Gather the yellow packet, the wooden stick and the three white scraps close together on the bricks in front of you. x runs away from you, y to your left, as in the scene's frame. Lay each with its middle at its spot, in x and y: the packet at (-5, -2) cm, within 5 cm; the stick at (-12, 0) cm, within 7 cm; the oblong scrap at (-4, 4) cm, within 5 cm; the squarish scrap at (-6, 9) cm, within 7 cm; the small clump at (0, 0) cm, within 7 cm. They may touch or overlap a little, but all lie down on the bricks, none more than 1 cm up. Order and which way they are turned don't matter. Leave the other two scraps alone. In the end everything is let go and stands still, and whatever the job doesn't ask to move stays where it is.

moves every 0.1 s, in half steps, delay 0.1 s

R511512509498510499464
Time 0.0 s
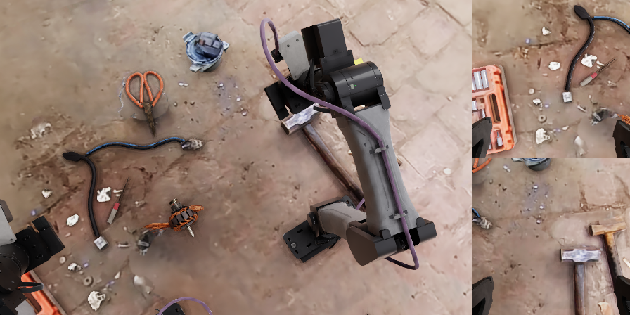C575 R529688336474588541585500553090 L401690259475589539585501552090

R523526521495518497464
R538544534491532495482
R550554549490542494500
R537540543495534497500
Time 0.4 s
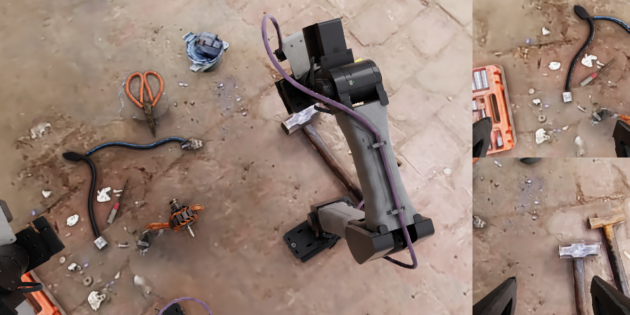C575 R532692337478590538589501546054 L401690259475589539585501552090

R538540546495536497500
R541540548497540498500
R536534540497534498500
R542542543495538497500
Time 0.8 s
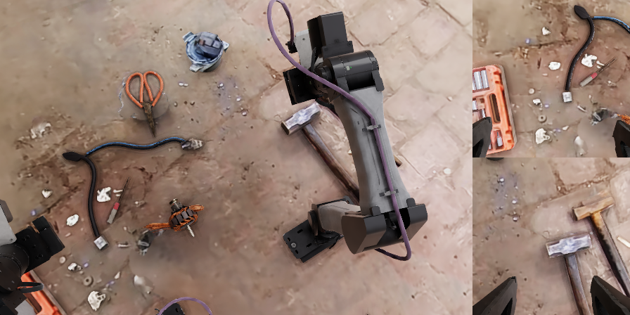C575 R538699342487592536595501530054 L401690259475589539585501552090

R544544547495540497500
R538536541497534498500
R542544543494538499500
R545546545494540499500
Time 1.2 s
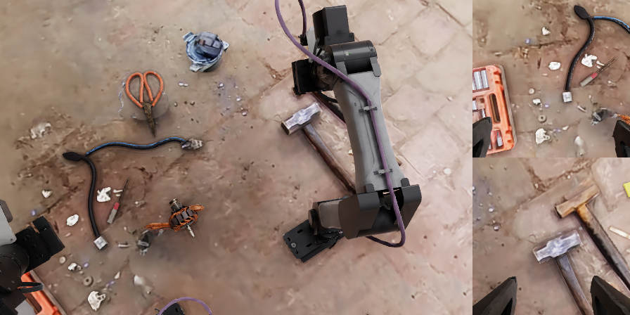C575 R544705348495594533599501513054 L401690259475589539585501552090

R539536537496534500500
R542544539494536499500
R544546543494540499500
R539538537494534499500
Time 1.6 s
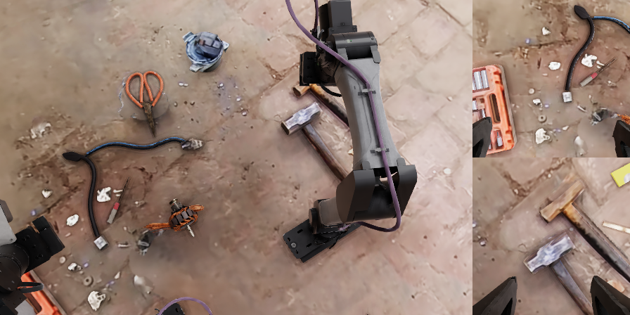C575 R549712353500596529600501496054 L401690259475589539585501552090

R543542542494538499500
R547538546496542500500
R540524542500534500500
R544530547497538501500
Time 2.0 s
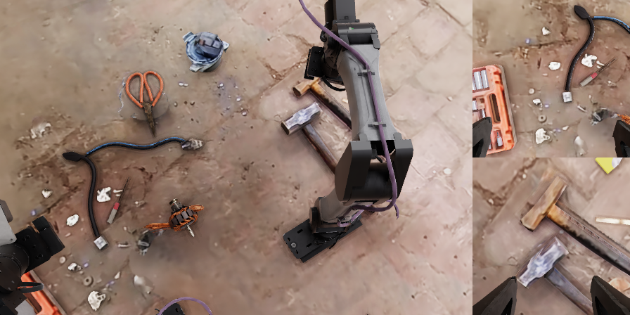C575 R555720357504598521598500478054 L401690259475589539585501552090

R546532548497540501500
R537524543500534500500
R543534542497538501500
R546536544495542501500
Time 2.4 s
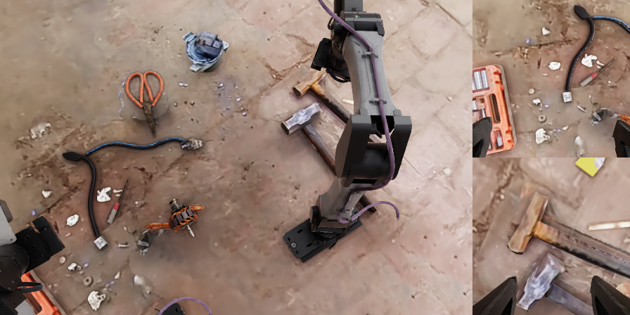C575 R561727363506599516592500461054 L401690259475589539585501552090

R539526540497534501500
R545536538493538503500
R546540537492540505500
R538530534493534503500
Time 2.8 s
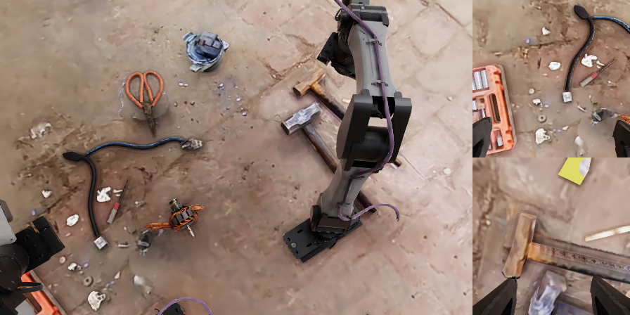C575 R566732369507599511584500446054 L401690259475589539585501552090

R542540532492538505500
R540542531491540507500
R530532527494532506500
R534536525491534507500
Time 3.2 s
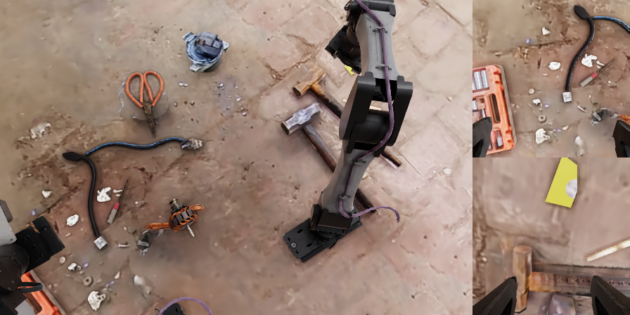C575 R573739376506600507573500432054 L401690259475589539585501552090

R530536520490534508500
R531534526492534509500
R522528513491526507500
R518524506491522507500
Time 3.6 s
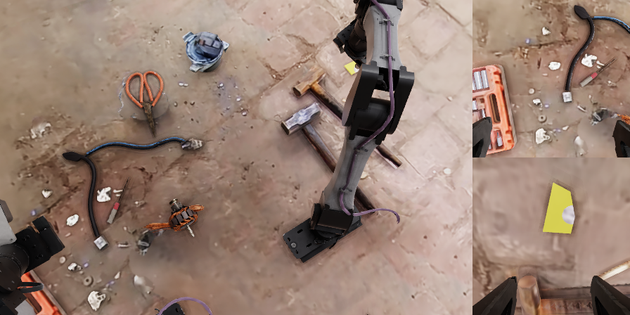C575 R578744381504600505562501421054 L401690259475589539585501552090

R511520504492518505500
R514520508494518506500
R514520504492516505500
R515520502492516505500
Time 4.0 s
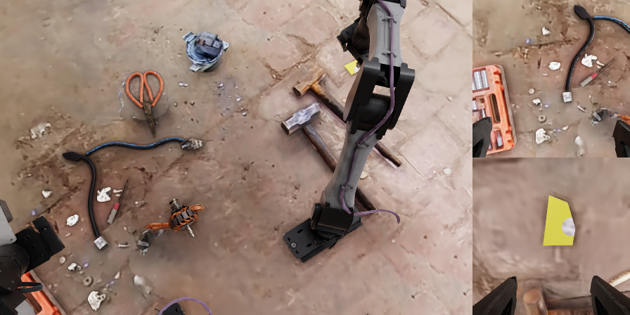C575 R580747383502600503555501416054 L401690259475589539585501552090

R513518501492514505500
R511518502492514505500
R511518502492514505500
R508516498493510503500
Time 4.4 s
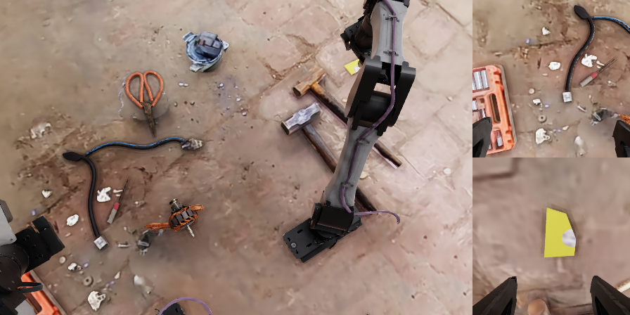C575 R582749385501600502550502413054 L401690259475589539585501552090

R504514493493508503500
R502510492493506503500
R502508492495504501500
R502508492495504501500
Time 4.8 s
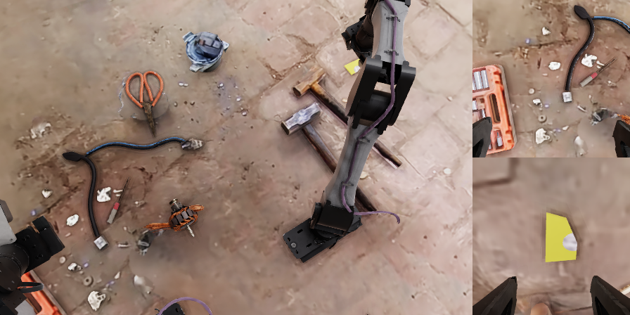C575 R583749386500600502548502412054 L401690259475589539585501552090

R502510492495504501500
R501508494
R500506496
hold
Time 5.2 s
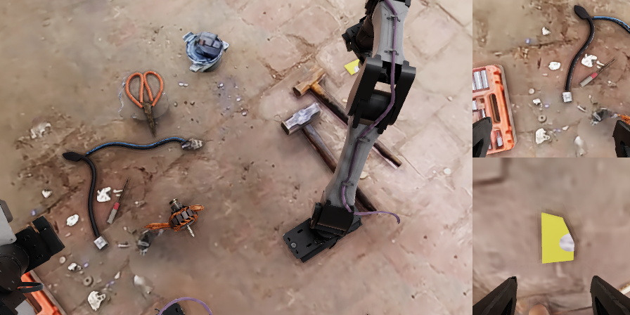C575 R583750385499600500546500411054 L401690259475589539585501552090

hold
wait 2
R502518497
R503534495
R505544491
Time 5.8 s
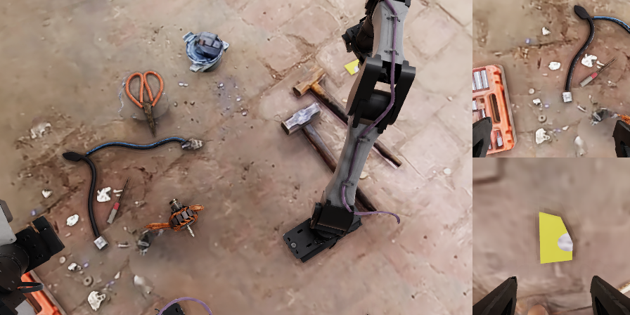C575 R583751384499600499546499411054 L401690259475589539585501552090

R506540494
R504532500
R502526504
R500524504
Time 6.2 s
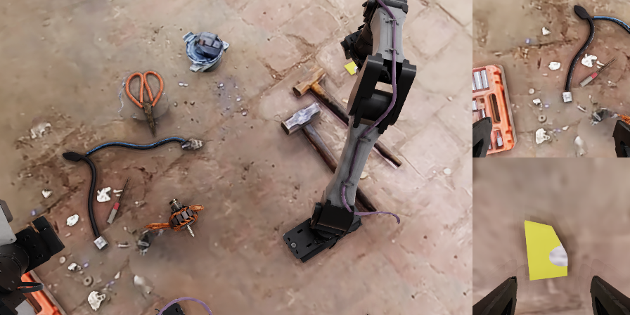C575 R584757383499600498545498411054 L401690259475589539585501552090

R501520503
R500522500
R499524497
R498526496
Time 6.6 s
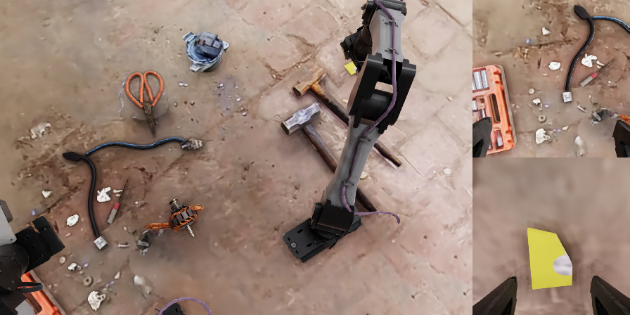C575 R584759384499600499545500411054 L401690259475589539585501552090

R498526496
R499524495
R499522495
R497518493
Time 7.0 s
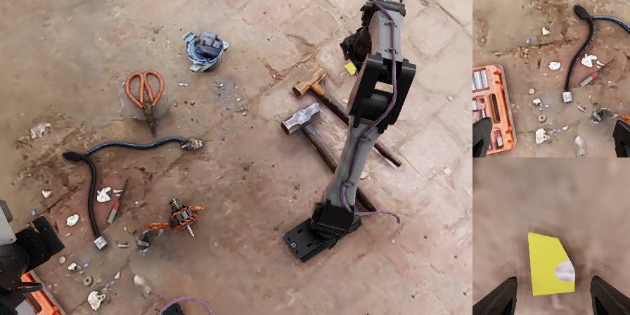C575 R584760384499600500545500411054 L401690259475589539585501552090

R497516493
R498516492
R498516492
R497514493
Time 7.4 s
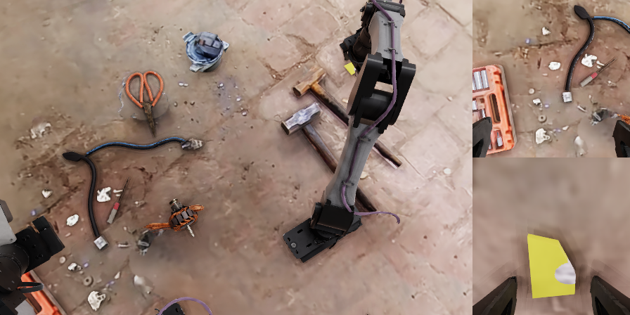C575 R584761384499600500545500411054 L401690259475589539585501552090

R499508497
R498506499
R498506499
R500506500
R498506499
R498506499
R500506500
R500506500
R498506499
R498506499
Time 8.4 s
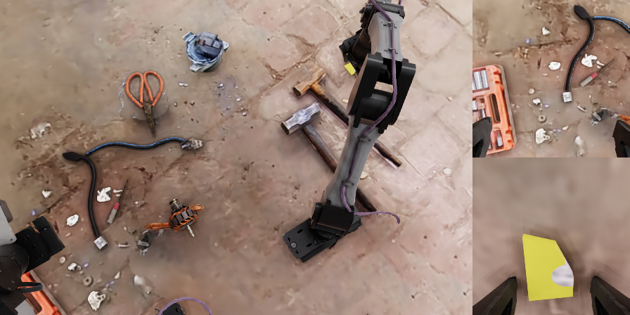C575 R584762383499600499545500411054 L401690259475589539585501552090

R501506498
R501506498500500500495
R498506499500500500495
R499506497498500499490
R500506496498500499490
R500506496498500499490
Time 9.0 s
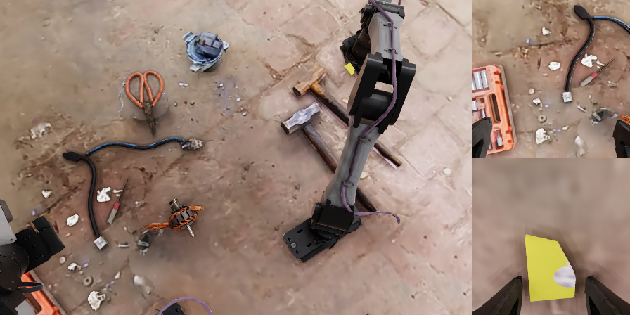C575 R584762384499600500546500411044 L401690259475589539585501552090

R500506496498500499490
R499506495497500501490
R500506496497500501490
R498504496497500501490
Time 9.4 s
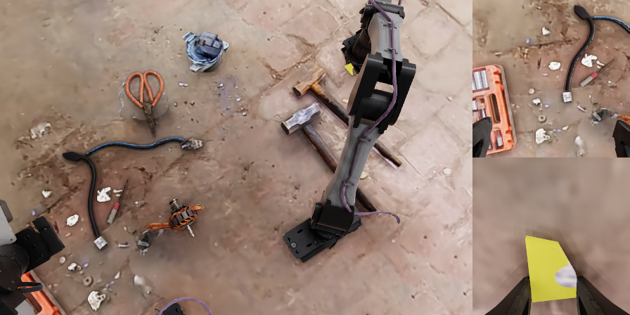C575 R584762384499600500546500411032 L401690259475589539585501552090

R498506496497500501490
R498504496497500501490
R500504496497500501495
R500504496497500501495
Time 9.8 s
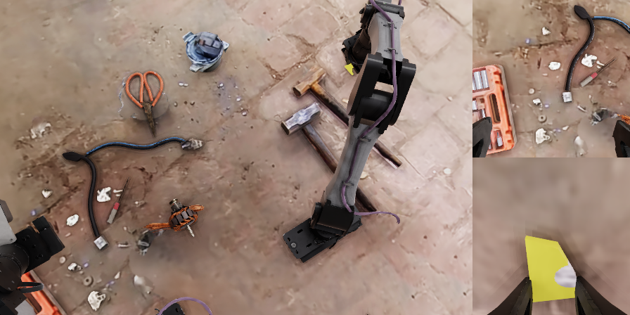C575 R584762384499600500546500411030 L401690259475589539585501552090

R498478496497500501495
R498450496497500501505
R498428499
R501406503
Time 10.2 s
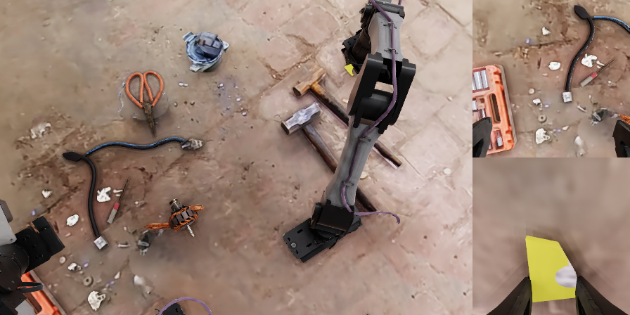C575 R584761383499600498546499411031 L401690259475589539585501552090

R501418505
R500438500
R499456495
R500460500
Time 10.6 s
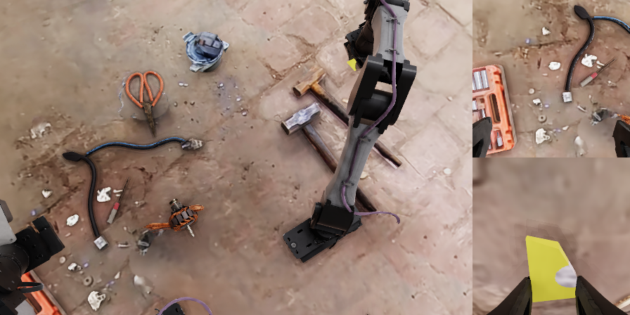C575 R584755383499600498546498411031 L401690259475589539585501552090

R501460503
R501460505505500499500
R502460508508500498500
R503464511508500498500
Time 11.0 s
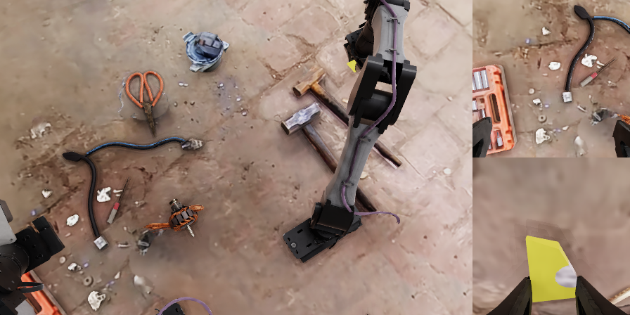C575 R583754382498600496546497411031 L401690259475589539585501552090

R502470508505500499500
R501476505
R501486503
R500496500
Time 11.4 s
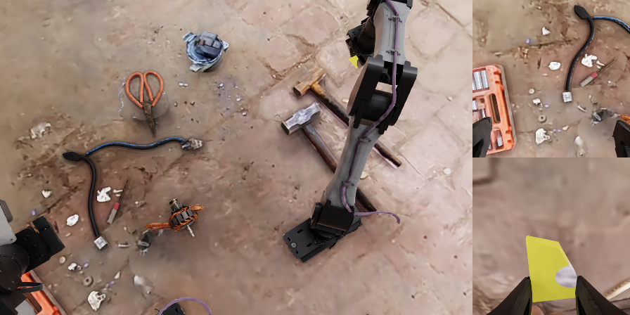C575 R584750384499600499546499411031 L401690259475589539585501552090

hold
R499506497
R498506499
R498506499
R501506498
R501506498
R501506498
R498506499
R498506499
R483500478500490500500
R466494459500480500500
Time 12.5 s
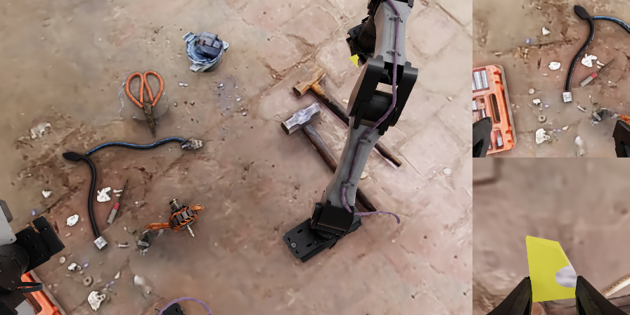C575 R584750383499600499546500411031 L401690259475589539585501552090

R451484441500472500500
R444464450508464498500
R446460458513462498500
R447468457513462498500
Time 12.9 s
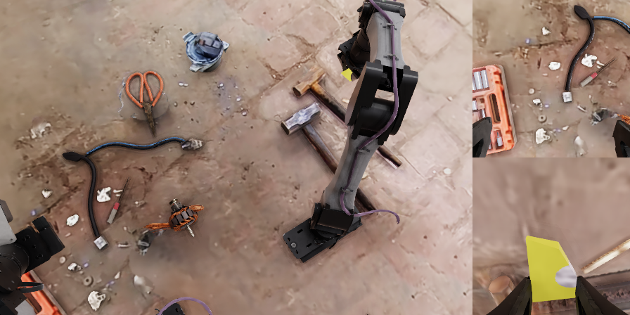C575 R576748371498600495557497418031 L401690259475589539585501552090

R449476453510462499500
R448482450507462500500
R445484448507462500500
R444486446507462500500
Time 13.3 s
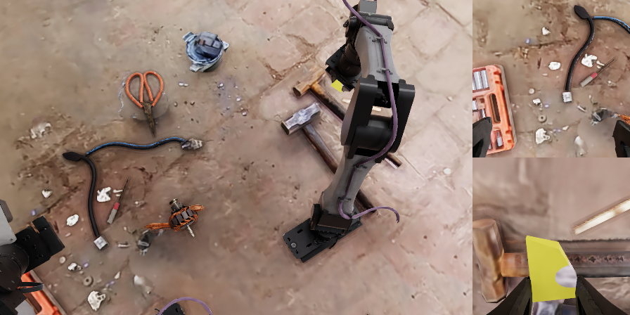C575 R568745361499600496571498429031 L401690259475589539585501552090

R444486446507462500500
R444490446507462500500
R444492446507462500500
R445496444504464500500
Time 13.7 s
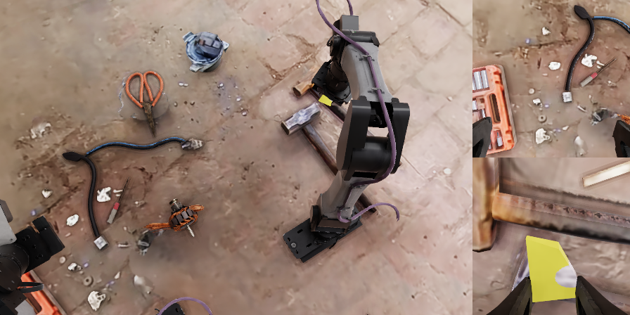C575 R559743350499600497583499444031 L401690259475589539585501552090

R446498442504464500500
R448500439504464500500
R451502438504464500500
R452502436504464500500
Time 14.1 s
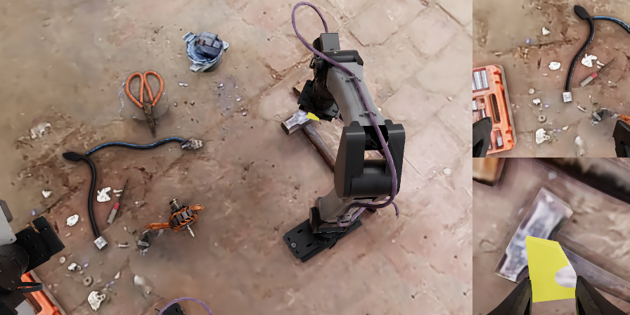C575 R550742339499600497592500461031 L401690259475589539585501552090

R454502433504464500500
R457504432502464501500
R460502430502466501500
R462504426502466501500
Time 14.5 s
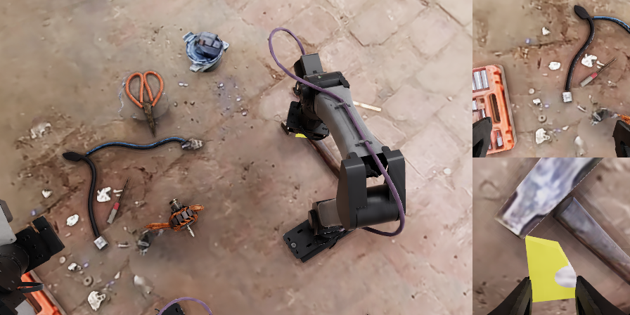C575 R543742327500600499598500479031 L401690259475589539585501552090

R464504423500466500500
R466506420500466500500
R470508417498466499500
R473510416498468499500
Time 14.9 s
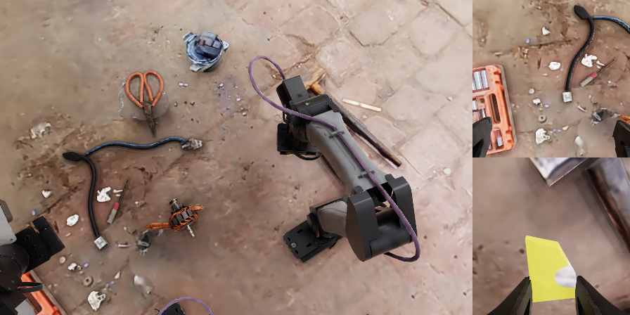C575 R537742315499600501600501499031 L401690259475589539585501552090

R474512415497468498500
R474514415497470498500
R474516415497472498500
R476520416497474498500
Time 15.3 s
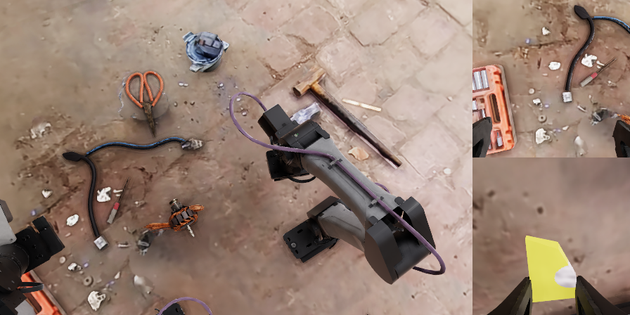C575 R531743302498600501598501521031 L401690259475589539585501552090

R475522417497476498500
R476524418497478498500
R477528421498480496500
R476532423498482499500
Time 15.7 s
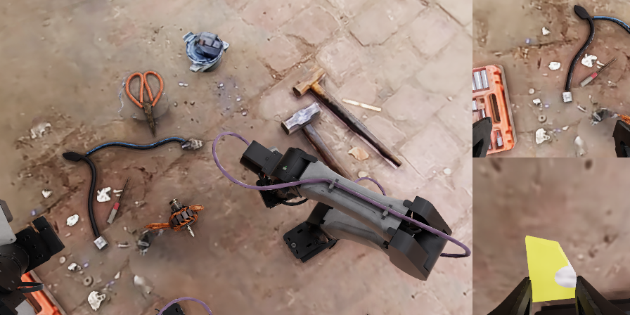C575 R527745288499600500591501542031 L401690259475589539585501552090

R475534429498484499500
R480524455
R483534474501502503500
R487542483501504503500
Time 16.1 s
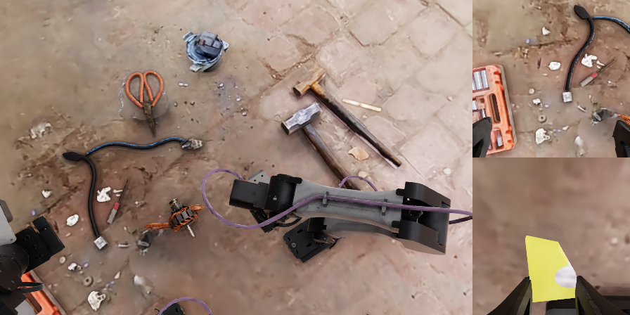C575 R524749278501600499584500554031 L401690259475589539585501552090

R490550482
R486542485501500503500
R483534490
R485528491
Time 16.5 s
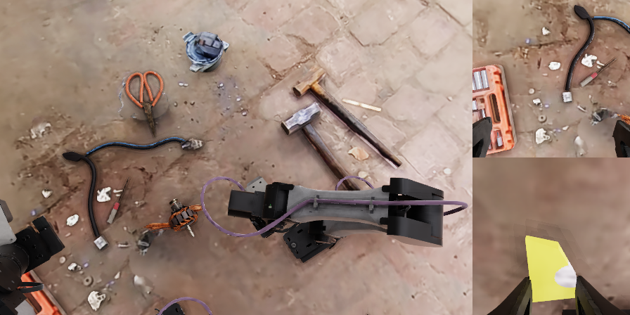C575 R524755275502600499584499555031 L401690259475589539585501552090

R488526493501502503500
R492522493
R495522497
R498524499
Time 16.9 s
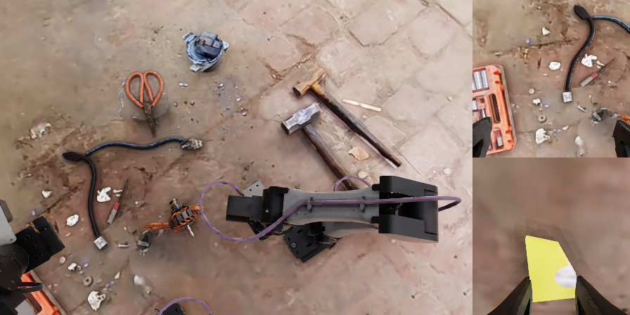C575 R522758274501600499583500555031 L401690259475589539585501552090

R501526498
R501520498
R498514499
R498508499
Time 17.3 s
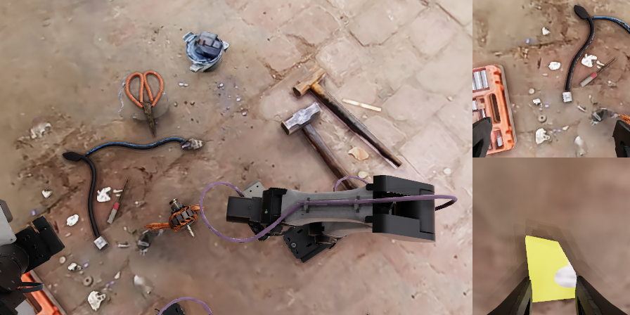C575 R522761274501600499584500555031 L401690259475589539585501552090

R501508498
R503508499
R503508499
R503506499
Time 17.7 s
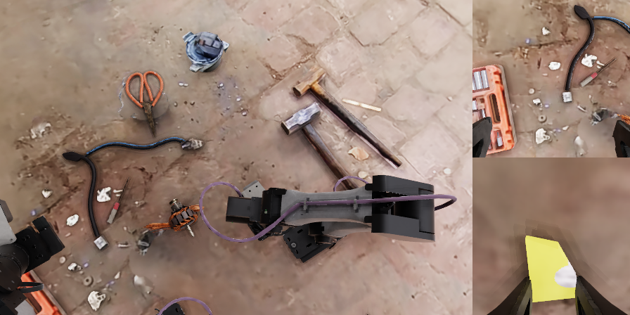C575 R522761274500600499584500555031 L401690259475589539585501552090

R503504499
hold
hold
hold
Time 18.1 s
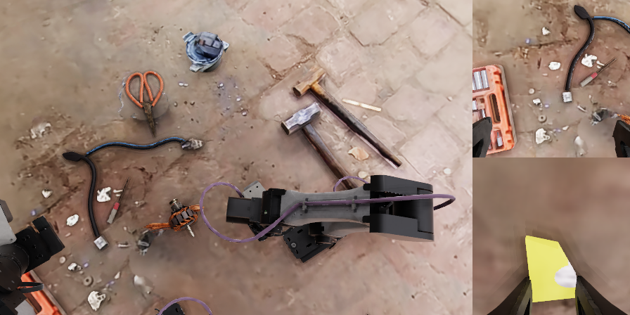C575 R522762274501600499584500554031 L401690259475589539585501552090

hold
R500500500500500500514
R500500500500500500513
R500500500500500500509
hold
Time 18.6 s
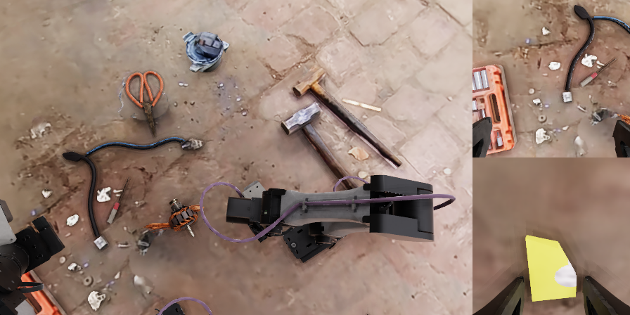C575 R522762274501600499584500554043 L401690259475589539585501552090

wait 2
R502482501
R502464501
R500438504
R497414510
R513406545500492500500
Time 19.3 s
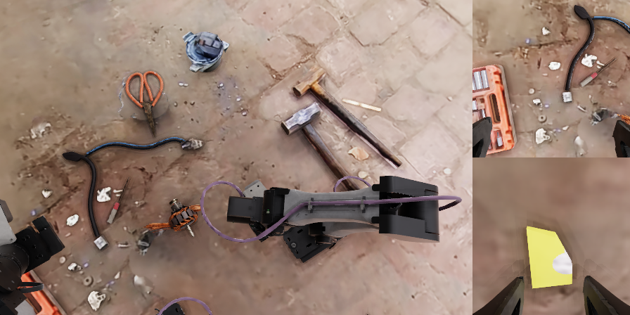C575 R522757274499600499584501554044 L401690259475589539585501552090

R535408579499484497500
R549430590500476493500
R549446578498464492500
R542458569497458493500
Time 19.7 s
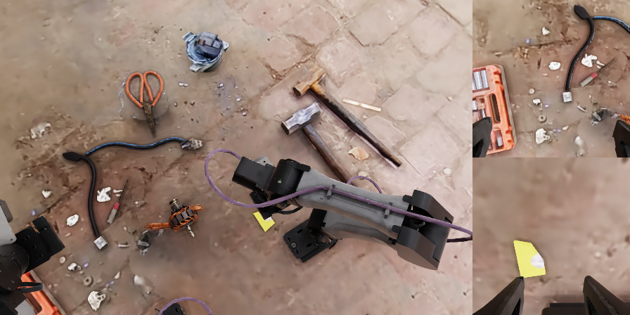C575 R524745287498600500586502551044 L401690259475589539585501552090

R527468549498464496500
R521472554500464500500
R520472563500464500500
R524470582501468503500
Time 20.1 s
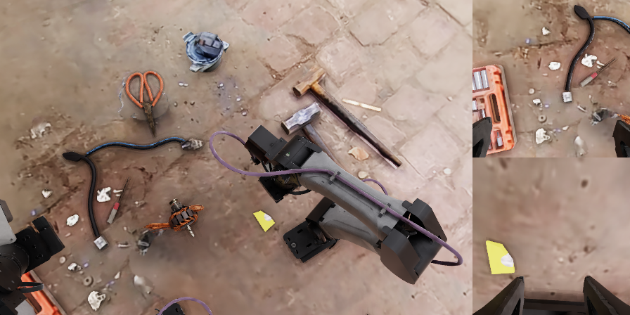C575 R530741296501600498580500560044 L401690259475589539585501552090

R513474564502472504500
R513480564502470504500
R516482570502470504500
R522482588504472505500
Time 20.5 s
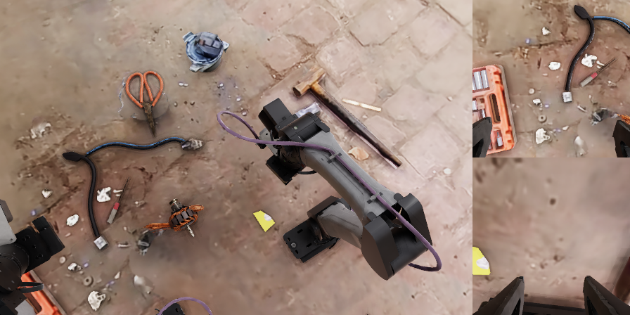C575 R534739306502600497574501567044 L401690259475589539585501552090

R514482571506474506500
R517484569506472506500
R527486572504472505500
R538488585504474505500
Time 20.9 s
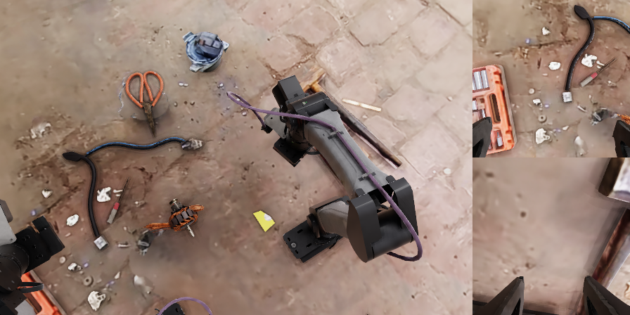C575 R539739316501600497568501573044 L401690259475589539585501552090

R527488567507476504500
R533486562507474504500
R544486559505474503500
R560486568505474503500
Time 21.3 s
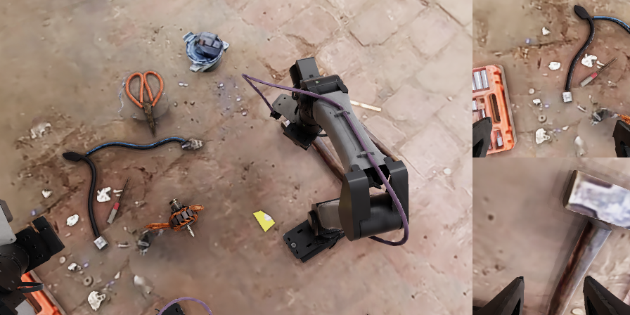C575 R545739326501600497562501578044 L401690259475589539585501552090

R544488554505478503500
R549490548505476503500
R556494547503476502500
R570496554503474502500
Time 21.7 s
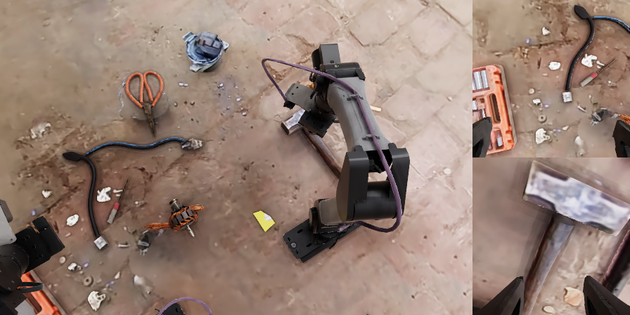C575 R554739334501600498557502582044 L401690259475589539585501552090

R553496543503478502500
R553500543505476503500
R558504546505476503500
R569510555505474503500
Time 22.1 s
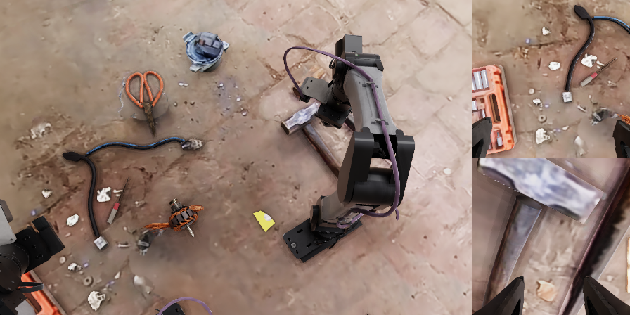C575 R564740339501600497551502586044 L401690259475589539585501552090

R555506544505480503500
R551510544505476503500
R555512544505476503500
R564518550505476503500
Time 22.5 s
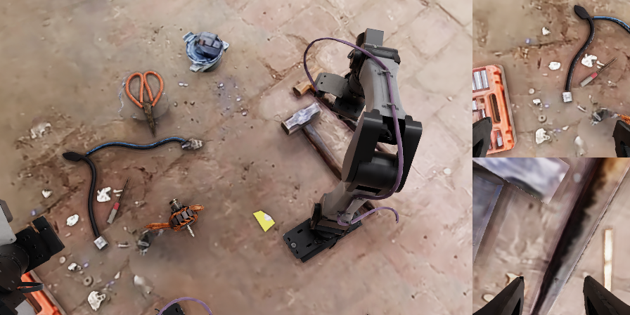C575 R573743345500600497544502590044 L401690259475589539585501552090

R554516542505482503500
R546512537505482503500
R538508534503482502500
R536508533503484502500
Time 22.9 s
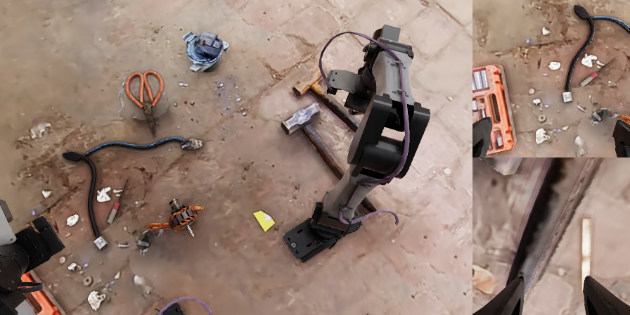C575 R582747350500600497538502593044 L401690259475589539585501552090

R532508528503486502500
R529506522503488502500
R524504519503490502500
R524502519503492502500
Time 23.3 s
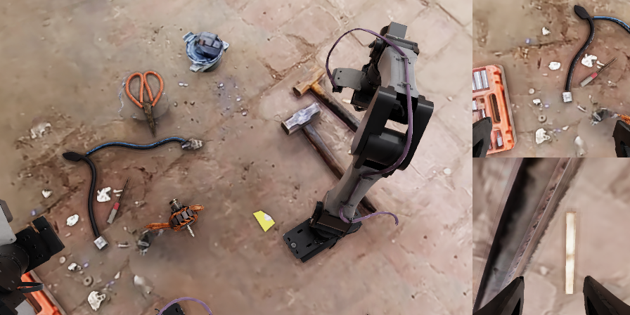C575 R586750353500600498532502595044 L401690259475589539585501552090

R522502518503492502500
R522502518503494502500
R520502517503494502500
R515500514502494504500
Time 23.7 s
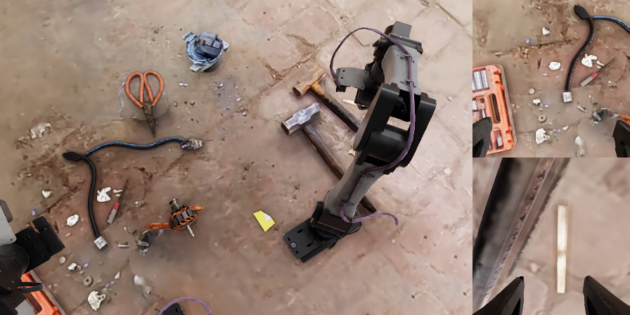C575 R588751355500600498530502595044 L401690259475589539585501552090

R511498513
R507496511
R505496508
R505496508
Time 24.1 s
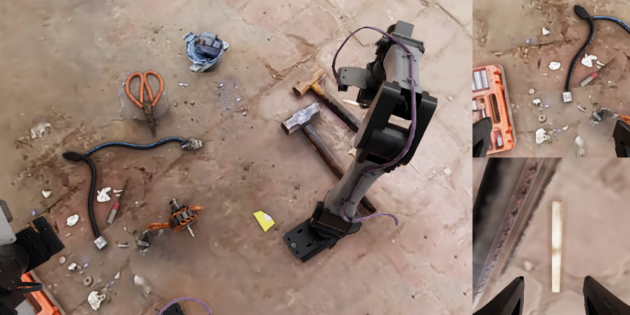C575 R590751356501600499529501596044 L401690259475589539585501552090

R503496507
R501496505
hold
hold
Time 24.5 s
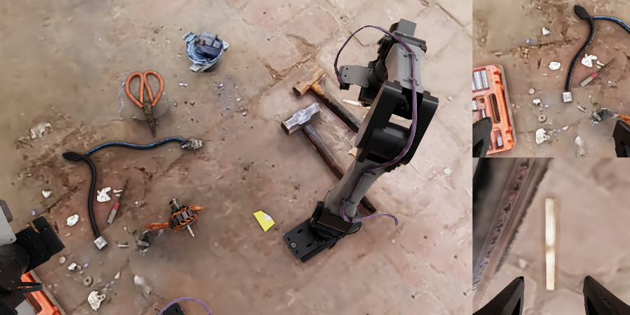C575 R590751357500600500528500596044 L401690259475589539585501552090

R498500496
hold
hold
hold
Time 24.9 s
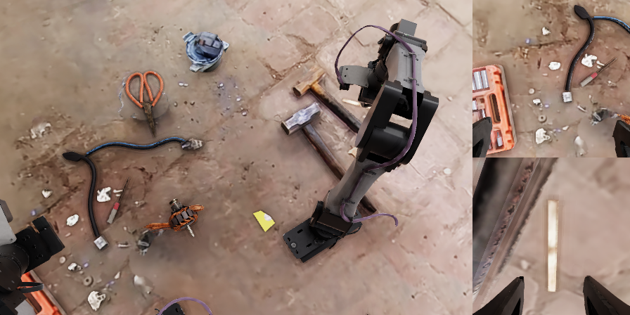C575 R590751357499600499528501596044 L401690259475589539585501552090

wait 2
R507518497499502497495
R510534494499502497495
R512544491501502498490
R513548487498502499490
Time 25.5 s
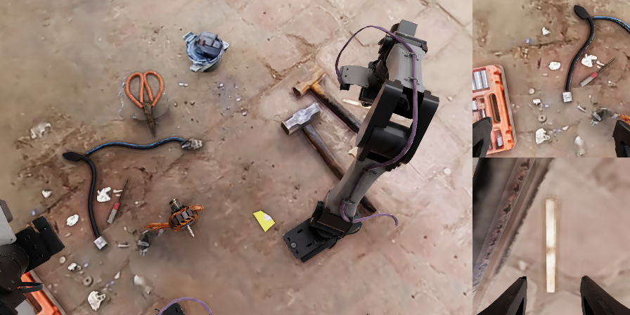C575 R591752357499600499528501596038 L401690259475589539585501552090

R508542491498500499494
R504534498
R501530498
R500528496
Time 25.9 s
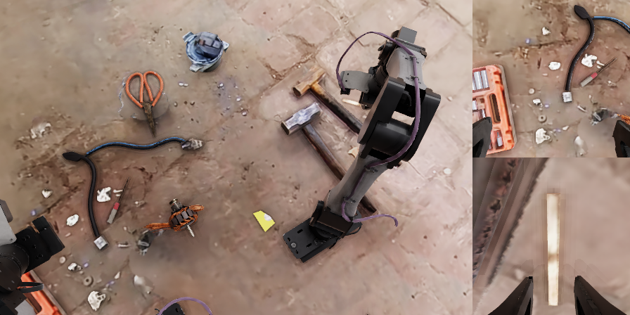C575 R592757356498600499529502596030 L401690259475589539585501552090

R499528495
R498528492
R498524492
R498522492
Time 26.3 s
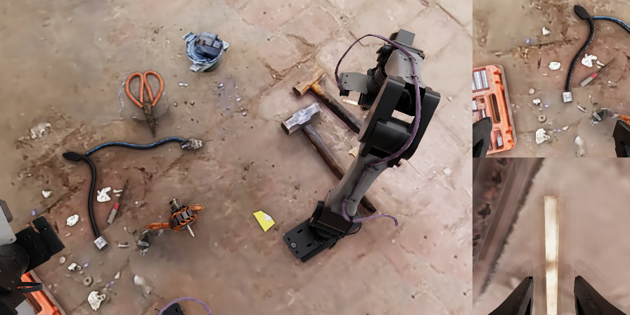C575 R592760356499600499529501596030 L401690259475589539585501552090

R499518495
R498516492
R498514492
R498512492
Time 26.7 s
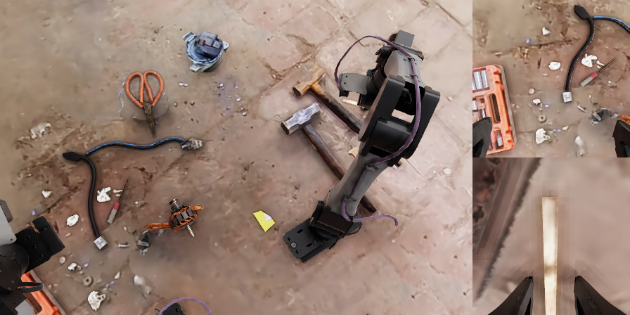C575 R592761356499600500529501596030 L401690259475589539585501552090

R496512491
R496512491
R498510492
R500506496
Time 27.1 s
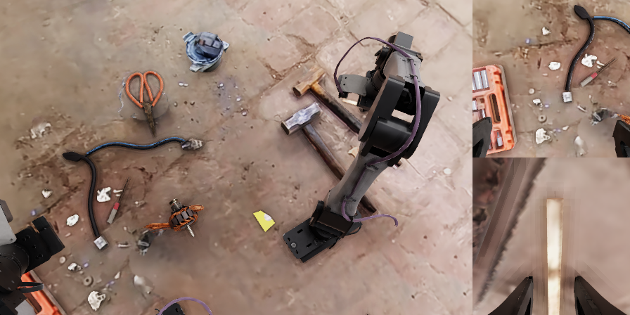C575 R592762356499600499529501596030 L401690259475589539585501552090

R499504497
R499504497
R500504496
R500504496
R500504496
R500504496
R501504494
R500504496
R500504496
R500504496498500499495
R501504494498500499495
R501504494498502499490
R500504493498500499490
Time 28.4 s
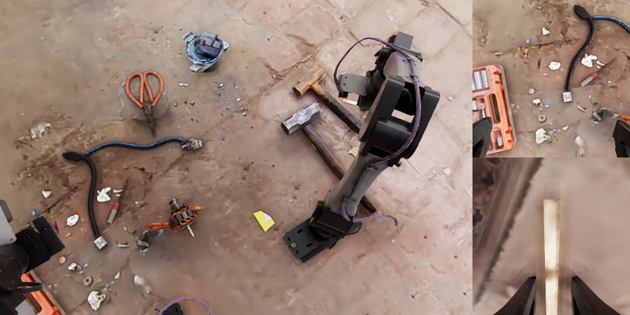C575 R592762356499600500529500596024 L401690259475589539585501552090

R498504492497500501490
R498504492497500501491
R499504495497500501493
R497504493497500501495
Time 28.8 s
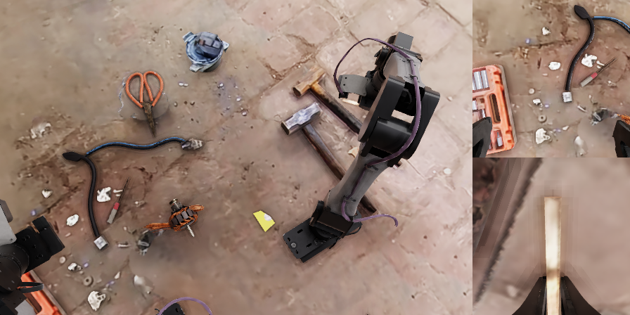C575 R592762356499600500529500596009 L401690259475589539585501552090

R497504493497500501495
R499504495497502501495
R499504495497502501495
R498478496497502501505
R497452498
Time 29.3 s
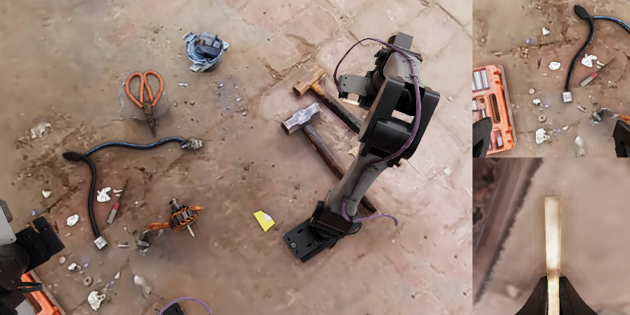C575 R592762356500600500528500596008 L401690259475589539585501552090

R497430498
R502406504
R506414513507502497500
R506428513509502496500
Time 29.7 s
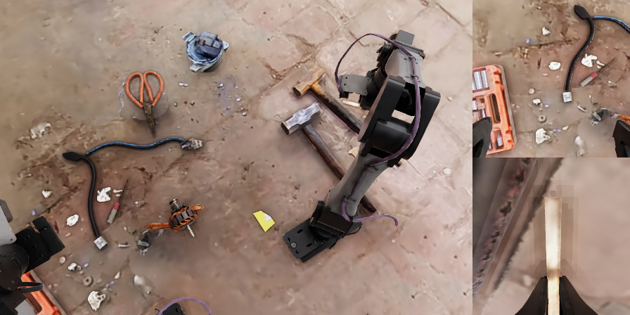C575 R592758354498600495528505596008 L401690259475589539585501552090

R504446509508502498500
R503456511507502497500
R505458515508502498500
R506458517509502496500
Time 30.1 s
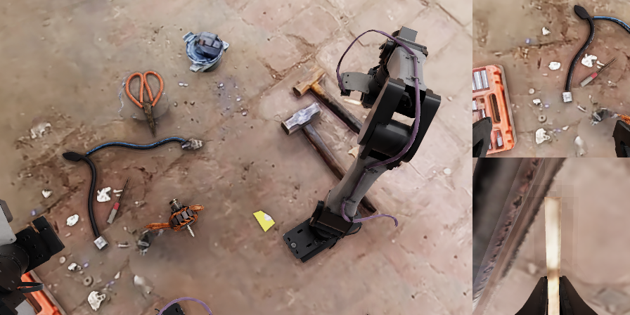C575 R592755354498600495528506596008 L401690259475589539585501552090

R507462516509502496500
R503472511508500498500
R501488505
hold
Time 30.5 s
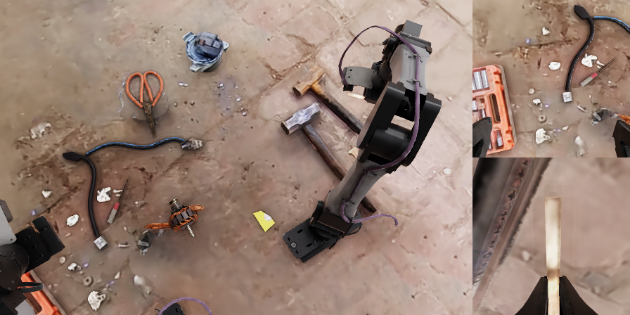C575 R592750356500600499529501596008 L401690259475589539585501552090

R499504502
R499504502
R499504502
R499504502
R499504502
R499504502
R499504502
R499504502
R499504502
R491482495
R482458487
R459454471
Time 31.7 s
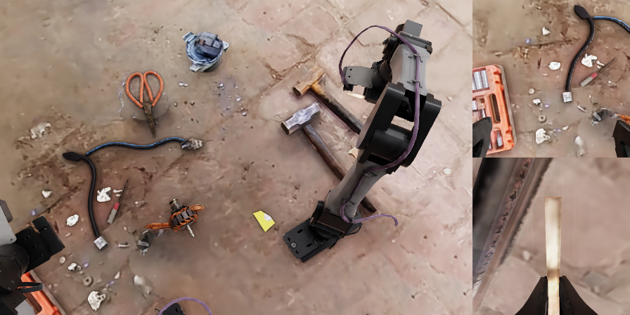C575 R592749355499600499529501596008 L401690259475589539585501552090

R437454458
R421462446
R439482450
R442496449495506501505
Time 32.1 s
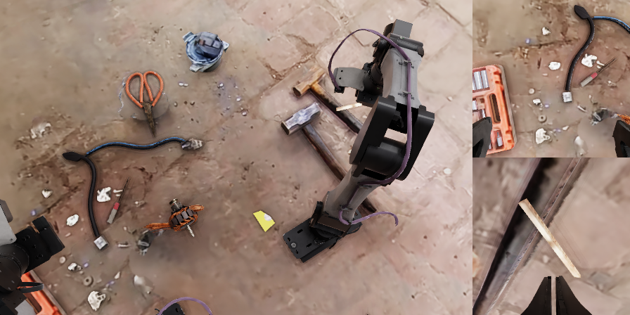C575 R583743351500600501527499596002 L401690259475589539585501552090

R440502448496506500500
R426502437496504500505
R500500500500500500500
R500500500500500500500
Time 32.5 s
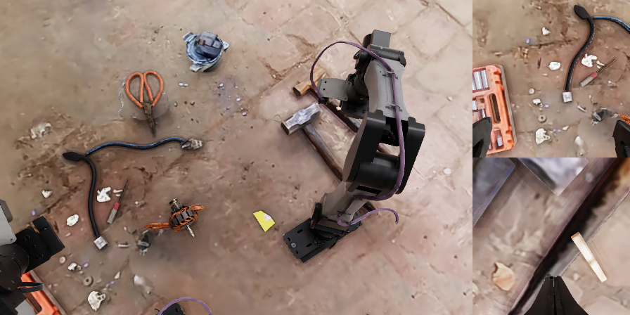C575 R573742344498600498526502597000 L401690259475589539585501552090

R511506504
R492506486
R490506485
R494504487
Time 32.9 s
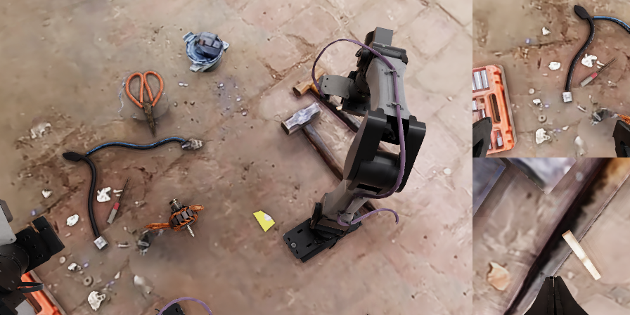C575 R575742346498600499528501596000 L401690259475589539585501552090

R495504485
R497504486497508498530
R501504491498518496530
R505500499499534495517
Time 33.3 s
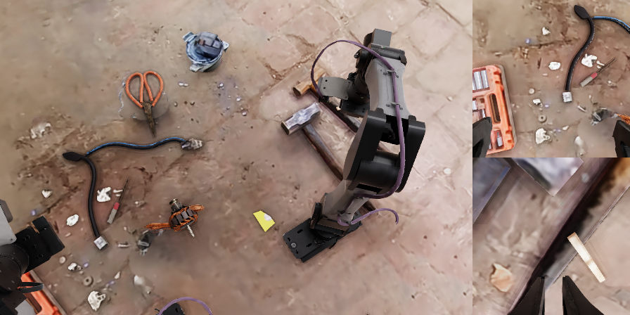C575 R574743345498600498528503596021 L401690259475589539585501552090

R511498502498544492500
R514500504496552491500
R515500506496556491500
R515500509496558491500
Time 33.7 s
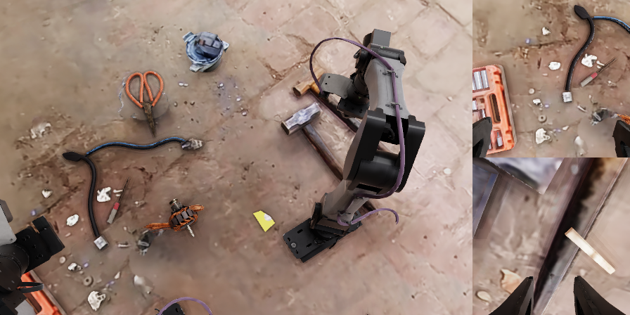C575 R575743344500600497546503589029 L401690259475589539585501552090

R517502510494558490500
R517502510493558491500
R518502509493558491500
R516502507493560491500
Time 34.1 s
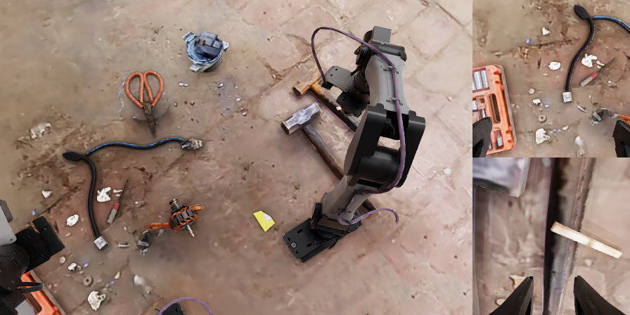C575 R576743345502600495568502573029 L401690259475589539585501552090

R518502506493560491500
R519504507492560493500
R519504507491560492500
R518504509491560492500
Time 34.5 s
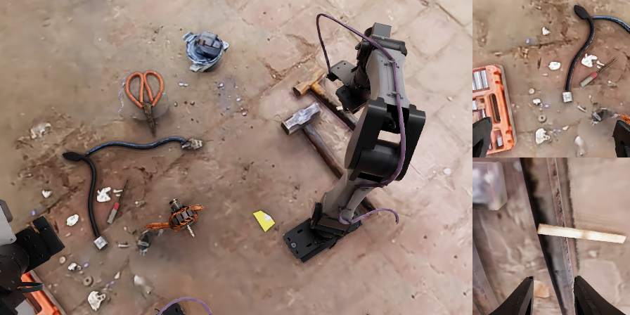C575 R577744346502600492585503552029 L401690259475589539585501552090

R520502505491560492500
R521502503492562493500
R521502503491562495500
R521504503491560495500
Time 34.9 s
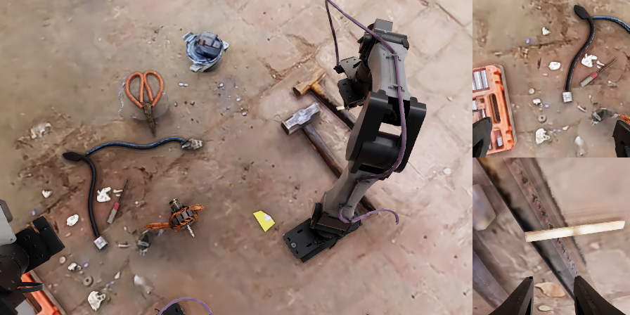C575 R578744347501599488596502527029 L401690259475589539585501552090

R520504505490560497500
R517504503490560497500
R516504505490560497500
R513504505491560499500
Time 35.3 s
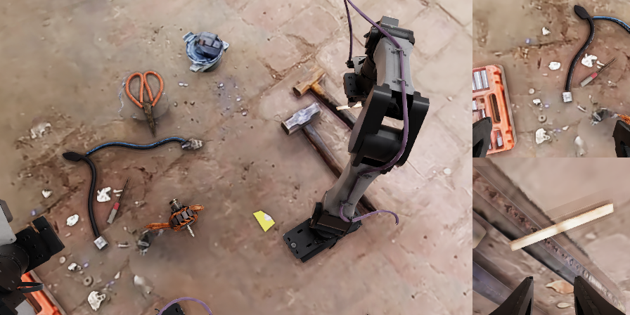C575 R580744348499599485600501500029 L401690259475589539585501552090

R513504505491560499500
R514504504490560501500
R514504504490560501500
R514504504490560501500
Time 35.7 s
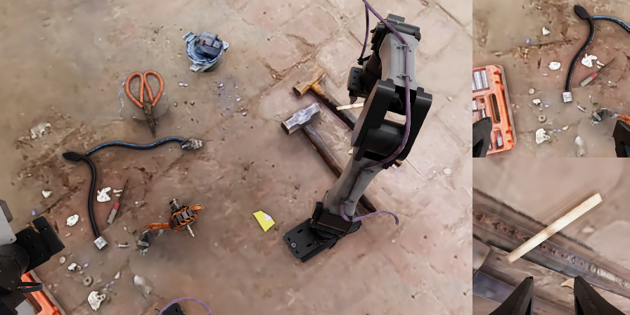C575 R581744349495598482596500473029 L401690259475589539585501552090

R511504504490560501500
R511504504492560502500
R511506504491560504500
R513506505491560504500
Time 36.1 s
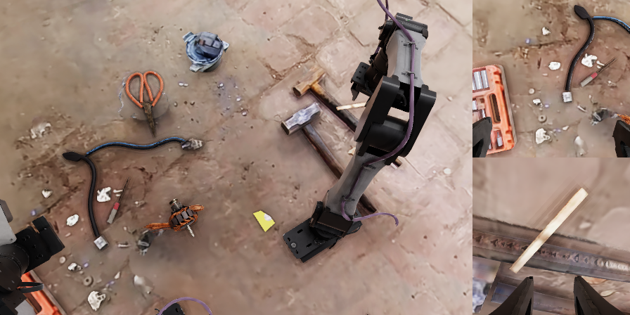C575 R582744350489598482585500447029 L401690259475589539585501552090

R513506505491560504500
R510506506491560504500
R510506506492560505500
R512506507492560505500
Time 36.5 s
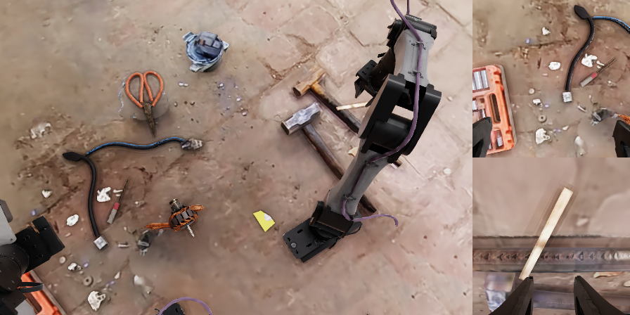C575 R583745351482597483567500426029 L401690259475589539585501552090

R514506508492560505500
R513506510494560506500
R513508510494560506500
R511508509495544504500
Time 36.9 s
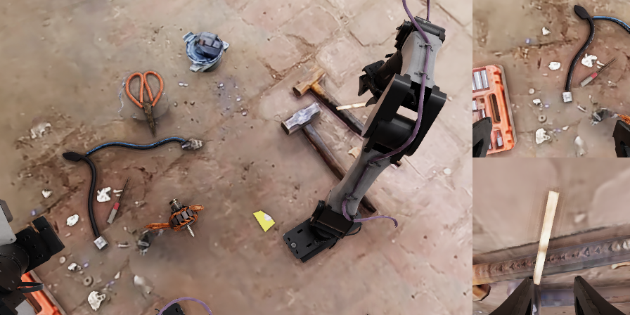C575 R584745352475596487544500410029 L401690259475589539585501552090

R509508508496528502500
R508510507497514501500
R508510507498508499500
R509510505
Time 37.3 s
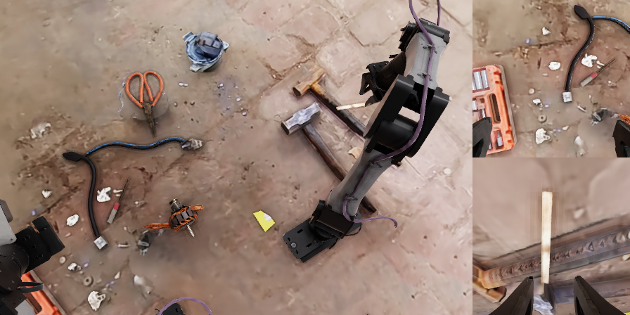C575 R584744353472595490532499405029 L401690259475589539585501552090

R509510505
R509508505
R509504505
R507500504
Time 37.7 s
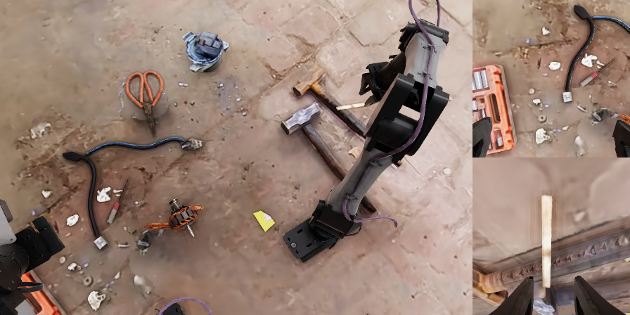C575 R585746353472595489530498405029 L401690259475589539585501552090

R504498500
hold
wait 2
R496520500499500502500
R491538499
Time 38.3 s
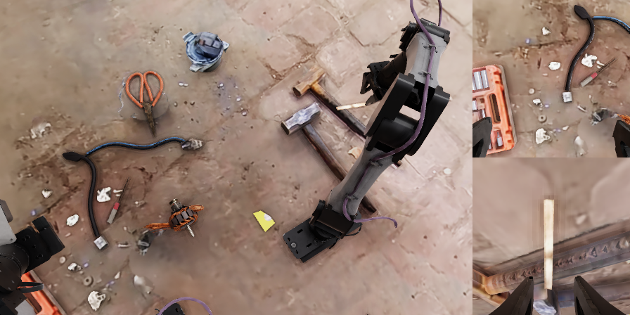C575 R585746354472595490530499405029 L401690259475589539585501552090

R489550498
R485556494495502504500
R486546496
R485538498
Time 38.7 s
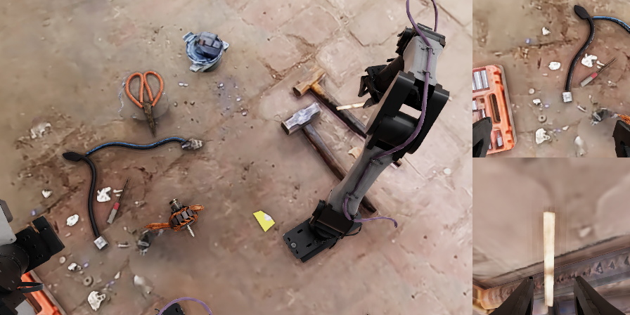C575 R585751354472595490529498404029 L401690259475589539585501552090

R486530496
R482528494
R482526494
R481526493
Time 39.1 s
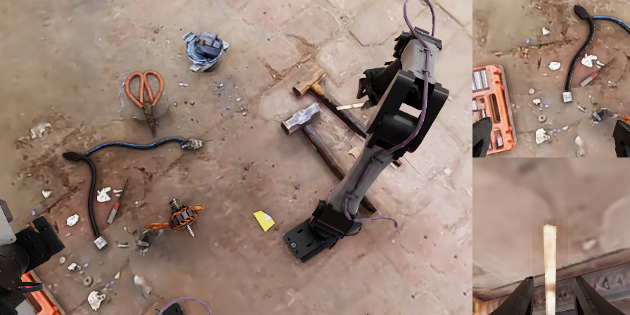C575 R585755354472596491528499404029 L401690259475589539585501552090

R479526492
R479524492497498505500
R481522493497498505500
R482516494
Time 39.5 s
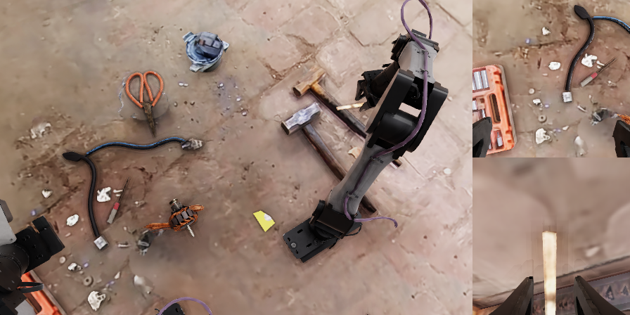C575 R585757354472596491528499404029 L401690259475589539585501552090

R482514491
R482512491497498505500
R481510489497498505500
R482510491497498505500
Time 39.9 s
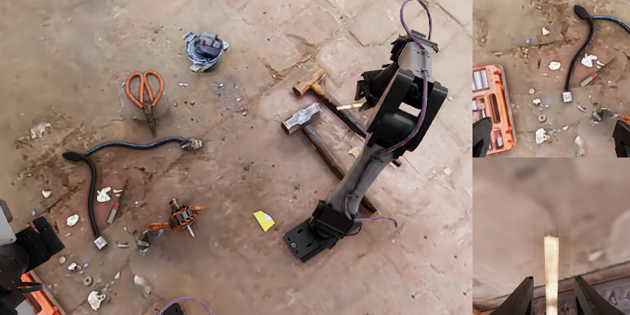C575 R585758354472596491528499404029 L401690259475589539585501552090

R484508493
R490502497
R497502498
hold
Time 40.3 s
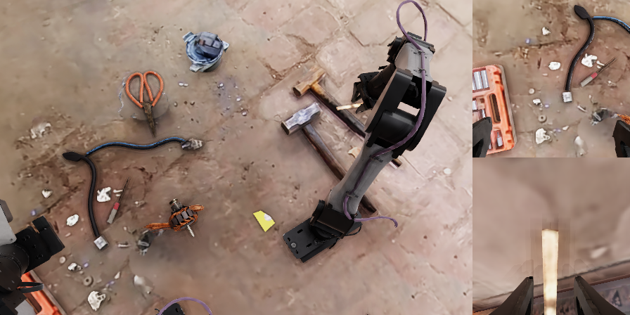C575 R583759353470595490528499404029 L401690259475589539585501552090

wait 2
R501500498500500500495
R501500498500500500495
R501500498500500500490
R500500500500500500490
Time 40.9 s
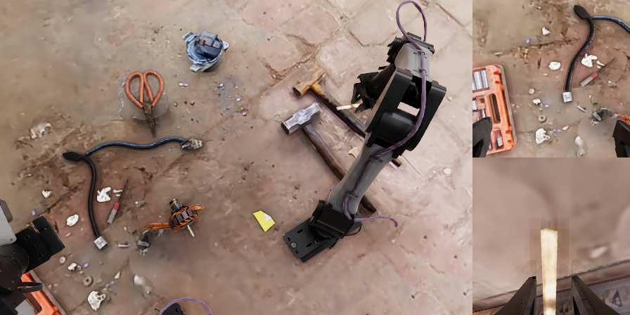C575 R583759353470595490528498404023 L401690259475589539585501552090

R502500501500500500490
R502500501500500500492
R502500501500500500493
R500500500500500500495
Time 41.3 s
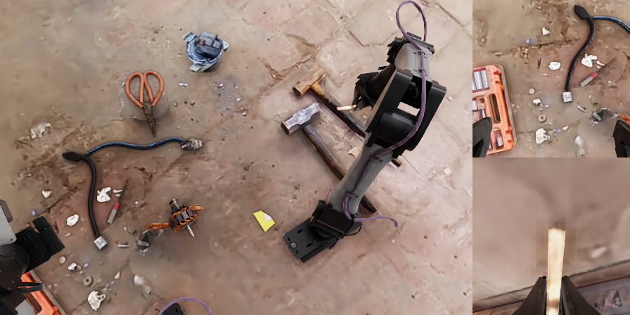C575 R583759353470595490528498404009 L401690259475589539585501552090

R500500500500500500495
R500500500500500500495
R500500500500500500495
R507476500500500500505
R514454499
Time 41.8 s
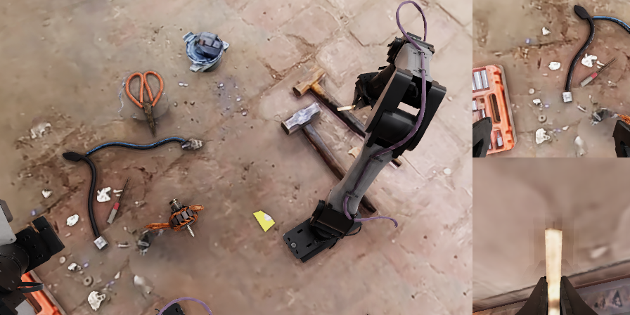C575 R582759353470595490528499404008 L401690259475589539585501552090

R521424503
R530400508
R521418503
R510446492
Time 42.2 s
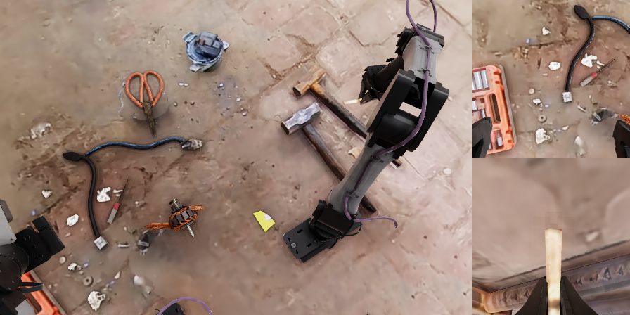C575 R586751356470595491528500404008 L401690259475589539585501552090

R497472482
R498478487
R501480494
R502480497
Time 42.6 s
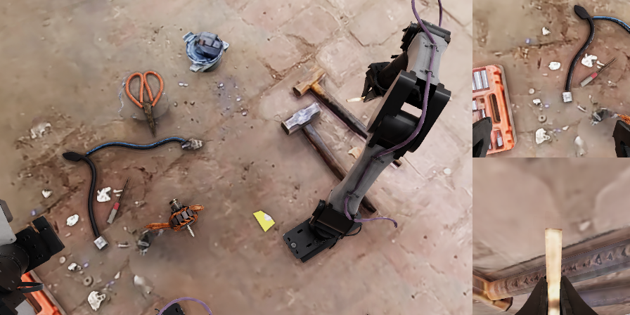C575 R586748354469594489528498404008 L401690259475589539585501552090

R504480498
R504482500
R505484503
R504488505
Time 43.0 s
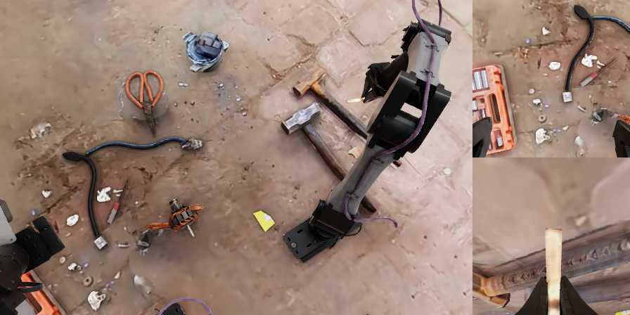C575 R585747354469594488529498404008 L401690259475589539585501552090

R504494505
R503500502
hold
hold
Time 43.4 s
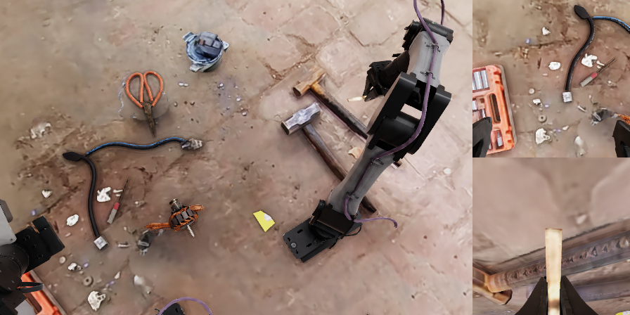C575 R586745354470595490529499404008 L401690259475589539585501552090

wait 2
R479498488501490498500
R460496474502480497500
R438494459500470496500
R424494455503464495500
R432500462503466495500
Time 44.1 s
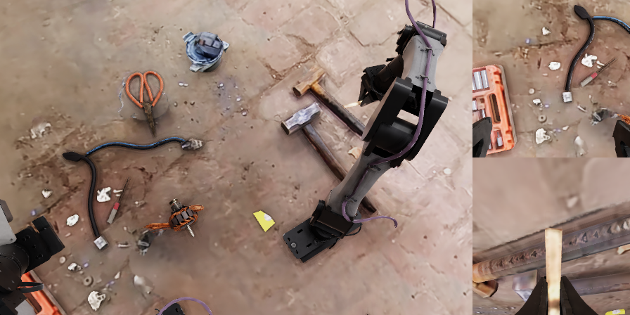C575 R580743349472595487537499407008 L401690259475589539585501552090

R435504461503466495500
R436506459503464495500
R439508461503466495500
R436506459503464495500
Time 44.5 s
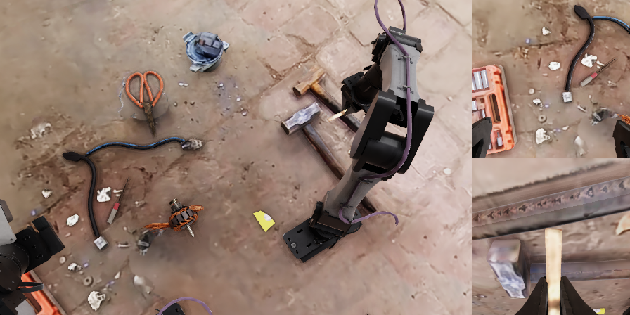C575 R569742341477596484553499415008 L401690259475589539585501552090

R436506459505464496500
R439508461502468497500
R437508458502466497500
R435510457502466497500
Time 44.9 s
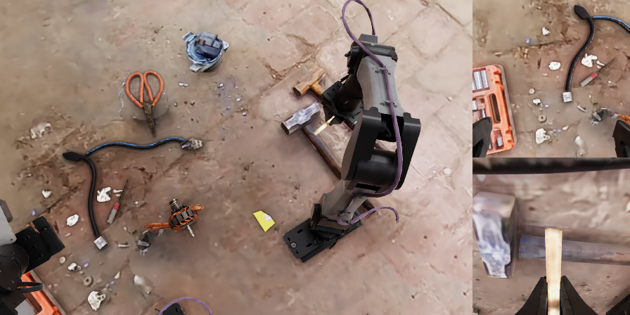C575 R559741335482597483568500427008 L401690259475589539585501552090

R438512459502468497500
R437510458504468498500
R435512457505468496500
R439512457502470497500
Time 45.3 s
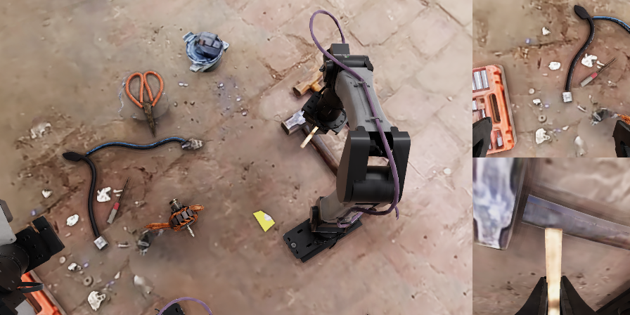C575 R548740328487598482581500441008 L401690259475589539585501552090

R437512458502470497500
R437514458502470497500
R439514457502474497500
R439512454504474498500
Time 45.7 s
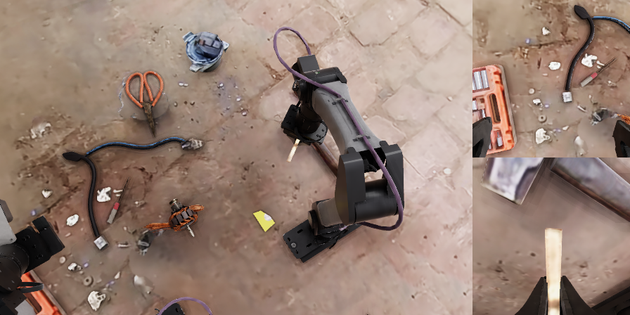C575 R538740320492598483591501459008 L401690259475589539585501552090

R436512455505474496500
R441514458502476497500
R441514455502476497500
R440514453504476498500
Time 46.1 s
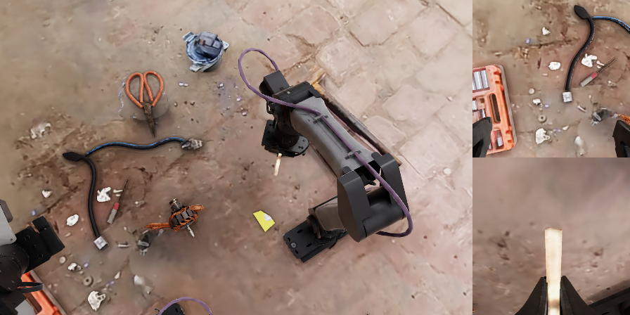C575 R527740313495599485597501477008 L401690259475589539585501552090

R444514453504478498500
R452512444504476498500
R462514435505474496500
R471514439504478498500
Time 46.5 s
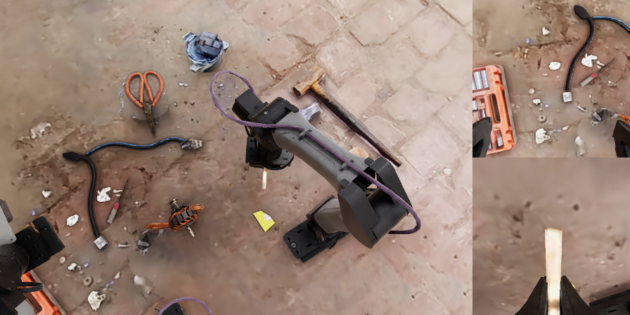C575 R518740305498599487600501495008 L401690259475589539585501552090

R489518433504478498500
R505522429505478499500
R512524428507476497500
R512524426505474499500
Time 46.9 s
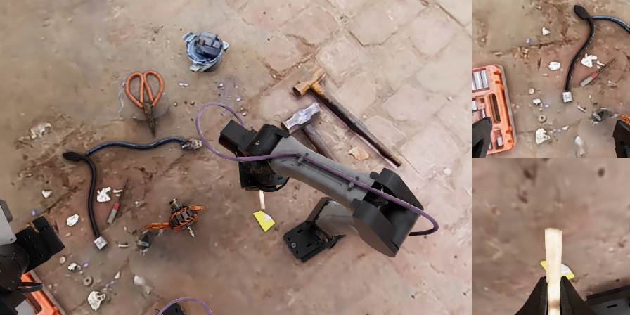C575 R516741293500599489599502512008 L401690259475589539585501552090

R511524427505474499500
R510526432504478498500
R511526430505478499500
R511528427505478499500
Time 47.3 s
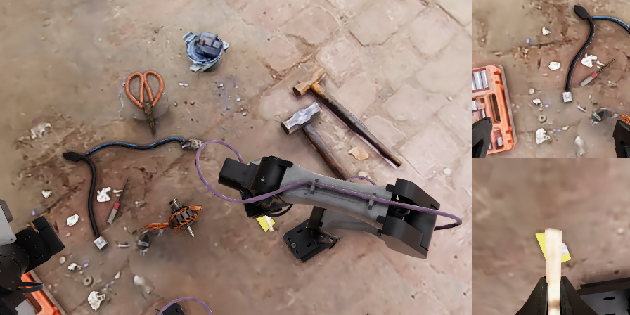C575 R518743280500600492595502531008 L401690259475589539585501552090

R511528430505478499500
R512532433507480500500
R509536433507480500500
R507536437506482501500
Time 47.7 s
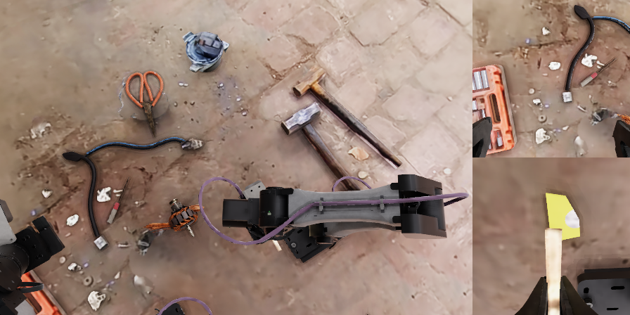C575 R521746268501600495587501549008 L401690259475589539585501552090

R503546455506492501500
R500552472
R500554481504504500500
R497548486
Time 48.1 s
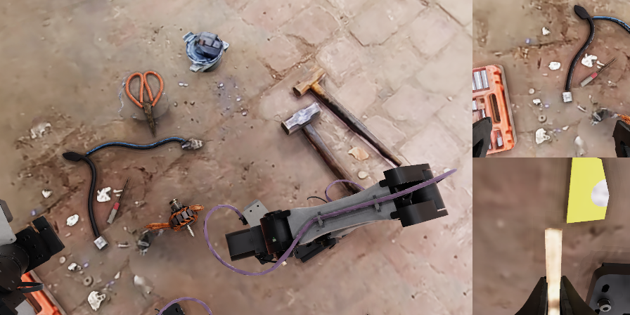C575 R523751260501600497582501557008 L401690259475589539585501552090

R494540487
R494536490503502502500
R498532492
R500528496
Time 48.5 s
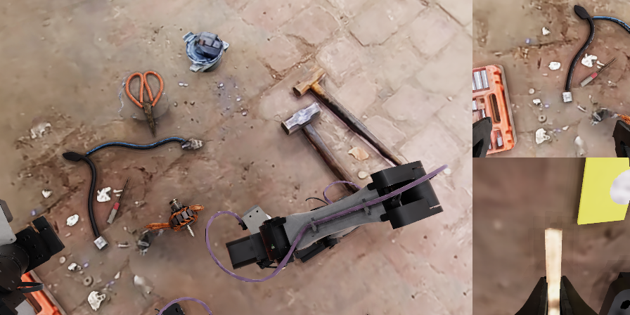C575 R522756257500600497582502557008 L401690259475589539585501552090

R501528498
R502530501
R503532502
R503526502
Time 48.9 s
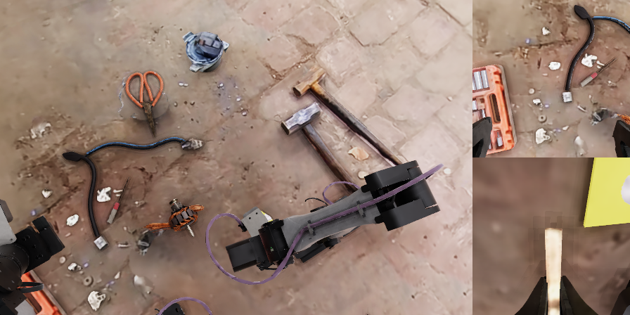C575 R522758257500600497582501557008 L401690259475589539585501552090

R503520502
R505516503
R508516502
R508512502
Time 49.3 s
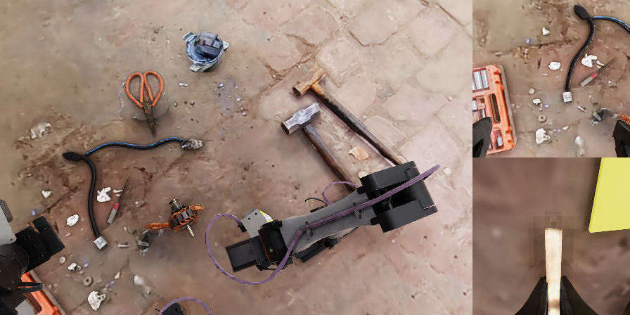C575 R521760257500600497582502557008 L401690259475589539585501552090

R503508502
hold
hold
hold
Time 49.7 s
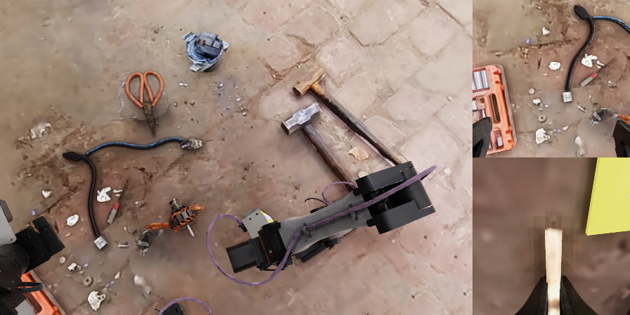C575 R522761257500600498583501556008 L401690259475589539585501552090

hold
hold
R502500501500500500514 L500500500500500500469
R502500501500500500513 L500500500500500500469
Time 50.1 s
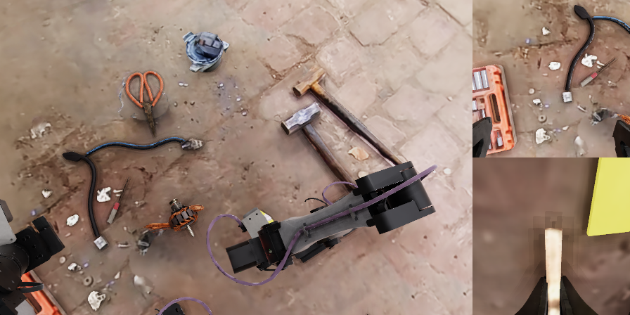C575 R522761257500600498583501556010 L401690259475589539585501552083

R502500501500500500508 L500500500500500500483
hold
hold
hold
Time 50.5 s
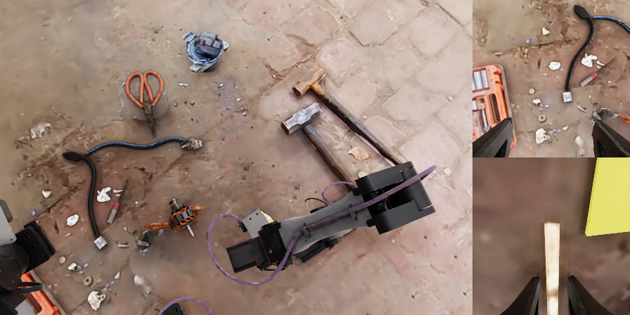C575 R522761257500600498583501556020 L401690259475589539585501552059

R500480500 L504516509498492496500
R500462500 L505534519494482494500
R498438503 L509558531489470491500
R494420506 L505576538486458489500
R497436505 L496558526491462492500
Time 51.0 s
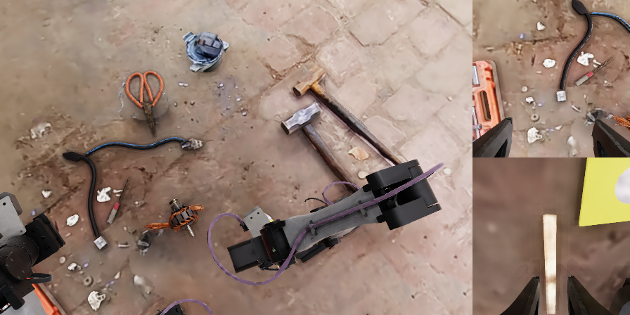C575 R522756257499600498583502556020 L404695263477591535583499556059

R504444528 L489550522491460495500
R507448551502496492500 L490544520493458496500
R502438564501496494500 L495550525491460495500
R497440568499490497500 L501560526491460492500
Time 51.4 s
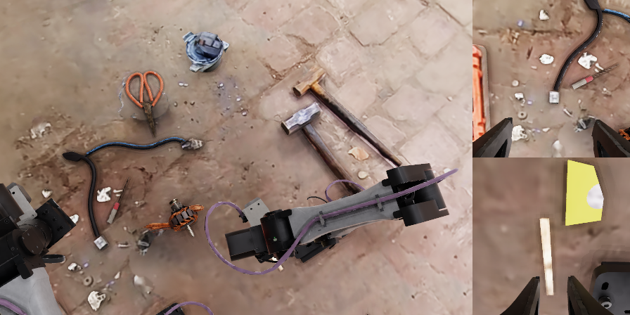C575 R521748262500600498585501552020 L405703267476594526573499569059

R498448573499486497500 L499560525491458492500
R500456574499484497500 L502558524491458492500
R496464577499480497500 L501558526491460492500
R491470578500478500500 L502560524491460492500
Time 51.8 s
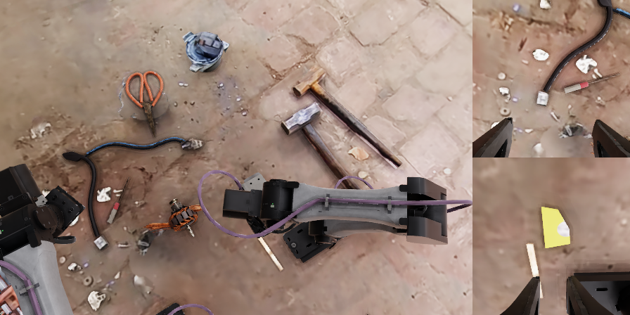C575 R520741275500600498587501549020 L406712273478596518560499580059

R490476580500480500500 L503560523491460492500
R490478583499480502500 L504562521490460489500
R493482586501480503500 L506562522490460489500
R494484585500482504500 L506560522490460489500
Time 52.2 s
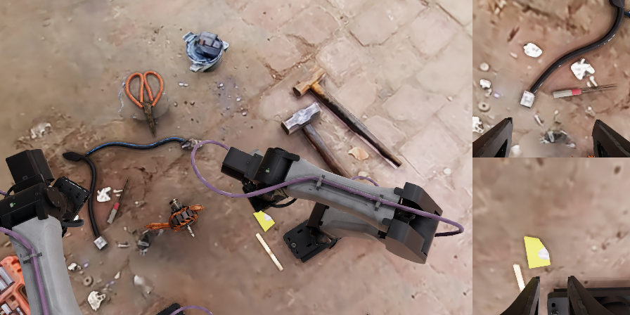C575 R520738289502600498587500550020 L408721277482598510546499589059

R507482581501482505500 L509558524493462489500
R519478581501482505500 L510554527496462488500
R528474577503484507500 L510550529497462489500
R540472570501482505500 L511550532498462487500
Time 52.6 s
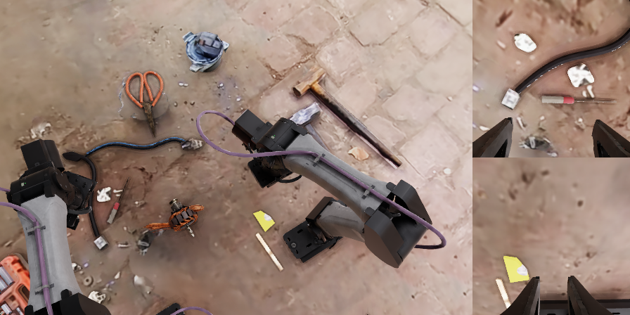C575 R524737302502600497586500551020 L409731281486599503530501595059

R549472562501482503500 L512548535498462487500
R554472558501482503500 L512548535499462486500
R555472556501484503500 L513550533499462486500
R555472556501484503500 L516552533499464486500
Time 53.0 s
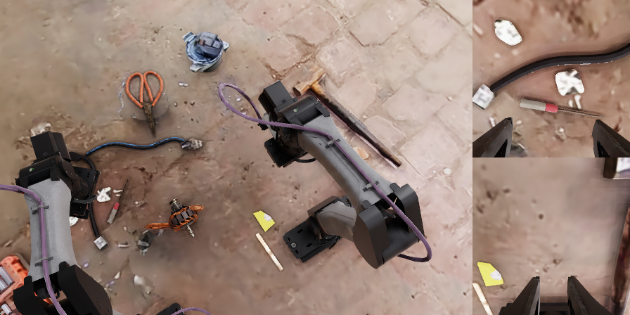C575 R534734312501600498586500551020 L410740286492600500514501599059

R552472554501484503500 L515550530499466486500
R533478538500484504500 L513534522498474487500
R527480532498484503500 L509518512498482492500
R522482529498486503500 L506504506499488495500
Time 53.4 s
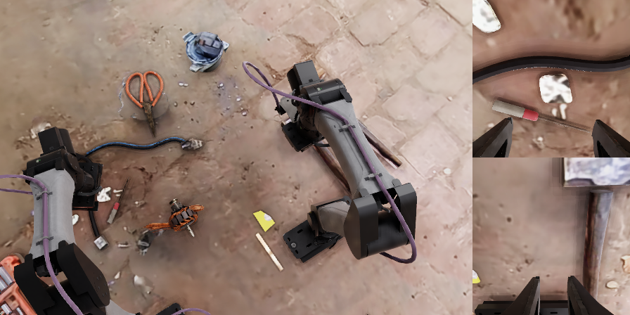C575 R543731320501600498585500552020 L412747291498600500500500600059

R521480531500488504500 L504500500498494496500
R519482527502492504500 L505502496497496498500
R514484523501492503500 L505502496495496497500
R509486520500492504500 L506504494495496497500
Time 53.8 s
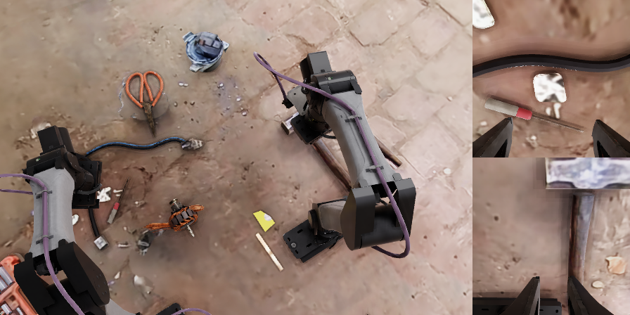C575 R547730323501600498584500554020 L412747292499600501497499600059

R509486520500494504500 L504502493
R508486518500494504500 L505504491
R508486518502496504500 L505502491
R505488519502496504500 L503502495
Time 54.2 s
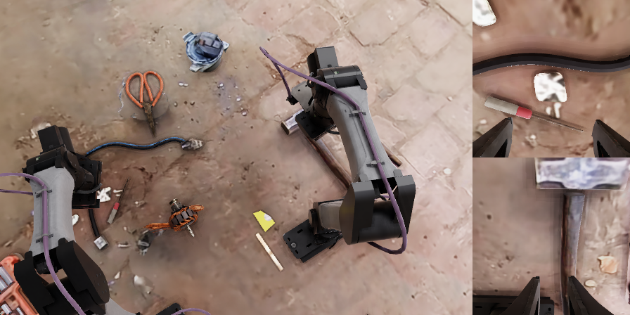C575 R549729325501600498583500555020 L413747291499600500495500600059

R502488515
R499490513500496504500
R496490511
R495492509
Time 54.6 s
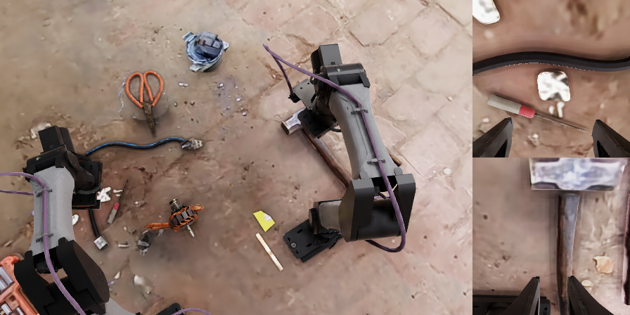C575 R551728326501600498583500556020 L413748291500600499495501600059

R495490509
R495490509
R496492507
R495496504
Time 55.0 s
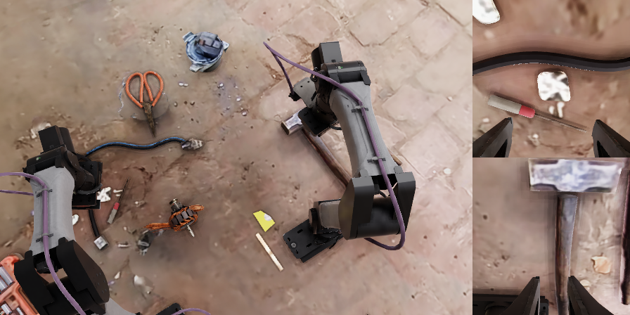C575 R551727327501600498583500556020 L413748291500600499495501600059

R496500500
R496500500
hold
hold
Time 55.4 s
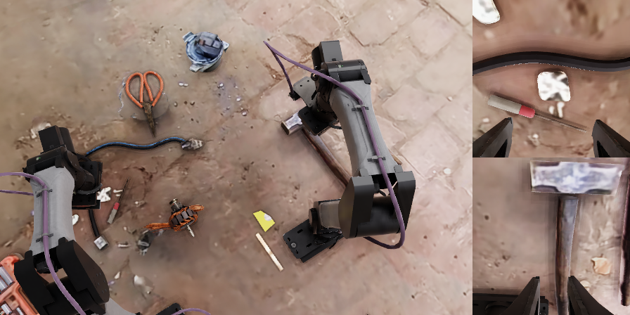C575 R550727327500600497582501557020 L413748291500600499495501600059

hold
hold
hold
L500524500
L503544499
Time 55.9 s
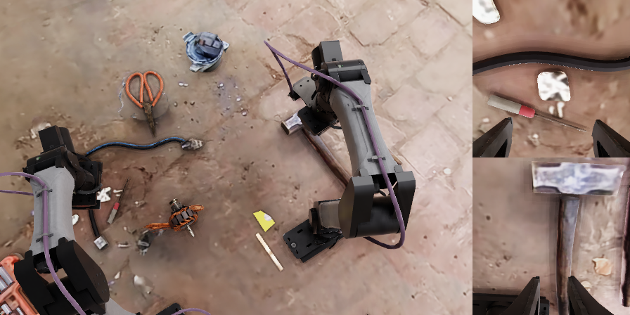C575 R550727327500600497582502557020 L413748291500600499495501600059

L504558498
L504560493
L502548497
L500538500
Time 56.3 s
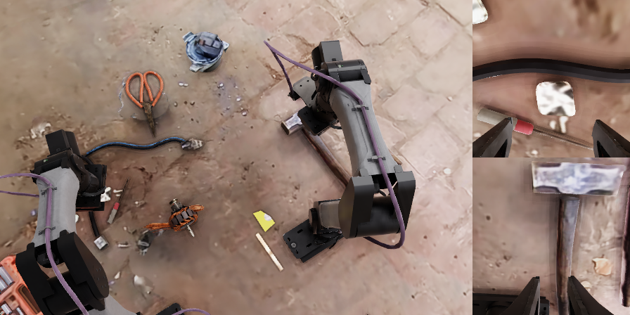C575 R550727327500600497582502557020 L413755291500600498496502600059

L500532500
L501530498
L502526497
L503524495
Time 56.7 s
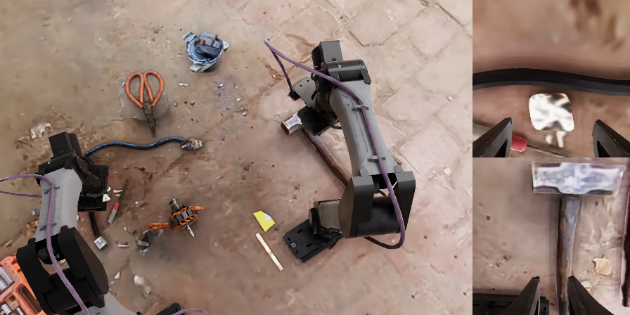C575 R550727327500600497582502557020 L413759291500600499496501600059

L502524492
L502524492
L503524490
L503520490
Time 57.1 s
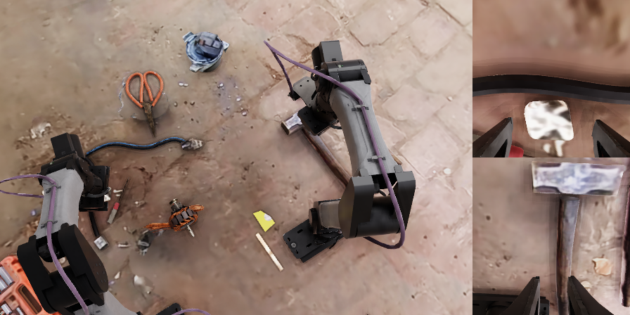C575 R550727327500600497582502557020 L413761292499600500496500600059

L503516490
L503512490
L503510490
L504510489
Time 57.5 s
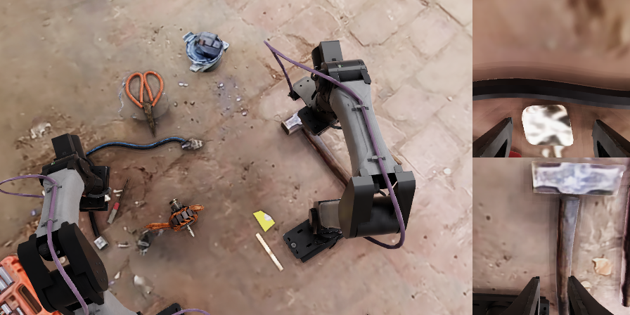C575 R550727327500600497582502557020 L413762292499600500496500600059

L504510489
L503508490
L503510490
L503508490
L503508490
L503508490
L503508490
L503508490
L503508490498498499495
L503508490498498499495
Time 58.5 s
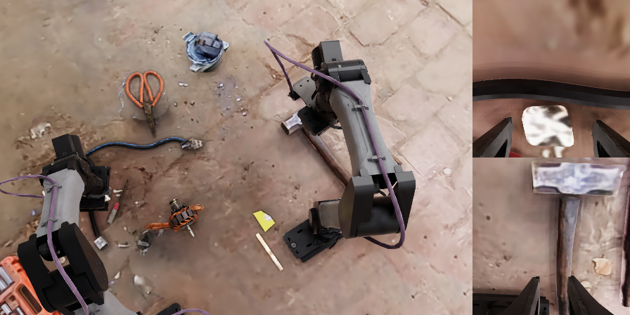C575 R550727327500600497582502557020 L413762292499600500496500600058

L503508490498498499490
L502508492498500499490
L502508492498500499490
L502502492498500499490
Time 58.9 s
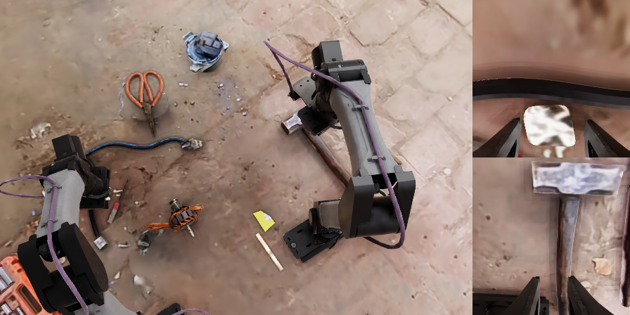C575 R550727327500600497582502557020 L413762292499600500496500600045

L502502492498500499490
L502502492498500499490
L502502492498500499490
L502504492498500499490
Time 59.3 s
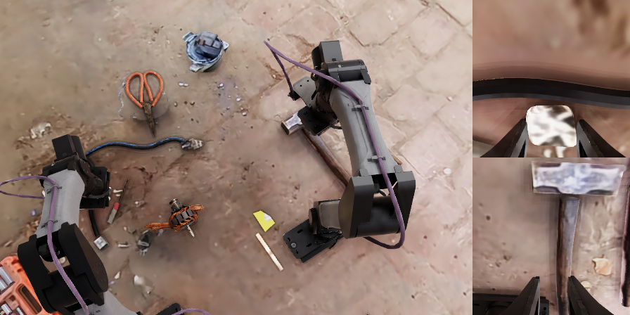C575 R550727327500600497582502557020 L413762291499600500496500600035

L502502492498500499495
L502504492498500499495
L504490498497500501495
L504478500496500500505
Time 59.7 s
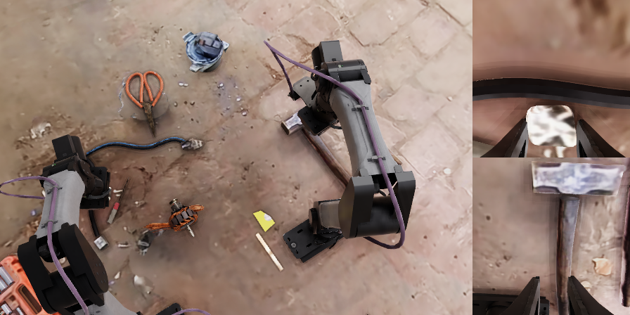C575 R550727327500600497582502557020 L413762291499600501496499600035

L513464498
L516448500
L518426506
L519406511507498504500
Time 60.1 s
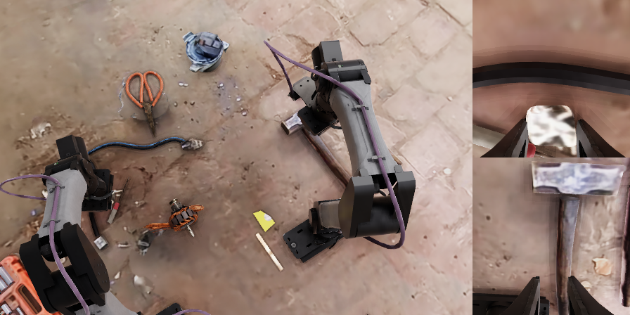C575 R550727327500600497582502557020 L416761289501600495496505600035

L510412515511498504500
L502432515511498504500
L496456514508496502500
L495466513505496503500
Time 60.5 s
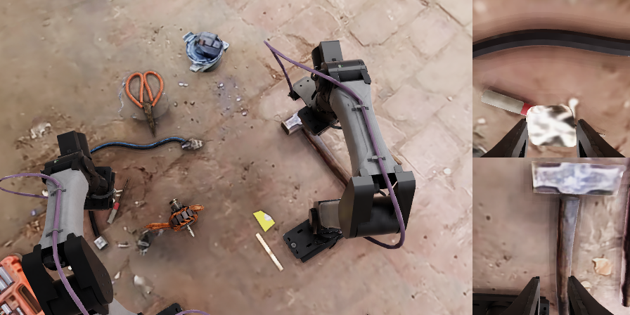C575 R550727327500600497582502557020 L419754289501600496497504600035

L494468515507498504500
L491468518508498502500
L493472516508498502500
L496478511507500504500
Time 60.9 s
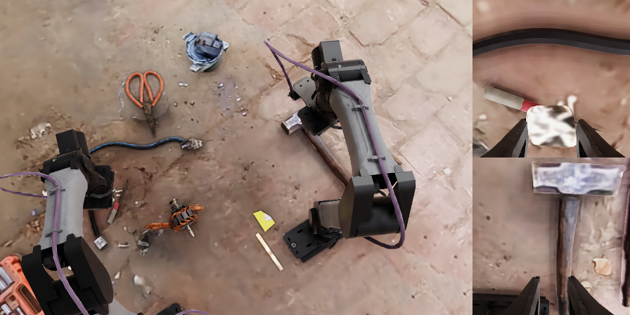C575 R550727327500600497582502557020 L419752290501600497496503600035

L500486504
L499494502
hold
L498504499
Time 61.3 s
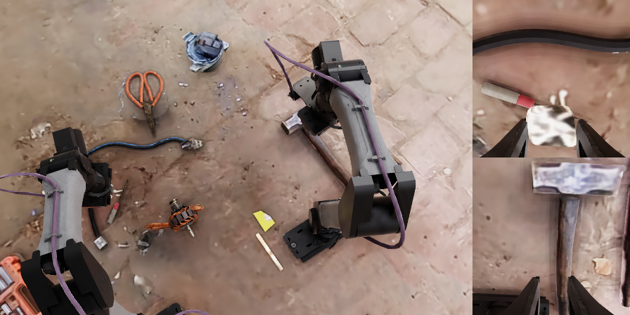C575 R550727327500600497582502557020 L418749291500600500496500600035

L498504499
L498504499
L498504499
L498504499
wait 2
L518486492498510499500
L538468483498520499500
L569444471498534499500
L588426457500546500500
L592434450498546499500
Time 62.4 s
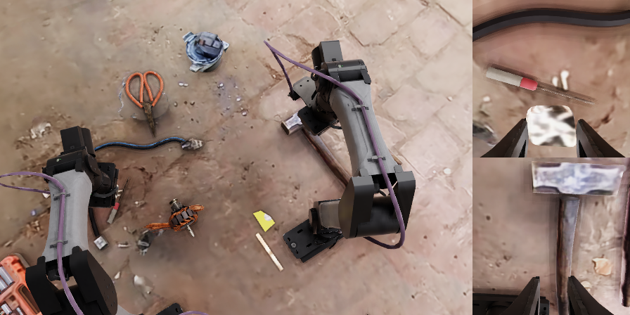C575 R550727327500600497582502557020 L424744290499600501505499600035

L586450446494544499500
L575468449491538499500
L574480451489536498500
L576484450491536499500
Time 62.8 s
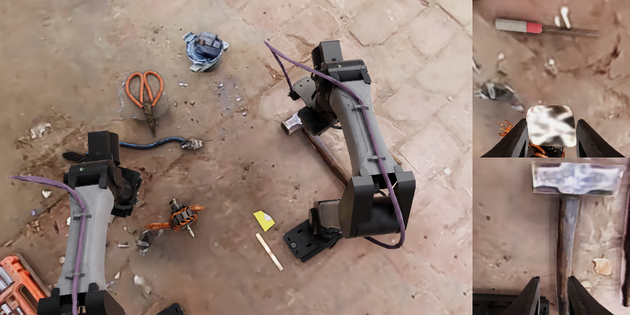C575 R550727327500600497582502557020 L438735285499600502527498596035

L575486452494536499500
L577490453496536500500
L576494454496536500500
L575498456496534500500
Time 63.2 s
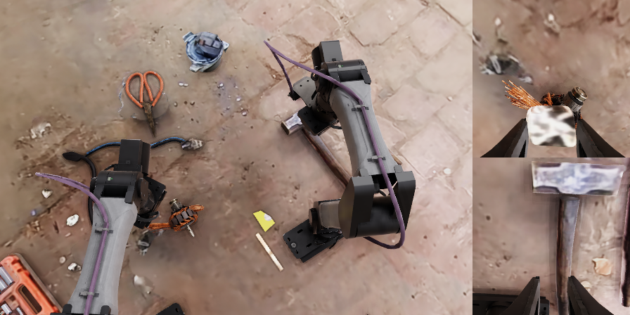C575 R550727327500600497582502557020 L451732279499600501545499589035

L575504456496534500500
L575508456496534500500
L574510458496532500500
L574516462497532501500
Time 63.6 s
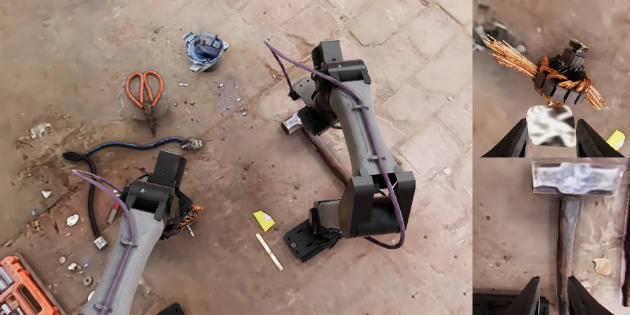C575 R550727327500600497582502557020 L465732273499600500562500578035

L574520462498532499500
L572524466500530500500
L571530470501530498500
L571538475501530498500
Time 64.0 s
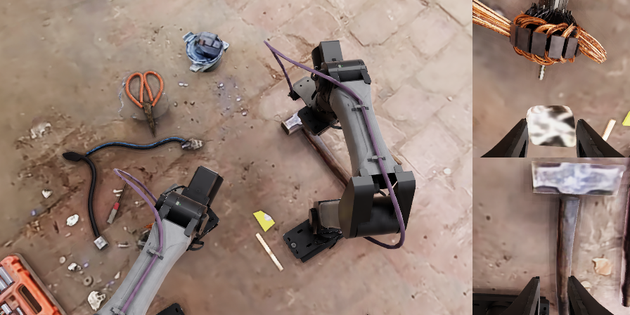C575 R550727327500600497582502557020 L477735267498600499577502564035

L567546477501528498500
L563560480500528500500
L561572480498530499500
L557574483498530499500
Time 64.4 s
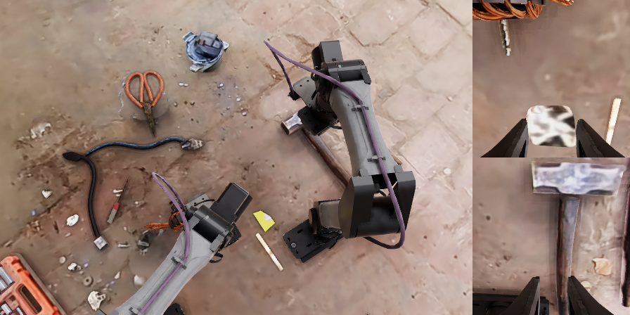C575 R550727327500600497582502557020 L488740262499600500587501550034

L543572491501524498500
L532568498501518498500
L521560501501512498500
L515554502501510498500
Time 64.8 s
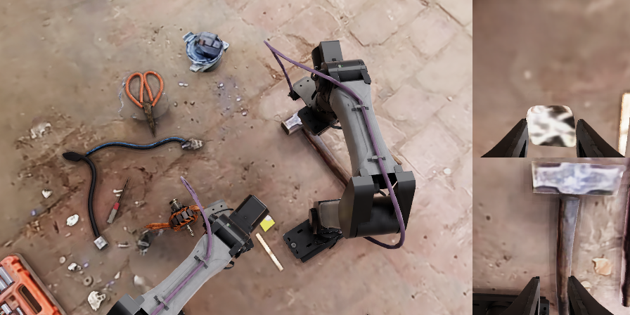C575 R550727327500600497582502557020 L494750260498600500592502540034

L513546501501508498500
L510540499500508500500
L508536498498506499500
L505530496497506501500
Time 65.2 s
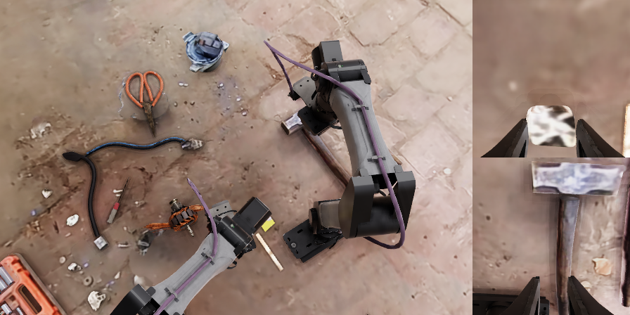C575 R550727327500600497582502557020 L496755260499600501593500538034

L503530495
L501532494
L500534493
L497530493
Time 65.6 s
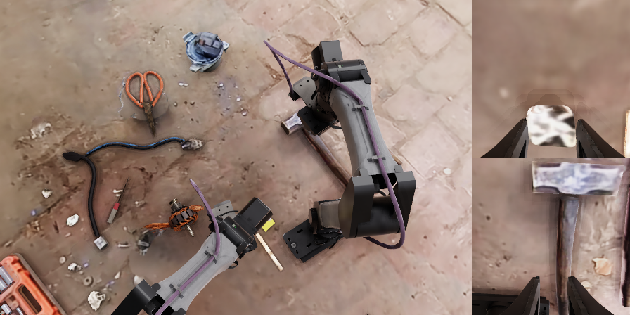C575 R550727327500600497582502557020 L497758260500600501593500537034

L499522495
L499516495
L497516493
L496516491
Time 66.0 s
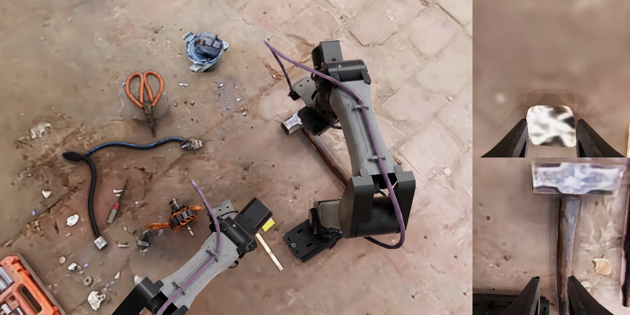C575 R550727327500600497582502557020 L497759261500600501593500537034

L496516491
L496514491
L499508495
L501502498
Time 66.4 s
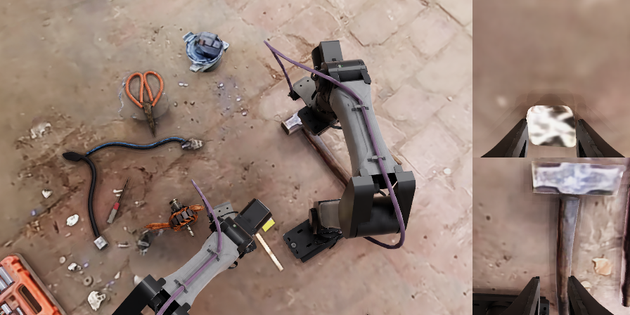C575 R550727327500600497582502557020 L496761260499600500593501536034

hold
hold
L501500498501500498514
L501500498500500500513
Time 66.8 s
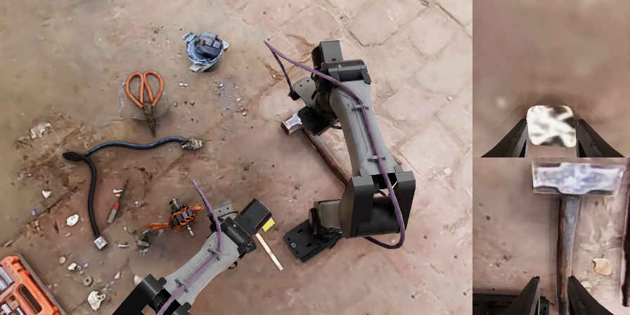C575 R550727327500600497582502557020 L496761260499600500593501536036

L501500498500500500509
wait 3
L502480501
L502462501
L497436501
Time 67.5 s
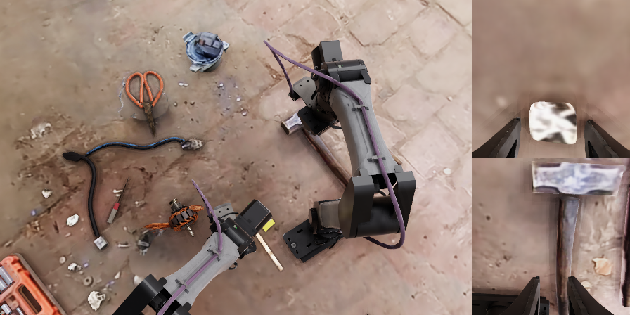C575 R550727327500600497582502557020 L496761259498600499594502535047

L496414502
L468402502502488497500
L438406498501476498500
L414424493498464499500
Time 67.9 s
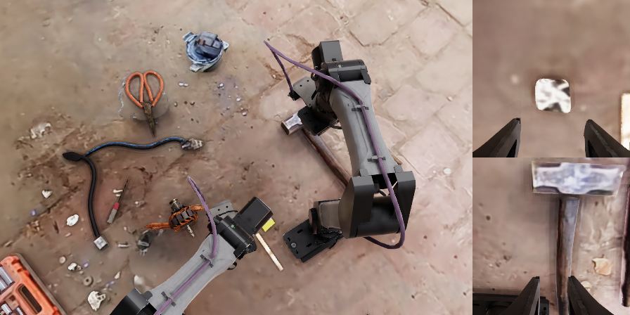C575 R550727327500600497582502557020 L495751260499600501593500537047

L406440490497458501500
L425462486496466502500
L423474480495466504500
L420478482495462504500
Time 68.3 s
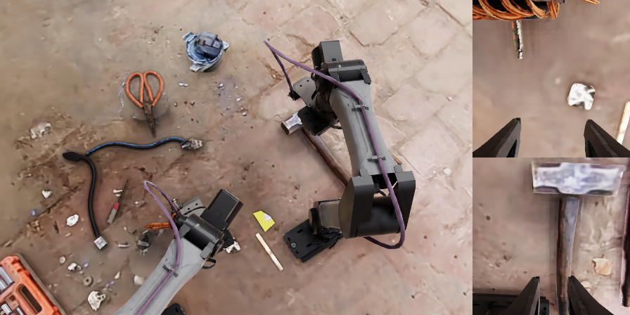C575 R550727327500600497582502557020 L483742260500600502585499553047

L429480486496466502500
L426478488497464501500
L421480488499462502500
L429484486499466502500
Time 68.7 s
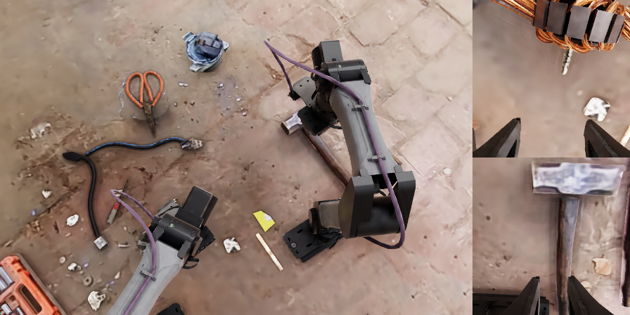C575 R550727327500600497582502557020 L471739259500600500574500567047

L427488487499464502500
L422492486499464502500
L428494488497466501500
L427494489499466502500
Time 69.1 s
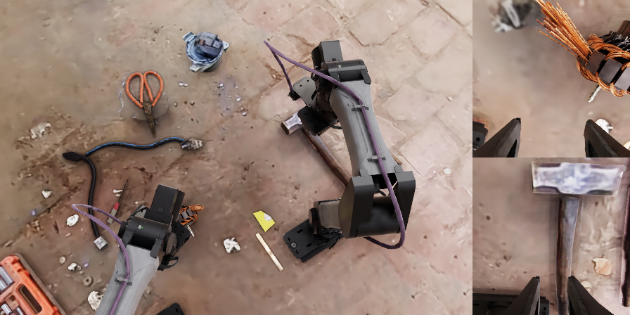C575 R550727327500600497582502557020 L460737258499600500559500581047

L423494492500466500500
L432496492500472500500
L430496496500472500500
L427496501500470500500
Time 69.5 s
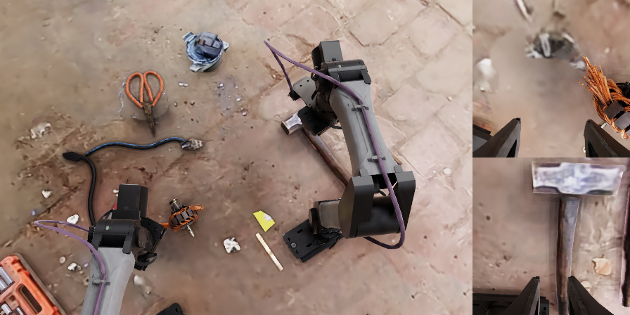C575 R550727327500600497582502557020 L448737258500600500542501591047

L436494502500472500500
L433494511500472500500
L428492523502470501500
L435490524503472502500
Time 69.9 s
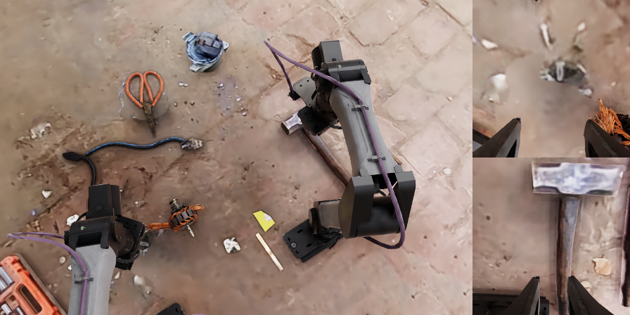C575 R550727327500600497582502557020 L438738258500600498526502597047

L431492529503470502500
L428494531505468503500
L432496532505470503500
L428502531505466503500
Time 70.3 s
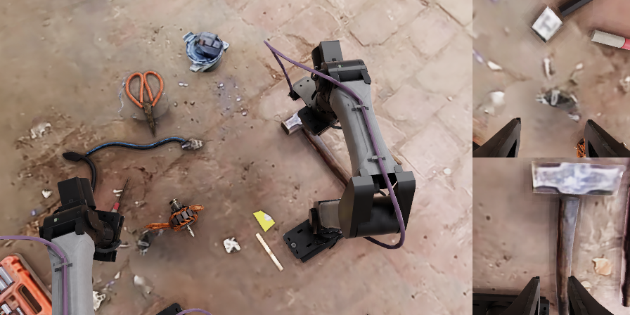C575 R550727327500600497582502557020 L427738261501600497510503599047

L424506534505464503500
L432504532505466503500
L429510532507464504500
L427512533506462506500
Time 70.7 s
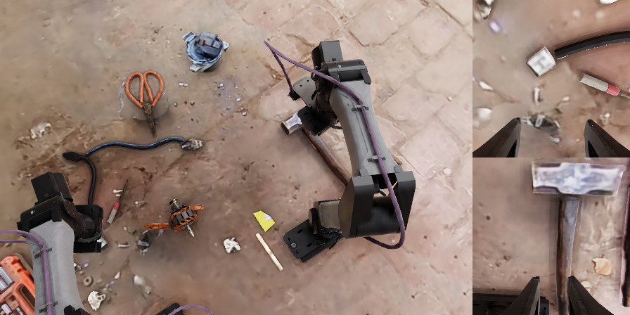C575 R550727327500600497582502557020 L418741265501600497493503600047

L433512530504464505500
L429516532504464505500
L431516529504464505500
L431516526506464506500
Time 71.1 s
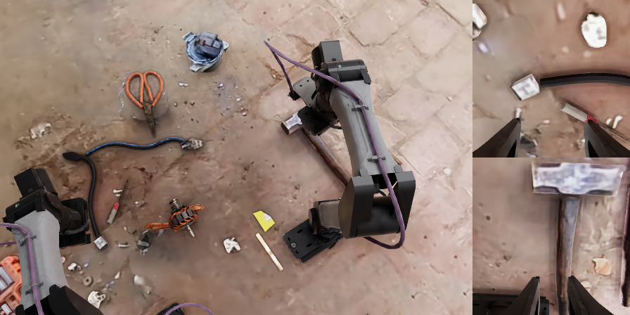C575 R550727327500600497582502557020 L409744268502600497477504597047

L449508519504472505500
L458506517504476505500
L461504519504478505500
L458506517504478505500
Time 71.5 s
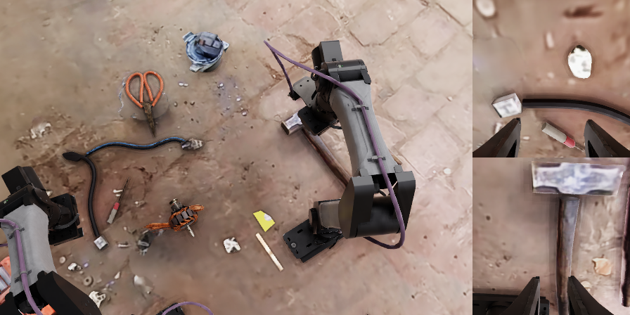C575 R550727327500600497582502557020 L403747271501600497465503594047

L461506514502480504500
L465504512502482504500
L468502511502484504500
L469500509502484504500
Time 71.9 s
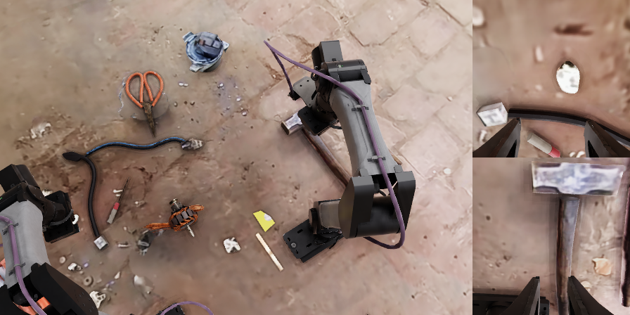C575 R550727327500600497582502557020 L399749273501600498459503591047

L469502509502486504500
L472500509502486504500
L475500506502488504500
L481496505502492504500
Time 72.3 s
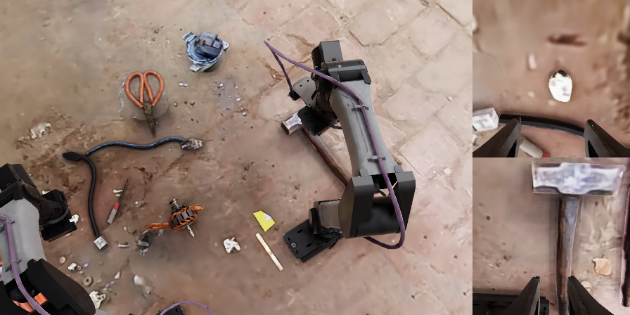C575 R550727327500600497582502557020 L397750273501600498455502589047

L484496504502492504500
L484494504502494504500
L484494504501494503500
L486496503
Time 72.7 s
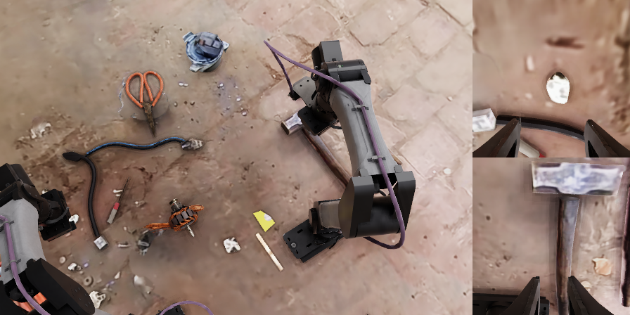C575 R550727327500600497582502557020 L396750274501600499453501588047

L491498499
L499500495
L500502496
L500502496
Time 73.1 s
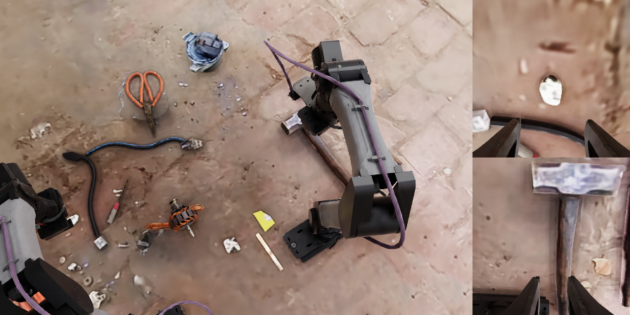C575 R550727327500600497582502557020 L394750275500600499451500587047

L500500496
L502502497
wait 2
L502520497500500500496
L502536497
L503548495
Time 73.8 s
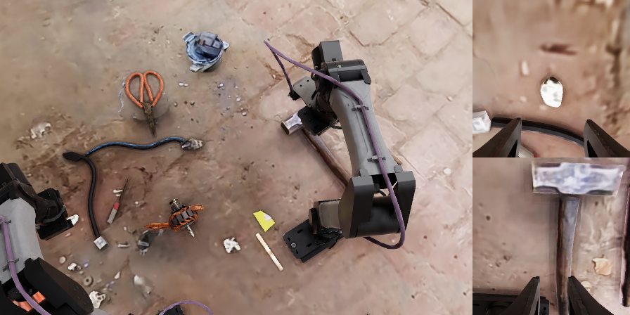C575 R550727327500600497582502557020 L394751274500600499451501587045

L500548496500498500500
L497532501
L495526504
L498524503
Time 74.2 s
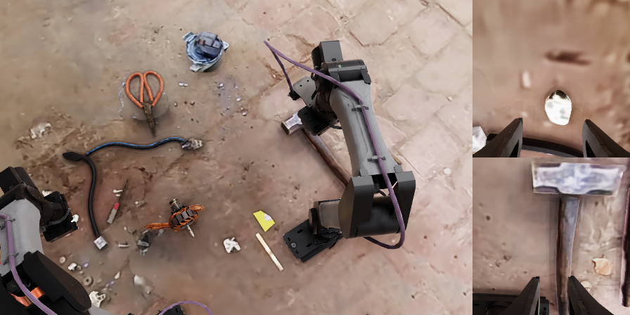C575 R550727327500600497582502557020 L395756273501600498451502587044

L500526500
L500524500
L500522500
L500522500
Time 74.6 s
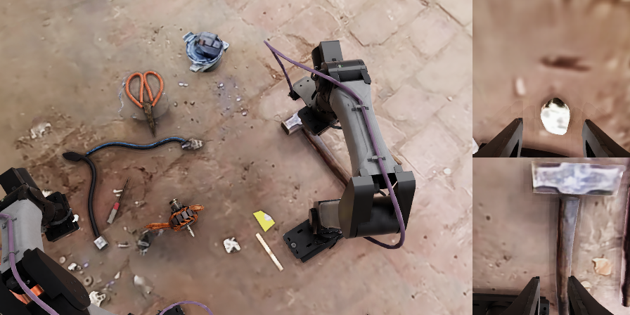C575 R550727327500600497582502557020 L394759274500600498451501587044

L501522498
L501520498
L501516498
L501510498
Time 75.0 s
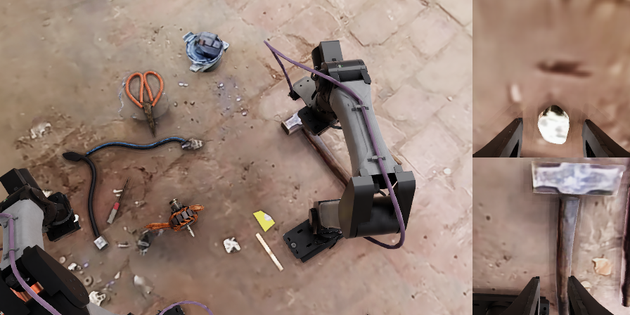C575 R550727327500600497582502557020 L394761274500600498451501587044

L502510497
L503508495
L503508495
L502506497
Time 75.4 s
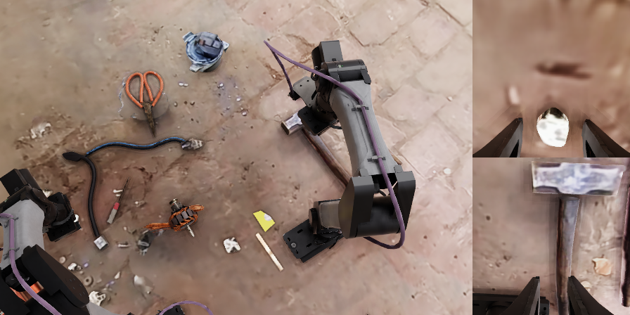C575 R550727327500600497582502557020 L394762274500600499451501587044

L501504498
L501504498
L501504498
L501504498
L501504498
L501504498
L501504498
L501504498
L501504498
L501504498
L501504498500500500495
L501504498500500500495
L502504497500500500490
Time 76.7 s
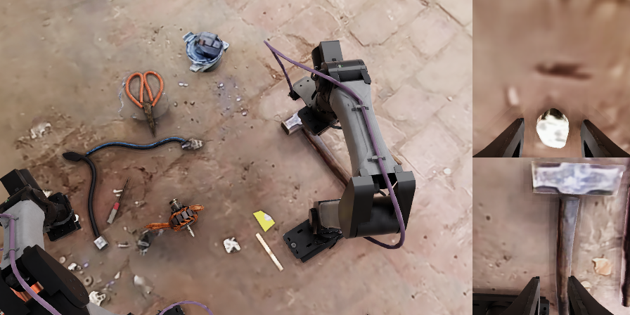C575 R550727327500600497582502557020 L394762274499600499451500587040

L503504495498500499490
L503504495498500499490
L504504498498500499490
L504504498499500497490
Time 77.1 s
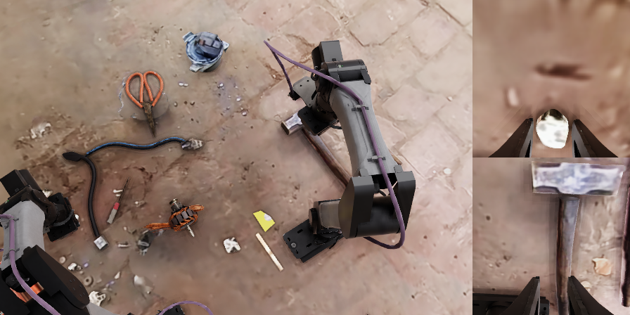C575 R550727327500600497582502557020 L394762274499600500451500587027

L504504498499500497490
L504504498499500497490
L504504498499500497495
L504504498499500497495
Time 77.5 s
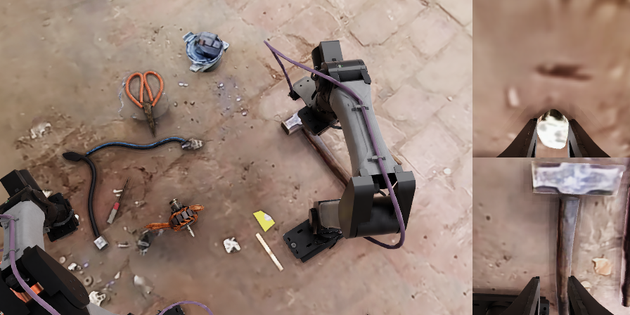C575 R550727327500600497582502557020 L394762274499600500450500587022

L504478498499500497495
L501452498499500497505
L501430498
L501408503
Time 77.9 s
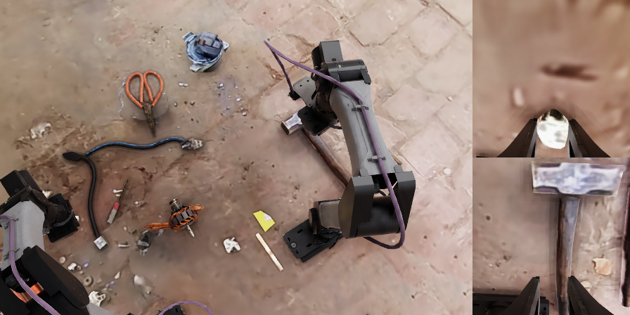C575 R550727327500600497582502557020 L395761273501600498450502587022

L496414511505502503500
L498432511507502504500
L500452507
L500464507
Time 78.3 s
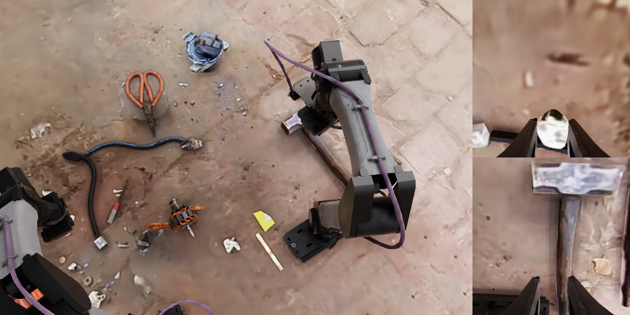C575 R550727327500600497582502557020 L394755272501600497450503587022

L498464511
L496464511505502503500
L495466513507502504500
L495474513505502503500
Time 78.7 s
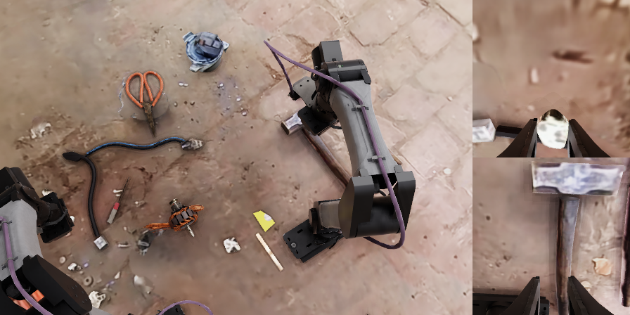C575 R550727327500600497582502557020 L395753272501600497450503587022

L500488507
L503500502
L504504500
L502504501
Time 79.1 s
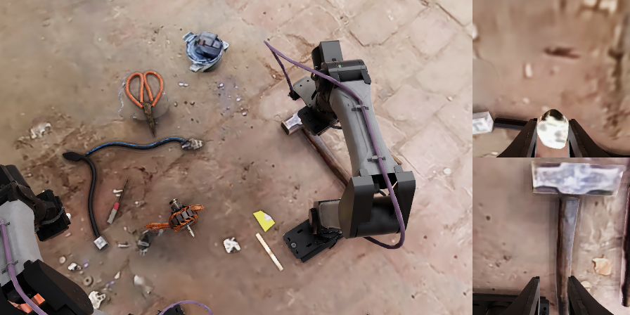C575 R550727327500600497582502557020 L394750273500600499450501587022

L502504501
L502504501
L502504501
L502504501
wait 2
L500504500
L521494496500510500500
L545484492500520500500
L571472486500530500500
L582460484502536501500
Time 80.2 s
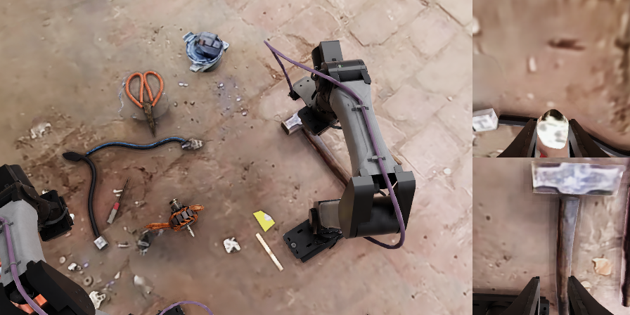C575 R550727327500600497582502557020 L397749273500600498455502589022

L575460484502534501500
L577468481498534499500
L579474477497534498500
L578480474497534498500
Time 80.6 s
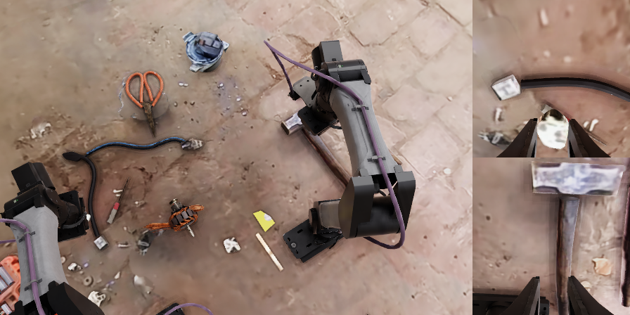C575 R550727327500600497582502557020 L409743272499600501473499596022

L581480474497534498500
L583480475497534501500
L577484476497532501500
L578488474497532501500
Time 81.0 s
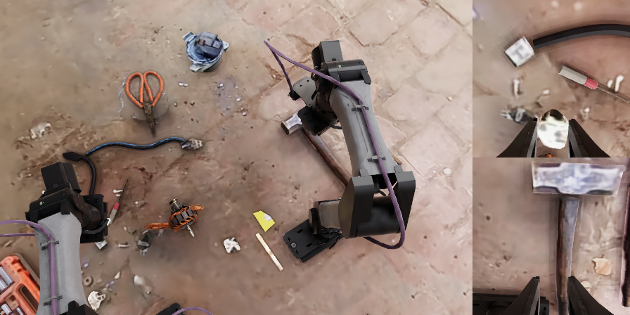C575 R550727327500600497582502557020 L423739270499600501492499600022

L578492474497532501500
L574494474496530500500
L576496473496532500500
L578498474497532501500
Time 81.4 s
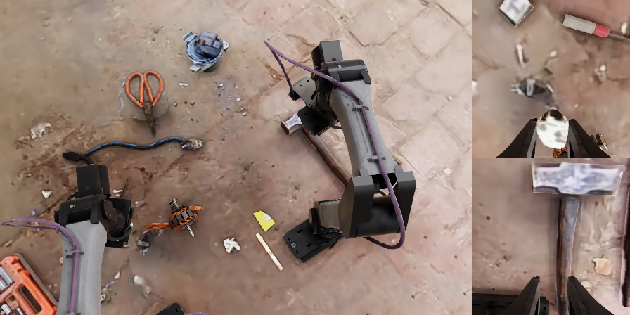C575 R550727327500600497582502557020 L436737268499600501511500599022

L574502474497530501500
L575502475497530501500
L574502477497528501500
L570502476497526501500
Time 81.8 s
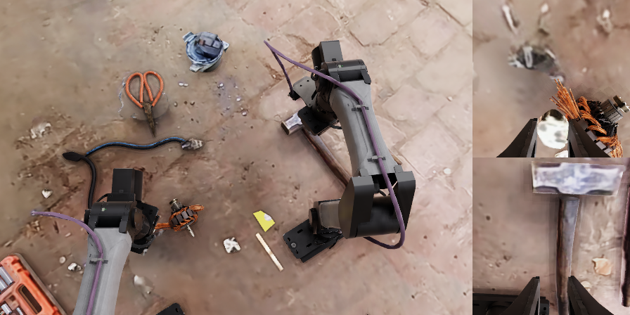C575 R550727327500600497582502557020 L449737266500600500531500595022

L574502477499526502500
L574502477499526502500
L571502479499524502500
L569504485499524502500
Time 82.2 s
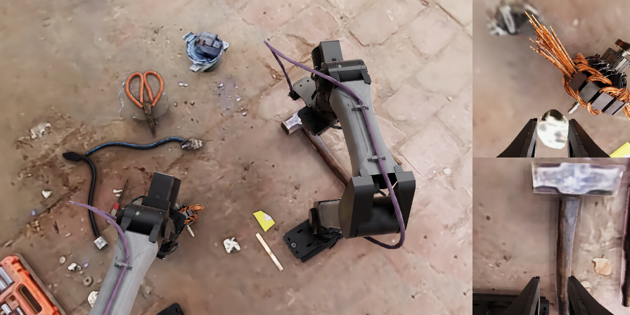C575 R550727327500600497582502557020 L462737264500600500549500587022

L572504492499526502500
L568504499499524502500
L572510512500526500500
L573518522503526499500
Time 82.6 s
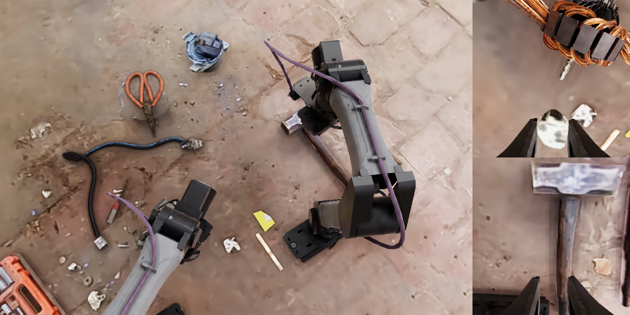C575 R550727327500600497582502557020 L474738261499600499564502577022

L571522526503526499500
L576528529504530498500
L578528533504532498500
L574528532504530498500
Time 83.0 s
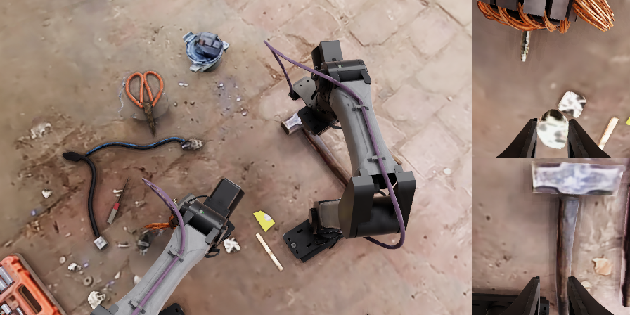C575 R550727327500600497582502557020 L485742264498600497575503566022

L577534532504532498500
L575538531505534496500
L570538528505534496500
L554544523505526496500
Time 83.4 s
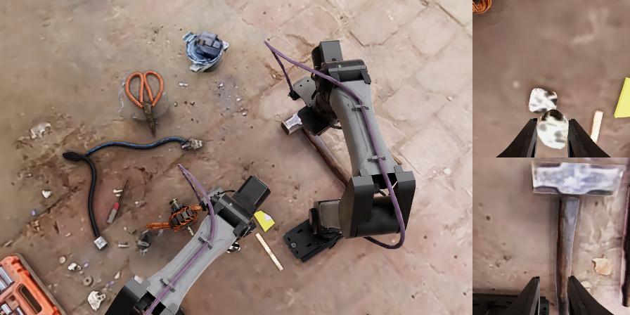C575 R550727327500600497582502557020 L496747267498600498585503552022

L537546520504518498500
L527544516504510498500
L523540516504508498500
L521534512504506498500
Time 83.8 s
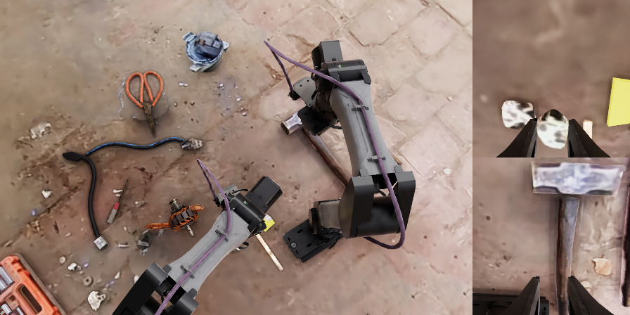C575 R550727327500600497582502557020 L502754269498600498590503544022

L515532509504506498500
L512530507
L508526502
L503528499
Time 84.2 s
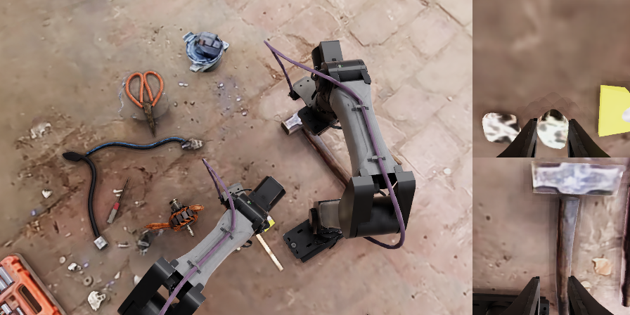C575 R550727327500600498582502557020 L504757271500600500591500542022

L499530497
L498534496
L498530496
L498522496
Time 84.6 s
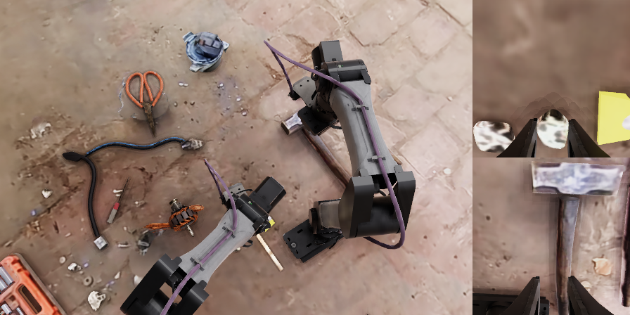C575 R550727327500600498582502557020 L505759271500600500591500541022

L498516496
L497516493
L497516493
L497516493
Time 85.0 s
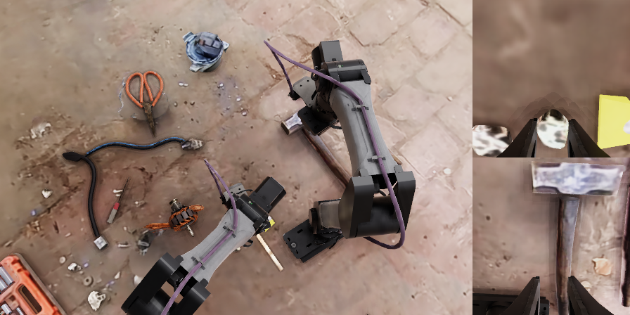C575 R550727327500600498582502557020 L505760271500600501591499541022

L496512495
L497508498
L498504499
hold
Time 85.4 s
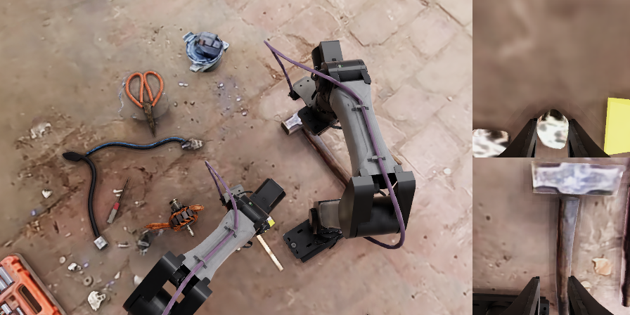C575 R550727327500600498582502557020 L504762271500600500591500541022

hold
hold
hold
L498500499499500502514
L498500499499500502513
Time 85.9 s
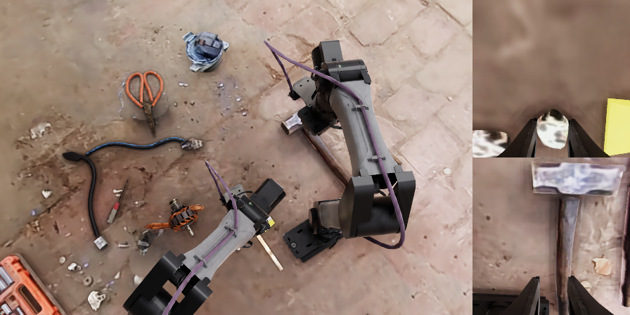C575 R550727327500600498582502557020 L505762271500600500591500541024

L500500500499500502508
L499500502
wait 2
L500480500
L500464500
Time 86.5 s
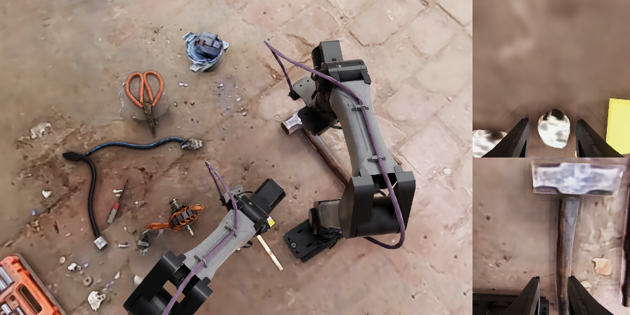C575 R550727327500600498582502557020 L504762271499600500591501541034

L495436501
L492414505
L458394512504508498500
L423382517505518496500
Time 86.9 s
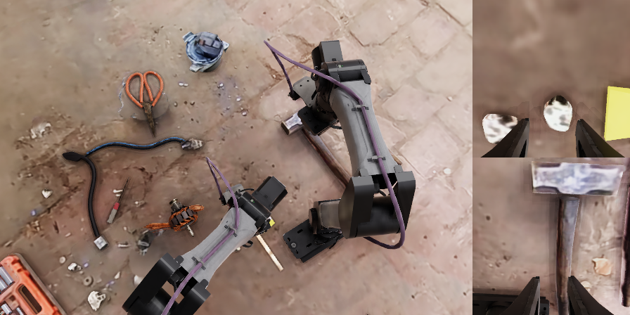C575 R550727327500600498582502557020 L504757270497600497592504540034

L403396519505522496500
L400416515504526498500
L411436510503530499500
L437456500500526500500
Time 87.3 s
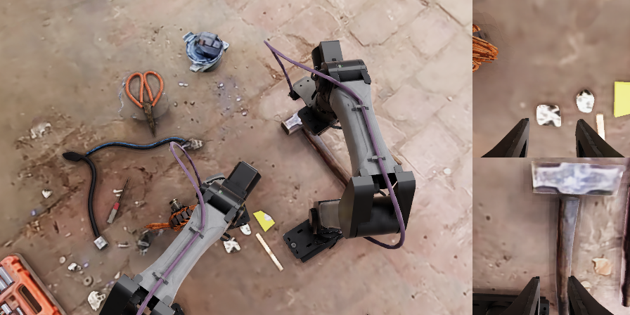C575 R550727327500600498582502557020 L490743274499600500594501533034

L434462501500526500500
L428462504503526499500
L413458509504526498500
L431462506504522498500
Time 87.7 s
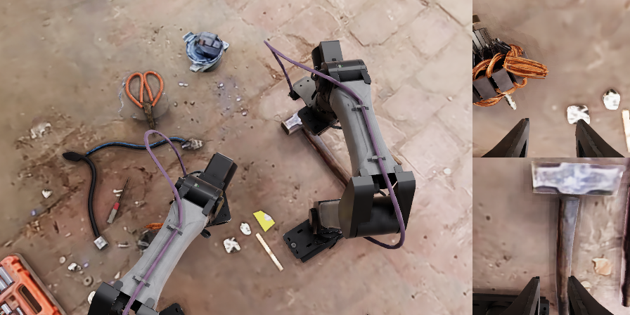C575 R550727327500600498582502557020 L480739276499600498597502523034

L432468504503524499500
L428472504503526499500
L416468508505528499500
L433470507507522497500
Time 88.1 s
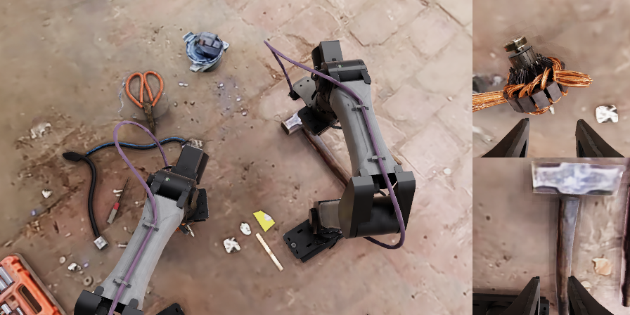C575 R550727327500600498582502557020 L468737278499600497599502514034

L433472507508524498500
L429476509505528499500
L414476512505528499500
L434476509507522500500
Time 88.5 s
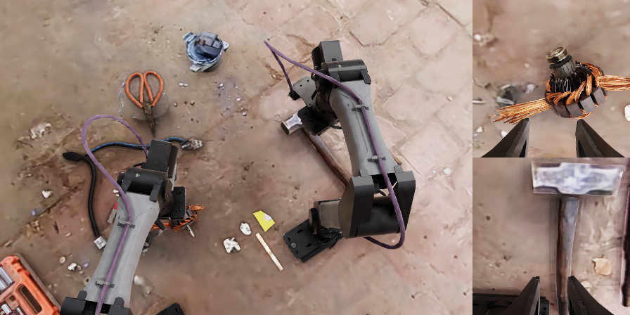C575 R550727327500600498582502557020 L457735279499600496600501504034

L438476514508526498500
L432476520510528499500
L417476525511528497500
L434480521508522498500
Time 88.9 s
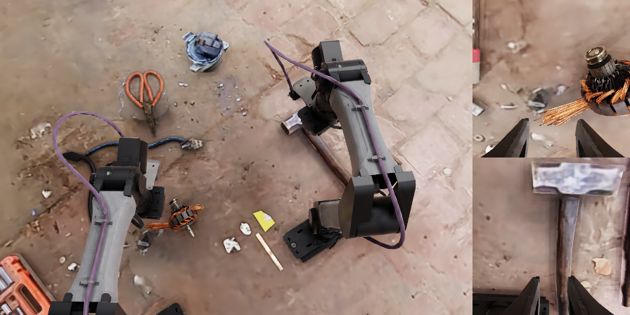C575 R550727327500600498582502557020 L445734281499600497600500494034

L438486519505524499500
L433488518505528499500
L418486521505528499500
L433486518507522500500
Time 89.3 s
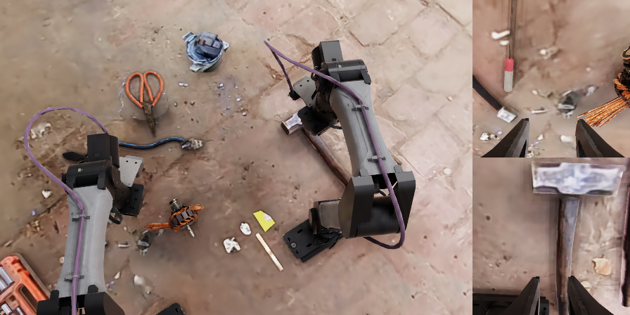C575 R550727327500600498582502557020 L434734283500600497599500484034

L436488518507524500500
L433490518507526500500
L417492523507528500500
L430490519507520500500
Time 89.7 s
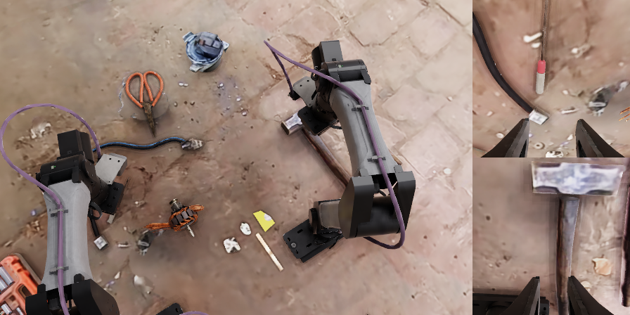C575 R550727327500600498582502557020 L423734285500600497597500475034

L433494518505524499500
L432498520505526499500
L417502523507528500500
L435500515507520500500
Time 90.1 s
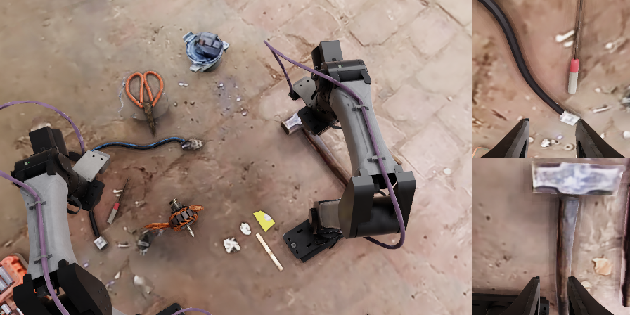C575 R550727327500600498582502557020 L411736288500600497594499465034

L437502516507522500500
L433506523509524501500
L416512527509526501500
L433508518507520500500
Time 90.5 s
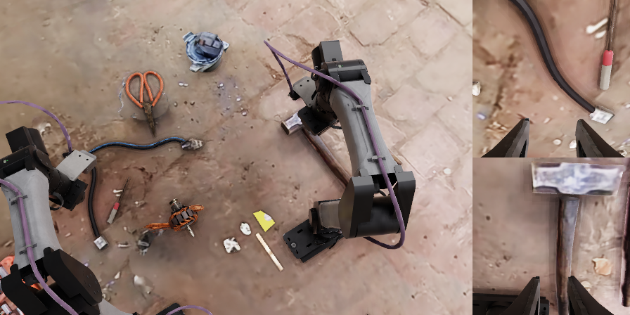C575 R550727327500600498582502557020 L401739289501600496590498456034

L433512518508522502500
L434514521508524502500
L425520525508524502500
L432516520508518502500
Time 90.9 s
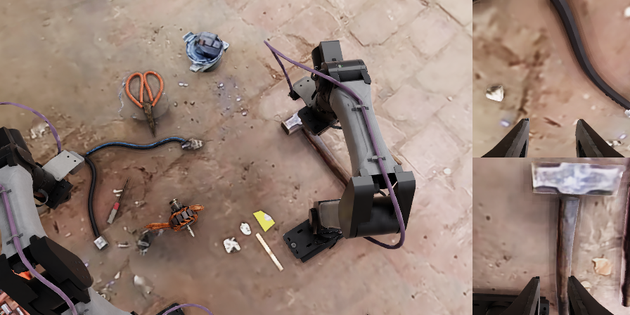C575 R550727327500600498582502557020 L391744291501600496585497447034

L440512515508518502500
L451506515508516502500
L452504518511514502500
L457504514508512502500
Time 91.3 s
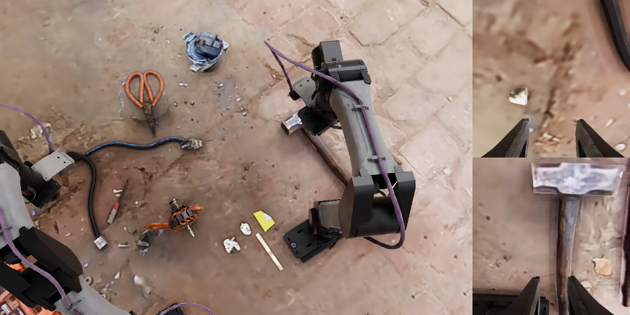C575 R550727327500600498582502557020 L383748293501600496580497440034

L462502512508510502500
L468498511508508502500
L472496511508506502500
L471496510506506501500
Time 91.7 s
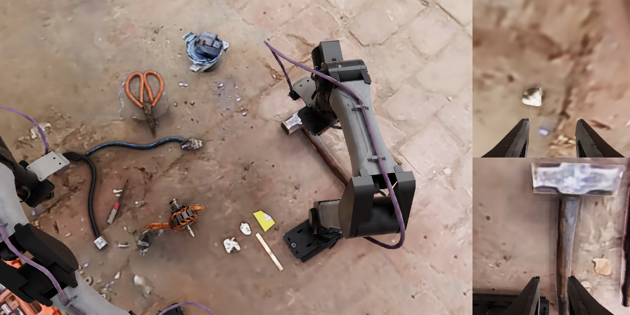C575 R550727327500600498582502557020 L379750294501600496577497436034

L471498510506504501500
L472498509506504501500
L480496502
L485492502
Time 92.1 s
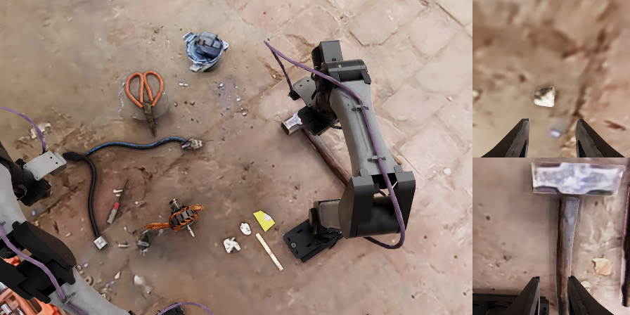C575 R550727327500600498582502557020 L376752295500600497575498434034

L488490504
L488490504
L489490503
L489490503
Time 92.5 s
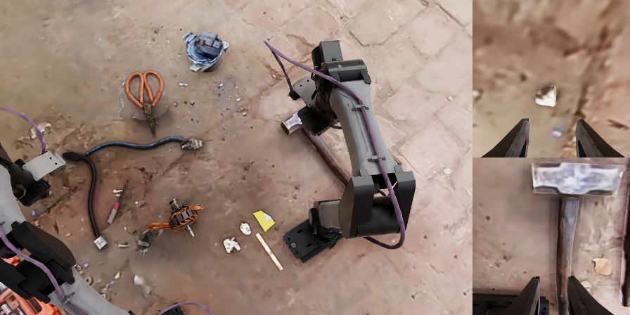C575 R550727327500600498582502557020 L375752295500600497575498433034

L491490504
L495492504
L500494504
L502498504
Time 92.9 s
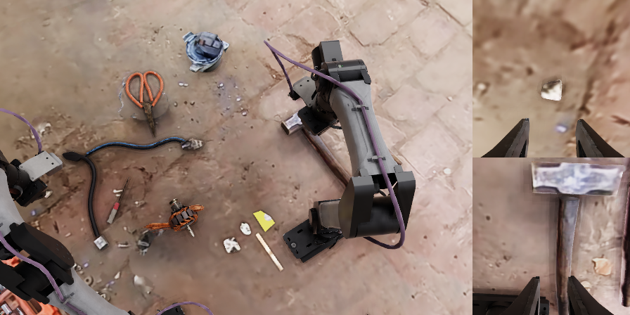C575 R550727327500600498582502557020 L374751295499600498575499434034

L502498504
L502498504
L501498503
hold
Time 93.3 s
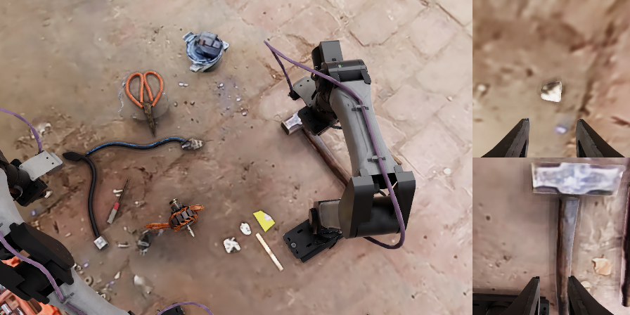C575 R550727327500600498582502557020 L374751295500600499575499434034

hold
hold
L500516500500502500507
L499532497500502500507
L500542496
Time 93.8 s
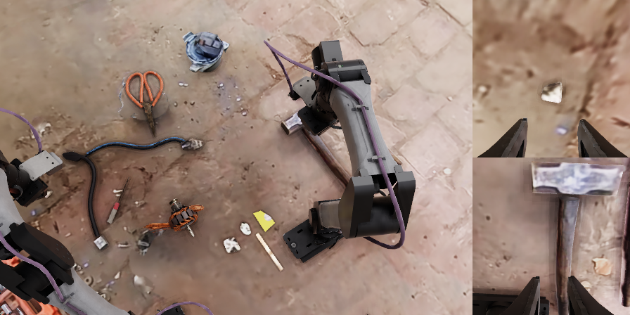C575 R550727327500600498582502557020 L374751295500600500575500434039

L504548493498504499500
L501544494
L500540496
L501538494
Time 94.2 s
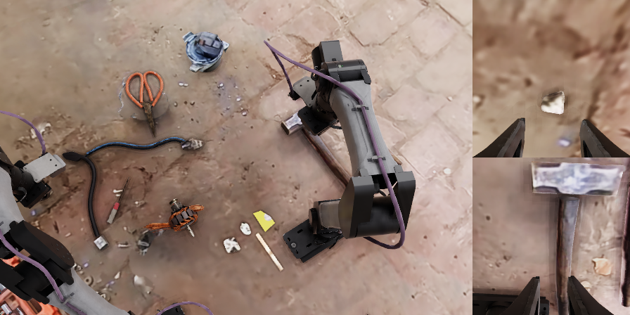C575 R550727327500600498582502557020 L374755295499600500574501433041

L504536493
L504536493
L505538491
L506536490496500495500
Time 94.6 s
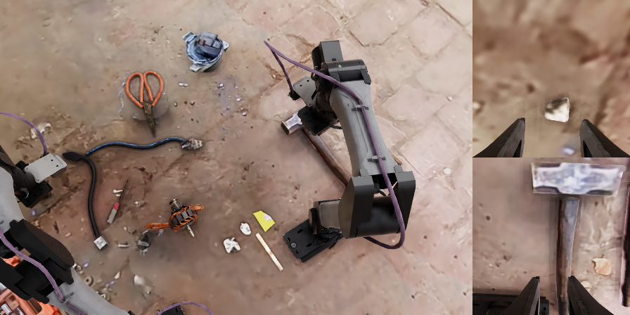C575 R550727327500600498582502557020 L373758296498600501574502432041

L507534488496500495500
L506530490496498495500
L506526490495498497500
L509524489495500497500
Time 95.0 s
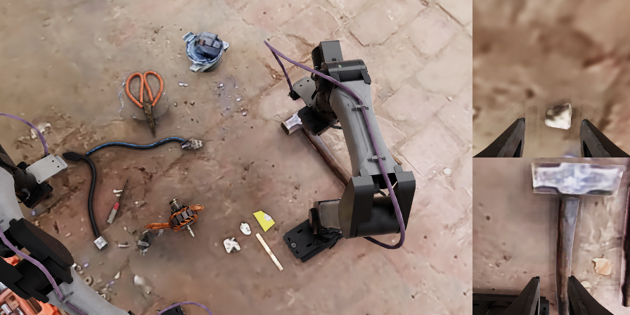C575 R550727327500600498582502557020 L373759296499600502574502432041

L509522489495500497500
L509520489495498497500
L509520489495500497500
L508518491
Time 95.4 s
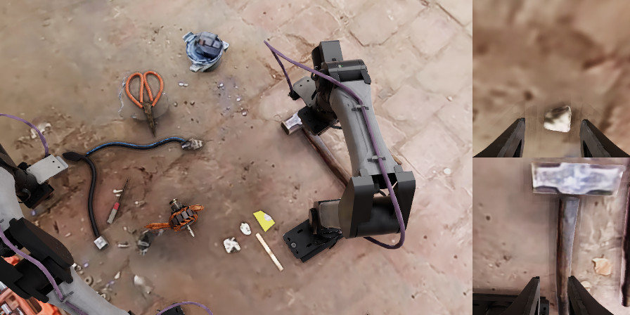C575 R550727327500600498582502557020 L373760296499600501574501432041

L504512493
L502506497
hold
hold
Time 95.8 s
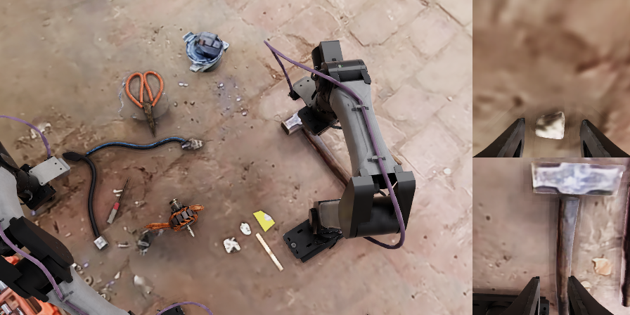C575 R550727327500600498582502557020 L374762295500600500574500432041

L501502498498500499495
L501502498498500499495
L501502498498500499490
L501502498498500499490
L502502497498500499490
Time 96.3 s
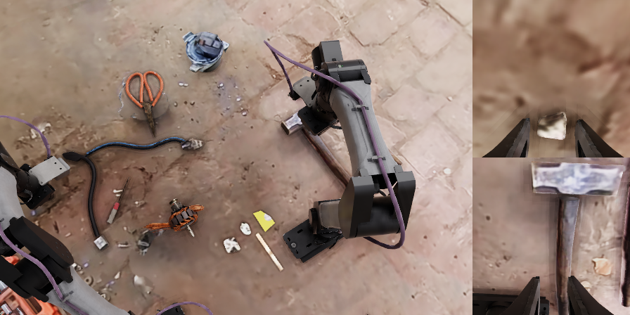C575 R550727327500600498582502557020 L374762295500600500574500432031

L502502497498500499490
L502502497498500499490
L502502497498500499490
L502502497498500499490
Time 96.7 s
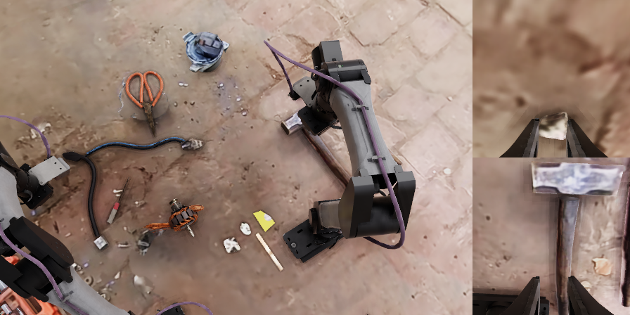C575 R550727327500600498582502557020 L374762295500600500574500432020

L502502497498500499495
L502502497498500499495
L502476497498500499495
L502452497498500499505
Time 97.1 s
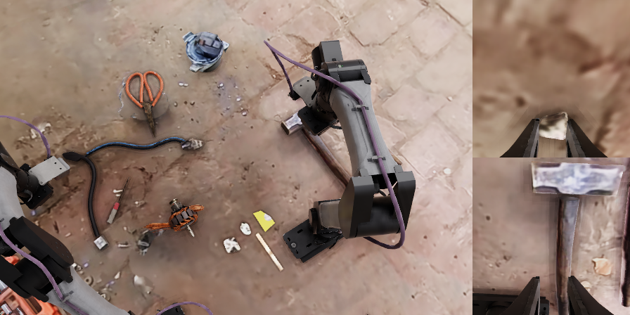C575 R550727327500600498582502557020 L374762295500600500574500432019

L500428496
L494410506
L491426507506500506500
L494444506506500506500
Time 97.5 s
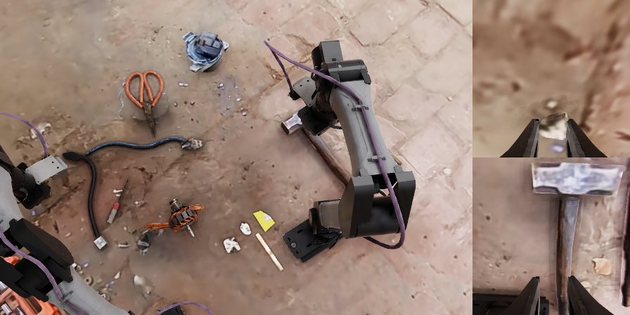C575 R550727327500600498582502557020 L375756294503600497574496432019

L495458504506500506500
L491458507508500507500
L488460512509500508500
L487460513511500509500
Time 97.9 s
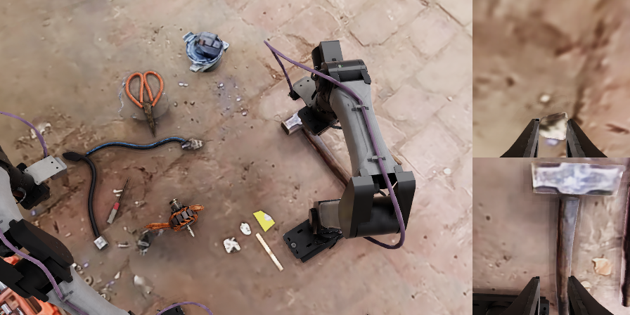C575 R550727327500600498582502557020 L376755293504600495573493432019

L487460513511500509500
L488464512509500508500
L489474510508500507500
L493490508
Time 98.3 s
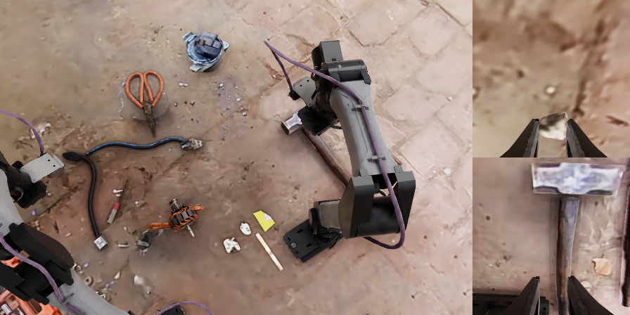C575 R550727327500600498582502557020 L375751294502600498574498432019

L497502501
L497506501
L497506501
L498506499
L500506500
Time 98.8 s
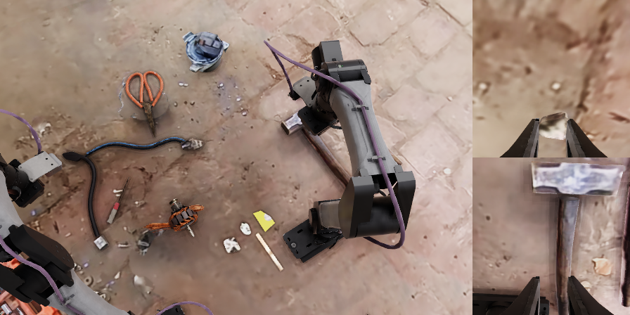C575 R550727327500600498582502557020 L374749295500600500574500432019

L500506500
L501506498
L501506498
L501506498
L501506498
L529500499
L556494500
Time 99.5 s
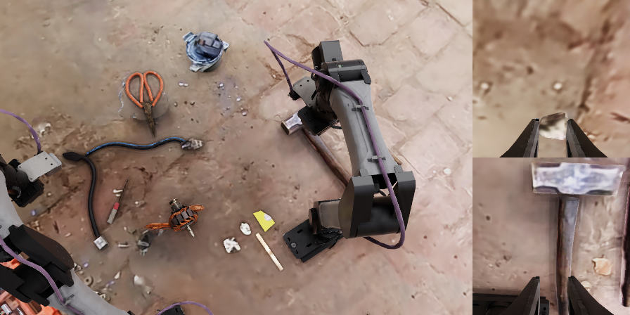C575 R550727327500600498582502557020 L374750295500600500574500432019

L582486502
L595468512
L594460519504498505500
L591464512505494503500
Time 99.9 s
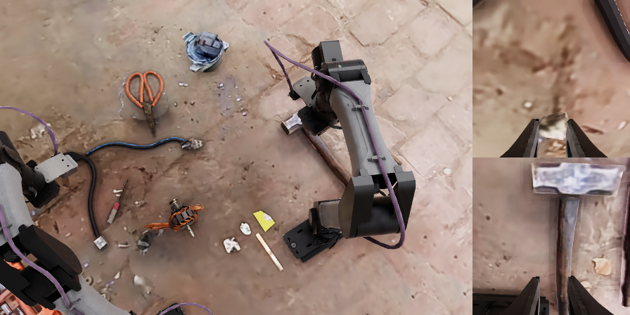C575 R550727327500600498582502557020 L386749294502600498572497431019

L589474507503492502500
L590480505502492501500
L591480508502492501500
L593482509502492501500
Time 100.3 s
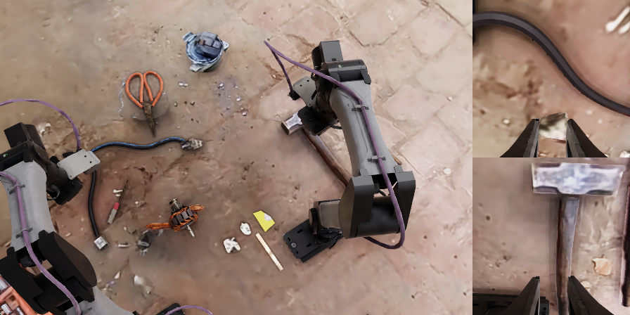C575 R550727327500600498582502557020 L400746295501600498572498430019

L593482504502492501500
L593486504502492501500
L593486504502492501500
L593488504502492501500
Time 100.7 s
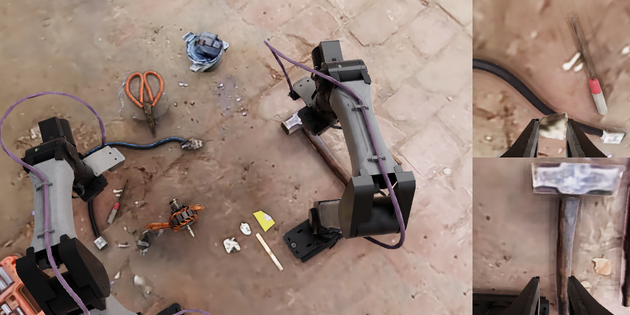C575 R550727327500600498582502557020 L415744297501600498572498430019

L592492501502492501500
L592494501502492501500
L592494501502490501500
L591494503503490502500
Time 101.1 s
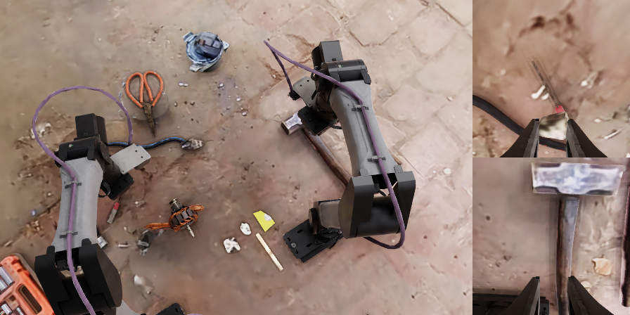C575 R550727327500600498582502557020 L430743298500600498571498430019

L592494501502490501500
L591494500502490501500
L591494500502490501500
L589494499502490501500
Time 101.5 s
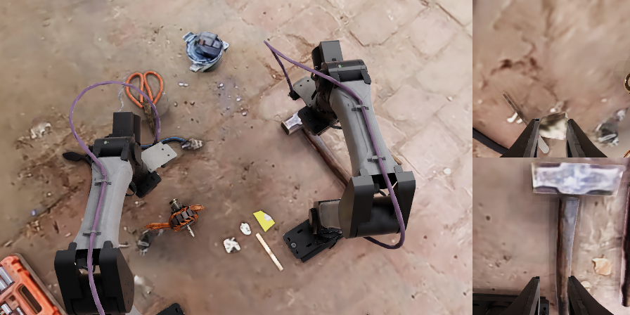C575 R550727327500600498582502557020 L445743299500600498571499430019

L591494500503492499500
L589494499503492499500
L591494500503490499500
L592494501503490499500
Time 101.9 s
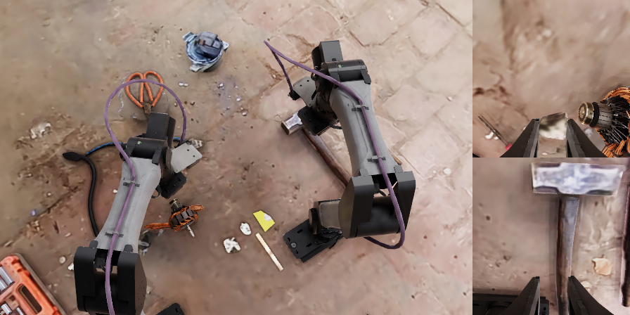C575 R550727327500600498582502557020 L459743298500600499571499430019

L592500494502490501500
L589510483500490500500
L587520475497490501500
L585526474497490501500
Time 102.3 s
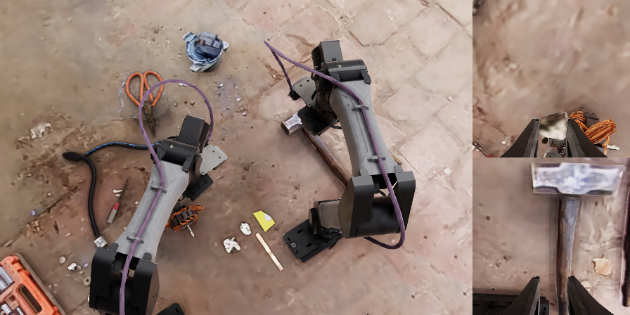C575 R550727327500600498582502557020 L474742297500600501571501430019

L585532471496492502500
L585536471495492501500
L583540470496492502500
L582542472497490501500
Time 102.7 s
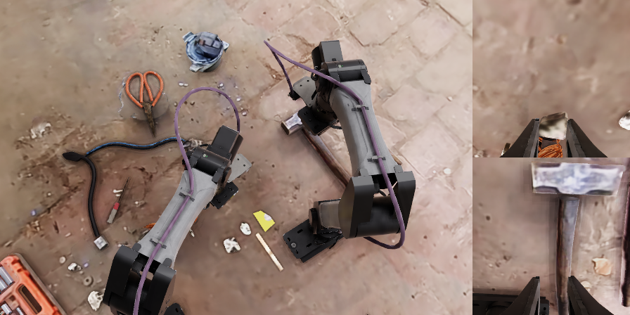C575 R550727327500600498582502557020 L488744293500600501571501430019

L580540475499490502500
L556532484499490502500
L538542490499492502500
L527544498500492500500
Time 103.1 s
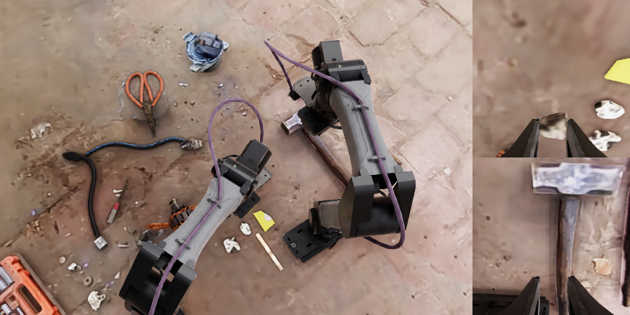C575 R550727327500600498582502557020 L499749288499600500571500430019

L523548500500494500500
L520552493
L519550488
L515544486
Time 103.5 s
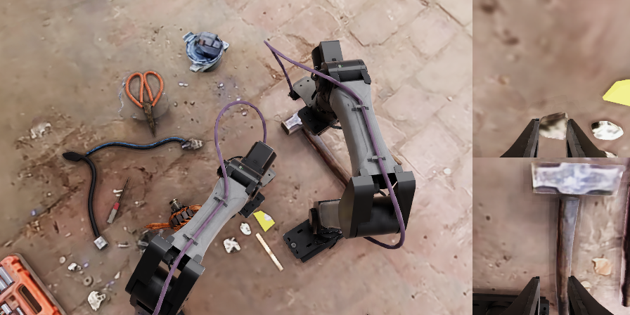C575 R550727327500600498582502557020 L502754289500600501573501432019

L514538488
L509532489
L507534488
L503536488
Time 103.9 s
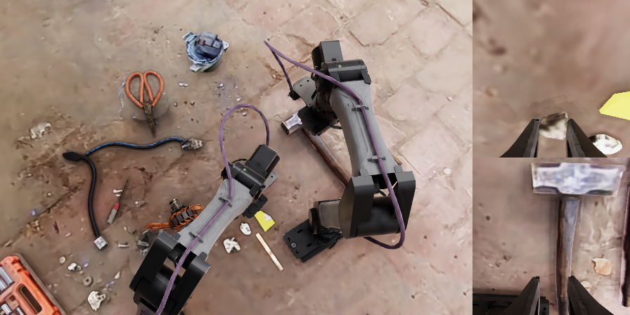C575 R550727327500600498582502557020 L504757289500600502573501432019

L503538488
L503534488
L503528488
L504522486
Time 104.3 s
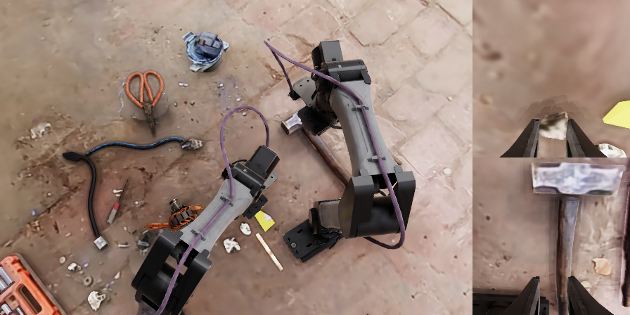C575 R550727327500600498582502557020 L504759290500600501573501432019

L502520485
L502520485
L501518487
L500512493
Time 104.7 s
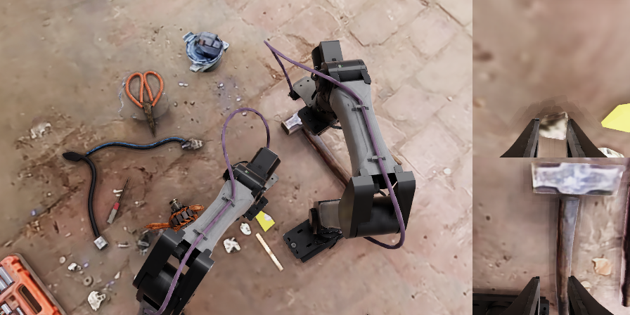C575 R550727327500600498582502557020 L504761288500600500573501432019

L499504497
hold
hold
L500500500500500500514
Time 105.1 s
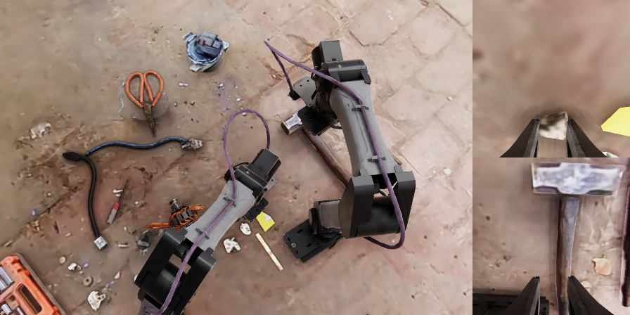C575 R550727327500600498582502557020 L504762288499600500574500433019

L500500500501500498513
L500500500500500500508
hold
hold
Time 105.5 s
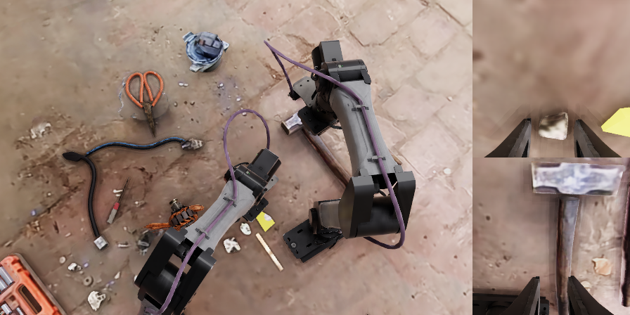C575 R550727327500600498582502557020 L504762288499600500574501433031

hold
L498452499
L498406499
L500360500
L504324505505500496500
L500358500505500496500
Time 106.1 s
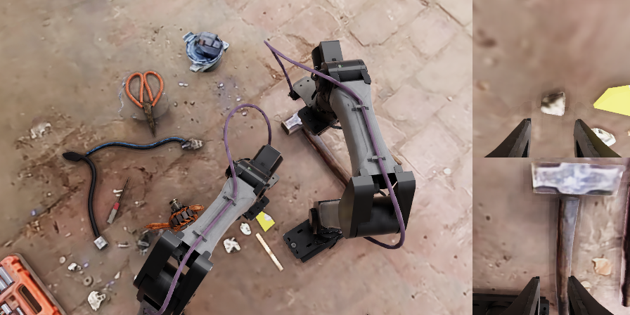C575 R550727327500600498582502557020 L505753288498600498574500433031

L491412488
L486462480
L490480485
L497480493
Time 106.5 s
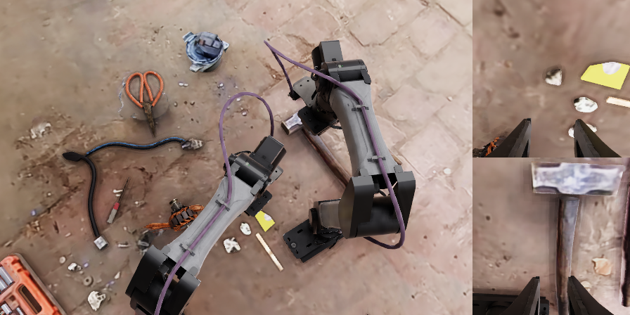C575 R550727327500600498582502557020 L504741288499600500574501433031

L499480497
L502480501
L502482504
L504484505
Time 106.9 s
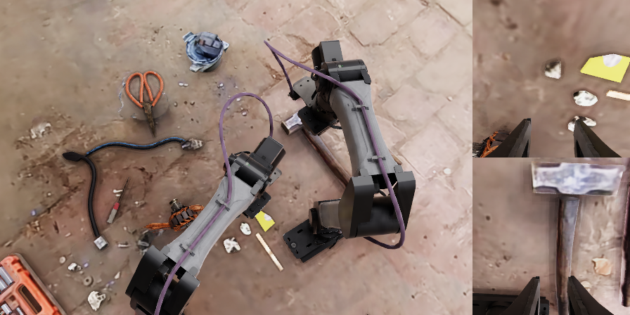C575 R550727327500600498582502557020 L504740287498600498574500433031

L502488504
L502490504
L502494504
hold
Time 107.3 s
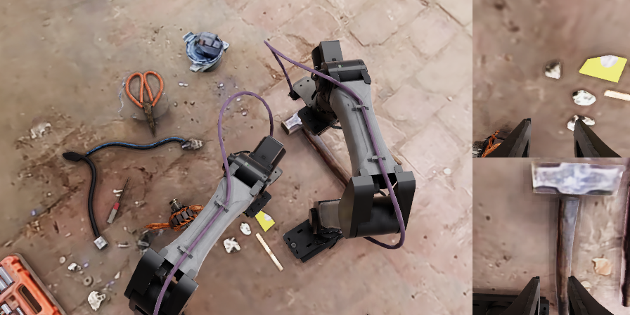C575 R550727327500600498582502557020 L504739288499600499574500433031

hold
hold
hold
hold
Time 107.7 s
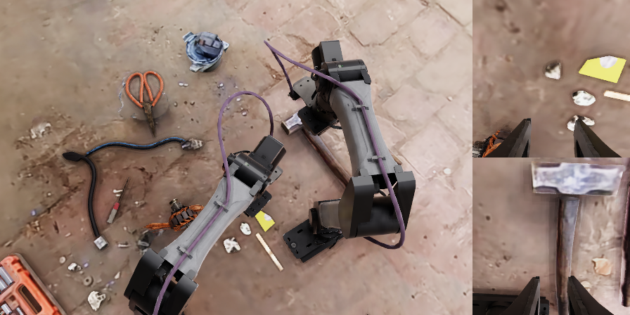C575 R550727327500600498582502557020 L504738288499600500574500433031

hold
hold
hold
hold
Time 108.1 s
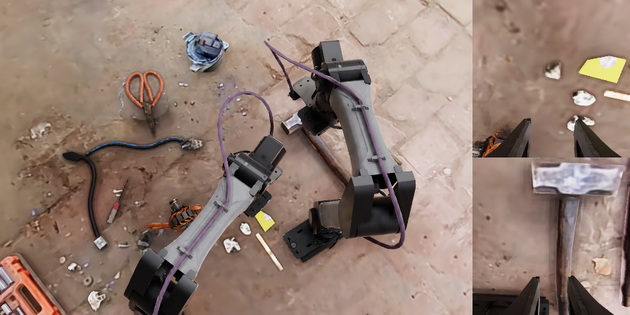C575 R550727327500600498582502557020 L504738288499600500574500433031

hold
hold
hold
hold
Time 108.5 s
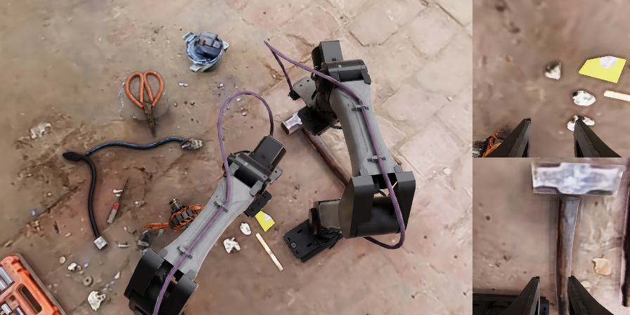C575 R550727327500600498582502557020 L504738288499600500574500433031

done
